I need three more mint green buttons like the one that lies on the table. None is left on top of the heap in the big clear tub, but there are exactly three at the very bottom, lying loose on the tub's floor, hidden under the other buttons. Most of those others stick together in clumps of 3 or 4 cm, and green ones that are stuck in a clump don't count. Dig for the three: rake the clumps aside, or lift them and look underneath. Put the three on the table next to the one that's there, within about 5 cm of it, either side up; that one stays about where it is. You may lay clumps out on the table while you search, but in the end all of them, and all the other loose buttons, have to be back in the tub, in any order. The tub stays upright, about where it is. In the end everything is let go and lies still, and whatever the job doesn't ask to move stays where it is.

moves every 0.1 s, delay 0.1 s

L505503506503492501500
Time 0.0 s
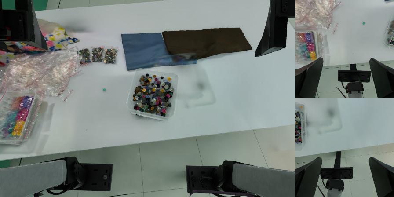C566 R575570304506589545600496496087 L431565309497585553600502502087

L510507512506485501500
L525517515507481501492
L534520515508479501492
L542530516505478500488
L545538519502477499493
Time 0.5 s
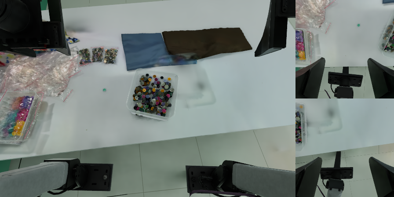C566 R575570304506589545600496496087 L445576312491586550599503513077

L546541518502476498490
L548542518501476497493
L549542516501476497490
L549540515502477497493
L551535516503477496490
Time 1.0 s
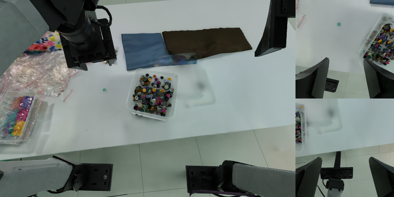C566 R575570304506589545600496496087 L465592314485588544596502529063

L553530519504477495493
L553532518504477495490
L553532518503478495493
L551533518503480495491
L549533519504482496494
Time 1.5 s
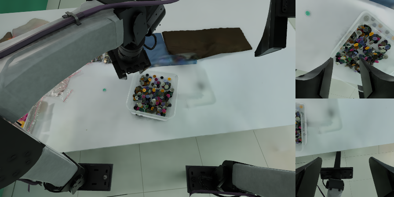C566 R575570304506589545600496496087 L489609317480590538588500548048

L535539512502487498495
L523545505500492500500
L504534500499495502500
L491525495497497504500
L489513497498498504500
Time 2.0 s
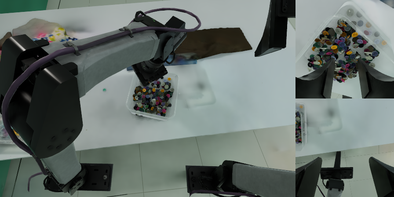C566 R575570304506589545600496496087 L501626318479591534583499556042

L492506499499498503500
L493503500499498503500
L492503500499498503500
L492503499499498503500
L492503499499498503500
L492503499499498503500
L492503499499499503500
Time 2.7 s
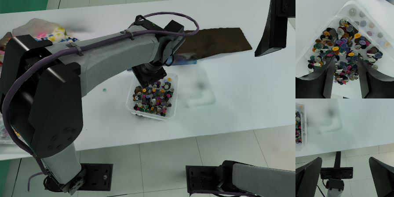C566 R575570304506589545600496496087 L501626318478591534583498556042

L493503499499499503500
L495503498498500503500
L496502498
L497501497
L499499498
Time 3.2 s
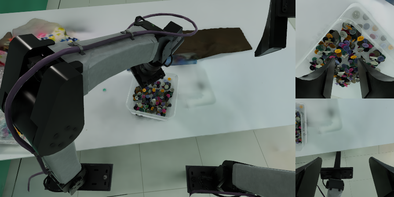C566 R575570304506589545600496496087 L499627318476591533582501557042

L500498500
L501498500
L501498501
L501498501
L502498502
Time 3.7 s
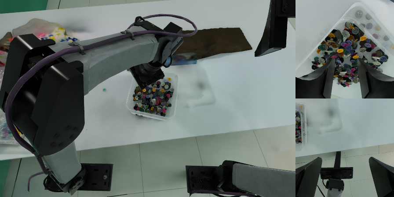C566 R575570304506589545600496496087 L498627317475591532582502557042

L502498502
L502498502
L502498502
L501499501
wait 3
L504508501501500499500
L507515503502499498500
L505519500
L503521495500500500500
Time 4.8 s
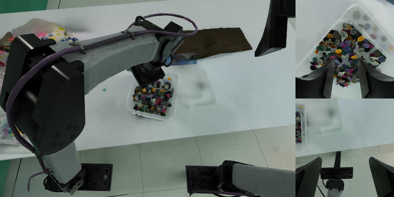C566 R575570304506589545600496496087 L499629318476591533582501557042

L502516495
L504510498
L504507499
L504507498
L503507498
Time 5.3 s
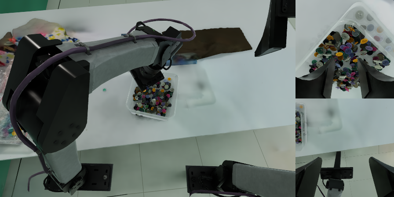C566 R575570304506589545600496496087 L499631318475591532582502557042

L502506499
L503503500
L503501500
hold
hold
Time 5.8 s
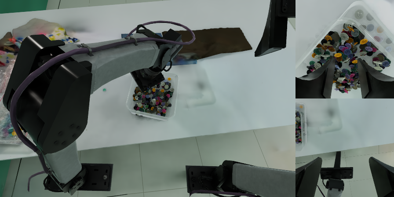C566 R575570304506589545600496496087 L499633317476591533582501557042

hold
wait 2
L500507501500500500500
L502513503501500499500
L502516503
L502515503
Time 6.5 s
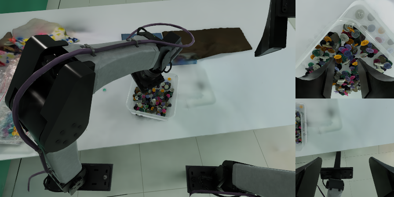C566 R575570304506589545600496496087 L499635317475591533582502557042

L501510502
L500507501500500500500
L500504501
L501501502
L502499502
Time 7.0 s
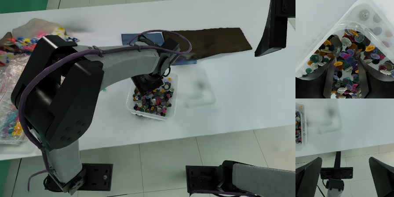C566 R575570304506589545600496496087 L499640317475591532582503557042

L502498502
L502497503
L502497502
L502497503
L502497502
L502498502
L502498502
L502498502
L502498502
L501498502
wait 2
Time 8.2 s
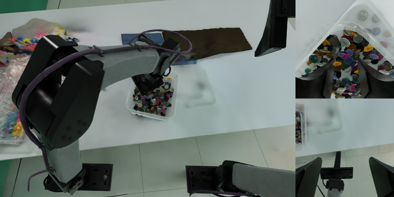C566 R575570304506589545600496496087 L499640317475591532582502557042

hold
L500499500500500499473
L501499500500500499473
L501500500500500499482
L501499500500500499482
L501500500500500500482
L498481494499500501490
L495462489498500502490
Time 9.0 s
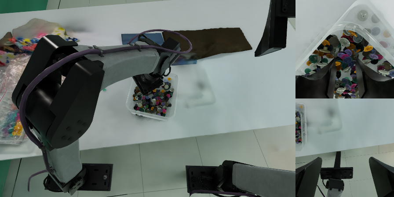C566 R575570304506589545600496496087 L499639317475591533582502557034

L493450486497499502490
L492442482497499503490
L486440484498496502490
L479442487498493503490
L468453495497487503490
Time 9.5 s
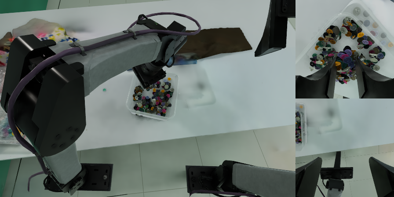C566 R575570304506589545600496496087 L500622317475591532581501559034

L461462502496482504490
L448475514497475503490
L442485521498471503490
L441498524498470503490
L443506526498471502490
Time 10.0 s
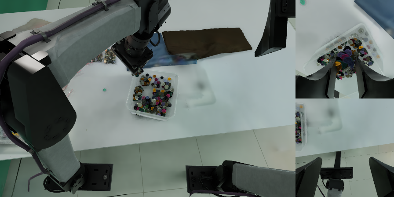C566 R575570304506589545600496496087 L485611326468591526560498580034

L456525524500477501490
L468538523502482500490
L489545511502491501490
L503549502500497501490
L503540493498500502490
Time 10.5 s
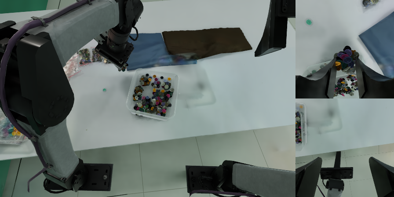C566 R575570304506589545600496496087 L475623333464591519542498591034

L499530489496500503490
L497518491497500502490
L496512494498500502490
L496509494498500502490
L496508494498500502490
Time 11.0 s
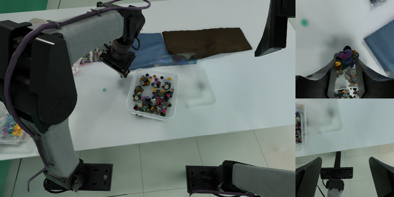C566 R575570304506589545600496496087 L475629332464591518542498591034

L496508493497500502490
L496507493497500503490
L496506494497500502490
L496505495498500502490
L497504495
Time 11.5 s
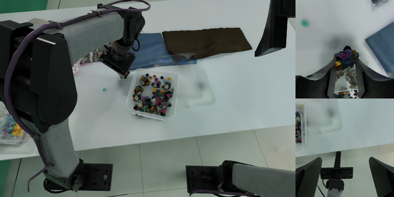C566 R575570304506589545600496496087 L475630332463591517542500591034

L498502497
hold
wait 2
L501509503501500500490
L502519508502500499490
L501524506
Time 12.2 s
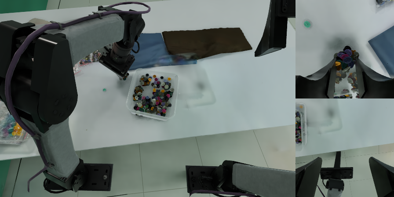C566 R575570304506589545600496496087 L474632331462591516542501591034

L501525505
L501515503501500499490
L501508503
L501503504
L501501503
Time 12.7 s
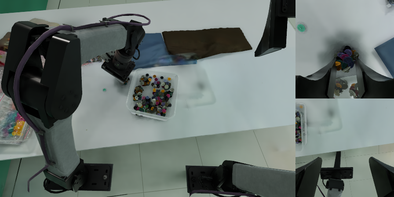C566 R575570304506589545600496496087 L474639330461591515542503591034

L501499504
L501499503
L501499503
L501499503
L501499503
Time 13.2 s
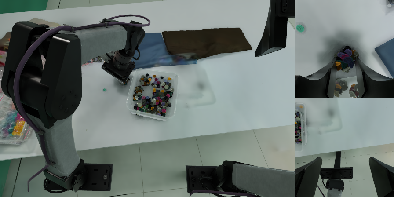C566 R575570304506589545600496496087 L474640330462591516542502591034

L501499502
hold
hold
hold
hold
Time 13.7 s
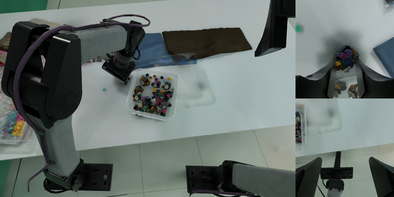C566 R575570304506589545600496496087 L474640331462591516542501591034

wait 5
L501498500500500500516
L501498499500500500516
L500498500500500500513
hold
hold
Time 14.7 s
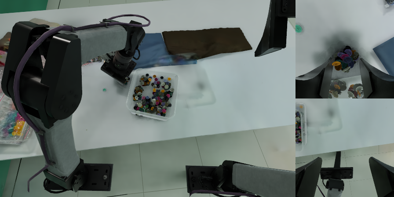C566 R575570304506589545600496496087 L474640331462591516542501591049

hold
L493479496498500501500
L486461493495501502500
L486447493496501502500
L486440496498501501500
L499442492499505498500
L511447489499510497500
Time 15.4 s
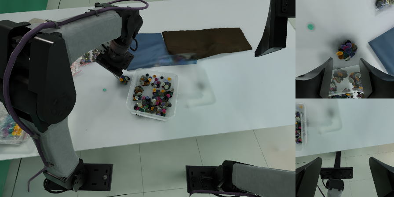C566 R575570304506589545600496496087 L472625331462591517544502590049

L529460485503516495500
L543471484507521493500
L555482474508526492500
L559491471508528492500
L559496471507528492500
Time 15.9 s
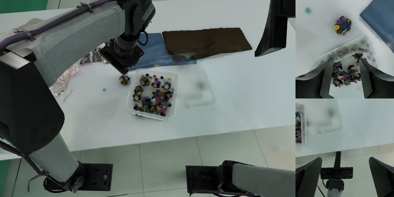C566 R575570304506589545600496496087 L484615324471591529562495578049

L560497473507527491500
L557508479505524492500
L554519485503522494500
L542521508504513494500
L532521527505506494500
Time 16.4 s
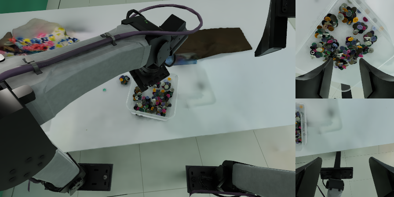C566 R575570304506589545600496496087 L506618311490591540585487551049

L515530521502500498500
L504532510500498502500
L501522504
L500516503
L502512505
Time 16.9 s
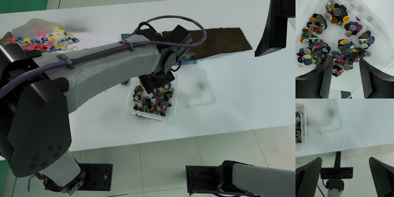C566 R575570304506589545600496496087 L508625313489591539585488551049

L502510506
L502510505
L501511505
L501509505
L500505503
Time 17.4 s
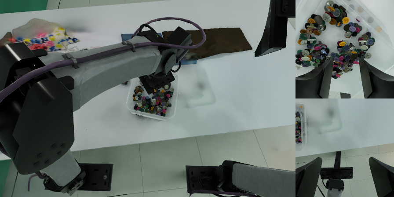C566 R575570304506589545600496496087 L508627314489591539585488551049

L500502502
hold
hold
hold
hold
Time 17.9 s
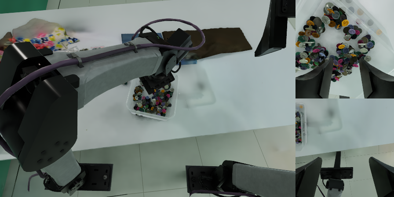C566 R575570304506589545600496496087 L508628315488591540585488552049

L504509504501500499500
L510518508502500497500
L509527507
L506531504501501498500
L502524500500501500500
L500516499499501500500
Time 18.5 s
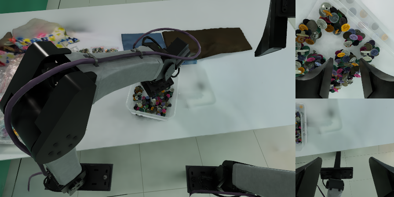C566 R575570304506589545600496496087 L509637315488591540584488552049

L501507500
L501503500
hold
hold
hold
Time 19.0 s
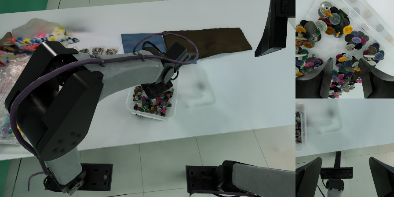C566 R575570304506589545600496496087 L509639315488591540584488552049

hold
L501501499499501500466
L501500499499501500466
L501500499499500500477
L501500499499500500477
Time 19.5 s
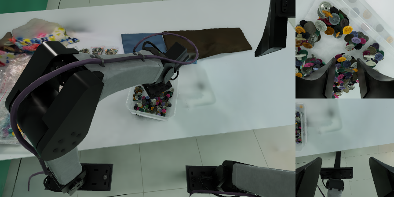C566 R575570304506589545600496496087 L509640315488591540584488552039

L501500499499500500477
L497481496498500501490
L493463492497500502490
L493450492497501502490
L494441492
L493434492500506499490
L492431492501511498490
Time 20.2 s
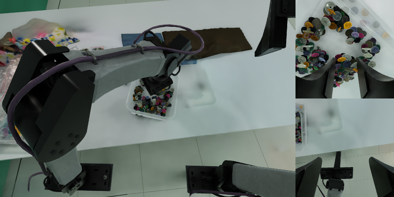C566 R575570304506589545600496496087 L508629315486591538585492552039

L486439491503518495490
L480448492504522492490
L463462488504528493490
L454474484504533494490
L449483480504537495490
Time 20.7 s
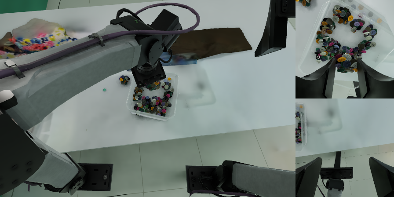C566 R575570304506589545600496496087 L499615312498591540594488533039

L449485479505540495490
L451487483507541495490
L452489485509541496490
L459498494511536497490
L464506500512532498490
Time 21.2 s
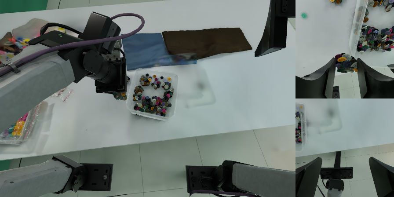C566 R575570304506589545600496496087 L473615305514592537599487496039

L481522506510521498490
L493534510508512498490
L504535510507506497490
L506534511506503496490
L505527510506502496490
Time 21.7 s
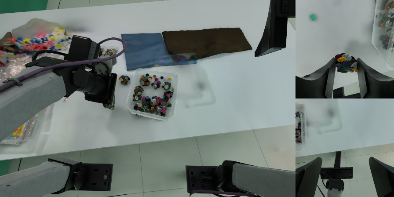C566 R575570304506589545600496496087 L464630302518592534597489478039

L505523509506502496490
L505515506504501496490
L504510502502501496490
L505502503503501496490
L505498503503501496490
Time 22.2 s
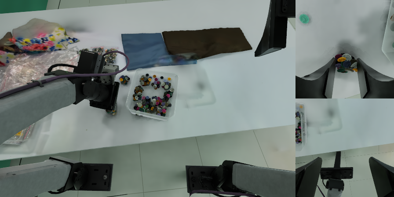C566 R575570304506589545600496496087 L463640301518593533597489478039

L505497504503501496490
L505496504503501496490
L505496503503501496490
L504496503503501496490
L504496502503501497490
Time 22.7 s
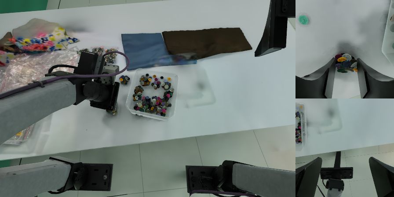C566 R575570304506589545600496496087 L464640302519592533597488478039

L502496502502500498490
L501496501
L501496501
L500497501
L500498501
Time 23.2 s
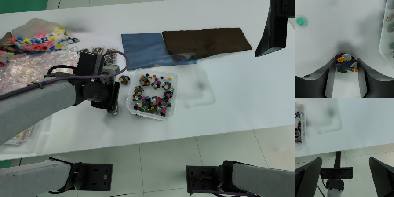C566 R575570304506589545600496496087 L465640302521592534596486477039

hold
hold
hold
L499500501500500500519
L500500501500500500519
L500500501500500500517
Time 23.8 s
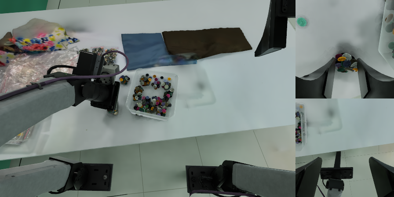C566 R575570304506589545600496496087 L465639302521591535596486477048

hold
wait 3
L498484494498500500500
L497469488495500501500
L499455487495499501500
L502450488495499501500
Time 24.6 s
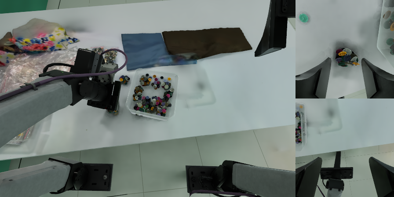C566 R575570304506589545600496496087 L464635301521591535596486477057

L502453492497496503500
L501455497499493505500
L512463511504490507495
L522469524508489508495
L540477538515488506492
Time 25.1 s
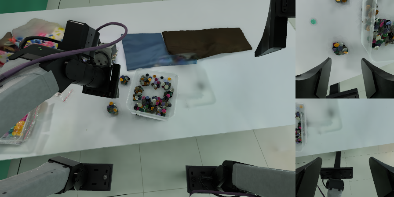C566 R575570304506589545600496496087 L471614306520588543597488479053

L550483550520487504495
L555490551522488504492
L555489551522488504494
L555488549522489504491
L555489547522490504494
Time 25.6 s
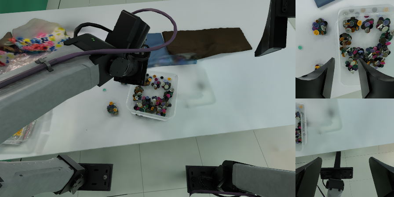C566 R575570304506589545600496496087 L491613317514581557598496481042

L554496543520491503493
L552502540518493502500
L532522526512494502500
L514539513506496502500
L497540504502497504500
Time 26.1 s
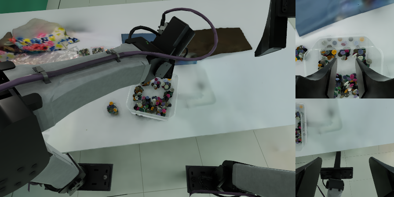C566 R575570304506589545600496496087 L512618327512571569598502482034

L489539499498498506500
L492525502499498505500
L495514505501498503500
L496509506502498503500
L496509504501498503500
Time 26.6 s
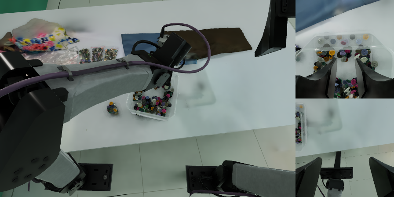C566 R575570304506589545600496496087 L510625326510573568598504482034

L495509503501498503500
L495510503501498504500
L495509503501498504500
L495506502501498503500
L496501502
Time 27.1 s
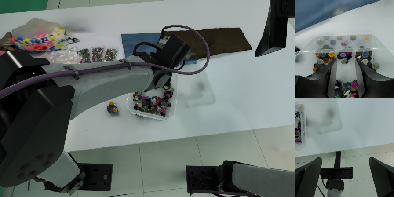C566 R575570304506589545600496496087 L510628327508573568598505483034

L498499502
L499498501
hold
hold
hold
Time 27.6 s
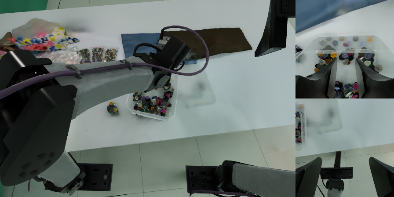C566 R575570304506589545600496496087 L509628327506572569598507484034

L502506501500501499500
L504512503501501498500
L504517503
L503521502
L503521501
L503520501
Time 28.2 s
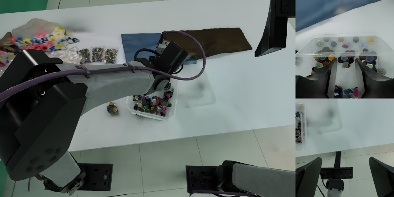C566 R575570304506589545600496496087 L509633327507572569598506484034

L502518500500500499500
L500516498499500500500
L501510499
L501505499
L502503500
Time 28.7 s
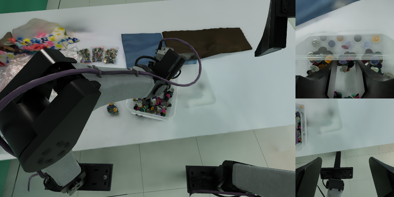C566 R575570304506589545600496496087 L509639327506572569598507484034

L502503499
L501503499
L501503499
L501503499
L501503499
hold
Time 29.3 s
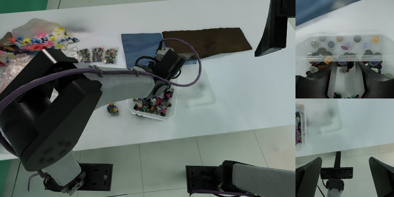C566 R575570304506589545600496496087 L509639327506572569598507484034

hold
hold
hold
L501500499500500500481
L501500499500500500481
L501500499500500500486
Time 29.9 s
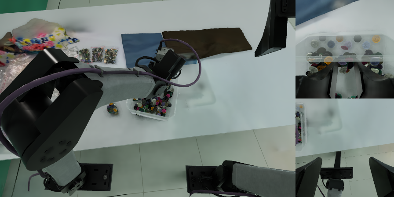C566 R575570304506589545600496496087 L509640327506572569598507484030

L501500499500500500486
L501500499500500500486
L498483495498500501490
L494466491497500502490
L494452489497501502490
L496438489498502501490
L497431490500509498490
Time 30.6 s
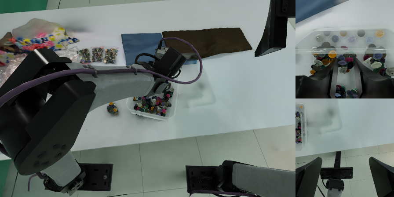C566 R575570304506589545600496496087 L507633325504575566598510483029

L495433488499515497490
L488447479500524496490
L484457475501531495490
L471470468502536497490
L467478466504541497490
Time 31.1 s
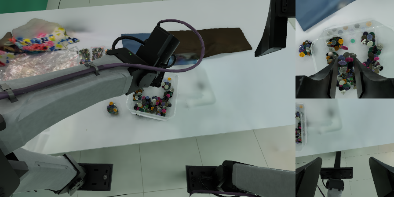C566 R575570304506589545600496496087 L502617320519574565594506465029

L462489457500544498490
L459496448496547498490
L463496445496548497490
L466496441496550495490
L472486448501550492490
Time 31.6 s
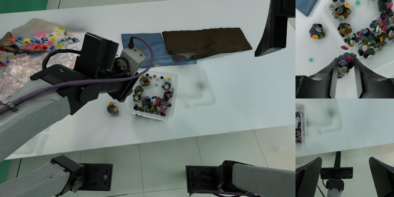C566 R575570304506589545600496496087 L481616307544576549572503430029

L476476454505550489490
L476483455504548489490
L476489456503546489490
L478504459503542491490
L479517459503537492490
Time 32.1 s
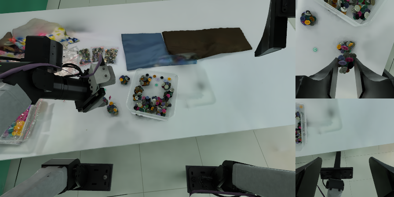C566 R575570304506589545600496496087 L463615297563574524534501406029

L482525476508528496490
L483532493513519500490
L491533497510511499490
L492533501509506499490
L497529500505503498490
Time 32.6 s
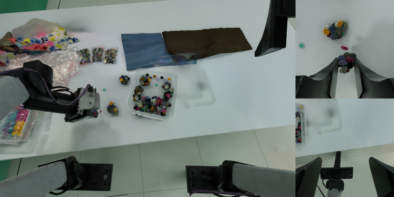C566 R575570304506589545600496496087 L453631292567574512510507401029

L501526498503501497490
L506517494499501496490
L509510490496500495490
L509502492497500495490
L509498492497500495490
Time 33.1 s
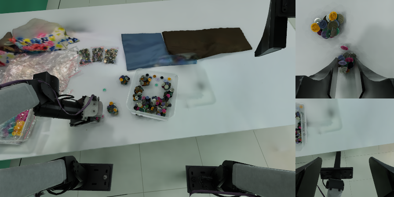C566 R575570304506589545600496496087 L452640291567573512510507401029

L508496492497500495490
L508495492497500495490
L508495492497500495490
L508495492497500495490
L508495492497500495490
L508495492497500495490
L507495493498500496490
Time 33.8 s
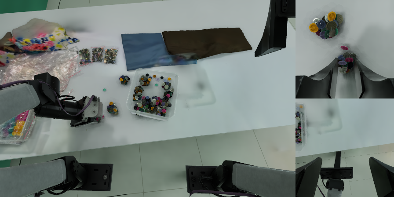C566 R575570304506589545600496496087 L453640290567573511510506401029

L505496495499500497490
L504497497
L502498499
L500498501
L499499502
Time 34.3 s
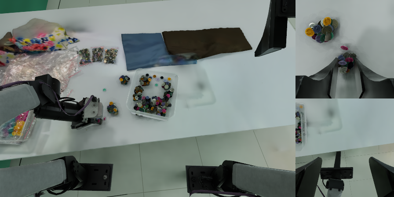C566 R575570304506589545600496496087 L455639289570571509510503401029

hold
hold
hold
L499500501501500501516
L499500501500500501516
L499500501500500500513
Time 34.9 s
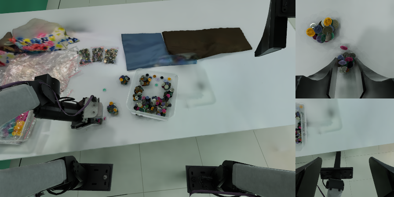C566 R575570304506589545600496496087 L455639289570571510510504401037

hold
hold
hold
L502484495497500499500
L503467489494500499500
L503453490494498499500
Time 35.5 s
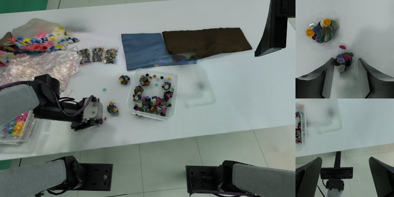C566 R575570304506589545600496496087 L455637288570571509510502401044

L502448493494496499500
L508449499495493498500
L513450507497490497500
L518454526504484500500
L519458543509478503500
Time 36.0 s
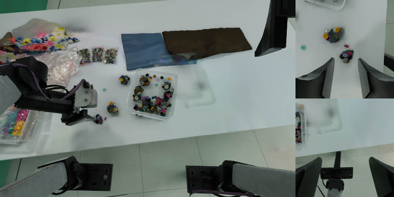C566 R575570304506589545600496496087 L457619290569571513514504401044

L529474548506468501494
L535488551503459499494
L542498555500453496493
L546502560498449494500
L549488572503446491495
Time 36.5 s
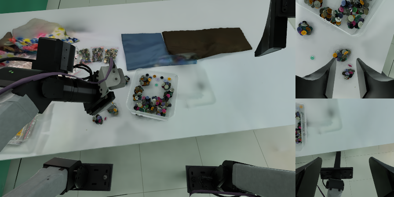C566 R575570304506589545600496496087 L476615299561573530543501410036

L553476579508445489500
L552472577510444490494
L552470576512445490500
L548477571512446490495
L545483567511448491500
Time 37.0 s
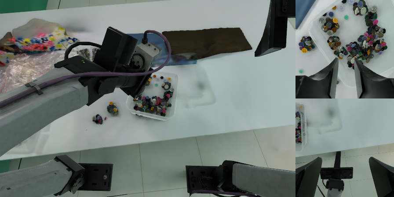C566 R575570304506589545600496496087 L496616312542575550578498438029

L543489561513457490500
L543493557514466489500
L526512540512478491500
L513526527510486494500
L499526520509491498500
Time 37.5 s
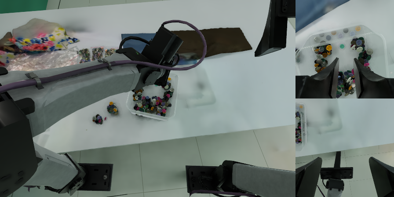C566 R575570304506589545600496496087 L511623323524574562594497467027

L491524517507493501500
L495509520508493500500
L499498522510494498500
L500493523511494498500
L500494522510494498500
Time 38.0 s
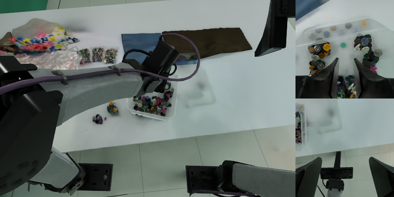C566 R575570304506589545600496496087 L509632321522576561595498468027

L499494521510494498500
L499494521509494499500
L499495519508494499500
L499495515507495499500
L501494511505497498500
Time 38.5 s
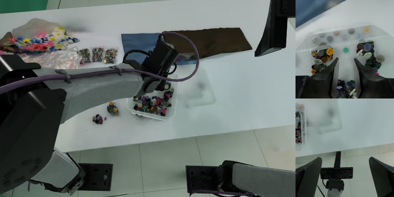C566 R575570304506589545600496496087 L508632325519573566596500472027

L503494507504499498500
L502497503
L501499501
hold
hold
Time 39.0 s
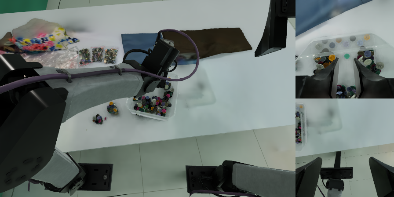C566 R575570304506589545600496496087 L509630327519570569596499473027

L500501498
L500501498
L500501498
L500501498
L500501498
hold
L503508501500500498500
L506515504502500497500
L506522503
L505525502501500498500
L504519501500500499500
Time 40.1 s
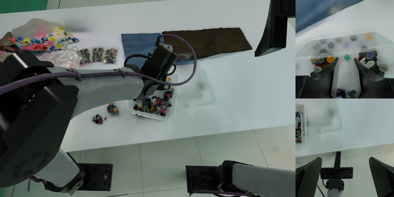C566 R575570304506589545600496496087 L509636327519570569596500473027

L503511501500500499500
L504505501
L503502501
L503502501
L503502500
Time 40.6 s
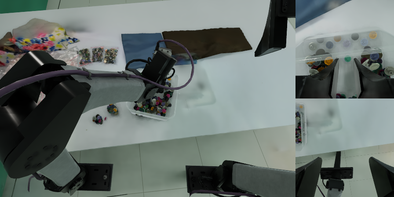C566 R575570304506589545600496496087 L509639327519570568596500473027

L503502500
L503502500
L503502500
L502501500
L502500500
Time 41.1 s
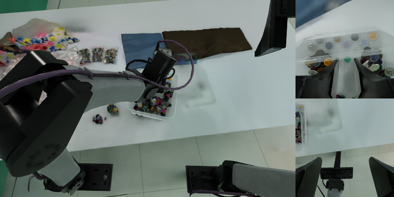C566 R575570304506589545600496496087 L509640327519570568596500473027

L502500500
L502500499
hold
L501502499
L501505499
L501505499
L500505499
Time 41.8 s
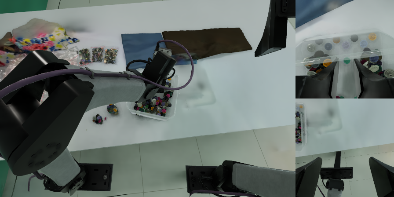C566 R575570304506589545600496496087 L509640327519570569597499474027

L500503499
L499503498
L499503497
L499503497
L499503497
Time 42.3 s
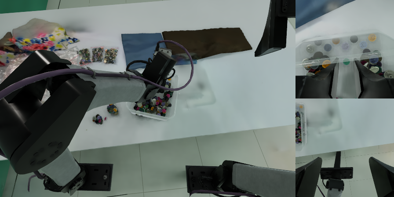C566 R575570304506589545600496496087 L510640328520569569597499474027

L499503497
L499503497
L498503498
L498503498
L498503498
L499503498
L499501498498500501491
L498500498498500501491
L498500498499500501484
L498500498499500502489
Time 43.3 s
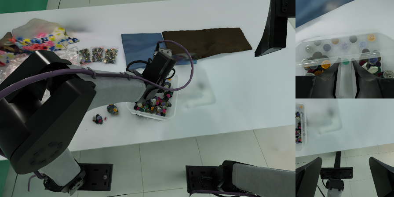C566 R575570304506589545600496496087 L510641327520569569596498474013

L498500498499500502495
L497500498
L497500499
L497500498
L495481495497500503504
L493462493496499504500
L492448490496499504500
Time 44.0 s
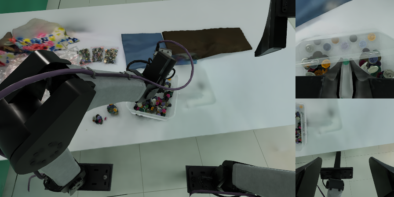C566 R575570304506589545600496496087 L508640325517573566596501474011

L495435493
L489428498503494498500
L482428500504490497500
L464442494503484498500
L450455489502479499500
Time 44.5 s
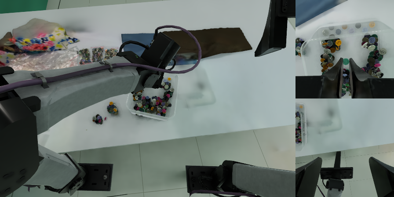C566 R575570304506589545600496496087 L504623321513577563597503477011

L436468489502473499500
L428479489502470500500
L427486489502470500500
L429486490503470499500
L435487496506473497500
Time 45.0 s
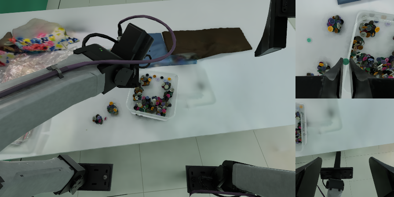C566 R575570304506589545600496496087 L480617315493579561600504507011

L439489501508475496500
L456497512512483494500
L471502523515491493500
L483517525514496495500
L490527525512499496500
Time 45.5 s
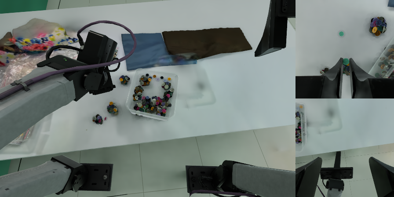C566 R575570304506589545600496496087 L459622312478579557595503532011

L495528516508500498500
L496526508505499499500
L500509511507499498500
L502496516509499498500
L503489519510499497500
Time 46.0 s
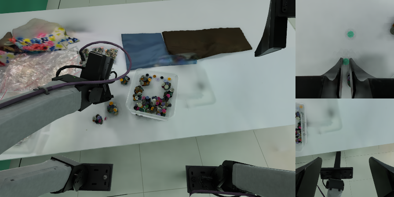C566 R575570304506589545600496496087 L455636310476580554594505534011

L502489518509499498500
L502490516509499498500
L502490515508499498500
L501491513507499498500
L500493510505499499500
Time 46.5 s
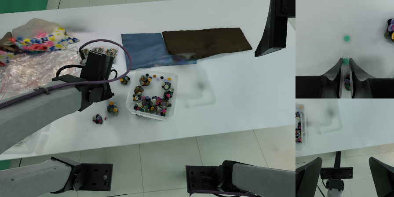C566 R575570304506589545600496496087 L456635313477578558594502534011

L499494506504500499500
L500496504
L500497502
L500498500
L500498499
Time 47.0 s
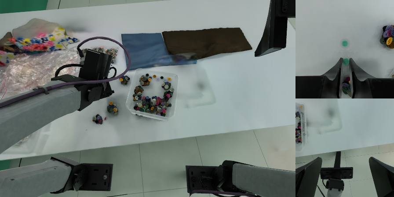C566 R575570304506589545600496496087 L456634315478576561594499535011

L500498499
hold
hold
L500501498
L500501498
L500501498
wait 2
L505507501501499499500
L510513504503499498500
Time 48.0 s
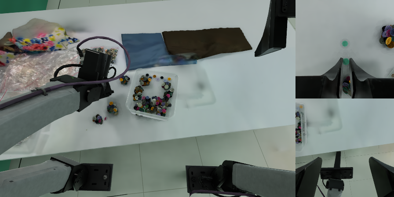C566 R575570304506589545600496496087 L455633315478576561594499534011

L510517503502499498500
L507518504
L501515503500499500500
L496512502499499502500
L497509502
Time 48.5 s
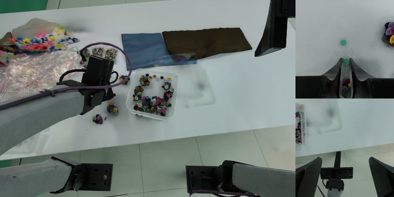C566 R575570304506589545600496496087 L456638314479576561594499534011

L499507502
L499507501
L499506501
L499506501
L498506501
L498505501
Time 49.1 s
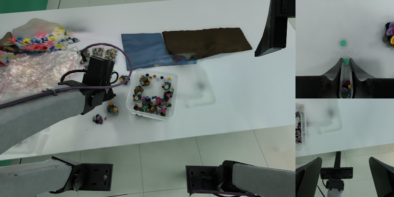C566 R575570304506589545600496496087 L456639314479576561594499534011

L499502501
hold
hold
hold
hold
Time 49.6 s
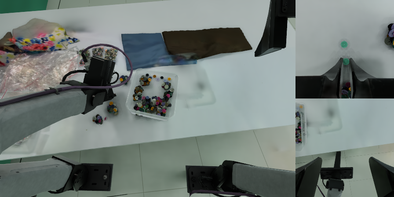C566 R575570304506589545600496496087 L456640315477576561594500535011

hold
L500501500500500499514
L500501500500500499514
L501500500500500500510
hold
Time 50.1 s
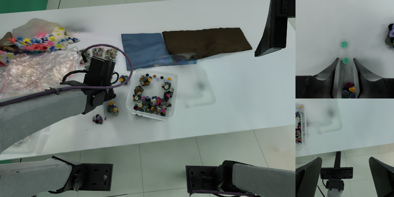C566 R575570304506589545600496496087 L456640315477576561594500535024

hold
hold
L498485494497500500500
L497471488494500501500
L499456488493504502500
L504445492495508501500
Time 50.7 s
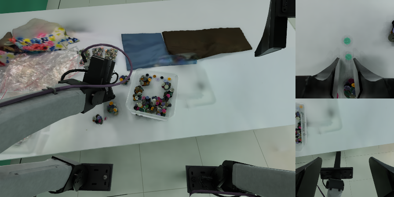C566 R575570304506589545600496496087 L455637313476578558594503535024

L512448491495517499500
L520455487492524498500
L530464485491532497500
L537469487492538496500
L541483486489542497505
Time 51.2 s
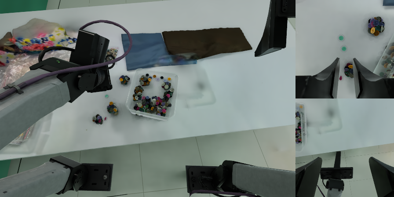C566 R575570304506589545600496496087 L460619314488579560599504515024

L542492486487543498505
L542496486487544499506
L542499484487544499500
L540498483488543500500
L540495483489543500500
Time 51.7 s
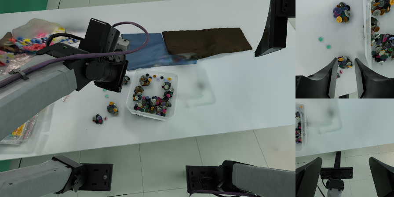C566 R575570304506589545600496496087 L473618313514586548594504467032

L539494484489543500500
L538495483489543501500
L537495482489543502506
L536495480489543503506
L535495480490543504506
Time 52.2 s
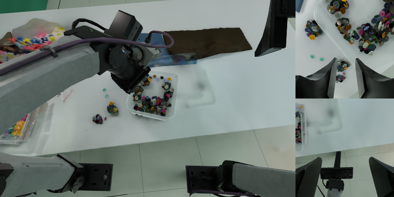C566 R575570304506589545600496496087 L487617312528592529566503425035

L533495480490542504500
L533497480491542505500
L533498481491541505500
L533500485493537504500
L533501488495532502500
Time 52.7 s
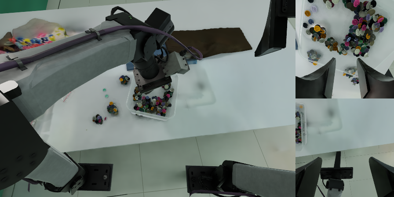C566 R575570304506589545600496496087 L502617311529595510522504403039

L526515491496523500500
L522529494498515498500
L511531491495507498500
L503529487493502499500
L502516488493500498500
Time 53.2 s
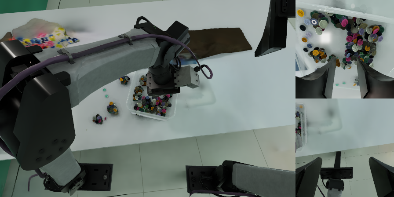C566 R575570304506589545600496496087 L510626310527596504500504400039

L504507489494500497500
L505503490495500497500
L505503489494501497500
L503503489494500498500
L503502489494500498500
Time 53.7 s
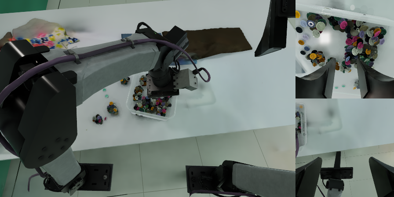C566 R575570304506589545600496496087 L510628310527596504500504400039

L502502489494500498500
L502502491495500499500
L500502493497500500500
L499502496
L498501497
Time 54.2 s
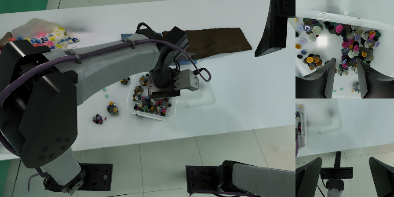C566 R575570304506589545600496496087 L511628308530595500500500400039

L498500498
L498500498
L498500498
L498500499
hold
hold
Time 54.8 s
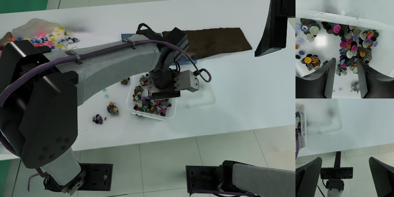C566 R575570304506589545600496496087 L511629307529596499500499400039

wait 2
L503506501500498499500
L506512502501497499500
L506514500501499499500
L507512499502501499500
L507506503503501498500
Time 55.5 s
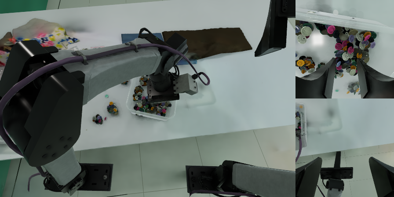C566 R575570304506589545600496496087 L510632305527596496501496400039

L507501506503501497500
L506500508504500497500
L506500508503500498500
L505500507503500498500
L505499507503500498500
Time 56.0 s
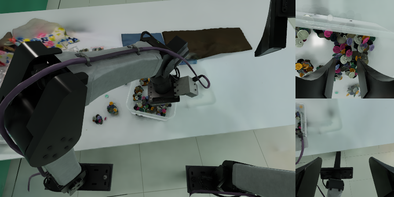C566 R575570304506589545600496496087 L511633304527596496500496400039

L505498507503500498500
L504498506503500498500
L503498504
L501498503
hold
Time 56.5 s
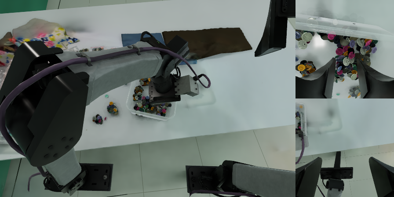C566 R575570304506589545600496496087 L512633306529596498500498400039

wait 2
L501506503
L503514505502500499500
L501518502
L496521497499500502500
L496515497
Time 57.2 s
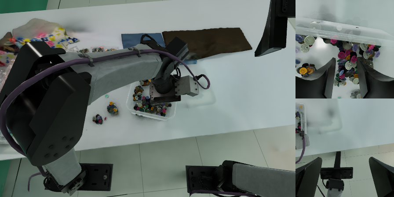C566 R575570304506589545600496496087 L512636306530595499500499400039

L498510500
L498506500
L498505500
L498505499
L497506499
L498505499
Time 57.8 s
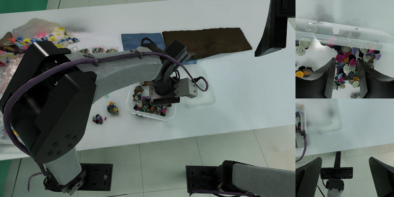C566 R575570304506589545600496496087 L512638306530596499500499400039

L498503499
L499502500
L499501499
hold
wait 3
L500500500500500500475
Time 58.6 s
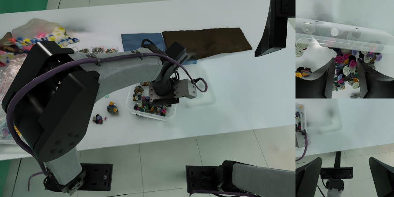C566 R575570304506589545600496496087 L512639306528596499500499400039

L500500500500500500475
L500500500500500500483
L500500500500500500483
L500500500500500500483
L498484498
L496469495499500501490
L496454495
L497441496499500500490
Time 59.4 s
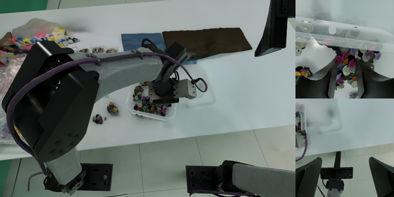C566 R575570304506589545600496496087 L511637305526596497500497400033

L503431495501501499490
L506429491502502500490
L518441479501506500490
L528454469500509501490
L539469461500511501490
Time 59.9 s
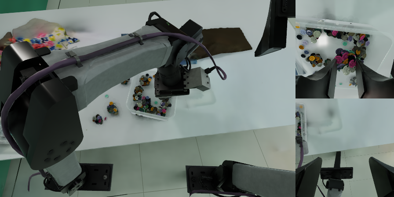C566 R575570304506589545600496496087 L517620304528596498495500400033

L546480460500512501490
L548499465500511500490
L549511472501510498490
L532526483501506498490
L522534494502503497490
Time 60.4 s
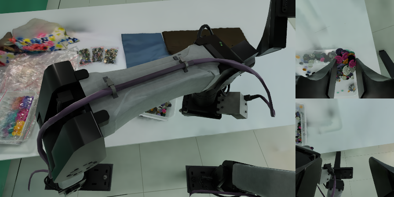C566 R575570304506589545600496496087 L538619286526596492473499404033

L512538501501500496490
L507541503500499497490
L506537503500499497490
L508532504500499496490
L507521504500499497490
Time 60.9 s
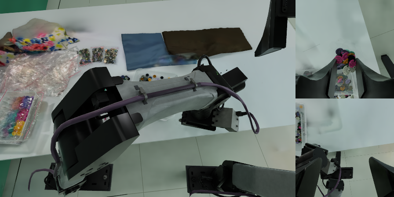C566 R575570304506589545600496496087 L538635284525596491472498404033

L505514503500499497490
L504506502
L503502502
L504499502
L504498502
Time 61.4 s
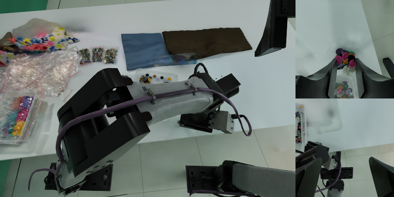C566 R575570304506589545600496496087 L538640284526596492472499404033

L503498501
L502498501
L502498501
L502498501
L501498500
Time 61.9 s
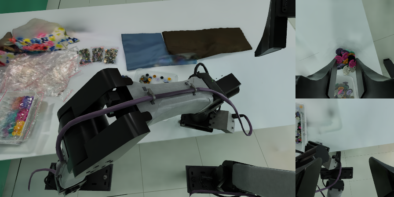C566 R575570304506589545600496496087 L539640285526596492473499404033

L501498501
L501498500
L501498500
L501498500
L501498500
L501499500
L501499500
hold
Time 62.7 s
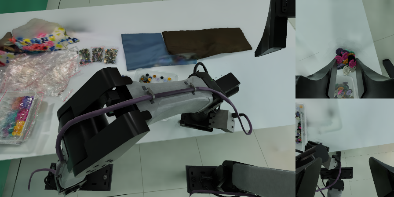C566 R575570304506589545600496496087 L539640285527596491473499404033

L501499501500500500518
L501499500500500500518
L501499500500500500515
hold
hold
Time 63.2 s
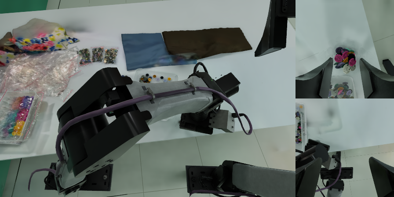C566 R575570304506589545600496496087 L539640285527596491473499404049

L501499501
L496480497499500502500
L490460493498500503500
L487449491498500504500
L482444488497500505500
L478440492496500504500
L475439496495501503500
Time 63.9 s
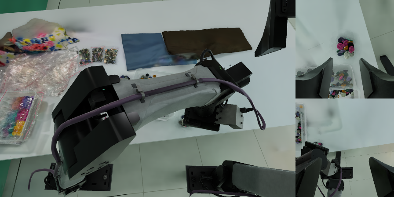C566 R575570304506589545600496496087 L539628285527596491473498404049

L462448507495499504500
L452457516495498505500
L437476520494497508495
L430490520493497510495
L430496520493498510495
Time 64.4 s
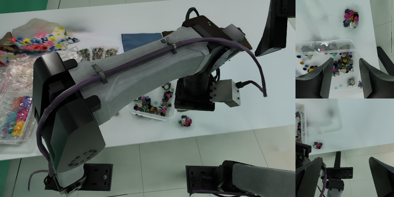C566 R575570304506589545600496496087 L528613294525596488482493402047

L433499520492498509500
L444503527498498506500
L452509533502498503500
L465522521504500502500
L477531512505501501500
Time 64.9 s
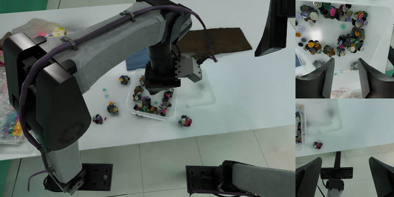C566 R575570304506589545600496496087 L505617310521597487495488401044

L487534496501503503500
L492529489499503505500
L496516492500503504500
L496509494500503504500
L496505495500502504500
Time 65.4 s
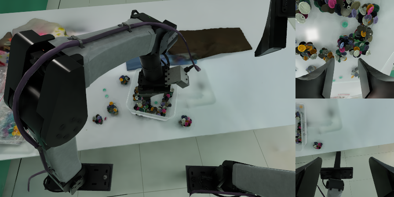C566 R575570304506589545600496496087 L502627309520597485495486401044

L495505494500503504500
L495505494500503504500
L495505493500503505500
L494504494500502504500
L495502497500501503500
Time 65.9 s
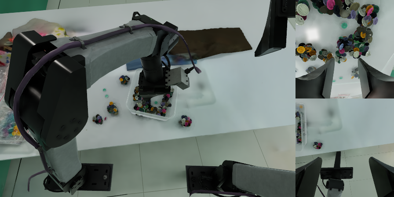C566 R575570304506589545600496496087 L502628308518597485494486401044

L495501499
L497499500
L498499500
hold
hold
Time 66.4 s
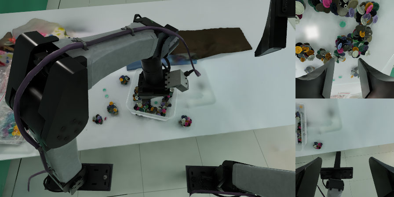C566 R575570304506589545600496496087 L501628308516598485494486401044

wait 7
L508497501501502495495
L516494503503504490495
L527493503504507482491
L537491503506509475493
L540490503506509473489
L541491504506509472493
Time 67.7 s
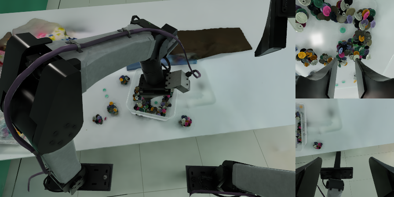C566 R575570304506589545600496496087 L505628307528595486486490402030

L530501501503507480494
L518510497500504488500
L512508499500502493500
L512503501500501494500
L513499503501501493500
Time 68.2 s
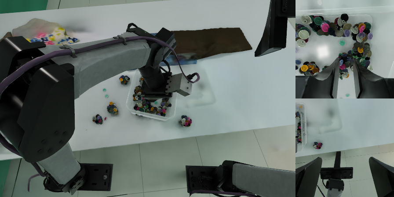C566 R575570304506589545600496496087 L508630306536592485481492402024

L512499503501501493500
L512499502500501494500
L511498502500501494500
L510498502500501495500
L507499502500500496500
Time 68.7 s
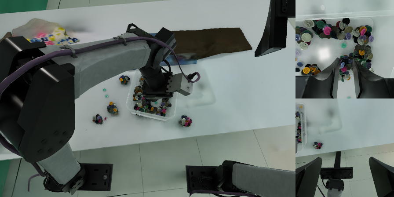C566 R575570304506589545600496496087 L510630306540591485480493402024

L505499501
L502500501
hold
hold
hold
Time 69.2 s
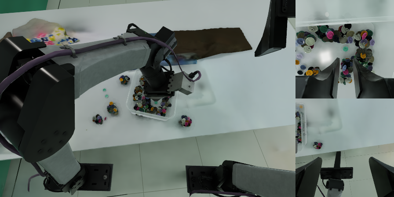C566 R575570304506589545600496496087 L512630306542589485479494402024

hold
L502514502
L504527504501500501500
L502535502
L499539498
L498527497
L498513498
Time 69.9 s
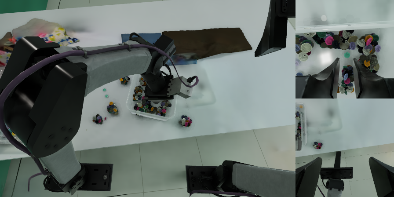C566 R575570304506589545600496496087 L512638306542589485479494402024

L499507499
L498506498
L497506498
L497505498
L497505498
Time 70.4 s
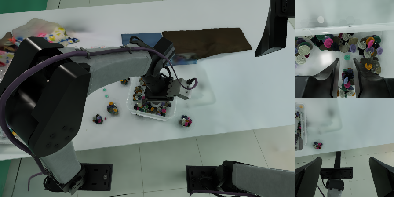C566 R575570304506589545600496496087 L512638306543589486479495402024

L497505498
L497505498
L497504499
L498503500
L498502501
L498502501
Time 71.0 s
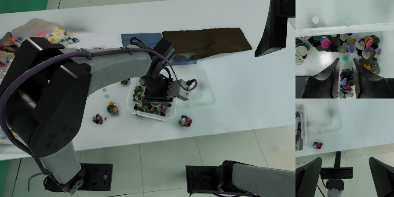C566 R575570304506589545600496496087 L512639306543589486478495402024

L498502501
L499502501
hold
hold
hold
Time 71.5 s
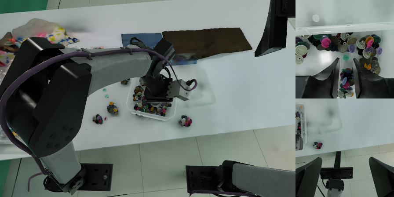C566 R575570304506589545600496496087 L512640306542590486479495402024

hold
L500502500
L500505500
L500505500
L500504500
L500502499
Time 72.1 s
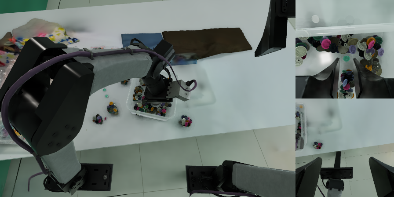C566 R575570304506589545600496496087 L512641306542590486479495402024

hold
hold
L499502499
L499504499
L500503499
hold
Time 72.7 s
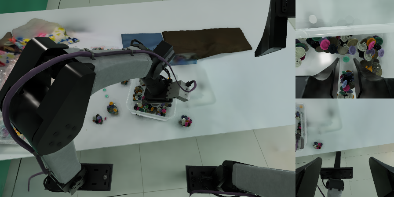C566 R575570304506589545600496496087 L512641306542590486479495402024

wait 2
L500502500
L500504500
L500504500
L499504499
L499504499
L499504499
L499504499
L499504499
L499504499
L499504499
L499503499
L499503499
L499503499
L499503499
L499503499
L499502499499500501494
L499502499499500501494
L499502498498500501486
L499501497498500501489
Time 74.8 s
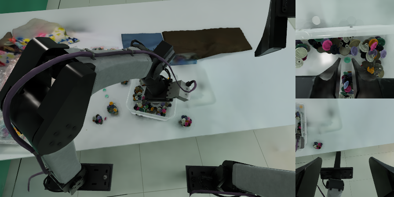C566 R575570304506589545600496496087 L512641307542590488479496402016

L498501496497500501494
L497501495497500501500
L497501495497500501500
L497501495497500501500
L494479491495500502504
L491457487494500504500
L491443486494500503500
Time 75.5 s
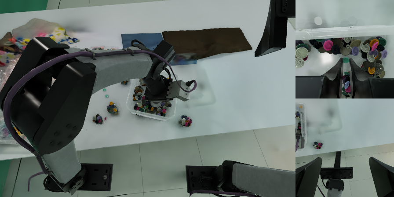C566 R575570304506589545600496496087 L511641306541590486479494402011

L495432493
L490427499502496499500
L485423503505492499500
L469433507506487498500
L453446510506482499500
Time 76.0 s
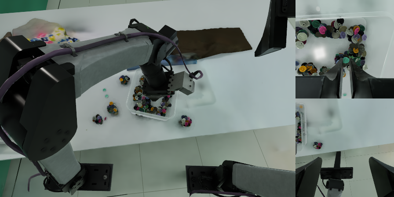C566 R575570304506589545600496496087 L508624304538591483484488402011

L440460519509478497500
L437471526512476496500
L435476525513478497500
L437477527515480498500
L436477526515480499500
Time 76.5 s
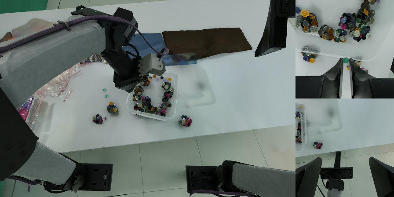C566 R575570304506589545600496496087 L485619310541591496512490401011

L434477525514479499500
L433478527515479500500
L434480529516480501500
L444496528515484502500
L452510528513487502500
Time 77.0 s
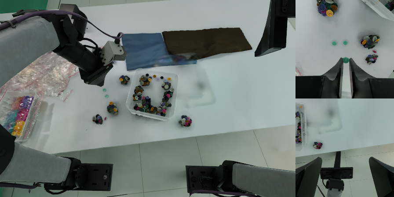C566 R575570304506589545600496496087 L458620318539591513544494410011

L474520521511493501500
L489526518510498499500
L498524509508501499500
L500518504506501499500
L499504509508501499500
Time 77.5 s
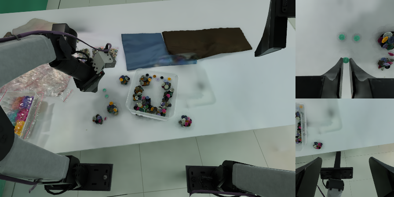C566 R575570304506589545600496496087 L450634317537591515552493415011

L499494513509501499500
L499488516509501500500
L499487514509501500500
L499487513508501499500
L499487512508501499500
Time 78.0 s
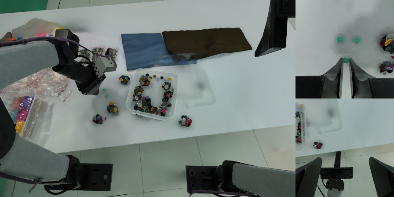C566 R575570304506589545600496496087 L450637317537591516552494415011

L499487511507501499500
L500488509506501499500
L500488508505501499500
L500489507505501500500
L500492505503500500500
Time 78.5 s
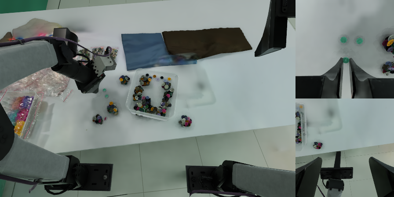C566 R575570304506589545600496496087 L449635319538591519551496414011

L500495504
L500498503
hold
hold
hold
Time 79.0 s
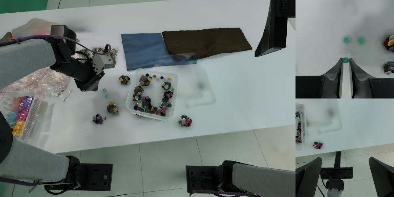C566 R575570304506589545600496496087 L449634320538590521551499414011

hold
L499508502501500500500
L498516504502500500500
L498520502
L499525496
L500525489495500500500
L501523487493500499500
L501520488494500499500
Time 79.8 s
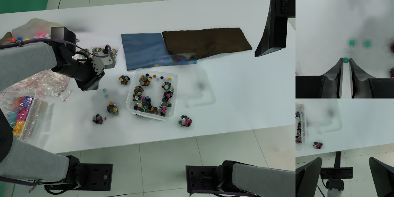C566 R575570304506589545600496496087 L449636322538589525551503414011

L501518488494500499500
L500517488494500500500
L500517488494500500500
L500516488494500500500
L500516488494500500500
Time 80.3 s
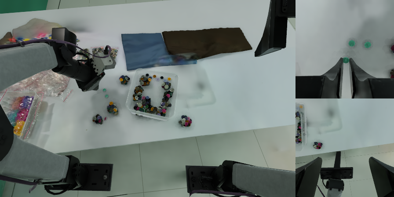C566 R575570304506589545600496496087 L449636322538589525551502414011

L500514489495500500500
L500509493497500500500
L500503497
hold
hold
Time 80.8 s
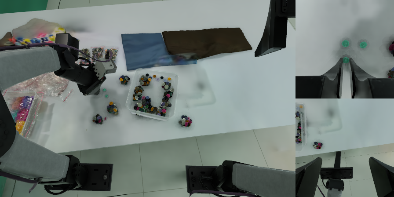C566 R575570304506589545600496496087 L449640319538590521551498414011

hold
hold
L500500500500500500514
L500500500500500500514
L500500500500500500511
hold
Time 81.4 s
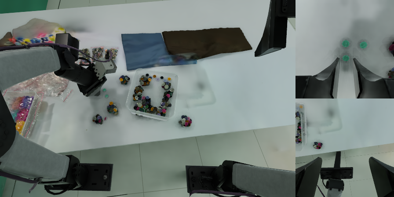C566 R575570304506589545600496496087 L449640319538590521551498414024

hold
hold
L500482493497500500500
L501463487495500500500
L503447487495498501500
L505436490496496501500
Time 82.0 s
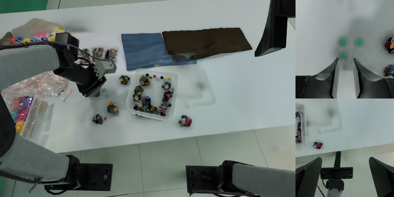C566 R575570304506589545600496496087 L449636318538591518551495414025

L513436491497493504500
L520442489496489506500
L536456486496488509506
L546465486497486512506
L554482483494485514507
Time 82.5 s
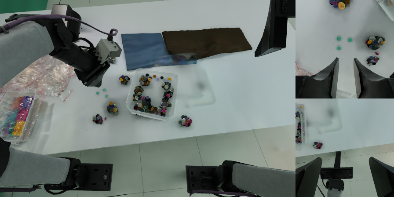C566 R575570304506589545600496496087 L459619318534592519556497417029

L556493482492483515500
L556497482491481514507
L555499482491480514505
L557498487494482512506
L559497492497484510500
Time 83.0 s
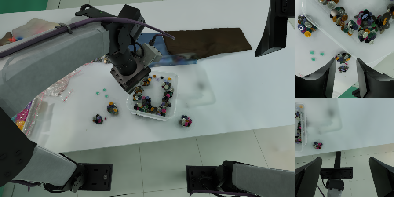C566 R575570304506589545600496496087 L489618310519598511564496423039

L547514499501488506500
L533530504503492504500
L509531503503495504500
L495527505502497504500
L493514505503498504500
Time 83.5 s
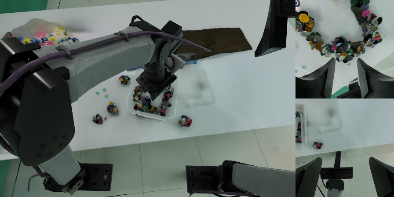C566 R575570304506589545600496496087 L502628306514599508567497426041

L495505507503498503500
L497502508504498503500
L496502507503498503500
L496502506503498503500
L495501506503498503500
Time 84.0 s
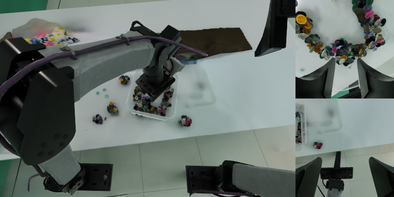C566 R575570304506589545600496496087 L502629307514599509568497426041

L496501505502499503500
L497501503
L498500502
hold
L501498501
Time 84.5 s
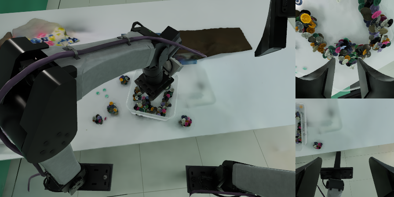C566 R575570304506589545600496496087 L501630308511599511568500427041

L501498501
L502498501
L502498501
L502498501
L502498501
L502498501
L502498501
L504507505502500498500
L506516510503500497500
L504523508503500497500
L500530502
L495529494497500502500
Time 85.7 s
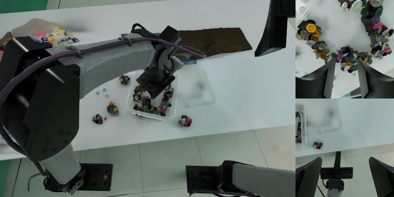C566 R575570304506589545600496496087 L503632311514598515569501427041

L493525491496500503500
L495517493497500502500
L495512493497500502500
L496509494
L496508494
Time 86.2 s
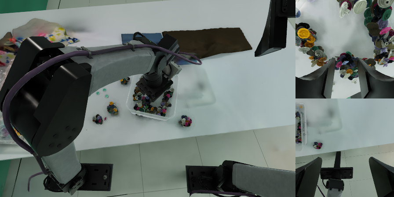C566 R575570304506589545600496496087 L502637310513598513569501427041

L496508494
L496507494
L496507494
L496505495
L498503496
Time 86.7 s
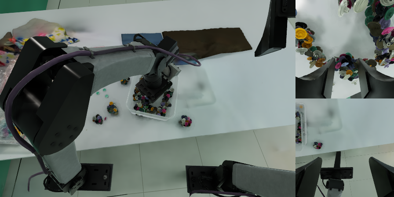C566 R575570304506589545600496496087 L501639309512599512569501428041

L499501498
hold
hold
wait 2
L500499500501500499474
L500499500501500499474
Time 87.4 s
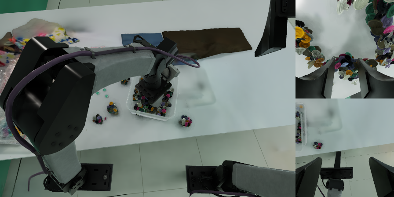C566 R575570304506589545600496496087 L501640309511599511569501428040

L500499500500500500477
L500499500500500500477
L500499500500500500477
L497479497500499500490
L494459493499498501490
L497452496500489501490
L501448501502481500490
L503463503501473501490
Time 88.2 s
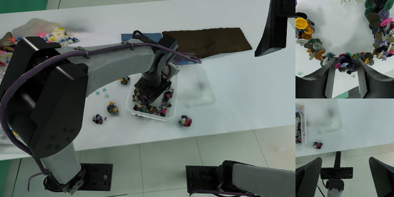C566 R575570304506589545600496496087 L500634308510599511572500431039

L502481502500468503490
L502488501499463504490
L503490503499460504490
L504491504500458503490
L504492504500458503490
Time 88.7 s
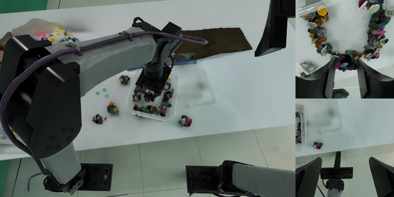C566 R575570304506589545600496496087 L502628309505599515594501465039

L505493503500458503490
L506494505500459503490
L506496505501465502490
L506498505501471502490
L504504504501482501490
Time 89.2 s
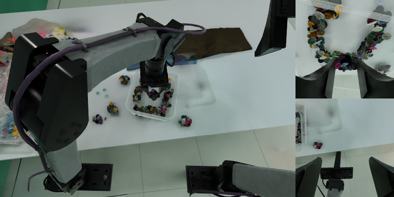C566 R575570304506589545600496496087 L505627310497599516599501511039

L503511503501490501490
L502509502501495501490
L501508502
L501504502
L501503502
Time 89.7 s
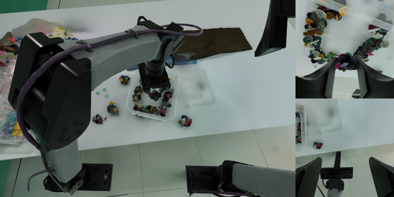C566 R575570304506589545600496496087 L506630310496599516597500523039

L500503501
L500503501
L500502501
hold
hold
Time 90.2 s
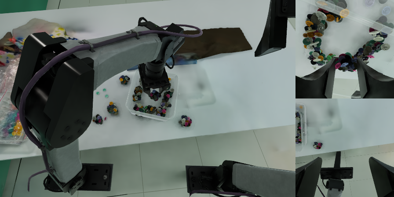C566 R575570304506589545600496496087 L506631311494599516597502524039

L501497501
L501497501
L501497501
L501497501
L505507502501501499490
L509517504502501498490
L507523502
L504527499
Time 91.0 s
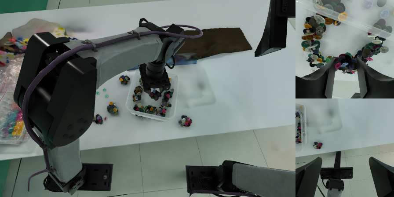C566 R575570304506589545600496496087 L507632312495598517597501524039

L499522495499500501490
L497516495
L498510496
L498508496
L499505497
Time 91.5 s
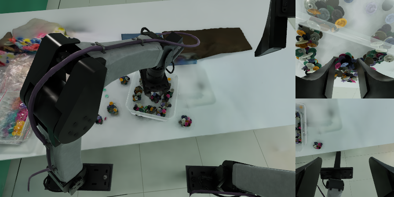C566 R575570304506589545600496496087 L507638311494598517597501524039

L499505496
L498505496
L498505496
L499504497
L500501498
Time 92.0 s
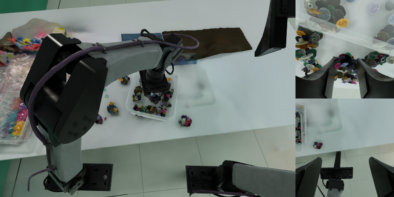C566 R575570304506589545600496496087 L506639311494598517597502524039

hold
hold
hold
hold
L500499500500500500514
L500499500500500500514
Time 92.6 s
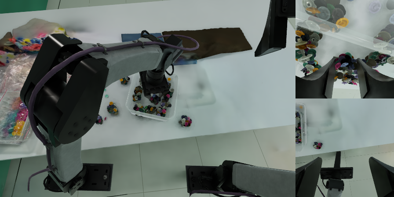C566 R575570304506589545600496496087 L506639310494598517597502524039

L500499500500500500512
hold
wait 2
L498479497498501500500
L497460493497502500500
L501455480495511496500
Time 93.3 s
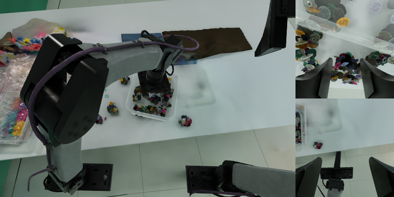C566 R575570304506589545600496496087 L506638310493599515597504524051

L506456468493519492500
L515463461494528487492
L523473458494533483492
L521482460494530485491
L520484466495526486495
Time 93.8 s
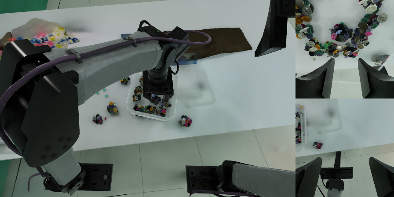C566 R575570304506589545600496496087 L509626299507599512600494498043

L513497479496516492500
L505510487497508497500
L502510493498504498500
L503506496498503498500
L505501499499503497500
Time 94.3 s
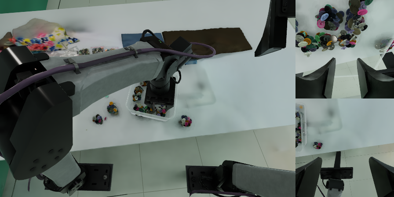C566 R575570304506589545600496496087 L510629294509599507599492488040

L506499499499503497500
L505499499499503497500
L505499499499503497500
L505499499498503497500
L504499499498502498500
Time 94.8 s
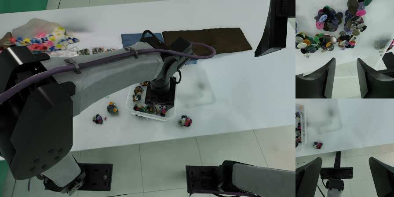C566 R575570304506589545600496496087 L511629294511599508599490486040

L503499499
L502500500
hold
hold
hold
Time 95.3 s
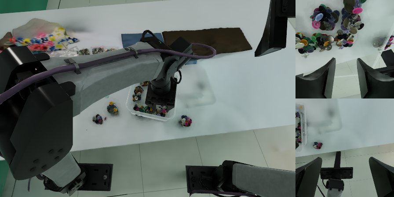C566 R575570304506589545600496496087 L512628293513599506598488485040

hold
hold
hold
hold
L502511501
L504522503
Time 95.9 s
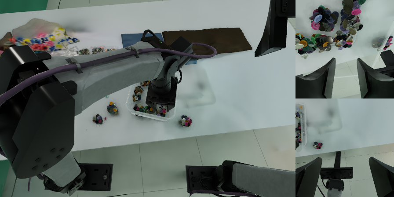C566 R575570304506589545600496496087 L512629294513599506598488485040

L504527503
L502527501
L499525498
L498524497
L497518496
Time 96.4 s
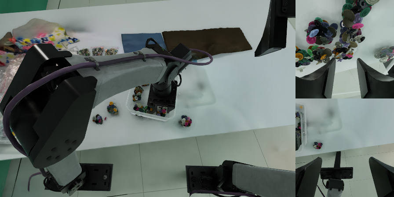C566 R575570304506589545600496496087 L513636295512599506598489485040

L496512495
L496507496
L496505496
L497504496
L496503496
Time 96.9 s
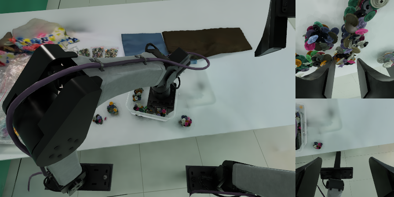C566 R575570304506589545600496496087 L513639295513599506598488485040

L496503495
L496503495
L497502496
hold
L501497501
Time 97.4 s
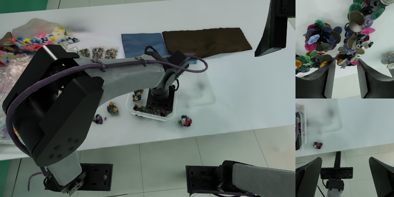C566 R575570304506589545600496496087 L512641293512599505598489485040

L501497501
L500497501
L500496501
L500496501
L501496501
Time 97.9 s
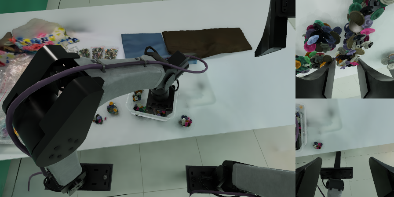C566 R575570304506589545600496496087 L512641293512599505598489485040

L500497501
hold
hold
hold
hold
L500500500501499500475
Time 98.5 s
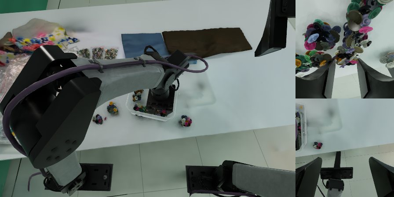C566 R575570304506589545600496496087 L512640293513599506598489485040

L500500500501499500475
L500500500500500500485
L500501500500500500485
L500501500500500500485
L496481497499502502490
L492462493498503503490
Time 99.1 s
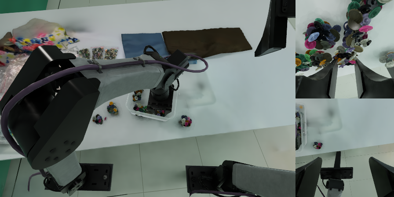C566 R575570304506589545600496496087 L512640293513599506598488486031

L489453497499509502490
L489451503500516501490
L487474506498525503490
L486495507495531506490
L484505508494537507490
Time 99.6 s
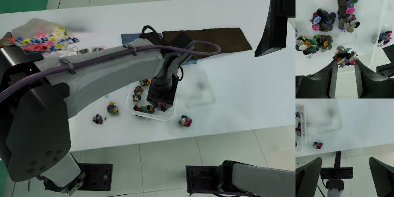C566 R575570304506589545600496496087 L511624296515599508594489468031

L485510510494541507490
L485509510495543506490
L486505511496544505490
L485504514497545506490
L484505517498545507490
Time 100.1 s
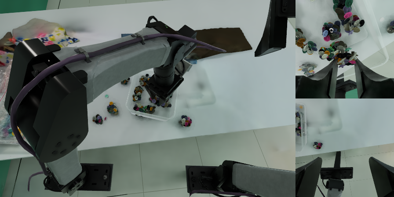C566 R575570304506589545600496496087 L509624301512599503572494431031

L483507517498545507490
L483508517498545507490
L484507517498545507490
L485507517498545506490
L485506518499545506490
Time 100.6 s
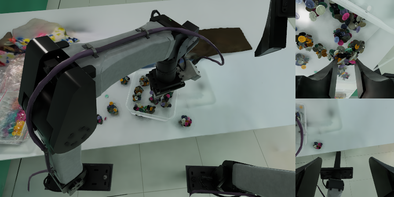C566 R575570304506589545600496496087 L508623308511599500523497403031

L485505518499545506490
L482504515499545506490
L480504512499546506490
L481504511498545505490
L481504511498544505490
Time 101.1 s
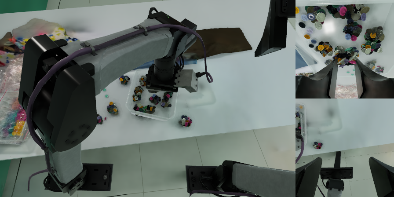C566 R575570304506589545600496496087 L507623313509600498476500403031

L489502517502537502490
L495503521505532499490
L499512511502522499490
L502520502498514500490
L501517499497508500490
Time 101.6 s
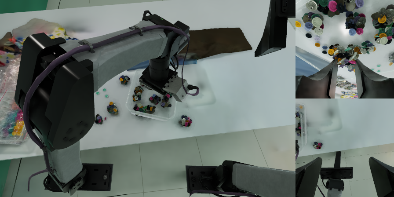C566 R575570304506589545600496496087 L505626317508600496442502419031

L500512499497505501490
L500511499497504501490
L500510498497503501490
L500510498497503501490
L499510498497502501490
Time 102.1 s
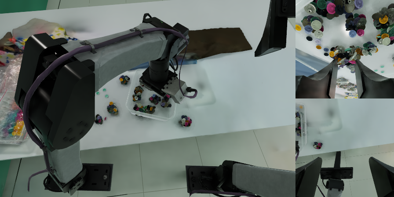C566 R575570304506589545600496496087 L506627317508600497439502421031

L499510498497502501490
L499510497497501501490
L499508498
L500506498
L500502499
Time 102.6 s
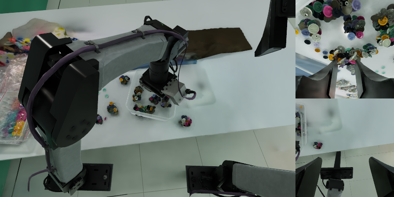C566 R575570304506589545600496496087 L506630317507600494437500422031

hold
hold
hold
L499513504
L499527507501500500490
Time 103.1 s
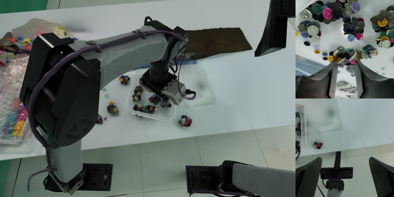C566 R575570304506589545600496496087 L506630316508600494437500422031

L498532506
L498530504500500500490
L500512504
L501500504502500498490
L501496503
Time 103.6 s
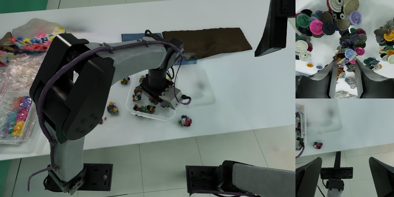C566 R575570304506589545600496496087 L504640316506599492437497422031

L501496503
L501496503
L501496503
L501496503
L501496503
L501496503
L501496503
L501496503
L501497502
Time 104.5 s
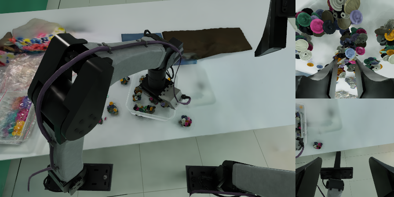C566 R575570304506589545600496496087 L504640316507599492437498422031

L501497501
L500497500
L500497500
L500497500
L500497499
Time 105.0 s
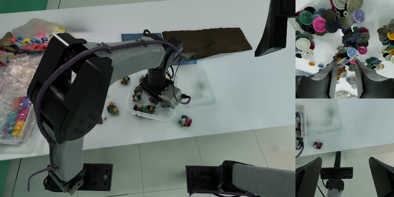C566 R575570304506589545600496496087 L505639317508599493437500422031

L500498499
L500498499
L500498499
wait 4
L499499499500499501515
L499499499500499501515
L499499499500500501512
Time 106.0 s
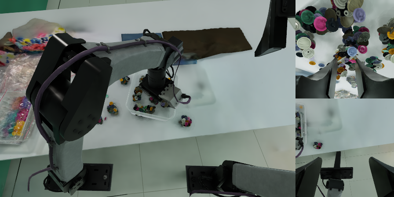C566 R575570304506589545600496496087 L505639317508599494437500422038

hold
hold
hold
L496481496499497501500
L493463493499494502500
L490457497501487502500
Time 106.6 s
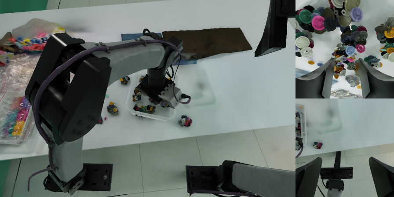C566 R575570304506589545600496496087 L504637316507599493438499422044

L488460501503480502500
L482475502502474504495
L477486503501469506495
L474491506501468506493
L475490508503469506500
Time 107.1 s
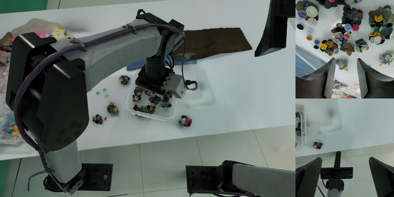C566 R575570304506589545600496496087 L500624316508600497462500407038

L480499509502474506500
L484507510501479506500
L489516510501487504500
L492525509501494503500
L494525508501498503500
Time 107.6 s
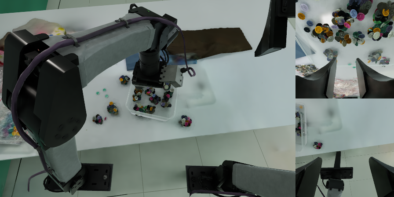C566 R575570304506589545600496496087 L495623318505600499483500401036

L496523507500499503500
L497517509501499503500
L497516509501499503500
L497516509501499503500
L497516509501499503500
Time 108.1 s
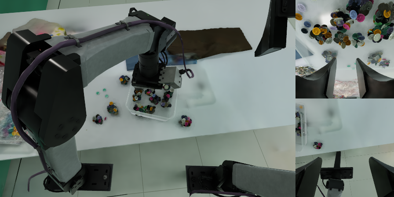C566 R575570304506589545600496496087 L495625317505600499484500401036

L497515507500499503500
L497511505
L498505502
hold
hold
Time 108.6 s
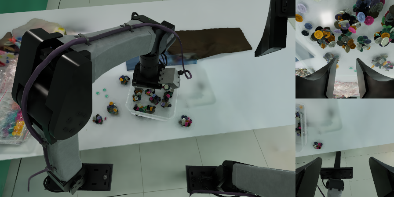C566 R575570304506589545600496496087 L494629320503600500484500401036

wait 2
L501509503501500499500
L502519507502500498500
L502525506
L502526505
L501522501500500500500
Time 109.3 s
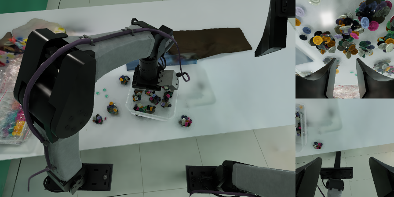C566 R575570304506589545600496496087 L494635320503600500485501401036

L500516499
L500510499
L500505500
L502501502
L502500501
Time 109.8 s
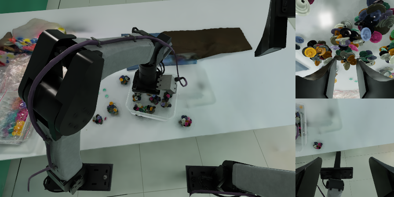C566 R575570304506589545600496496087 L493640319502600500485500401036

hold
hold
L501500500500500500479
L501500500499500500479
L500500500499500500486
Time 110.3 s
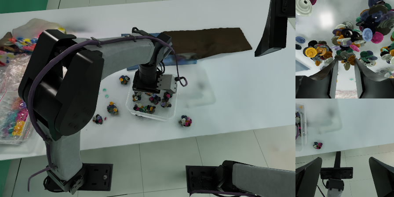C566 R575570304506589545600496496087 L493640320503600500485501401029

L501500500499500500486
L501500500499500500486
L502480492498501501490
L504460484497501502490
L505448480496501503490
L505441479497500502490
L503437479
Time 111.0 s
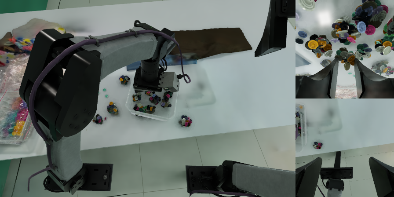C566 R575570304506589545600496496087 L495632318500600497485497401029

L500435479500498500490
L489435481502492499490
L478437483503486498490
L463455484504480497490
L453471487506476495490
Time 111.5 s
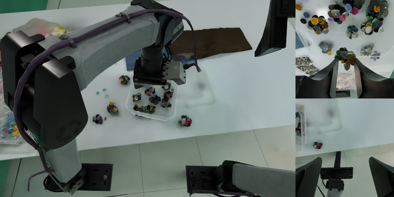C566 R575570304506589545600496496087 L494616315502600499492499400029

L440485484505475496490
L439491484505476497490
L444496490506481496490
L448500493507486497490
L452507496508491497490
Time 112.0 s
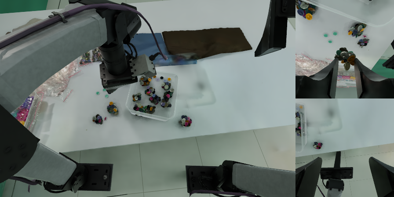C566 R575570304506589545600496496087 L466613308502600501527500404029

L457511499508495497490
L462515502508500498490
L466518505509503498490
L469520506509505499490
L470520507509505499490
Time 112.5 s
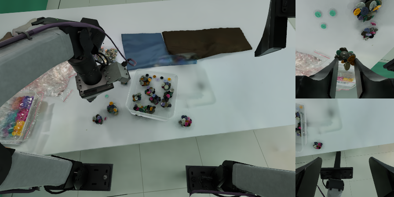C566 R575570304506589545600496496087 L448623305502600501536500407029

L474525508507504499490
L477531506505503500490
L487531504503503500490
L494531503502503500490
L499523501501501500490
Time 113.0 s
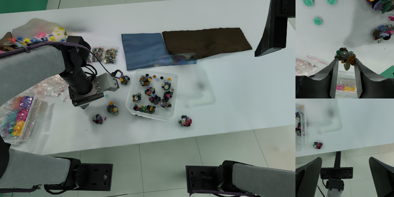C566 R575570304506589545600496496087 L440636303502600501536500407029

L500515498501500500490
L500506499
L500502499
hold
hold
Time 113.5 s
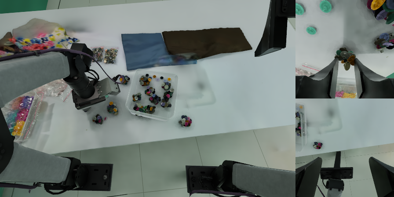C566 R575570304506589545600496496087 L440640303502600500536500407029

hold
hold
hold
L500498501
L500498501
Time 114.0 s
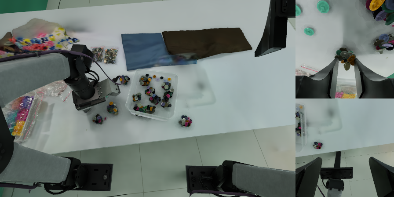C566 R575570304506589545600496496087 L440640302502600500536499407029

L500497501
L500497501501500500518
L500498501501500500518
L500498501500500500514
hold
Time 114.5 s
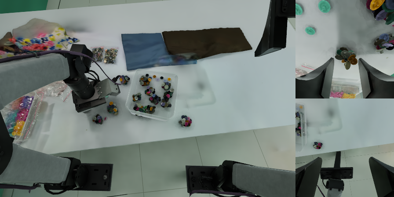C566 R575570304506589545600496496087 L440640302502600501536500407046

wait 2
L506481494497498500500
L512463488495497500500
L516450488495497500500
L519447487495498500500
L526457485491500498500
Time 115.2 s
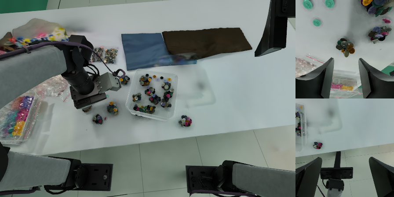C566 R575570304506589545600496496087 L443630303502600502538501407046

L532465483487502496500
L544471489487508494500
L553475493488513491500
L564487495486520490500
L569494496485525489500
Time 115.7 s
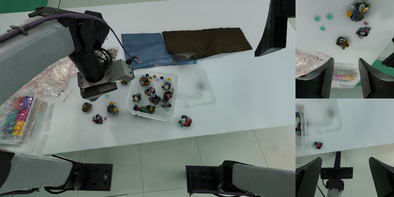C566 R575570304506589545600496496087 L458615305506600499527498404046

L572500496483527490500
L571503495482528490500
L569506499484527491495
L567510503486526491495
L546528507491518492500
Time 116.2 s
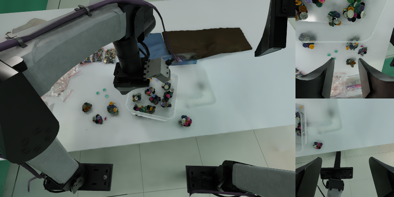C566 R575570304506589545600496496087 L489614309513598484489485402042

L526545509494511493500
L504544501494505498500
L496538498495502501500
L497526498496501501500
L499518498496501500500
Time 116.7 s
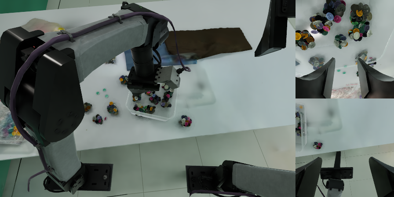C566 R575570304506589545600496496087 L493624310513597479481481404042

L501513500497501500500
L500513499497501500500
L500513499496501500500
L499512498496501500500
L499511498496501500500
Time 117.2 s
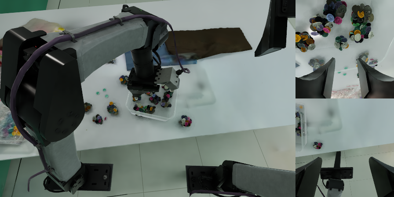C566 R575570304506589545600496496087 L493626310512597479481481404042

L500508498497501500500
L502504498
L502501498
L502500498
L502499498
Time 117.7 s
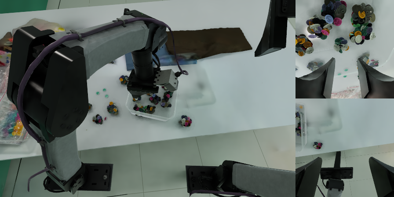C566 R575570304506589545600496496087 L493628310512597477480479404042

L501499498
L501499499
hold
hold
L502508502501500499500
L504517504502500499500
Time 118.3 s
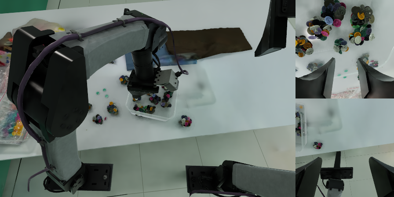C566 R575570304506589545600496496087 L493628310512596476480479404042

L504522504
L504523505
L504521504
L503520504
L502516501501500500500
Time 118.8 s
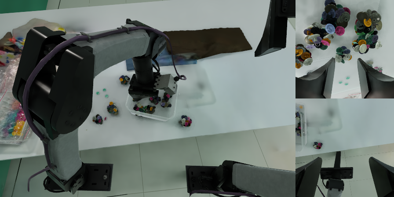C566 R575570304506589545600496496087 L493635310513596476480479404042

L501513499
L500507499
L501504500
L502501501
L502500502
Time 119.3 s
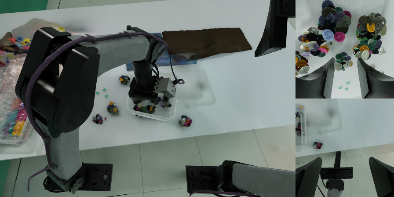C566 R575570304506589545600496496087 L493639309512596476480478404042

hold
hold
L501500500500500500473
L501500500500500500473
L500500500500500500483
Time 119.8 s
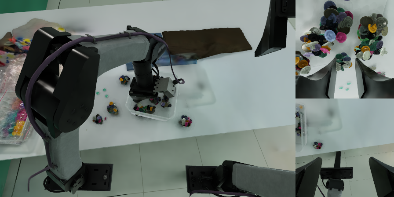C566 R575570304506589545600496496087 L493639309513596476480479404033

L500500500500500500483
L500500500500500500483
L500478494498498502490
L500457488496496503490
L504443488496495503490
L507436489497494502490
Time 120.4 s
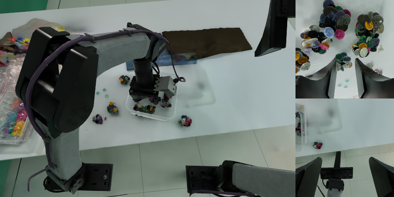C566 R575570304506589545600496496087 L494636309512596475481478404033

L504437490498486501490
L499440492499478500490
L495452496501470499490
L493464499504465497490
L487471500504460497490
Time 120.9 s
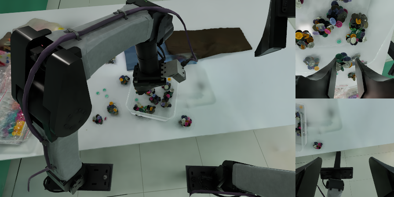C566 R575570304506589545600496496087 L497620309516596478499478402033

L485475500504457496490
L484479500504455496490
L484482501504455496490
L481486502505455497490
L478488505507454499490
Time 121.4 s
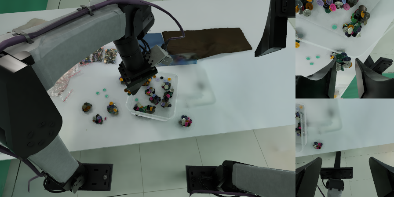C566 R575570304506589545600496496087 L487615307524597491552480417033

L477489504506454499490
L477489505507454500490
L476489505507454500490
L475490505507455500490
L475490505507454500490
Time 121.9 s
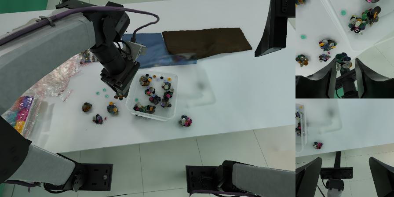C566 R575570304506589545600496496087 L478615304525597502585480451033

L474491505507454501490
L474491505507454501490
L473491505507454501490
L472492505507454502490
L471493505507454502490
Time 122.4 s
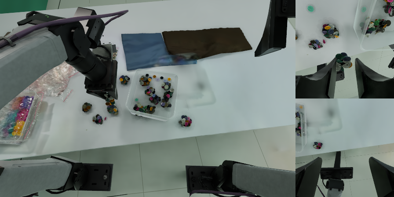C566 R575570304506589545600496496087 L468614299518597514598481507033

L469494505507454502490
L466495504507455502490
L462496503508457502490
L460498502508459503490
L457501501508466503490
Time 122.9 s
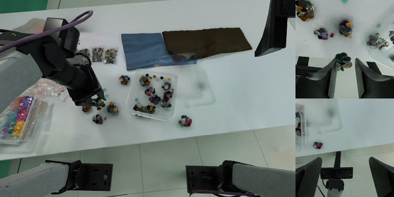C566 R575570304506589545600496496087 L458615295509597521584482551033

L455503501508472504490
L454506500509485503490
L455508500509495503490
L455513499507502503490
L457517499505505502490
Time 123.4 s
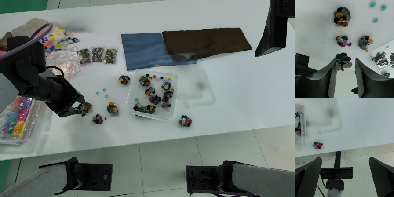C566 R575570304506589545600496496087 L440621290501597523565482574033

L457518500505505503490
L456519500505503503490
L470518500504502503490
L483517500503502502490
L493510503503503502490
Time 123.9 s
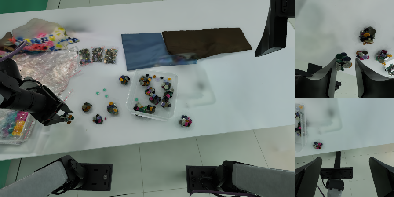C566 R575570304506589545600496496087 L427630287502598521564482575033

L494503505504502502490
L493498508504501503490
L494498507504500503490
L494498506504500502490
L494498506504500502490
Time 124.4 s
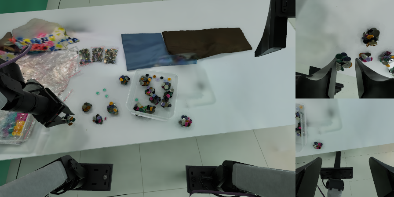C566 R575570304506589545600496496087 L427631287503598522565482574033

L495498505503500502490
L497498503
L498498502
L499498501
hold
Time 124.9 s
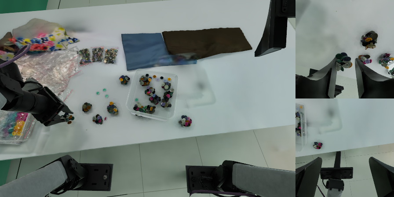C566 R575570304506589545600496496087 L426631288501597524566481573033

hold
hold
hold
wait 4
L504484493497498500490
L508467487494496500490
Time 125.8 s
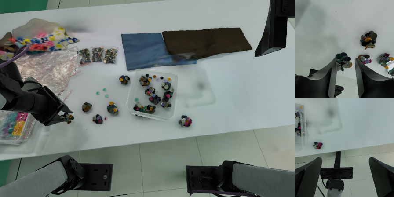C566 R575570304506589545600496496087 L426631288501597525566481573033

L514454492495493501490
L519450497496491502490
L533463503497492501490
L541475508497492502490
L550490519499492501490
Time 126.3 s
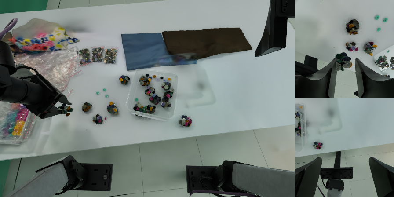C566 R575570304506589545600496496087 L434615291499596528565479573033

L553498530502491502490
L556500531502489501490
L557500532503488501490
L558497531503488501490
L560496530504488500490
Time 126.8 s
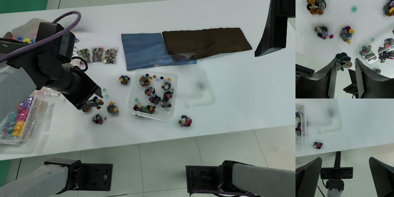C566 R575570304506589545600496496087 L460615296500597526566480572033

L560497529503489500490
L561499527503491501490
L557501520500492503490
L554504513498493505490
L553505515499494505490
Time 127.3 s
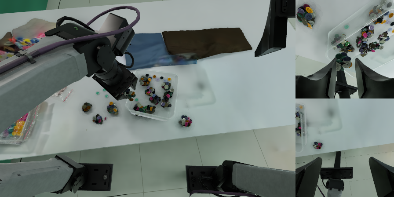C566 R575570304506589545600496496087 L489614303501596526565479573033

L553506518500495504490
L542520518502496503490
L532534516503497502490
L512536508501498503490
L501534503499499503490
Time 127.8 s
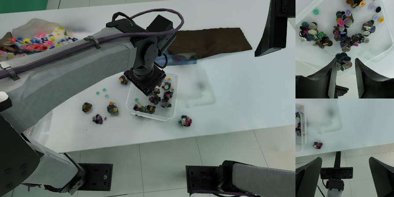C566 R575570304506589545600496496087 L506619306502597526566480572033

L496524501499499504490
L497517502499499503490
L498512504499499503490
L498512503499499503490
L497513502499499503490
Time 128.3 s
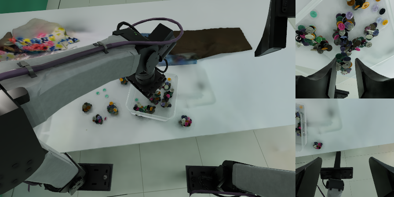C566 R575570304506589545600496496087 L506623306502597525566480572033

L498512502499499503490
L497511501499499503490
L497507501499499503490
L497503501
L497501501
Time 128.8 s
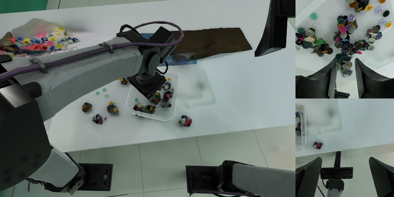C566 R575570304506589545600496496087 L506626306500597524566482573033

L498500501
hold
hold
hold
hold
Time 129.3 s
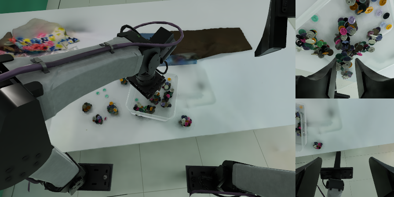C566 R575570304506589545600496496087 L505626307499597525566482573033

L503507503502500499490
L505515506503500498490
L503520504
L502520502501500499490
L501514501500500499490
L501508500500500500490
L500505499
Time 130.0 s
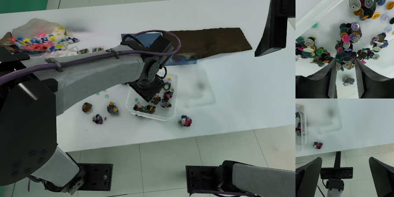C566 R575570304506589545600496496087 L505632307499597525566482573033

L500503499
L500503499
L500502499
L500502499
L500502499
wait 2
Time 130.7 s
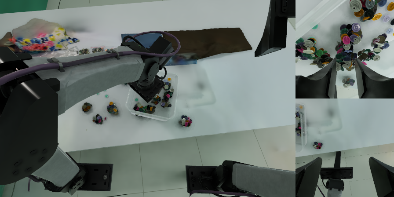C566 R575570304506589545600496496087 L505633307499597525566482573033

hold
hold
L501500499500500500517
L501500499500500500517
L500500499499500500515
hold
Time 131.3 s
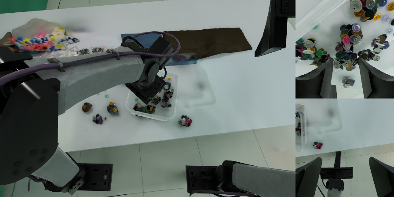C566 R575570304506589545600496496087 L505633307499597525566482573048

hold
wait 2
L500484499499506498500
L498469498498513497500
L498474497496521497500
L500481496495528497500
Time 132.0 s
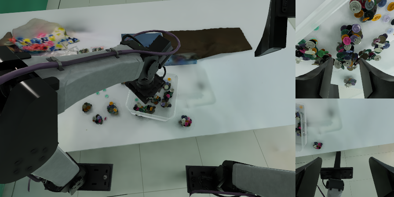C566 R575570304506589545600496496087 L504632308499597524569483570049

L499487492495535497500
L499488491495540497500
L498489492496544497494
L498490493496546497494
L498491492496547498494
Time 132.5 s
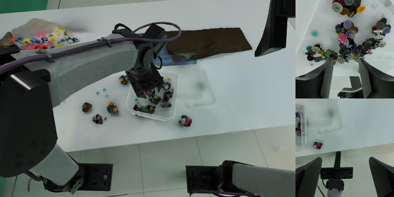C566 R575570304506589545600496496087 L502628308509598520591484539046

L497492492496547498500
L496492492496547498500
L495492492496547498500
L495492493496547497495
L495493492496547497495
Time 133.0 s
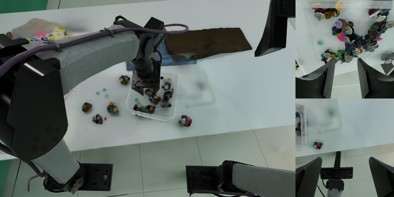C566 R575570304506589545600496496087 L501628309516598510598486488041

L498493490496548498495
L500493488496549498500
L500493489496549498500
L499493489496549498500
L499493489496548498500
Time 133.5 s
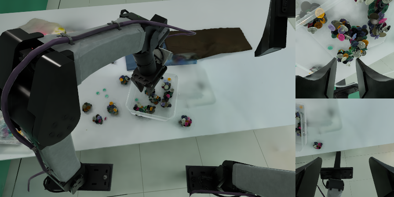C566 R575570304506589545600496496087 L499627311517599499575487436035

L499494490496548498500
L495494492496548499494
L492494494497548501494
L492494495498547501494
L493494495498547501500
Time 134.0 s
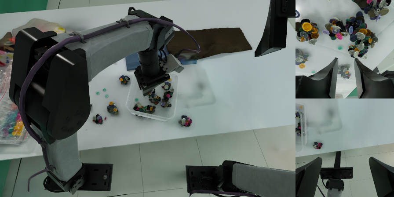C566 R575570304506589545600496496087 L498627312514599491532487406029

L490493492498547501500
L487491490498546501500
L484493498502536499500
L481494505505527497500
L483502500502515498500
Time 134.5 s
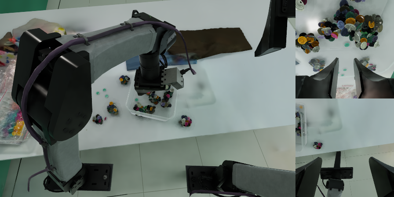C566 R575570304506589545600496496087 L496629311508599486489487401028

L488508497500506499500
L494505496
L498500496
L500495499
L499495498
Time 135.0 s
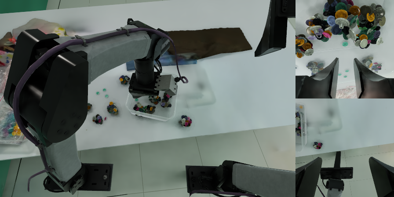C566 R575570304506589545600496496087 L492632311507599485483486402028

L499494497
L499494497
L499494498
L499494498
L500494498
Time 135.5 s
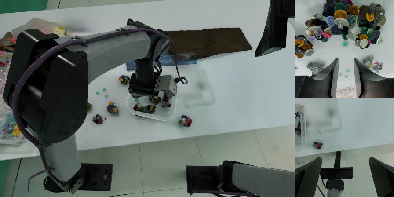C566 R575570304506589545600496496087 L492632311507599485481487403028

L500496498
L499499498
L499500497
L499500497
L499500497
L499500498
hold
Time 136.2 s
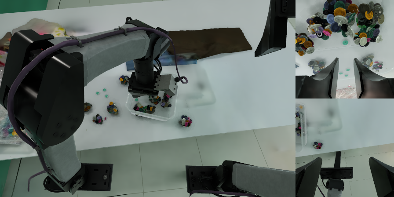C566 R575570304506589545600496496087 L492631310507599486481487403028

hold
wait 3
L503514502500500499500
L505528505501500498500
L504535505
L504537506501500499500
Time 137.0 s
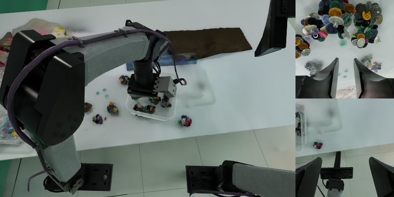C566 R575570304506589545600496496087 L491634309507599484481486403028

L504527506
L504519505
L504513504
L504512504
L503512504
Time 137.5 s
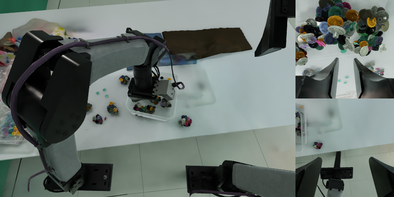C566 R575570304506589545600496496087 L491638309507599485481486403028

L504511504
L504511504
L503510503
L502509502
L501506500
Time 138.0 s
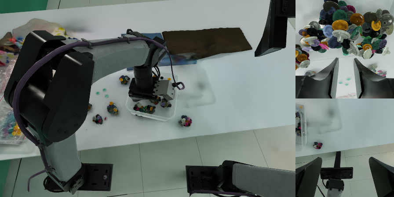C566 R575570304506589545600496496087 L491639310508599486481487403028

L501503500
hold
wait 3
L500502499
L500505499
L500505499
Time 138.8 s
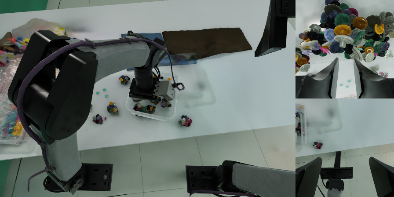C566 R575570304506589545600496496087 L492641310508599486481487403028

L500504500
hold
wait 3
L500501500
L500502500
L500502500
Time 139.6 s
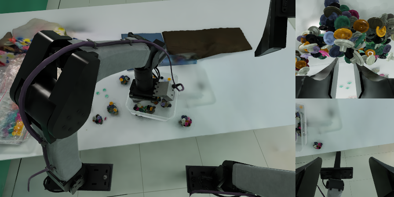C566 R575570304506589545600496496087 L492642310508599485481487403028

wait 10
L500502499500500500490
L500502499500500500490
L499502498499500500484
L498502497499500501490
L498501496498499501495
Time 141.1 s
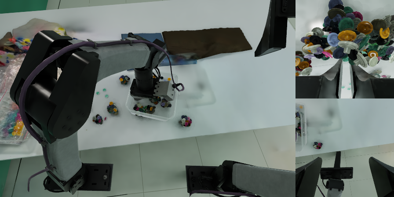C566 R575570304506589545600496496087 L492642311508599487481489403012

L498501496
L498501496
L498501496
L502481488496499501504
L506460480493498501500
L508446479493497501500
L513435488497498500500
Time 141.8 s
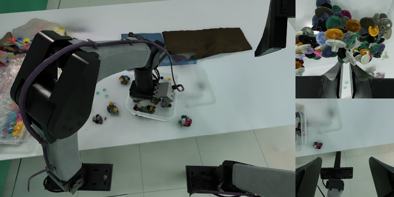C566 R575570304506589545600496496087 L492639307506598480482481404012

L513431496501496498500
L510429500503494496500
L498431512507486492500
L487433522510480488500
L470448534514472484500
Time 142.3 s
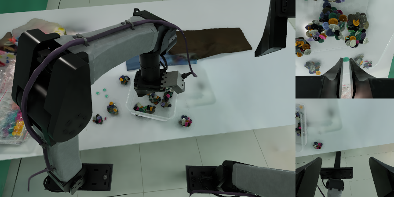C566 R575570304506589545600496496087 L495623308511597480489481402012

L459462545517467482500
L450472546519465482500
L449477547520466484500
L452479547522468486500
L455479549525470487500
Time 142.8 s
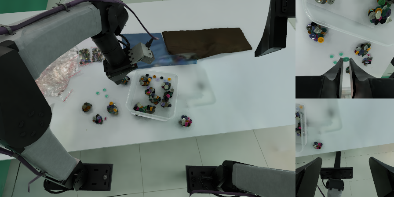C566 R575570304506589545600496496087 L471620321530595499532489406012

L468491541523476490500
L480500537522482493500
L497516527516491497500
L507526520512496501500
L504519516510499501500
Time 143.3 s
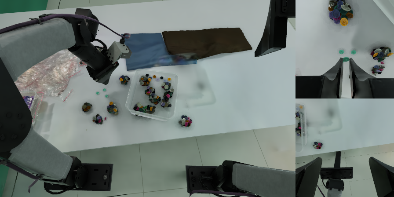C566 R575570304506589545600496496087 L461629323533594512551493414012

L499515513507500502500
L496501516508499502500
L497492520510500502500
L497488521511500502500
L497487520510499502500
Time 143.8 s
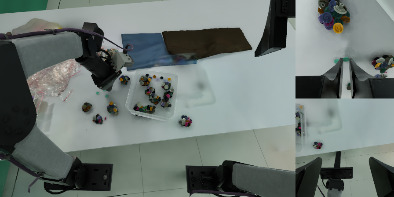C566 R575570304506589545600496496087 L462638321533594509551491414012

L497487519509499502500
L497487519509499502500
L497487517509499502500
L498487515508500501500
L499487513506500501500
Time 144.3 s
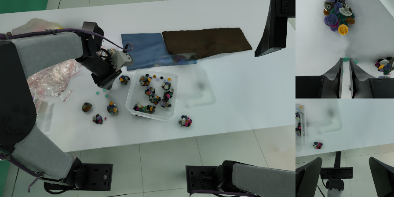C566 R575570304506589545600496496087 L462638323532594512551494414012

L499488510505500500500
L500490507504500500500
L500494502
hold
hold
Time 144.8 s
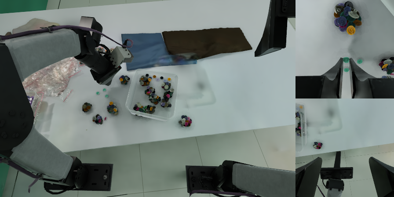C566 R575570304506589545600496496087 L461634326531593518551499414012

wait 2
L492499500503501500500
L484497500506503500500
L479501496505502500500
L479507491503502500500
L488521488498501499500
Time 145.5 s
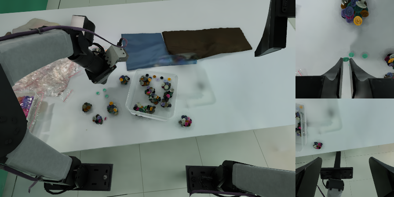C566 R575570304506589545600496496087 L455633327531592523551504414012

L495531487495501499500
L502528488494501499500
L506525487493500498500
L506521488493500498500
L506519487494500498500
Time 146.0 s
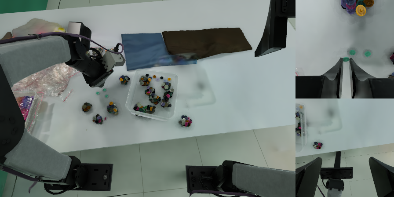C566 R575570304506589545600496496087 L454636325530593522551504414012

L505518488494500498500
L505518488494500498500
L505517489494500498500
L505517488494500498500
L504515489494500498500
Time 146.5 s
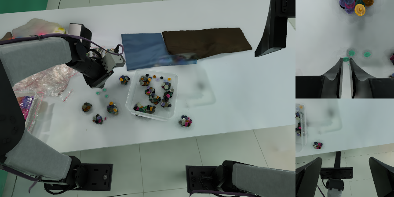C566 R575570304506589545600496496087 L454639324530593520551502414012

L504509493496500498500
L504503498
L504500499
L503500499
hold
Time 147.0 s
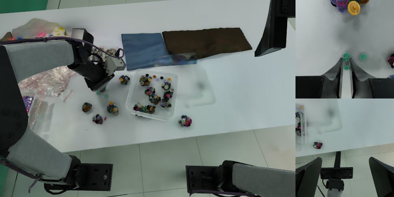C566 R575570304506589545600496496087 L454641322531593517551499414011

hold
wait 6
L503487499500499500500
L506474498499498500500
L508478502499498502500
L507483506499497504500
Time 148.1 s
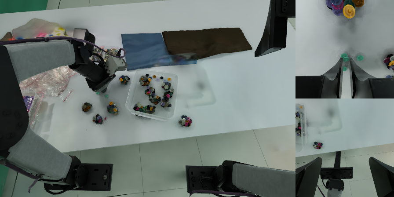C566 R575570304506589545600496496087 L456640321532593515552496414011

L508486517503497503500
L509489525506497503500
L508493525506498503500
L508496523506498503500
L503504513503499504500
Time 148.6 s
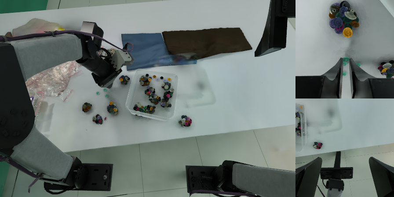C566 R575570304506589545600496496087 L463638325533593517552497414011

L498510505501499504500
L494508504501499503500
L491506502501500502500
L492503503
L494501503
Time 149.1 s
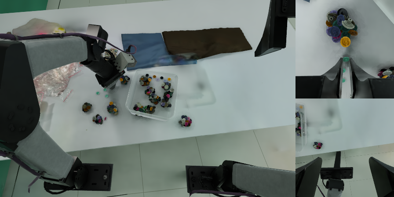C566 R575570304506589545600496496087 L464641325533593516551496414011

L494500504
L494500504
L494501503
L494500504
L494500503
L494500503
L495500503
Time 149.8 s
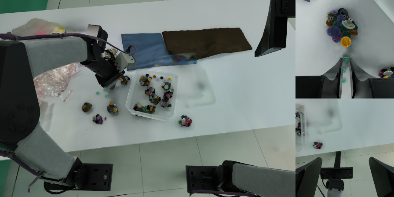C566 R575570304506589545600496496087 L464641325533593516551497414011

L496500502
L498500502
L499499501
L499499501
hold
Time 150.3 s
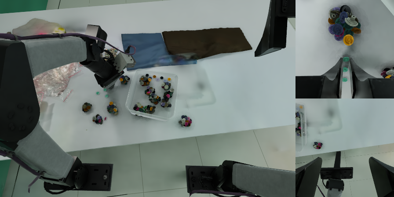C566 R575570304506589545600496496087 L463641326531593516551498414011

hold
hold
L500499501500499500514
L500499501500500500514
L500499501500500500510
hold
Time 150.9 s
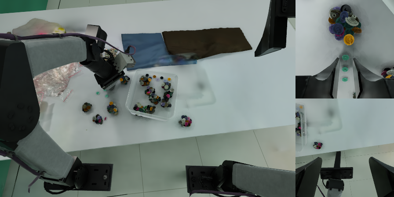C566 R575570304506589545600496496087 L463641326531594517551498414024

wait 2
L491493485498504501500
L480487468495507502500
L470479453494510503509
L465472441493513503509
L465468438494514502512
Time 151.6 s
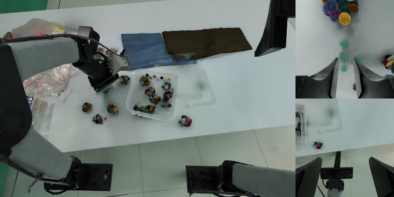C566 R575570304506589545600496496087 L456639320530594514547498412030

L465470437494514502507
L467474441495512502509
L470476447496511502506
L481491467498507501505
L492507483498503500500
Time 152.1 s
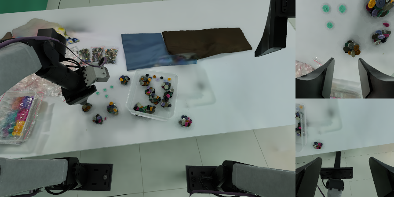C566 R575570304506589545600496496087 L441627306528595512539501408045

L500512489497502500500
L502510492
L502506494
L502505493
L502505492
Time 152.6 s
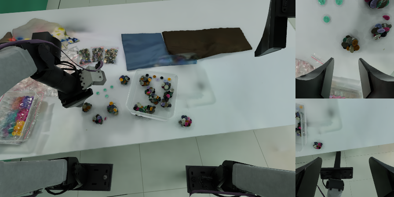C566 R575570304506589545600496496087 L439628305528595512538501407046

L503505491
L502504493
L502501496
L502499498
L501499499
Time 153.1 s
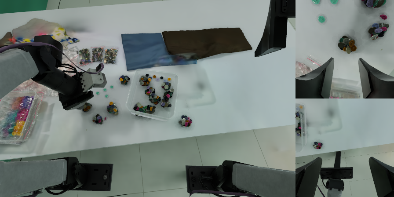C566 R575570304506589545600496496087 L439630303528596510537499407046

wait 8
L500510503502500500500
L500522507
L500529507
L499531509
L500524505
L500516502501500500500
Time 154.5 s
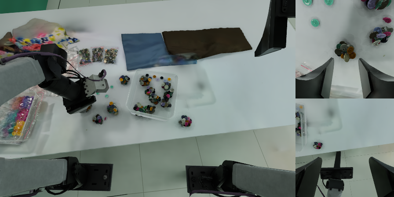C566 R575570304506589545600496496087 L439638301528596509537498407046

L500508504
L500505505
L500504505
L500505504
L500505503
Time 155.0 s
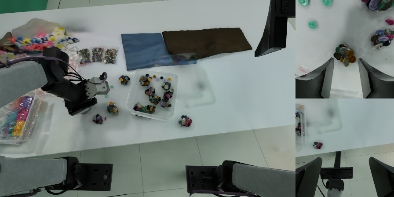C566 R575570304506589545600496496087 L439639301528595510537499407046

L500505503
L500504502
L500504501
L500502501
hold
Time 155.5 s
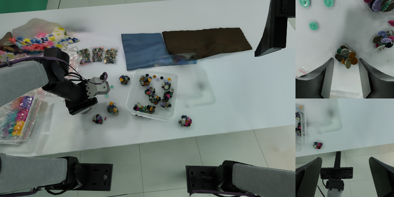C566 R575570304506589545600496496087 L439640302528595510537499407046

hold
hold
hold
L500500500500500499469
L500500500500500499469
L501499500500500499481
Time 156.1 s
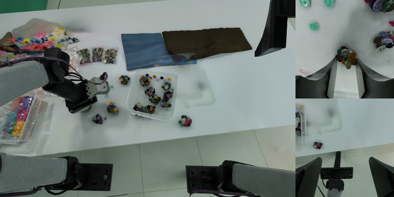C566 R575570304506589545600496496087 L439640302528595510537499407032

L502499500500500499486
L501499500500500499486
L501500500500500499486
L508483494497499499490
L514466489495497499490
L517453488495497500490
L517445490497495500490
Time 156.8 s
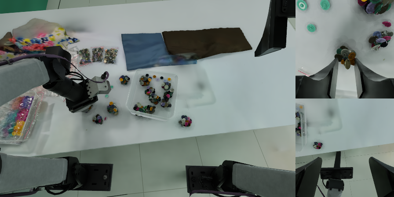C566 R575570304506589545600496496087 L441637302528596508536497407029

L518446490497496501490
L519450489496496502490
L527459493495500503490
L531466497494502505490
L541474502496507507490
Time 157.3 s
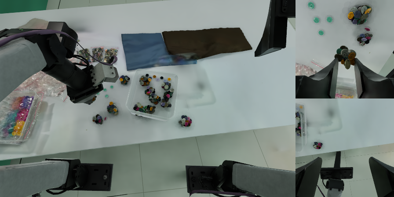C566 R575570304506589545600496496087 L454618303528596507531498405029

L547483505497510509490
L552491504497514510490
L553494505498515510490
L553495509499516510490
L554495511501516509490
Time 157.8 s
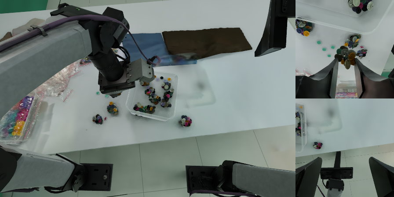C566 R575570304506589545600496496087 L480615307521598498504497400029

L556502520506517506490
L558509528510518502490
L528526522508510502490
L502539518506503501490
L485535506502499503490
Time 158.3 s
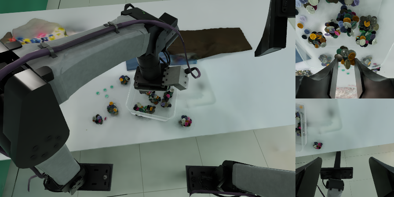C566 R575570304506589545600496496087 L499623311518598497483500401029

L482527501500498504490
L491512505502498502490
L495506506
L495503507
L495502506
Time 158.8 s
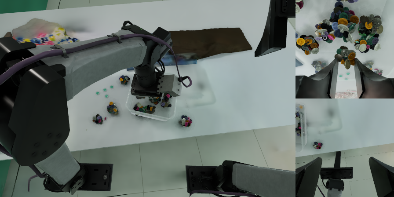C566 R575570304506589545600496496087 L496629310516599496484499401029

L494502504
L494502504
L496501502
L498500502
hold
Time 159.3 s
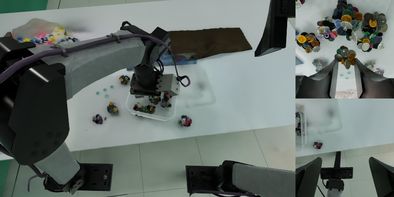C566 R575570304506589545600496496087 L495630311515599498485500401029

hold
hold
L501510504501500499490
L502519508502501498490
L501525506
L501525503500501499490
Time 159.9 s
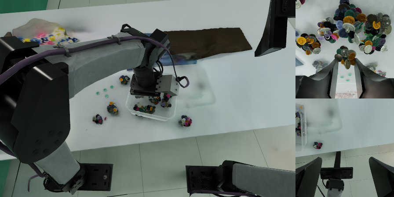C566 R575570304506589545600496496087 L494633312515599499486501401029

L501516501500501500490
L500509499500501500490
L500504499
L500502499
hold
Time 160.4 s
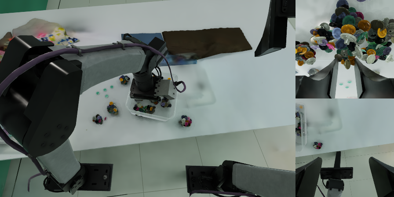C566 R575570304506589545600496496087 L493639311514599498486500401029

hold
hold
hold
L501500499500501500514
L501499499500500500512
L501499499500500500509
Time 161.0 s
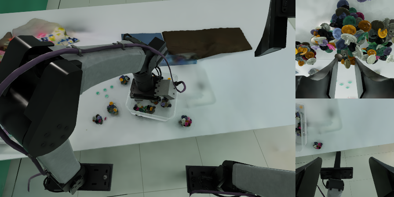C566 R575570304506589545600496496087 L494639311514599498485500401036

L501500499
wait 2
L501481492498500501500
L501461485496499502500
L504448483495500500500
L508439484495501497500
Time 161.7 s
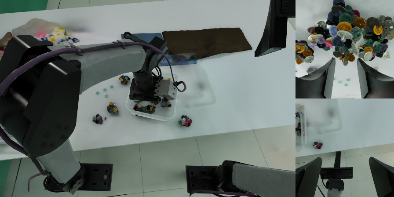C566 R575570304506589545600496496087 L493636310513599496485497401041

L504436491495506492500
L499437497494510488500
L491452507491513482500
L481465515488514477500
L472477523487515473507
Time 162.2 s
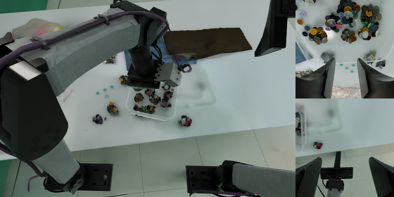C566 R575570304506589545600496496087 L492616316525596491476497403041

L472486528488518471507
L476502532491519473507
L480511534495518476500
L495526523499512483500
L506537514501506489500
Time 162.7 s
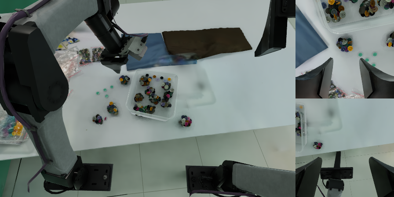C566 R575570304506589545600496496087 L477620335545587480463498407049

L509531498499503494500
L507525493498502497500
L507513495498501497500
L507506496498501497500
L508501499499501497500
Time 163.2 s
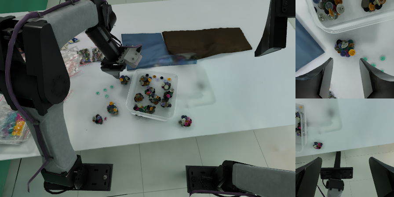C566 R575570304506589545600496496087 L477629333546586478461498408049

L507501497498501497500
L507501497498501497500
L507501497498500497500
L507500497498500497500
L506500497498500497500
L504499498
L502499498
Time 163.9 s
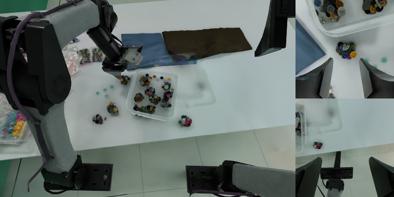C566 R575570304506589545600496496087 L478629333547585478460498408049

L501498499
hold
hold
hold
hold
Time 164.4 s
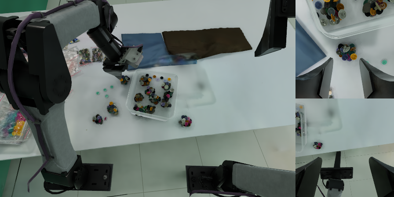C566 R575570304506589545600496496087 L479629333548585477460498408049

hold
hold
hold
hold
hold
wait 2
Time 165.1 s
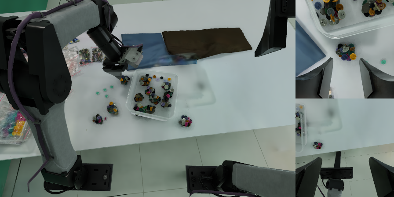C566 R575570304506589545600496496087 L479629333548585477460498408049

hold
L501511504502500500500
L502521508504500500500
L502530507504500500500
L501537504
L500531501501500501500
L500522499500500501500
L500513501
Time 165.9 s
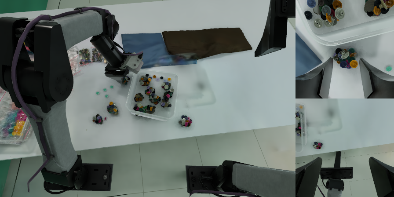C566 R575570304506589545600496496087 L479637332548585477460497408049

L500510500
L500509500
L500509500
L500509500
L500509500
L500508500
L500505501
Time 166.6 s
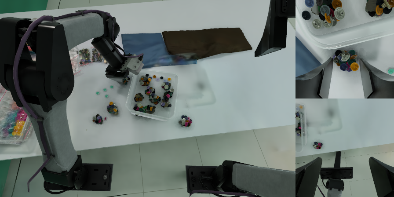C566 R575570304506589545600496496087 L479639332548585477460497408049

L499502501
hold
hold
hold
hold
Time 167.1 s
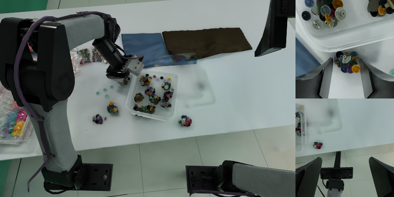C566 R575570304506589545600496496087 L479640332548585477460498408049

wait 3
L499500499500500500466
L499500499500499500466
L499499500500500500479
L500499500500500500482
L500499500500500500482
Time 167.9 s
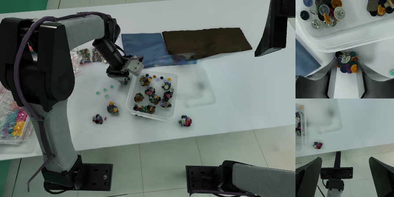C566 R575570304506589545600496496087 L479640332547585477460498408034

L500499500500500500482
L497478495498500500490
L495457490496500501490
L494443490496500501490
L494434493
L500431493499497500490
L505431492500495500490
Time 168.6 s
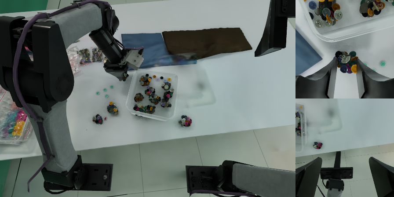C566 R575570304506589545600496496087 L479630332546585474460494409034

L519441493503491499490
L531452492506488497490
L547463482507487496490
L557473478508486495490
L560480476508485495490
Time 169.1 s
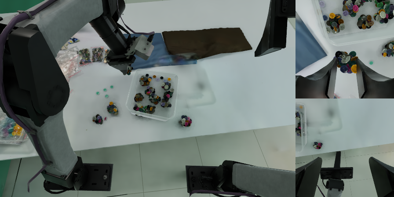C566 R575570304506589545600496496087 L489615325547586482470496405034

L558483479509483496490
L557486480508482496490
L556486481507482495490
L553492486507485493490
L550497488508488492490
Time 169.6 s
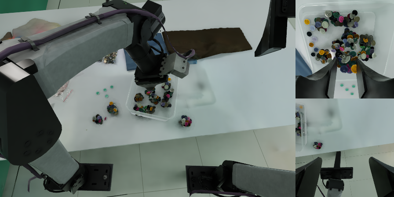C566 R575570304506589545600496496087 L510616309548587489483497402034

L541513493506493494490
L534526497505496496490
L521523503503499496490
L511521504501501496490
L507511506501501496490
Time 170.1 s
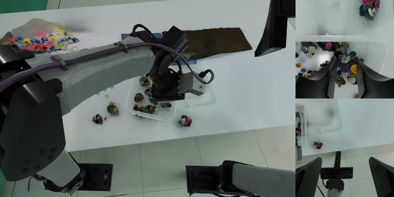C566 R575570304506589545600496496087 L518627301547588489486495401034

L507502508503501495490
L509497510503501494490
L509497509503501495490
L508496508503500495490
L508496508502500495490
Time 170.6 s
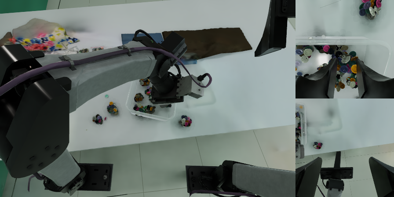C566 R575570304506589545600496496087 L519628302547588489485495401034

L507497507502501496490
L505497505501501496490
L504498503
L503498501
L502499500
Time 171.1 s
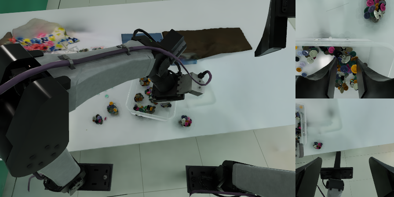C566 R575570304506589545600496496087 L520628303550586490486497401034

hold
hold
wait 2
L503507502
L505515504502500499490
L503516502501500500490
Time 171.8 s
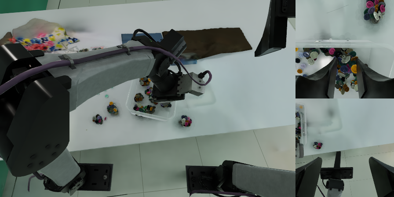C566 R575570304506589545600496496087 L521629304551586490485498401034

L499514498500500501490
L499508497
L499505497
L499504497
L498505497
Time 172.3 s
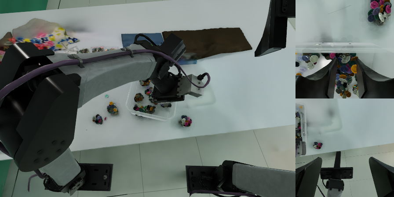C566 R575570304506589545600496496087 L521631304551585491485498401034

L498504496
L498505496
L498504497
L499502498
hold
hold
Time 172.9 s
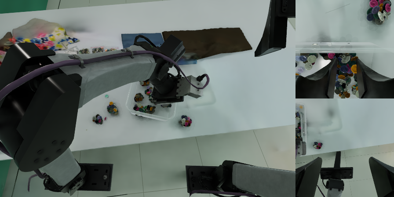C566 R575570304506589545600496496087 L521632304551586490485498401034

L499501500500499501514
L499501500500499501513
L499501501500499501511
hold
hold
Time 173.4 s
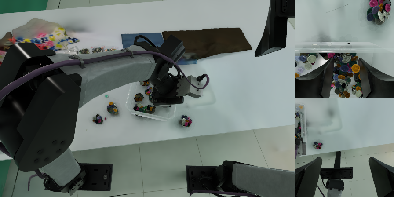C566 R575570304506589545600496496087 L521633304551586490485497401046

hold
L490482500499500502500
L481464498499500504500
L485450493499502506500
L490438490502504507500
L503446481502505510500
L513460470501507515500
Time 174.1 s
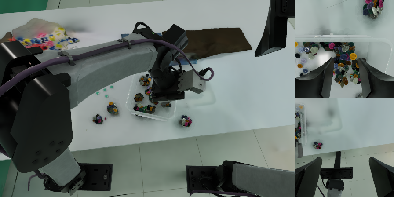C566 R575570304506589545600496496087 L519623304546588489485496401046

L527476460502510517500
L533490459503510517500
L534506464504510515500
L535512471505509511500
L524524488505507505500
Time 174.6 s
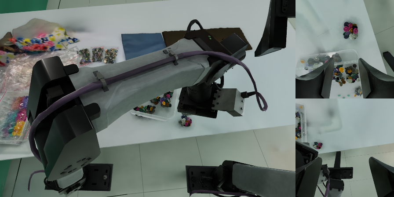C566 R575570304506589545600496496087 L537617289531594488467499406046

L514534501505505499500
L499531506502501500500
L493525505500498501500
L497509506
L498503506
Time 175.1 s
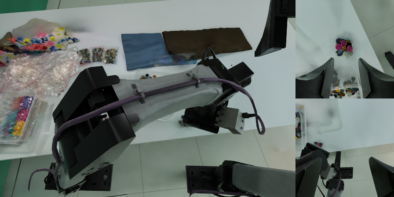C566 R575570304506589545600496496087 L540629284526596487462498407046

L499499506
L498499505
L497499504
L497499504
L497499503
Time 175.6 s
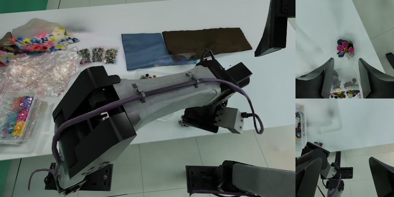C566 R575570304506589545600496496087 L540630285527596487463498407046

L498498502
L499498501
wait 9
L504508502502500498500
L509518504503501497500
L506526503502500498500
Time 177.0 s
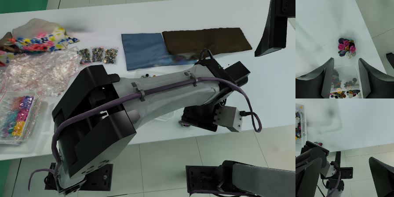C566 R575570304506589545600496496087 L540631285527596488463499407046

L505529502
L500527498500501501500
L496525496498501503500
L497519496498501503500
L498514497
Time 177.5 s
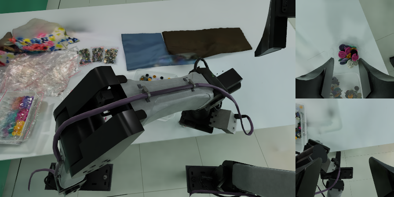C566 R575570304506589545600496496087 L540637286528595490463501407046

L499512497
L498512497
L498512497
L498512497
L498511497
L498507497
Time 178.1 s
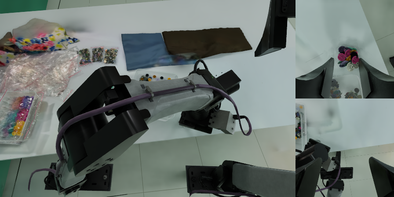C566 R575570304506589545600496496087 L539640286527596489463499407046

L500502498
hold
L501499499
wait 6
L501499499500500500469
L501499499500500500469
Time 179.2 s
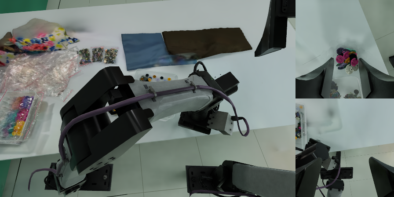C566 R575570304506589545600496496087 L539640285526596488463499407034

L501499500500500500481
L501499501500499499484
L501499501500499499484
L501499500500500499484
L495479496499500501490
L490459493498500503490
L489445493498500503490
L490434494
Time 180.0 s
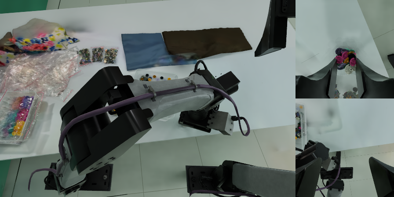C566 R575570304506589545600496496087 L538638285524596487463497407032

L487430496498501500490
L484431497496502499490
L477436505497507498490
L470440514498510497490
L455457524498511499490
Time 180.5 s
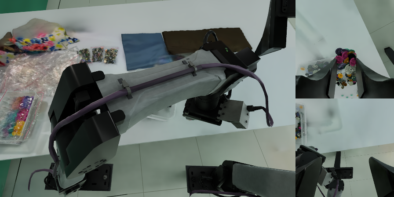C566 R575570304506589545600496496087 L536617288526596485459497409032

L447471528498513499490
L441481531497514500490
L441486532498515499490
L447491537499516498490
L453494541500517497490
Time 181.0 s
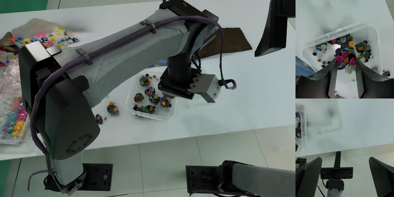C566 R575570304506589545600496496087 L520613304525595482450497413032

L461507543503514497490
L468521545506511498490
L481536528504506499490
L492545515502503500490
L498538500499502502490
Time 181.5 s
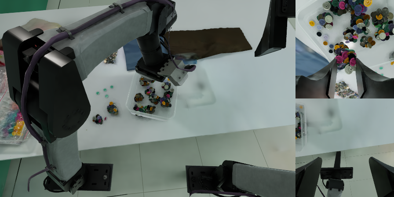C566 R575570304506589545600496496087 L506619320526595484442502418032

L500528493498502503490
L500515494499502502490
L499507495
L499503498
L498502498
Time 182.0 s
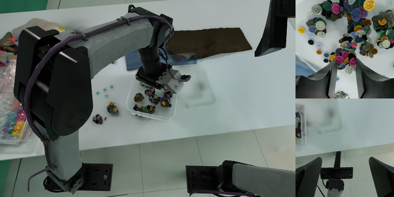C566 R575570304506589545600496496087 L506627319525595482441500419032

L497501497
L497501497
L497501497
L497500498
L497501498
L497500498
L497500498
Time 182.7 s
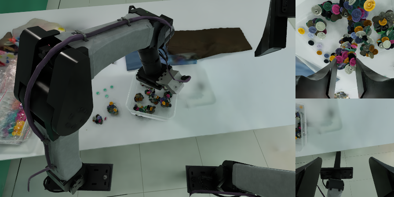C566 R575570304506589545600496496087 L506628318525595482441500419032

L497500498
L498500498
L498499498
L499499499
hold
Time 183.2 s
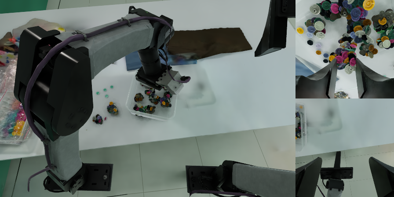C566 R575570304506589545600496496087 L505628318524595482441500419032

hold
hold
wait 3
L501508503
L502516504502500499490
L500517502501500499490
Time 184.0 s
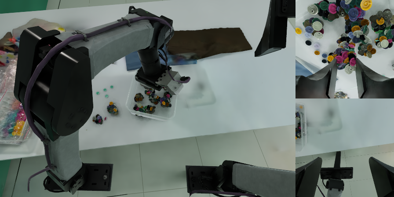C566 R575570304506589545600496496087 L505629318523595481441498419032

L499517500500500500490
L501510504
L503507505
L503507505
L502507505
L502507505
L502507505
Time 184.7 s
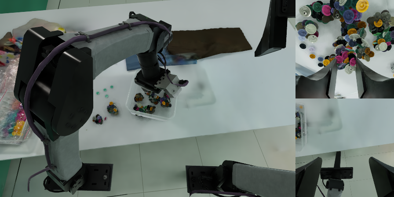C566 R575570304506589545600496496087 L504631316523595480441497420032

L502506504
L502504503
L501502502
hold
hold
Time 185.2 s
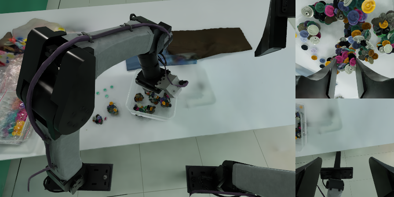C566 R575570304506589545600496496087 L505633317523595481440499420032

hold
hold
L500500499500500500516
L500500499500500500516
L500500499500500500513
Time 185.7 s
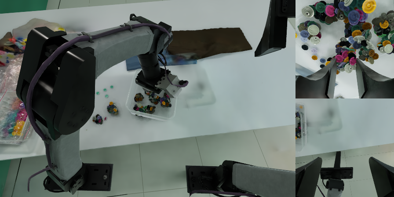C566 R575570304506589545600496496087 L505633317523595481440499420040

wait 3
L494478499500494502500
L488458497501489505500
L484453493501480505500
L482453490502473505500
L484457495506465501500
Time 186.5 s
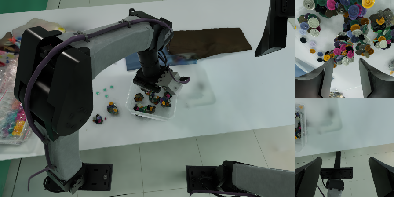C566 R575570304506589545600496496087 L503628317521596483448497415047

L486462503510460498500
L484471502509457498500
L483475503509454498500
L481479502508453498500
L481480501508452499500
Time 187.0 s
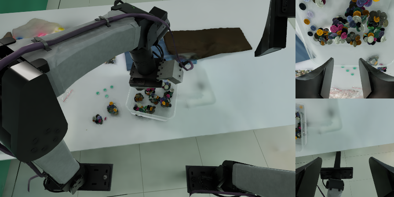C566 R575570304506589545600496496087 L496619315522598500489502401047

L481482500508452499500
L481483500508452499500
L480485498507452499500
L479485499507452499500
L476487492505452502500
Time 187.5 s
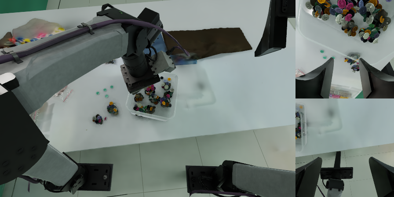C566 R575570304506589545600496496087 L487618311513598513546506411047

L473487485502452504500
L474488486502452504500
L474487486502452504500
L474488487502452504500
L475488486503453504500
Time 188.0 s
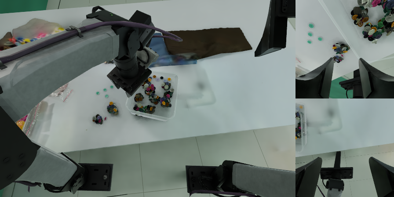C566 R575570304506589545600496496087 L479617307498599516584511447047

L475488486503453504500
L476488486502453504500
L477488487502453504500
L477489487501453504500
L478490486501453503500
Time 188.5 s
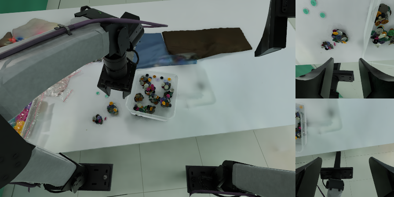C566 R575570304506589545600496496087 L472617303487598512599515492047

L478491486501453503500
L481492485500453501500
L485492485499454500500
L487495489500458499500
L489497492501463498500
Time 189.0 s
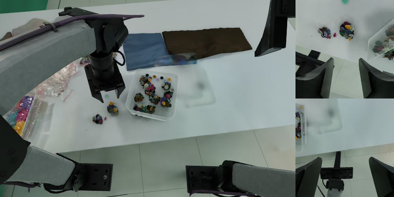C566 R575570304506589545600496496087 L466618299480598502589517543047

L494512501503473497500
L499525510505482496500
L501526507504491497500
L501522503501497498500
L501512502
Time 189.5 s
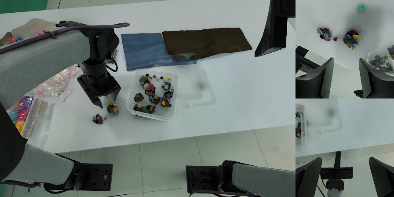C566 R575570304506589545600496496087 L463626298479598497576518563047

L501505503
L502501503501498498500
L501500502501498498500
L501499501501498498500
hold
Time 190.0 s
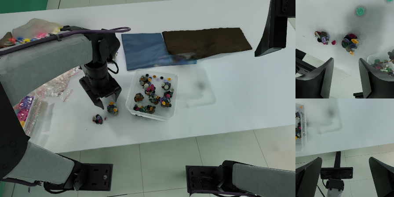C566 R575570304506589545600496496087 L463628298479598497575518563047

hold
hold
hold
hold
hold
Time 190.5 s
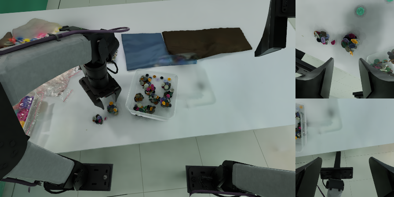C566 R575570304506589545600496496087 L463628298481598496575517564047

L502509506503499499500
L503520511505498498500
L503528510504499498500
L502531508
L501527502499500500500
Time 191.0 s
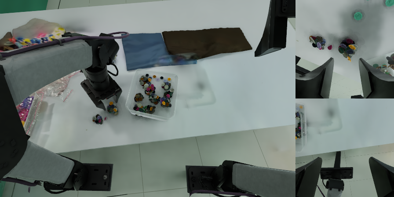C566 R575570304506589545600496496087 L463634299482598499575514565047

L499521497497500501500
L500512499
L500507499
L500505500
L500505499
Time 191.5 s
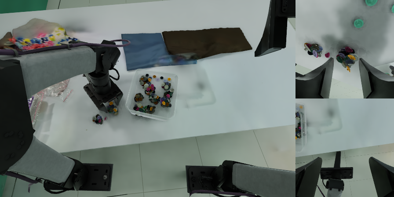C566 R575570304506589545600496496087 L463639298482598498575515565047

L500505499
L500504499
L499504499
L500502499
hold
hold
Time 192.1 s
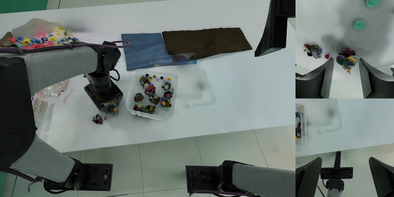C566 R575570304506589545600496496087 L463640298482598496574516565047

hold
L500500500500500500468
L500500500500500500468
L500500500500500500481
L500500500500500500482
L500500500500500500482
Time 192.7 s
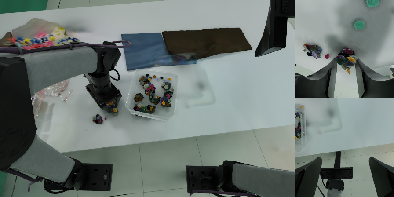C566 R575570304506589545600496496087 L463640298482598496574516565033

L500500500500500500482
L497481494498501501490
L494461488496503501490
L493447486495503501490
L493436487497503501490
L496435489498508503490
L498437487497513505490
L510451491495522507490
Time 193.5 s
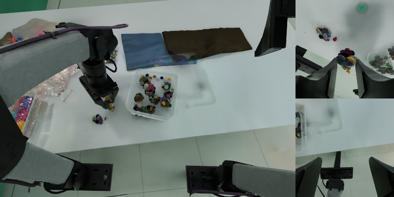C566 R575570304506589545600496496087 L463624298481598495576518563033

L519463494494529509490
L529476497495535510490
L533486500495538511490
L536491502496539511490
L538492505498539511490
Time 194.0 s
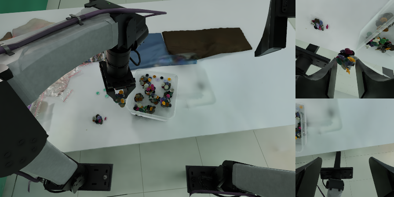C566 R575570304506589545600496496087 L478615299475597501592523531033

L541498512504535507490
L542503517508530504490
L523512511508521502490
L509520507509513500490
L492526499503505502490
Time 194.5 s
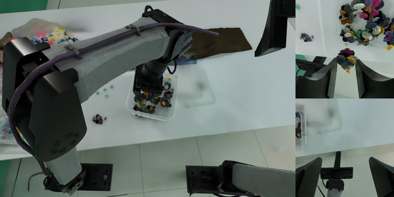C566 R575570304506589545600496496087 L495619300475596512596526495033

L486525495498500504490
L494509501
L497502505
L497500504
L496499503
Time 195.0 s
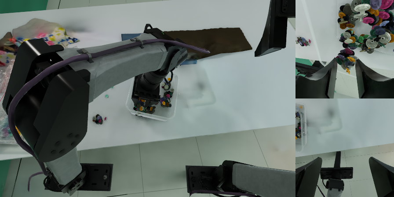C566 R575570304506589545600496496087 L493626298472596511596528493033

L496499503
L496499503
L496499502
L497499502
L497499501
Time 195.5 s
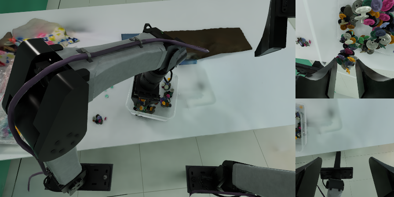C566 R575570304506589545600496496087 L492626299472595511596529494033

L498499501
L498499501
L498499501
hold
hold
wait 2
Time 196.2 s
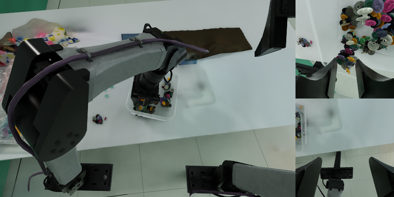C566 R575570304506589545600496496087 L492626299471595511595529493033

L501508501501500499490
L502515501503500497490
L500516499502500498490
L500511499501500499490
L503503501
L503500501
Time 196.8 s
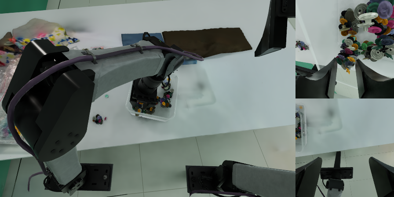C566 R575570304506589545600496496087 L490631298471595511595530493033

L503500501
L503500501
L503500501
L503500501
L502500501
L502500501
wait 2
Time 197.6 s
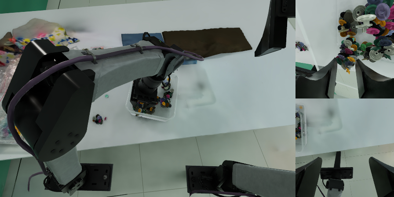C566 R575570304506589545600496496087 L491631298471595512595530493033

hold
L501500499500500500514
L501500499500500500512
L501500499500500500510
L501500499
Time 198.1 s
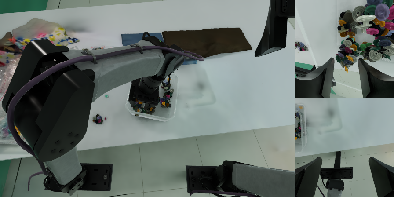C566 R575570304506589545600496496087 L491631298471595512595530493045

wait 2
L498482499499503501500
L496465499497506502500
L496458508502513497500
L497459515507520492500
L493464509510528486500
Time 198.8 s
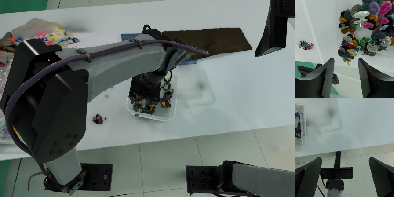C566 R575570304506589545600496496087 L492626300474595514595528487045

L493469506511534481500
L489477501511539478500
L492482500510543476500
L488488497509544477500
L487490496509545478500
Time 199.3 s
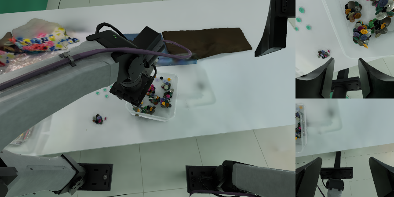C566 R575570304506589545600496496087 L482617298501596528587513453045

L486492494507545478495
L485493491505546477495
L486494481500545475495
L486495469495545473500
L489491474495544472500
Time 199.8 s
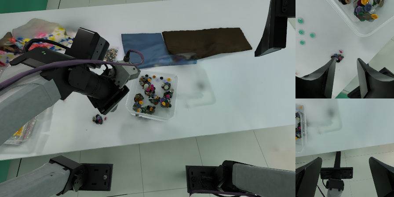C566 R575570304506589545600496496087 L468617294537591519557494418039

L491488482497543470500
L491492492500540473500
L488494499504537476500
L485511501508528484500
L481527503509519491500
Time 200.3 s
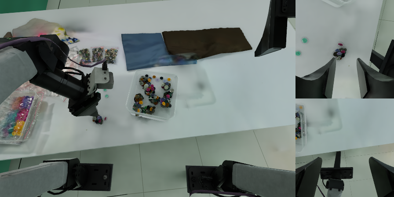C566 R575570304506589545600496496087 L458619292558582496521480404039

L492527497506511493500
L502522494503506494500
L506510499503503496500
L506503502503501496500
L505499504503500496500
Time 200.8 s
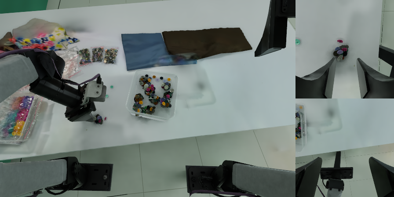C566 R575570304506589545600496496087 L454628290560579492509482402039

L505498502502500496500
L506498501501500496500
L506498500501500496500
L506498500501500496500
L506498500501500496500
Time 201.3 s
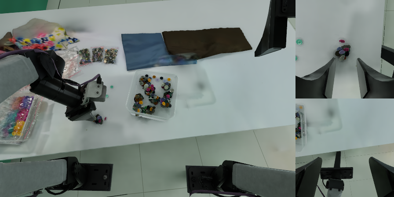C566 R575570304506589545600496496087 L454628290561579492509483402039

L505497501501500497500
L503498501
L501498501
hold
hold
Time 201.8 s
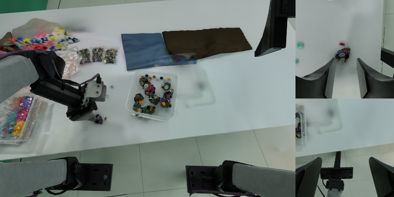C566 R575570304506589545600496496087 L456628290563577492508484402039

hold
L499510505502500501500
L497521509505500501500
L498530507504500501500
L498534505
L499528501499500500500
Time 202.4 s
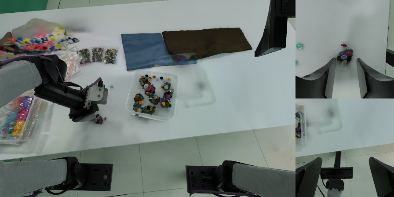C566 R575570304506589545600496496087 L456634290563578494508486401039

L500521498497500500500
L499512499
L499508499
L499506498
L500505498
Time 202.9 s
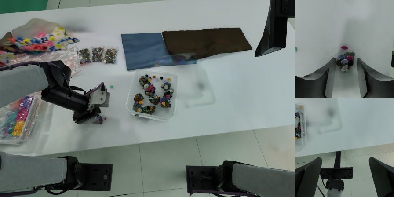C566 R575570304506589545600496496087 L456638290563578493508485401039

L500505498
L499505498
L499505498
L499503498
hold
hold
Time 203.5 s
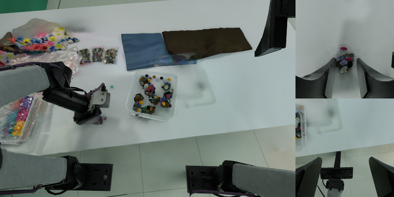C566 R575570304506589545600496496087 L456639290563577492508484402039

hold
L499500500500500500476
L499501500500500500476
L499500500500500500486
L499500500500500500487
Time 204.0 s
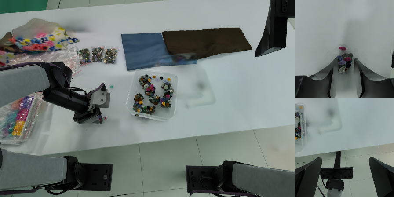C566 R575570304506589545600496496087 L456639290563577492508484402029

L499500499500500500487
L500501499500500500487
L501481494497500500490
L502461488495500499490
L503447487494499500490
L502439490496498500490
L508440495496493500490
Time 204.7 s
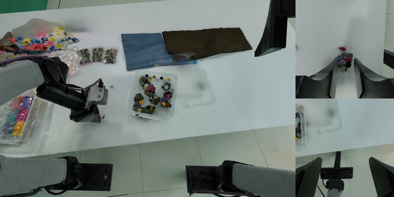C566 R575570304506589545600496496087 L456629290563577492508483402029

L513443498495488500490
L522447518502482499490
L531451537509477498490
L538468537506468499490
L542483536502460500490
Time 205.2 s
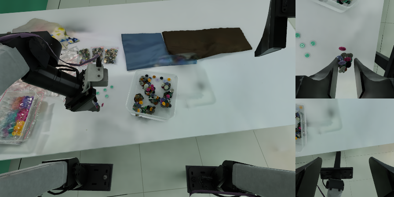C566 R575570304506589545600496496087 L461614295562579503522486404029

L546488539500454498490
L546490544501449496490
L551484554503446493490
L556478562506445490490
L558477560506445488490
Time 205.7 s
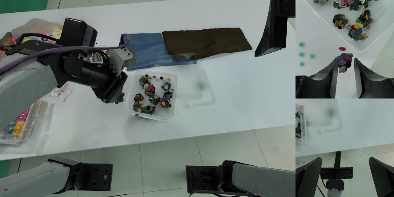C566 R575570304506589545600496496087 L481614304552580528566482427029

L557479557505445488490
L555477555507446488490
L555475553508446489490
L550479548508447491490
L545484543507448494490
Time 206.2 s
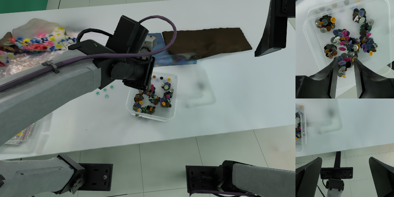C566 R575570304506589545600496496087 L502616314532582547594479472029

L544487542508454492490
L544489541510460490490
L534504532511473490490
L526517525511484491490
L513519518509492493490
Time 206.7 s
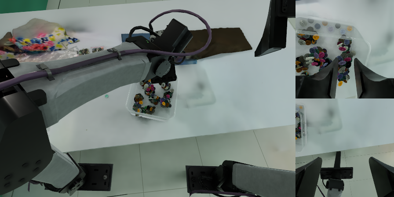C566 R575570304506589545600496496087 L516623321516581557597476507029

L504518514506496496490
L505504514507497496490
L508493516508497495490
L510488516508497495490
L509488515508497495490
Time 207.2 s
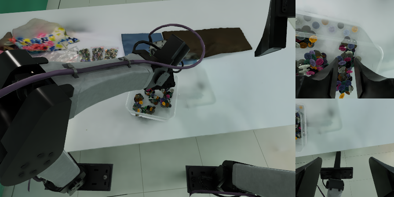C566 R575570304506589545600496496087 L516630320515581556597477508029

L508489514508497496490
L508489514507497496490
L506490512506497496490
L504492510505497498490
L503494507504497498490
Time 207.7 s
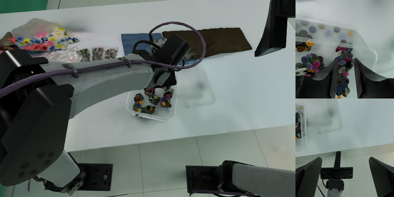C566 R575570304506589545600496496087 L517629322517579559596474507029

L502495505503498499490
L502496502
L501498500
L501498499
L502498499
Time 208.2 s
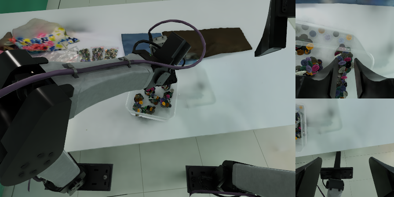C566 R575570304506589545600496496087 L517628324516577562596473509029

L501499499
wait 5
L504506501
L507512503501500498490
L505515501500500499490
L501519498499500501490
L498517495
L498515494498500502490
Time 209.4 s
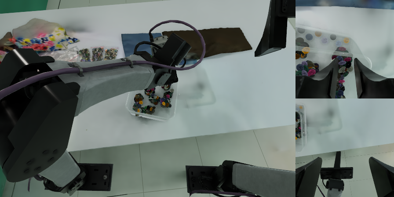C566 R575570304506589545600496496087 L519629325517575563595471509029

L498513495
L497512496
L497512496498500502490
L496513495498500502490
L497511496498500502490
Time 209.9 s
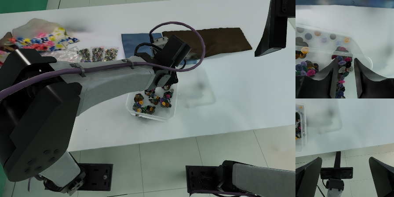C566 R575570304506589545600496496087 L519630325517576563595471509029

L498507497
hold
L500502499
hold
L500502499
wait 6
L499501499499500500514
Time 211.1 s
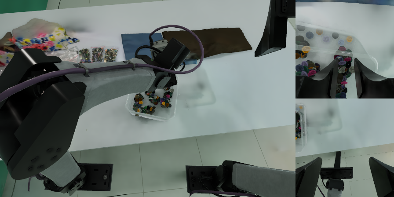C566 R575570304506589545600496496087 L518632324516576563596472509029

L499501499499500500509
L500501499499500500506
L500497499
L500495500
L500496500
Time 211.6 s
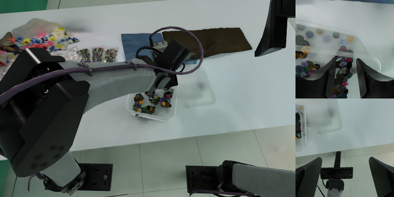C566 R575570304506589545600496496087 L518633324515577562596473509038

L500496500
L497477497499501501500
L494459495498501502500
L481453485496503503500
L469451476496505503500
L455454472495507504506
L444462475494507507506
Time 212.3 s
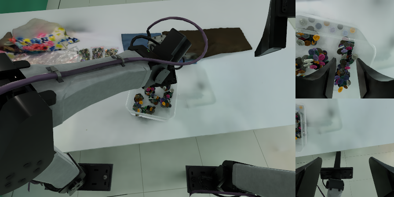C566 R575570304506589545600496496087 L512620318515580558597476508039

L440461481495507507510
L443456485497507506506
L444456483497508506509
L445456482497508506506
L447456482497509506509
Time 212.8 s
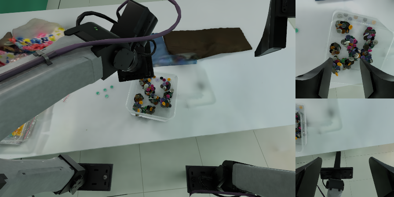C566 R575570304506589545600496496087 L491606315510583555598483507052

L447456481498509506506
L447456480498509506509
L447456480498509506506
L448456480498509505509
L450458479498510505506
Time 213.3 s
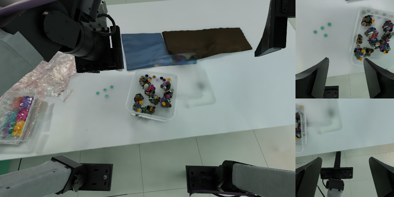C566 R575570304506589545600496496087 L467589312506585553599490505067

L451463480495510505509
L453468482493511505506
L453467484494510505509
L454469484494510505505
L457469486496509504508
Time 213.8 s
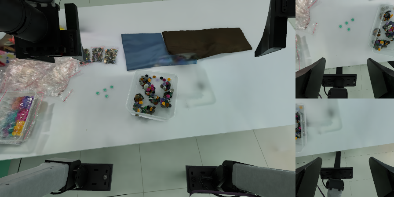C566 R575570304506589545600496496087 L448575309502586551600496503079

L459469488498507503505
L468477496501504503505
L475485503503501503500
L488494504502502502500
L495495504502502501500
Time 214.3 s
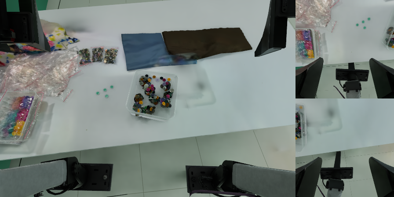C566 R575570304506589545600496496087 L432566309496586551600501505087

L498495503502503500500
L499495502502502500500
L499495502502502500500
L499495502502502500500
L499496502
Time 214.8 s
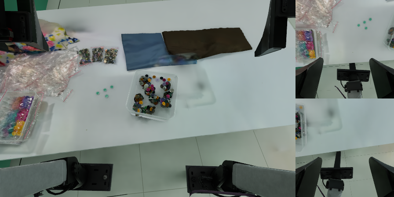C566 R575570304506589545600496496087 L431565309496585552600502504087

L500498501
hold
hold
hold
hold
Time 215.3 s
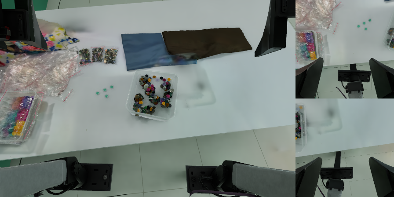C566 R575570304506589545600496496087 L431564309497585553600502502087

hold
hold
hold
hold
hold
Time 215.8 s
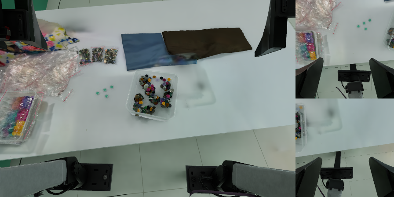C566 R575570304506589545600496496087 L431564309498585553600501502087

hold
hold
hold
hold
hold
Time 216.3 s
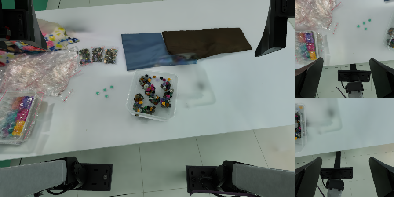C566 R575570304506589545600496496087 L431564309498585553600501502087

hold
hold
hold
hold
hold
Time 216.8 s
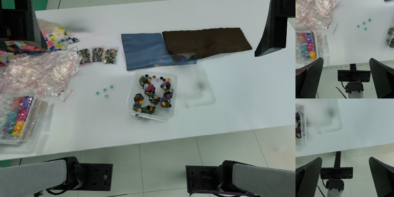C566 R575570304506589545600496496087 L431564309498585553600501502087

done
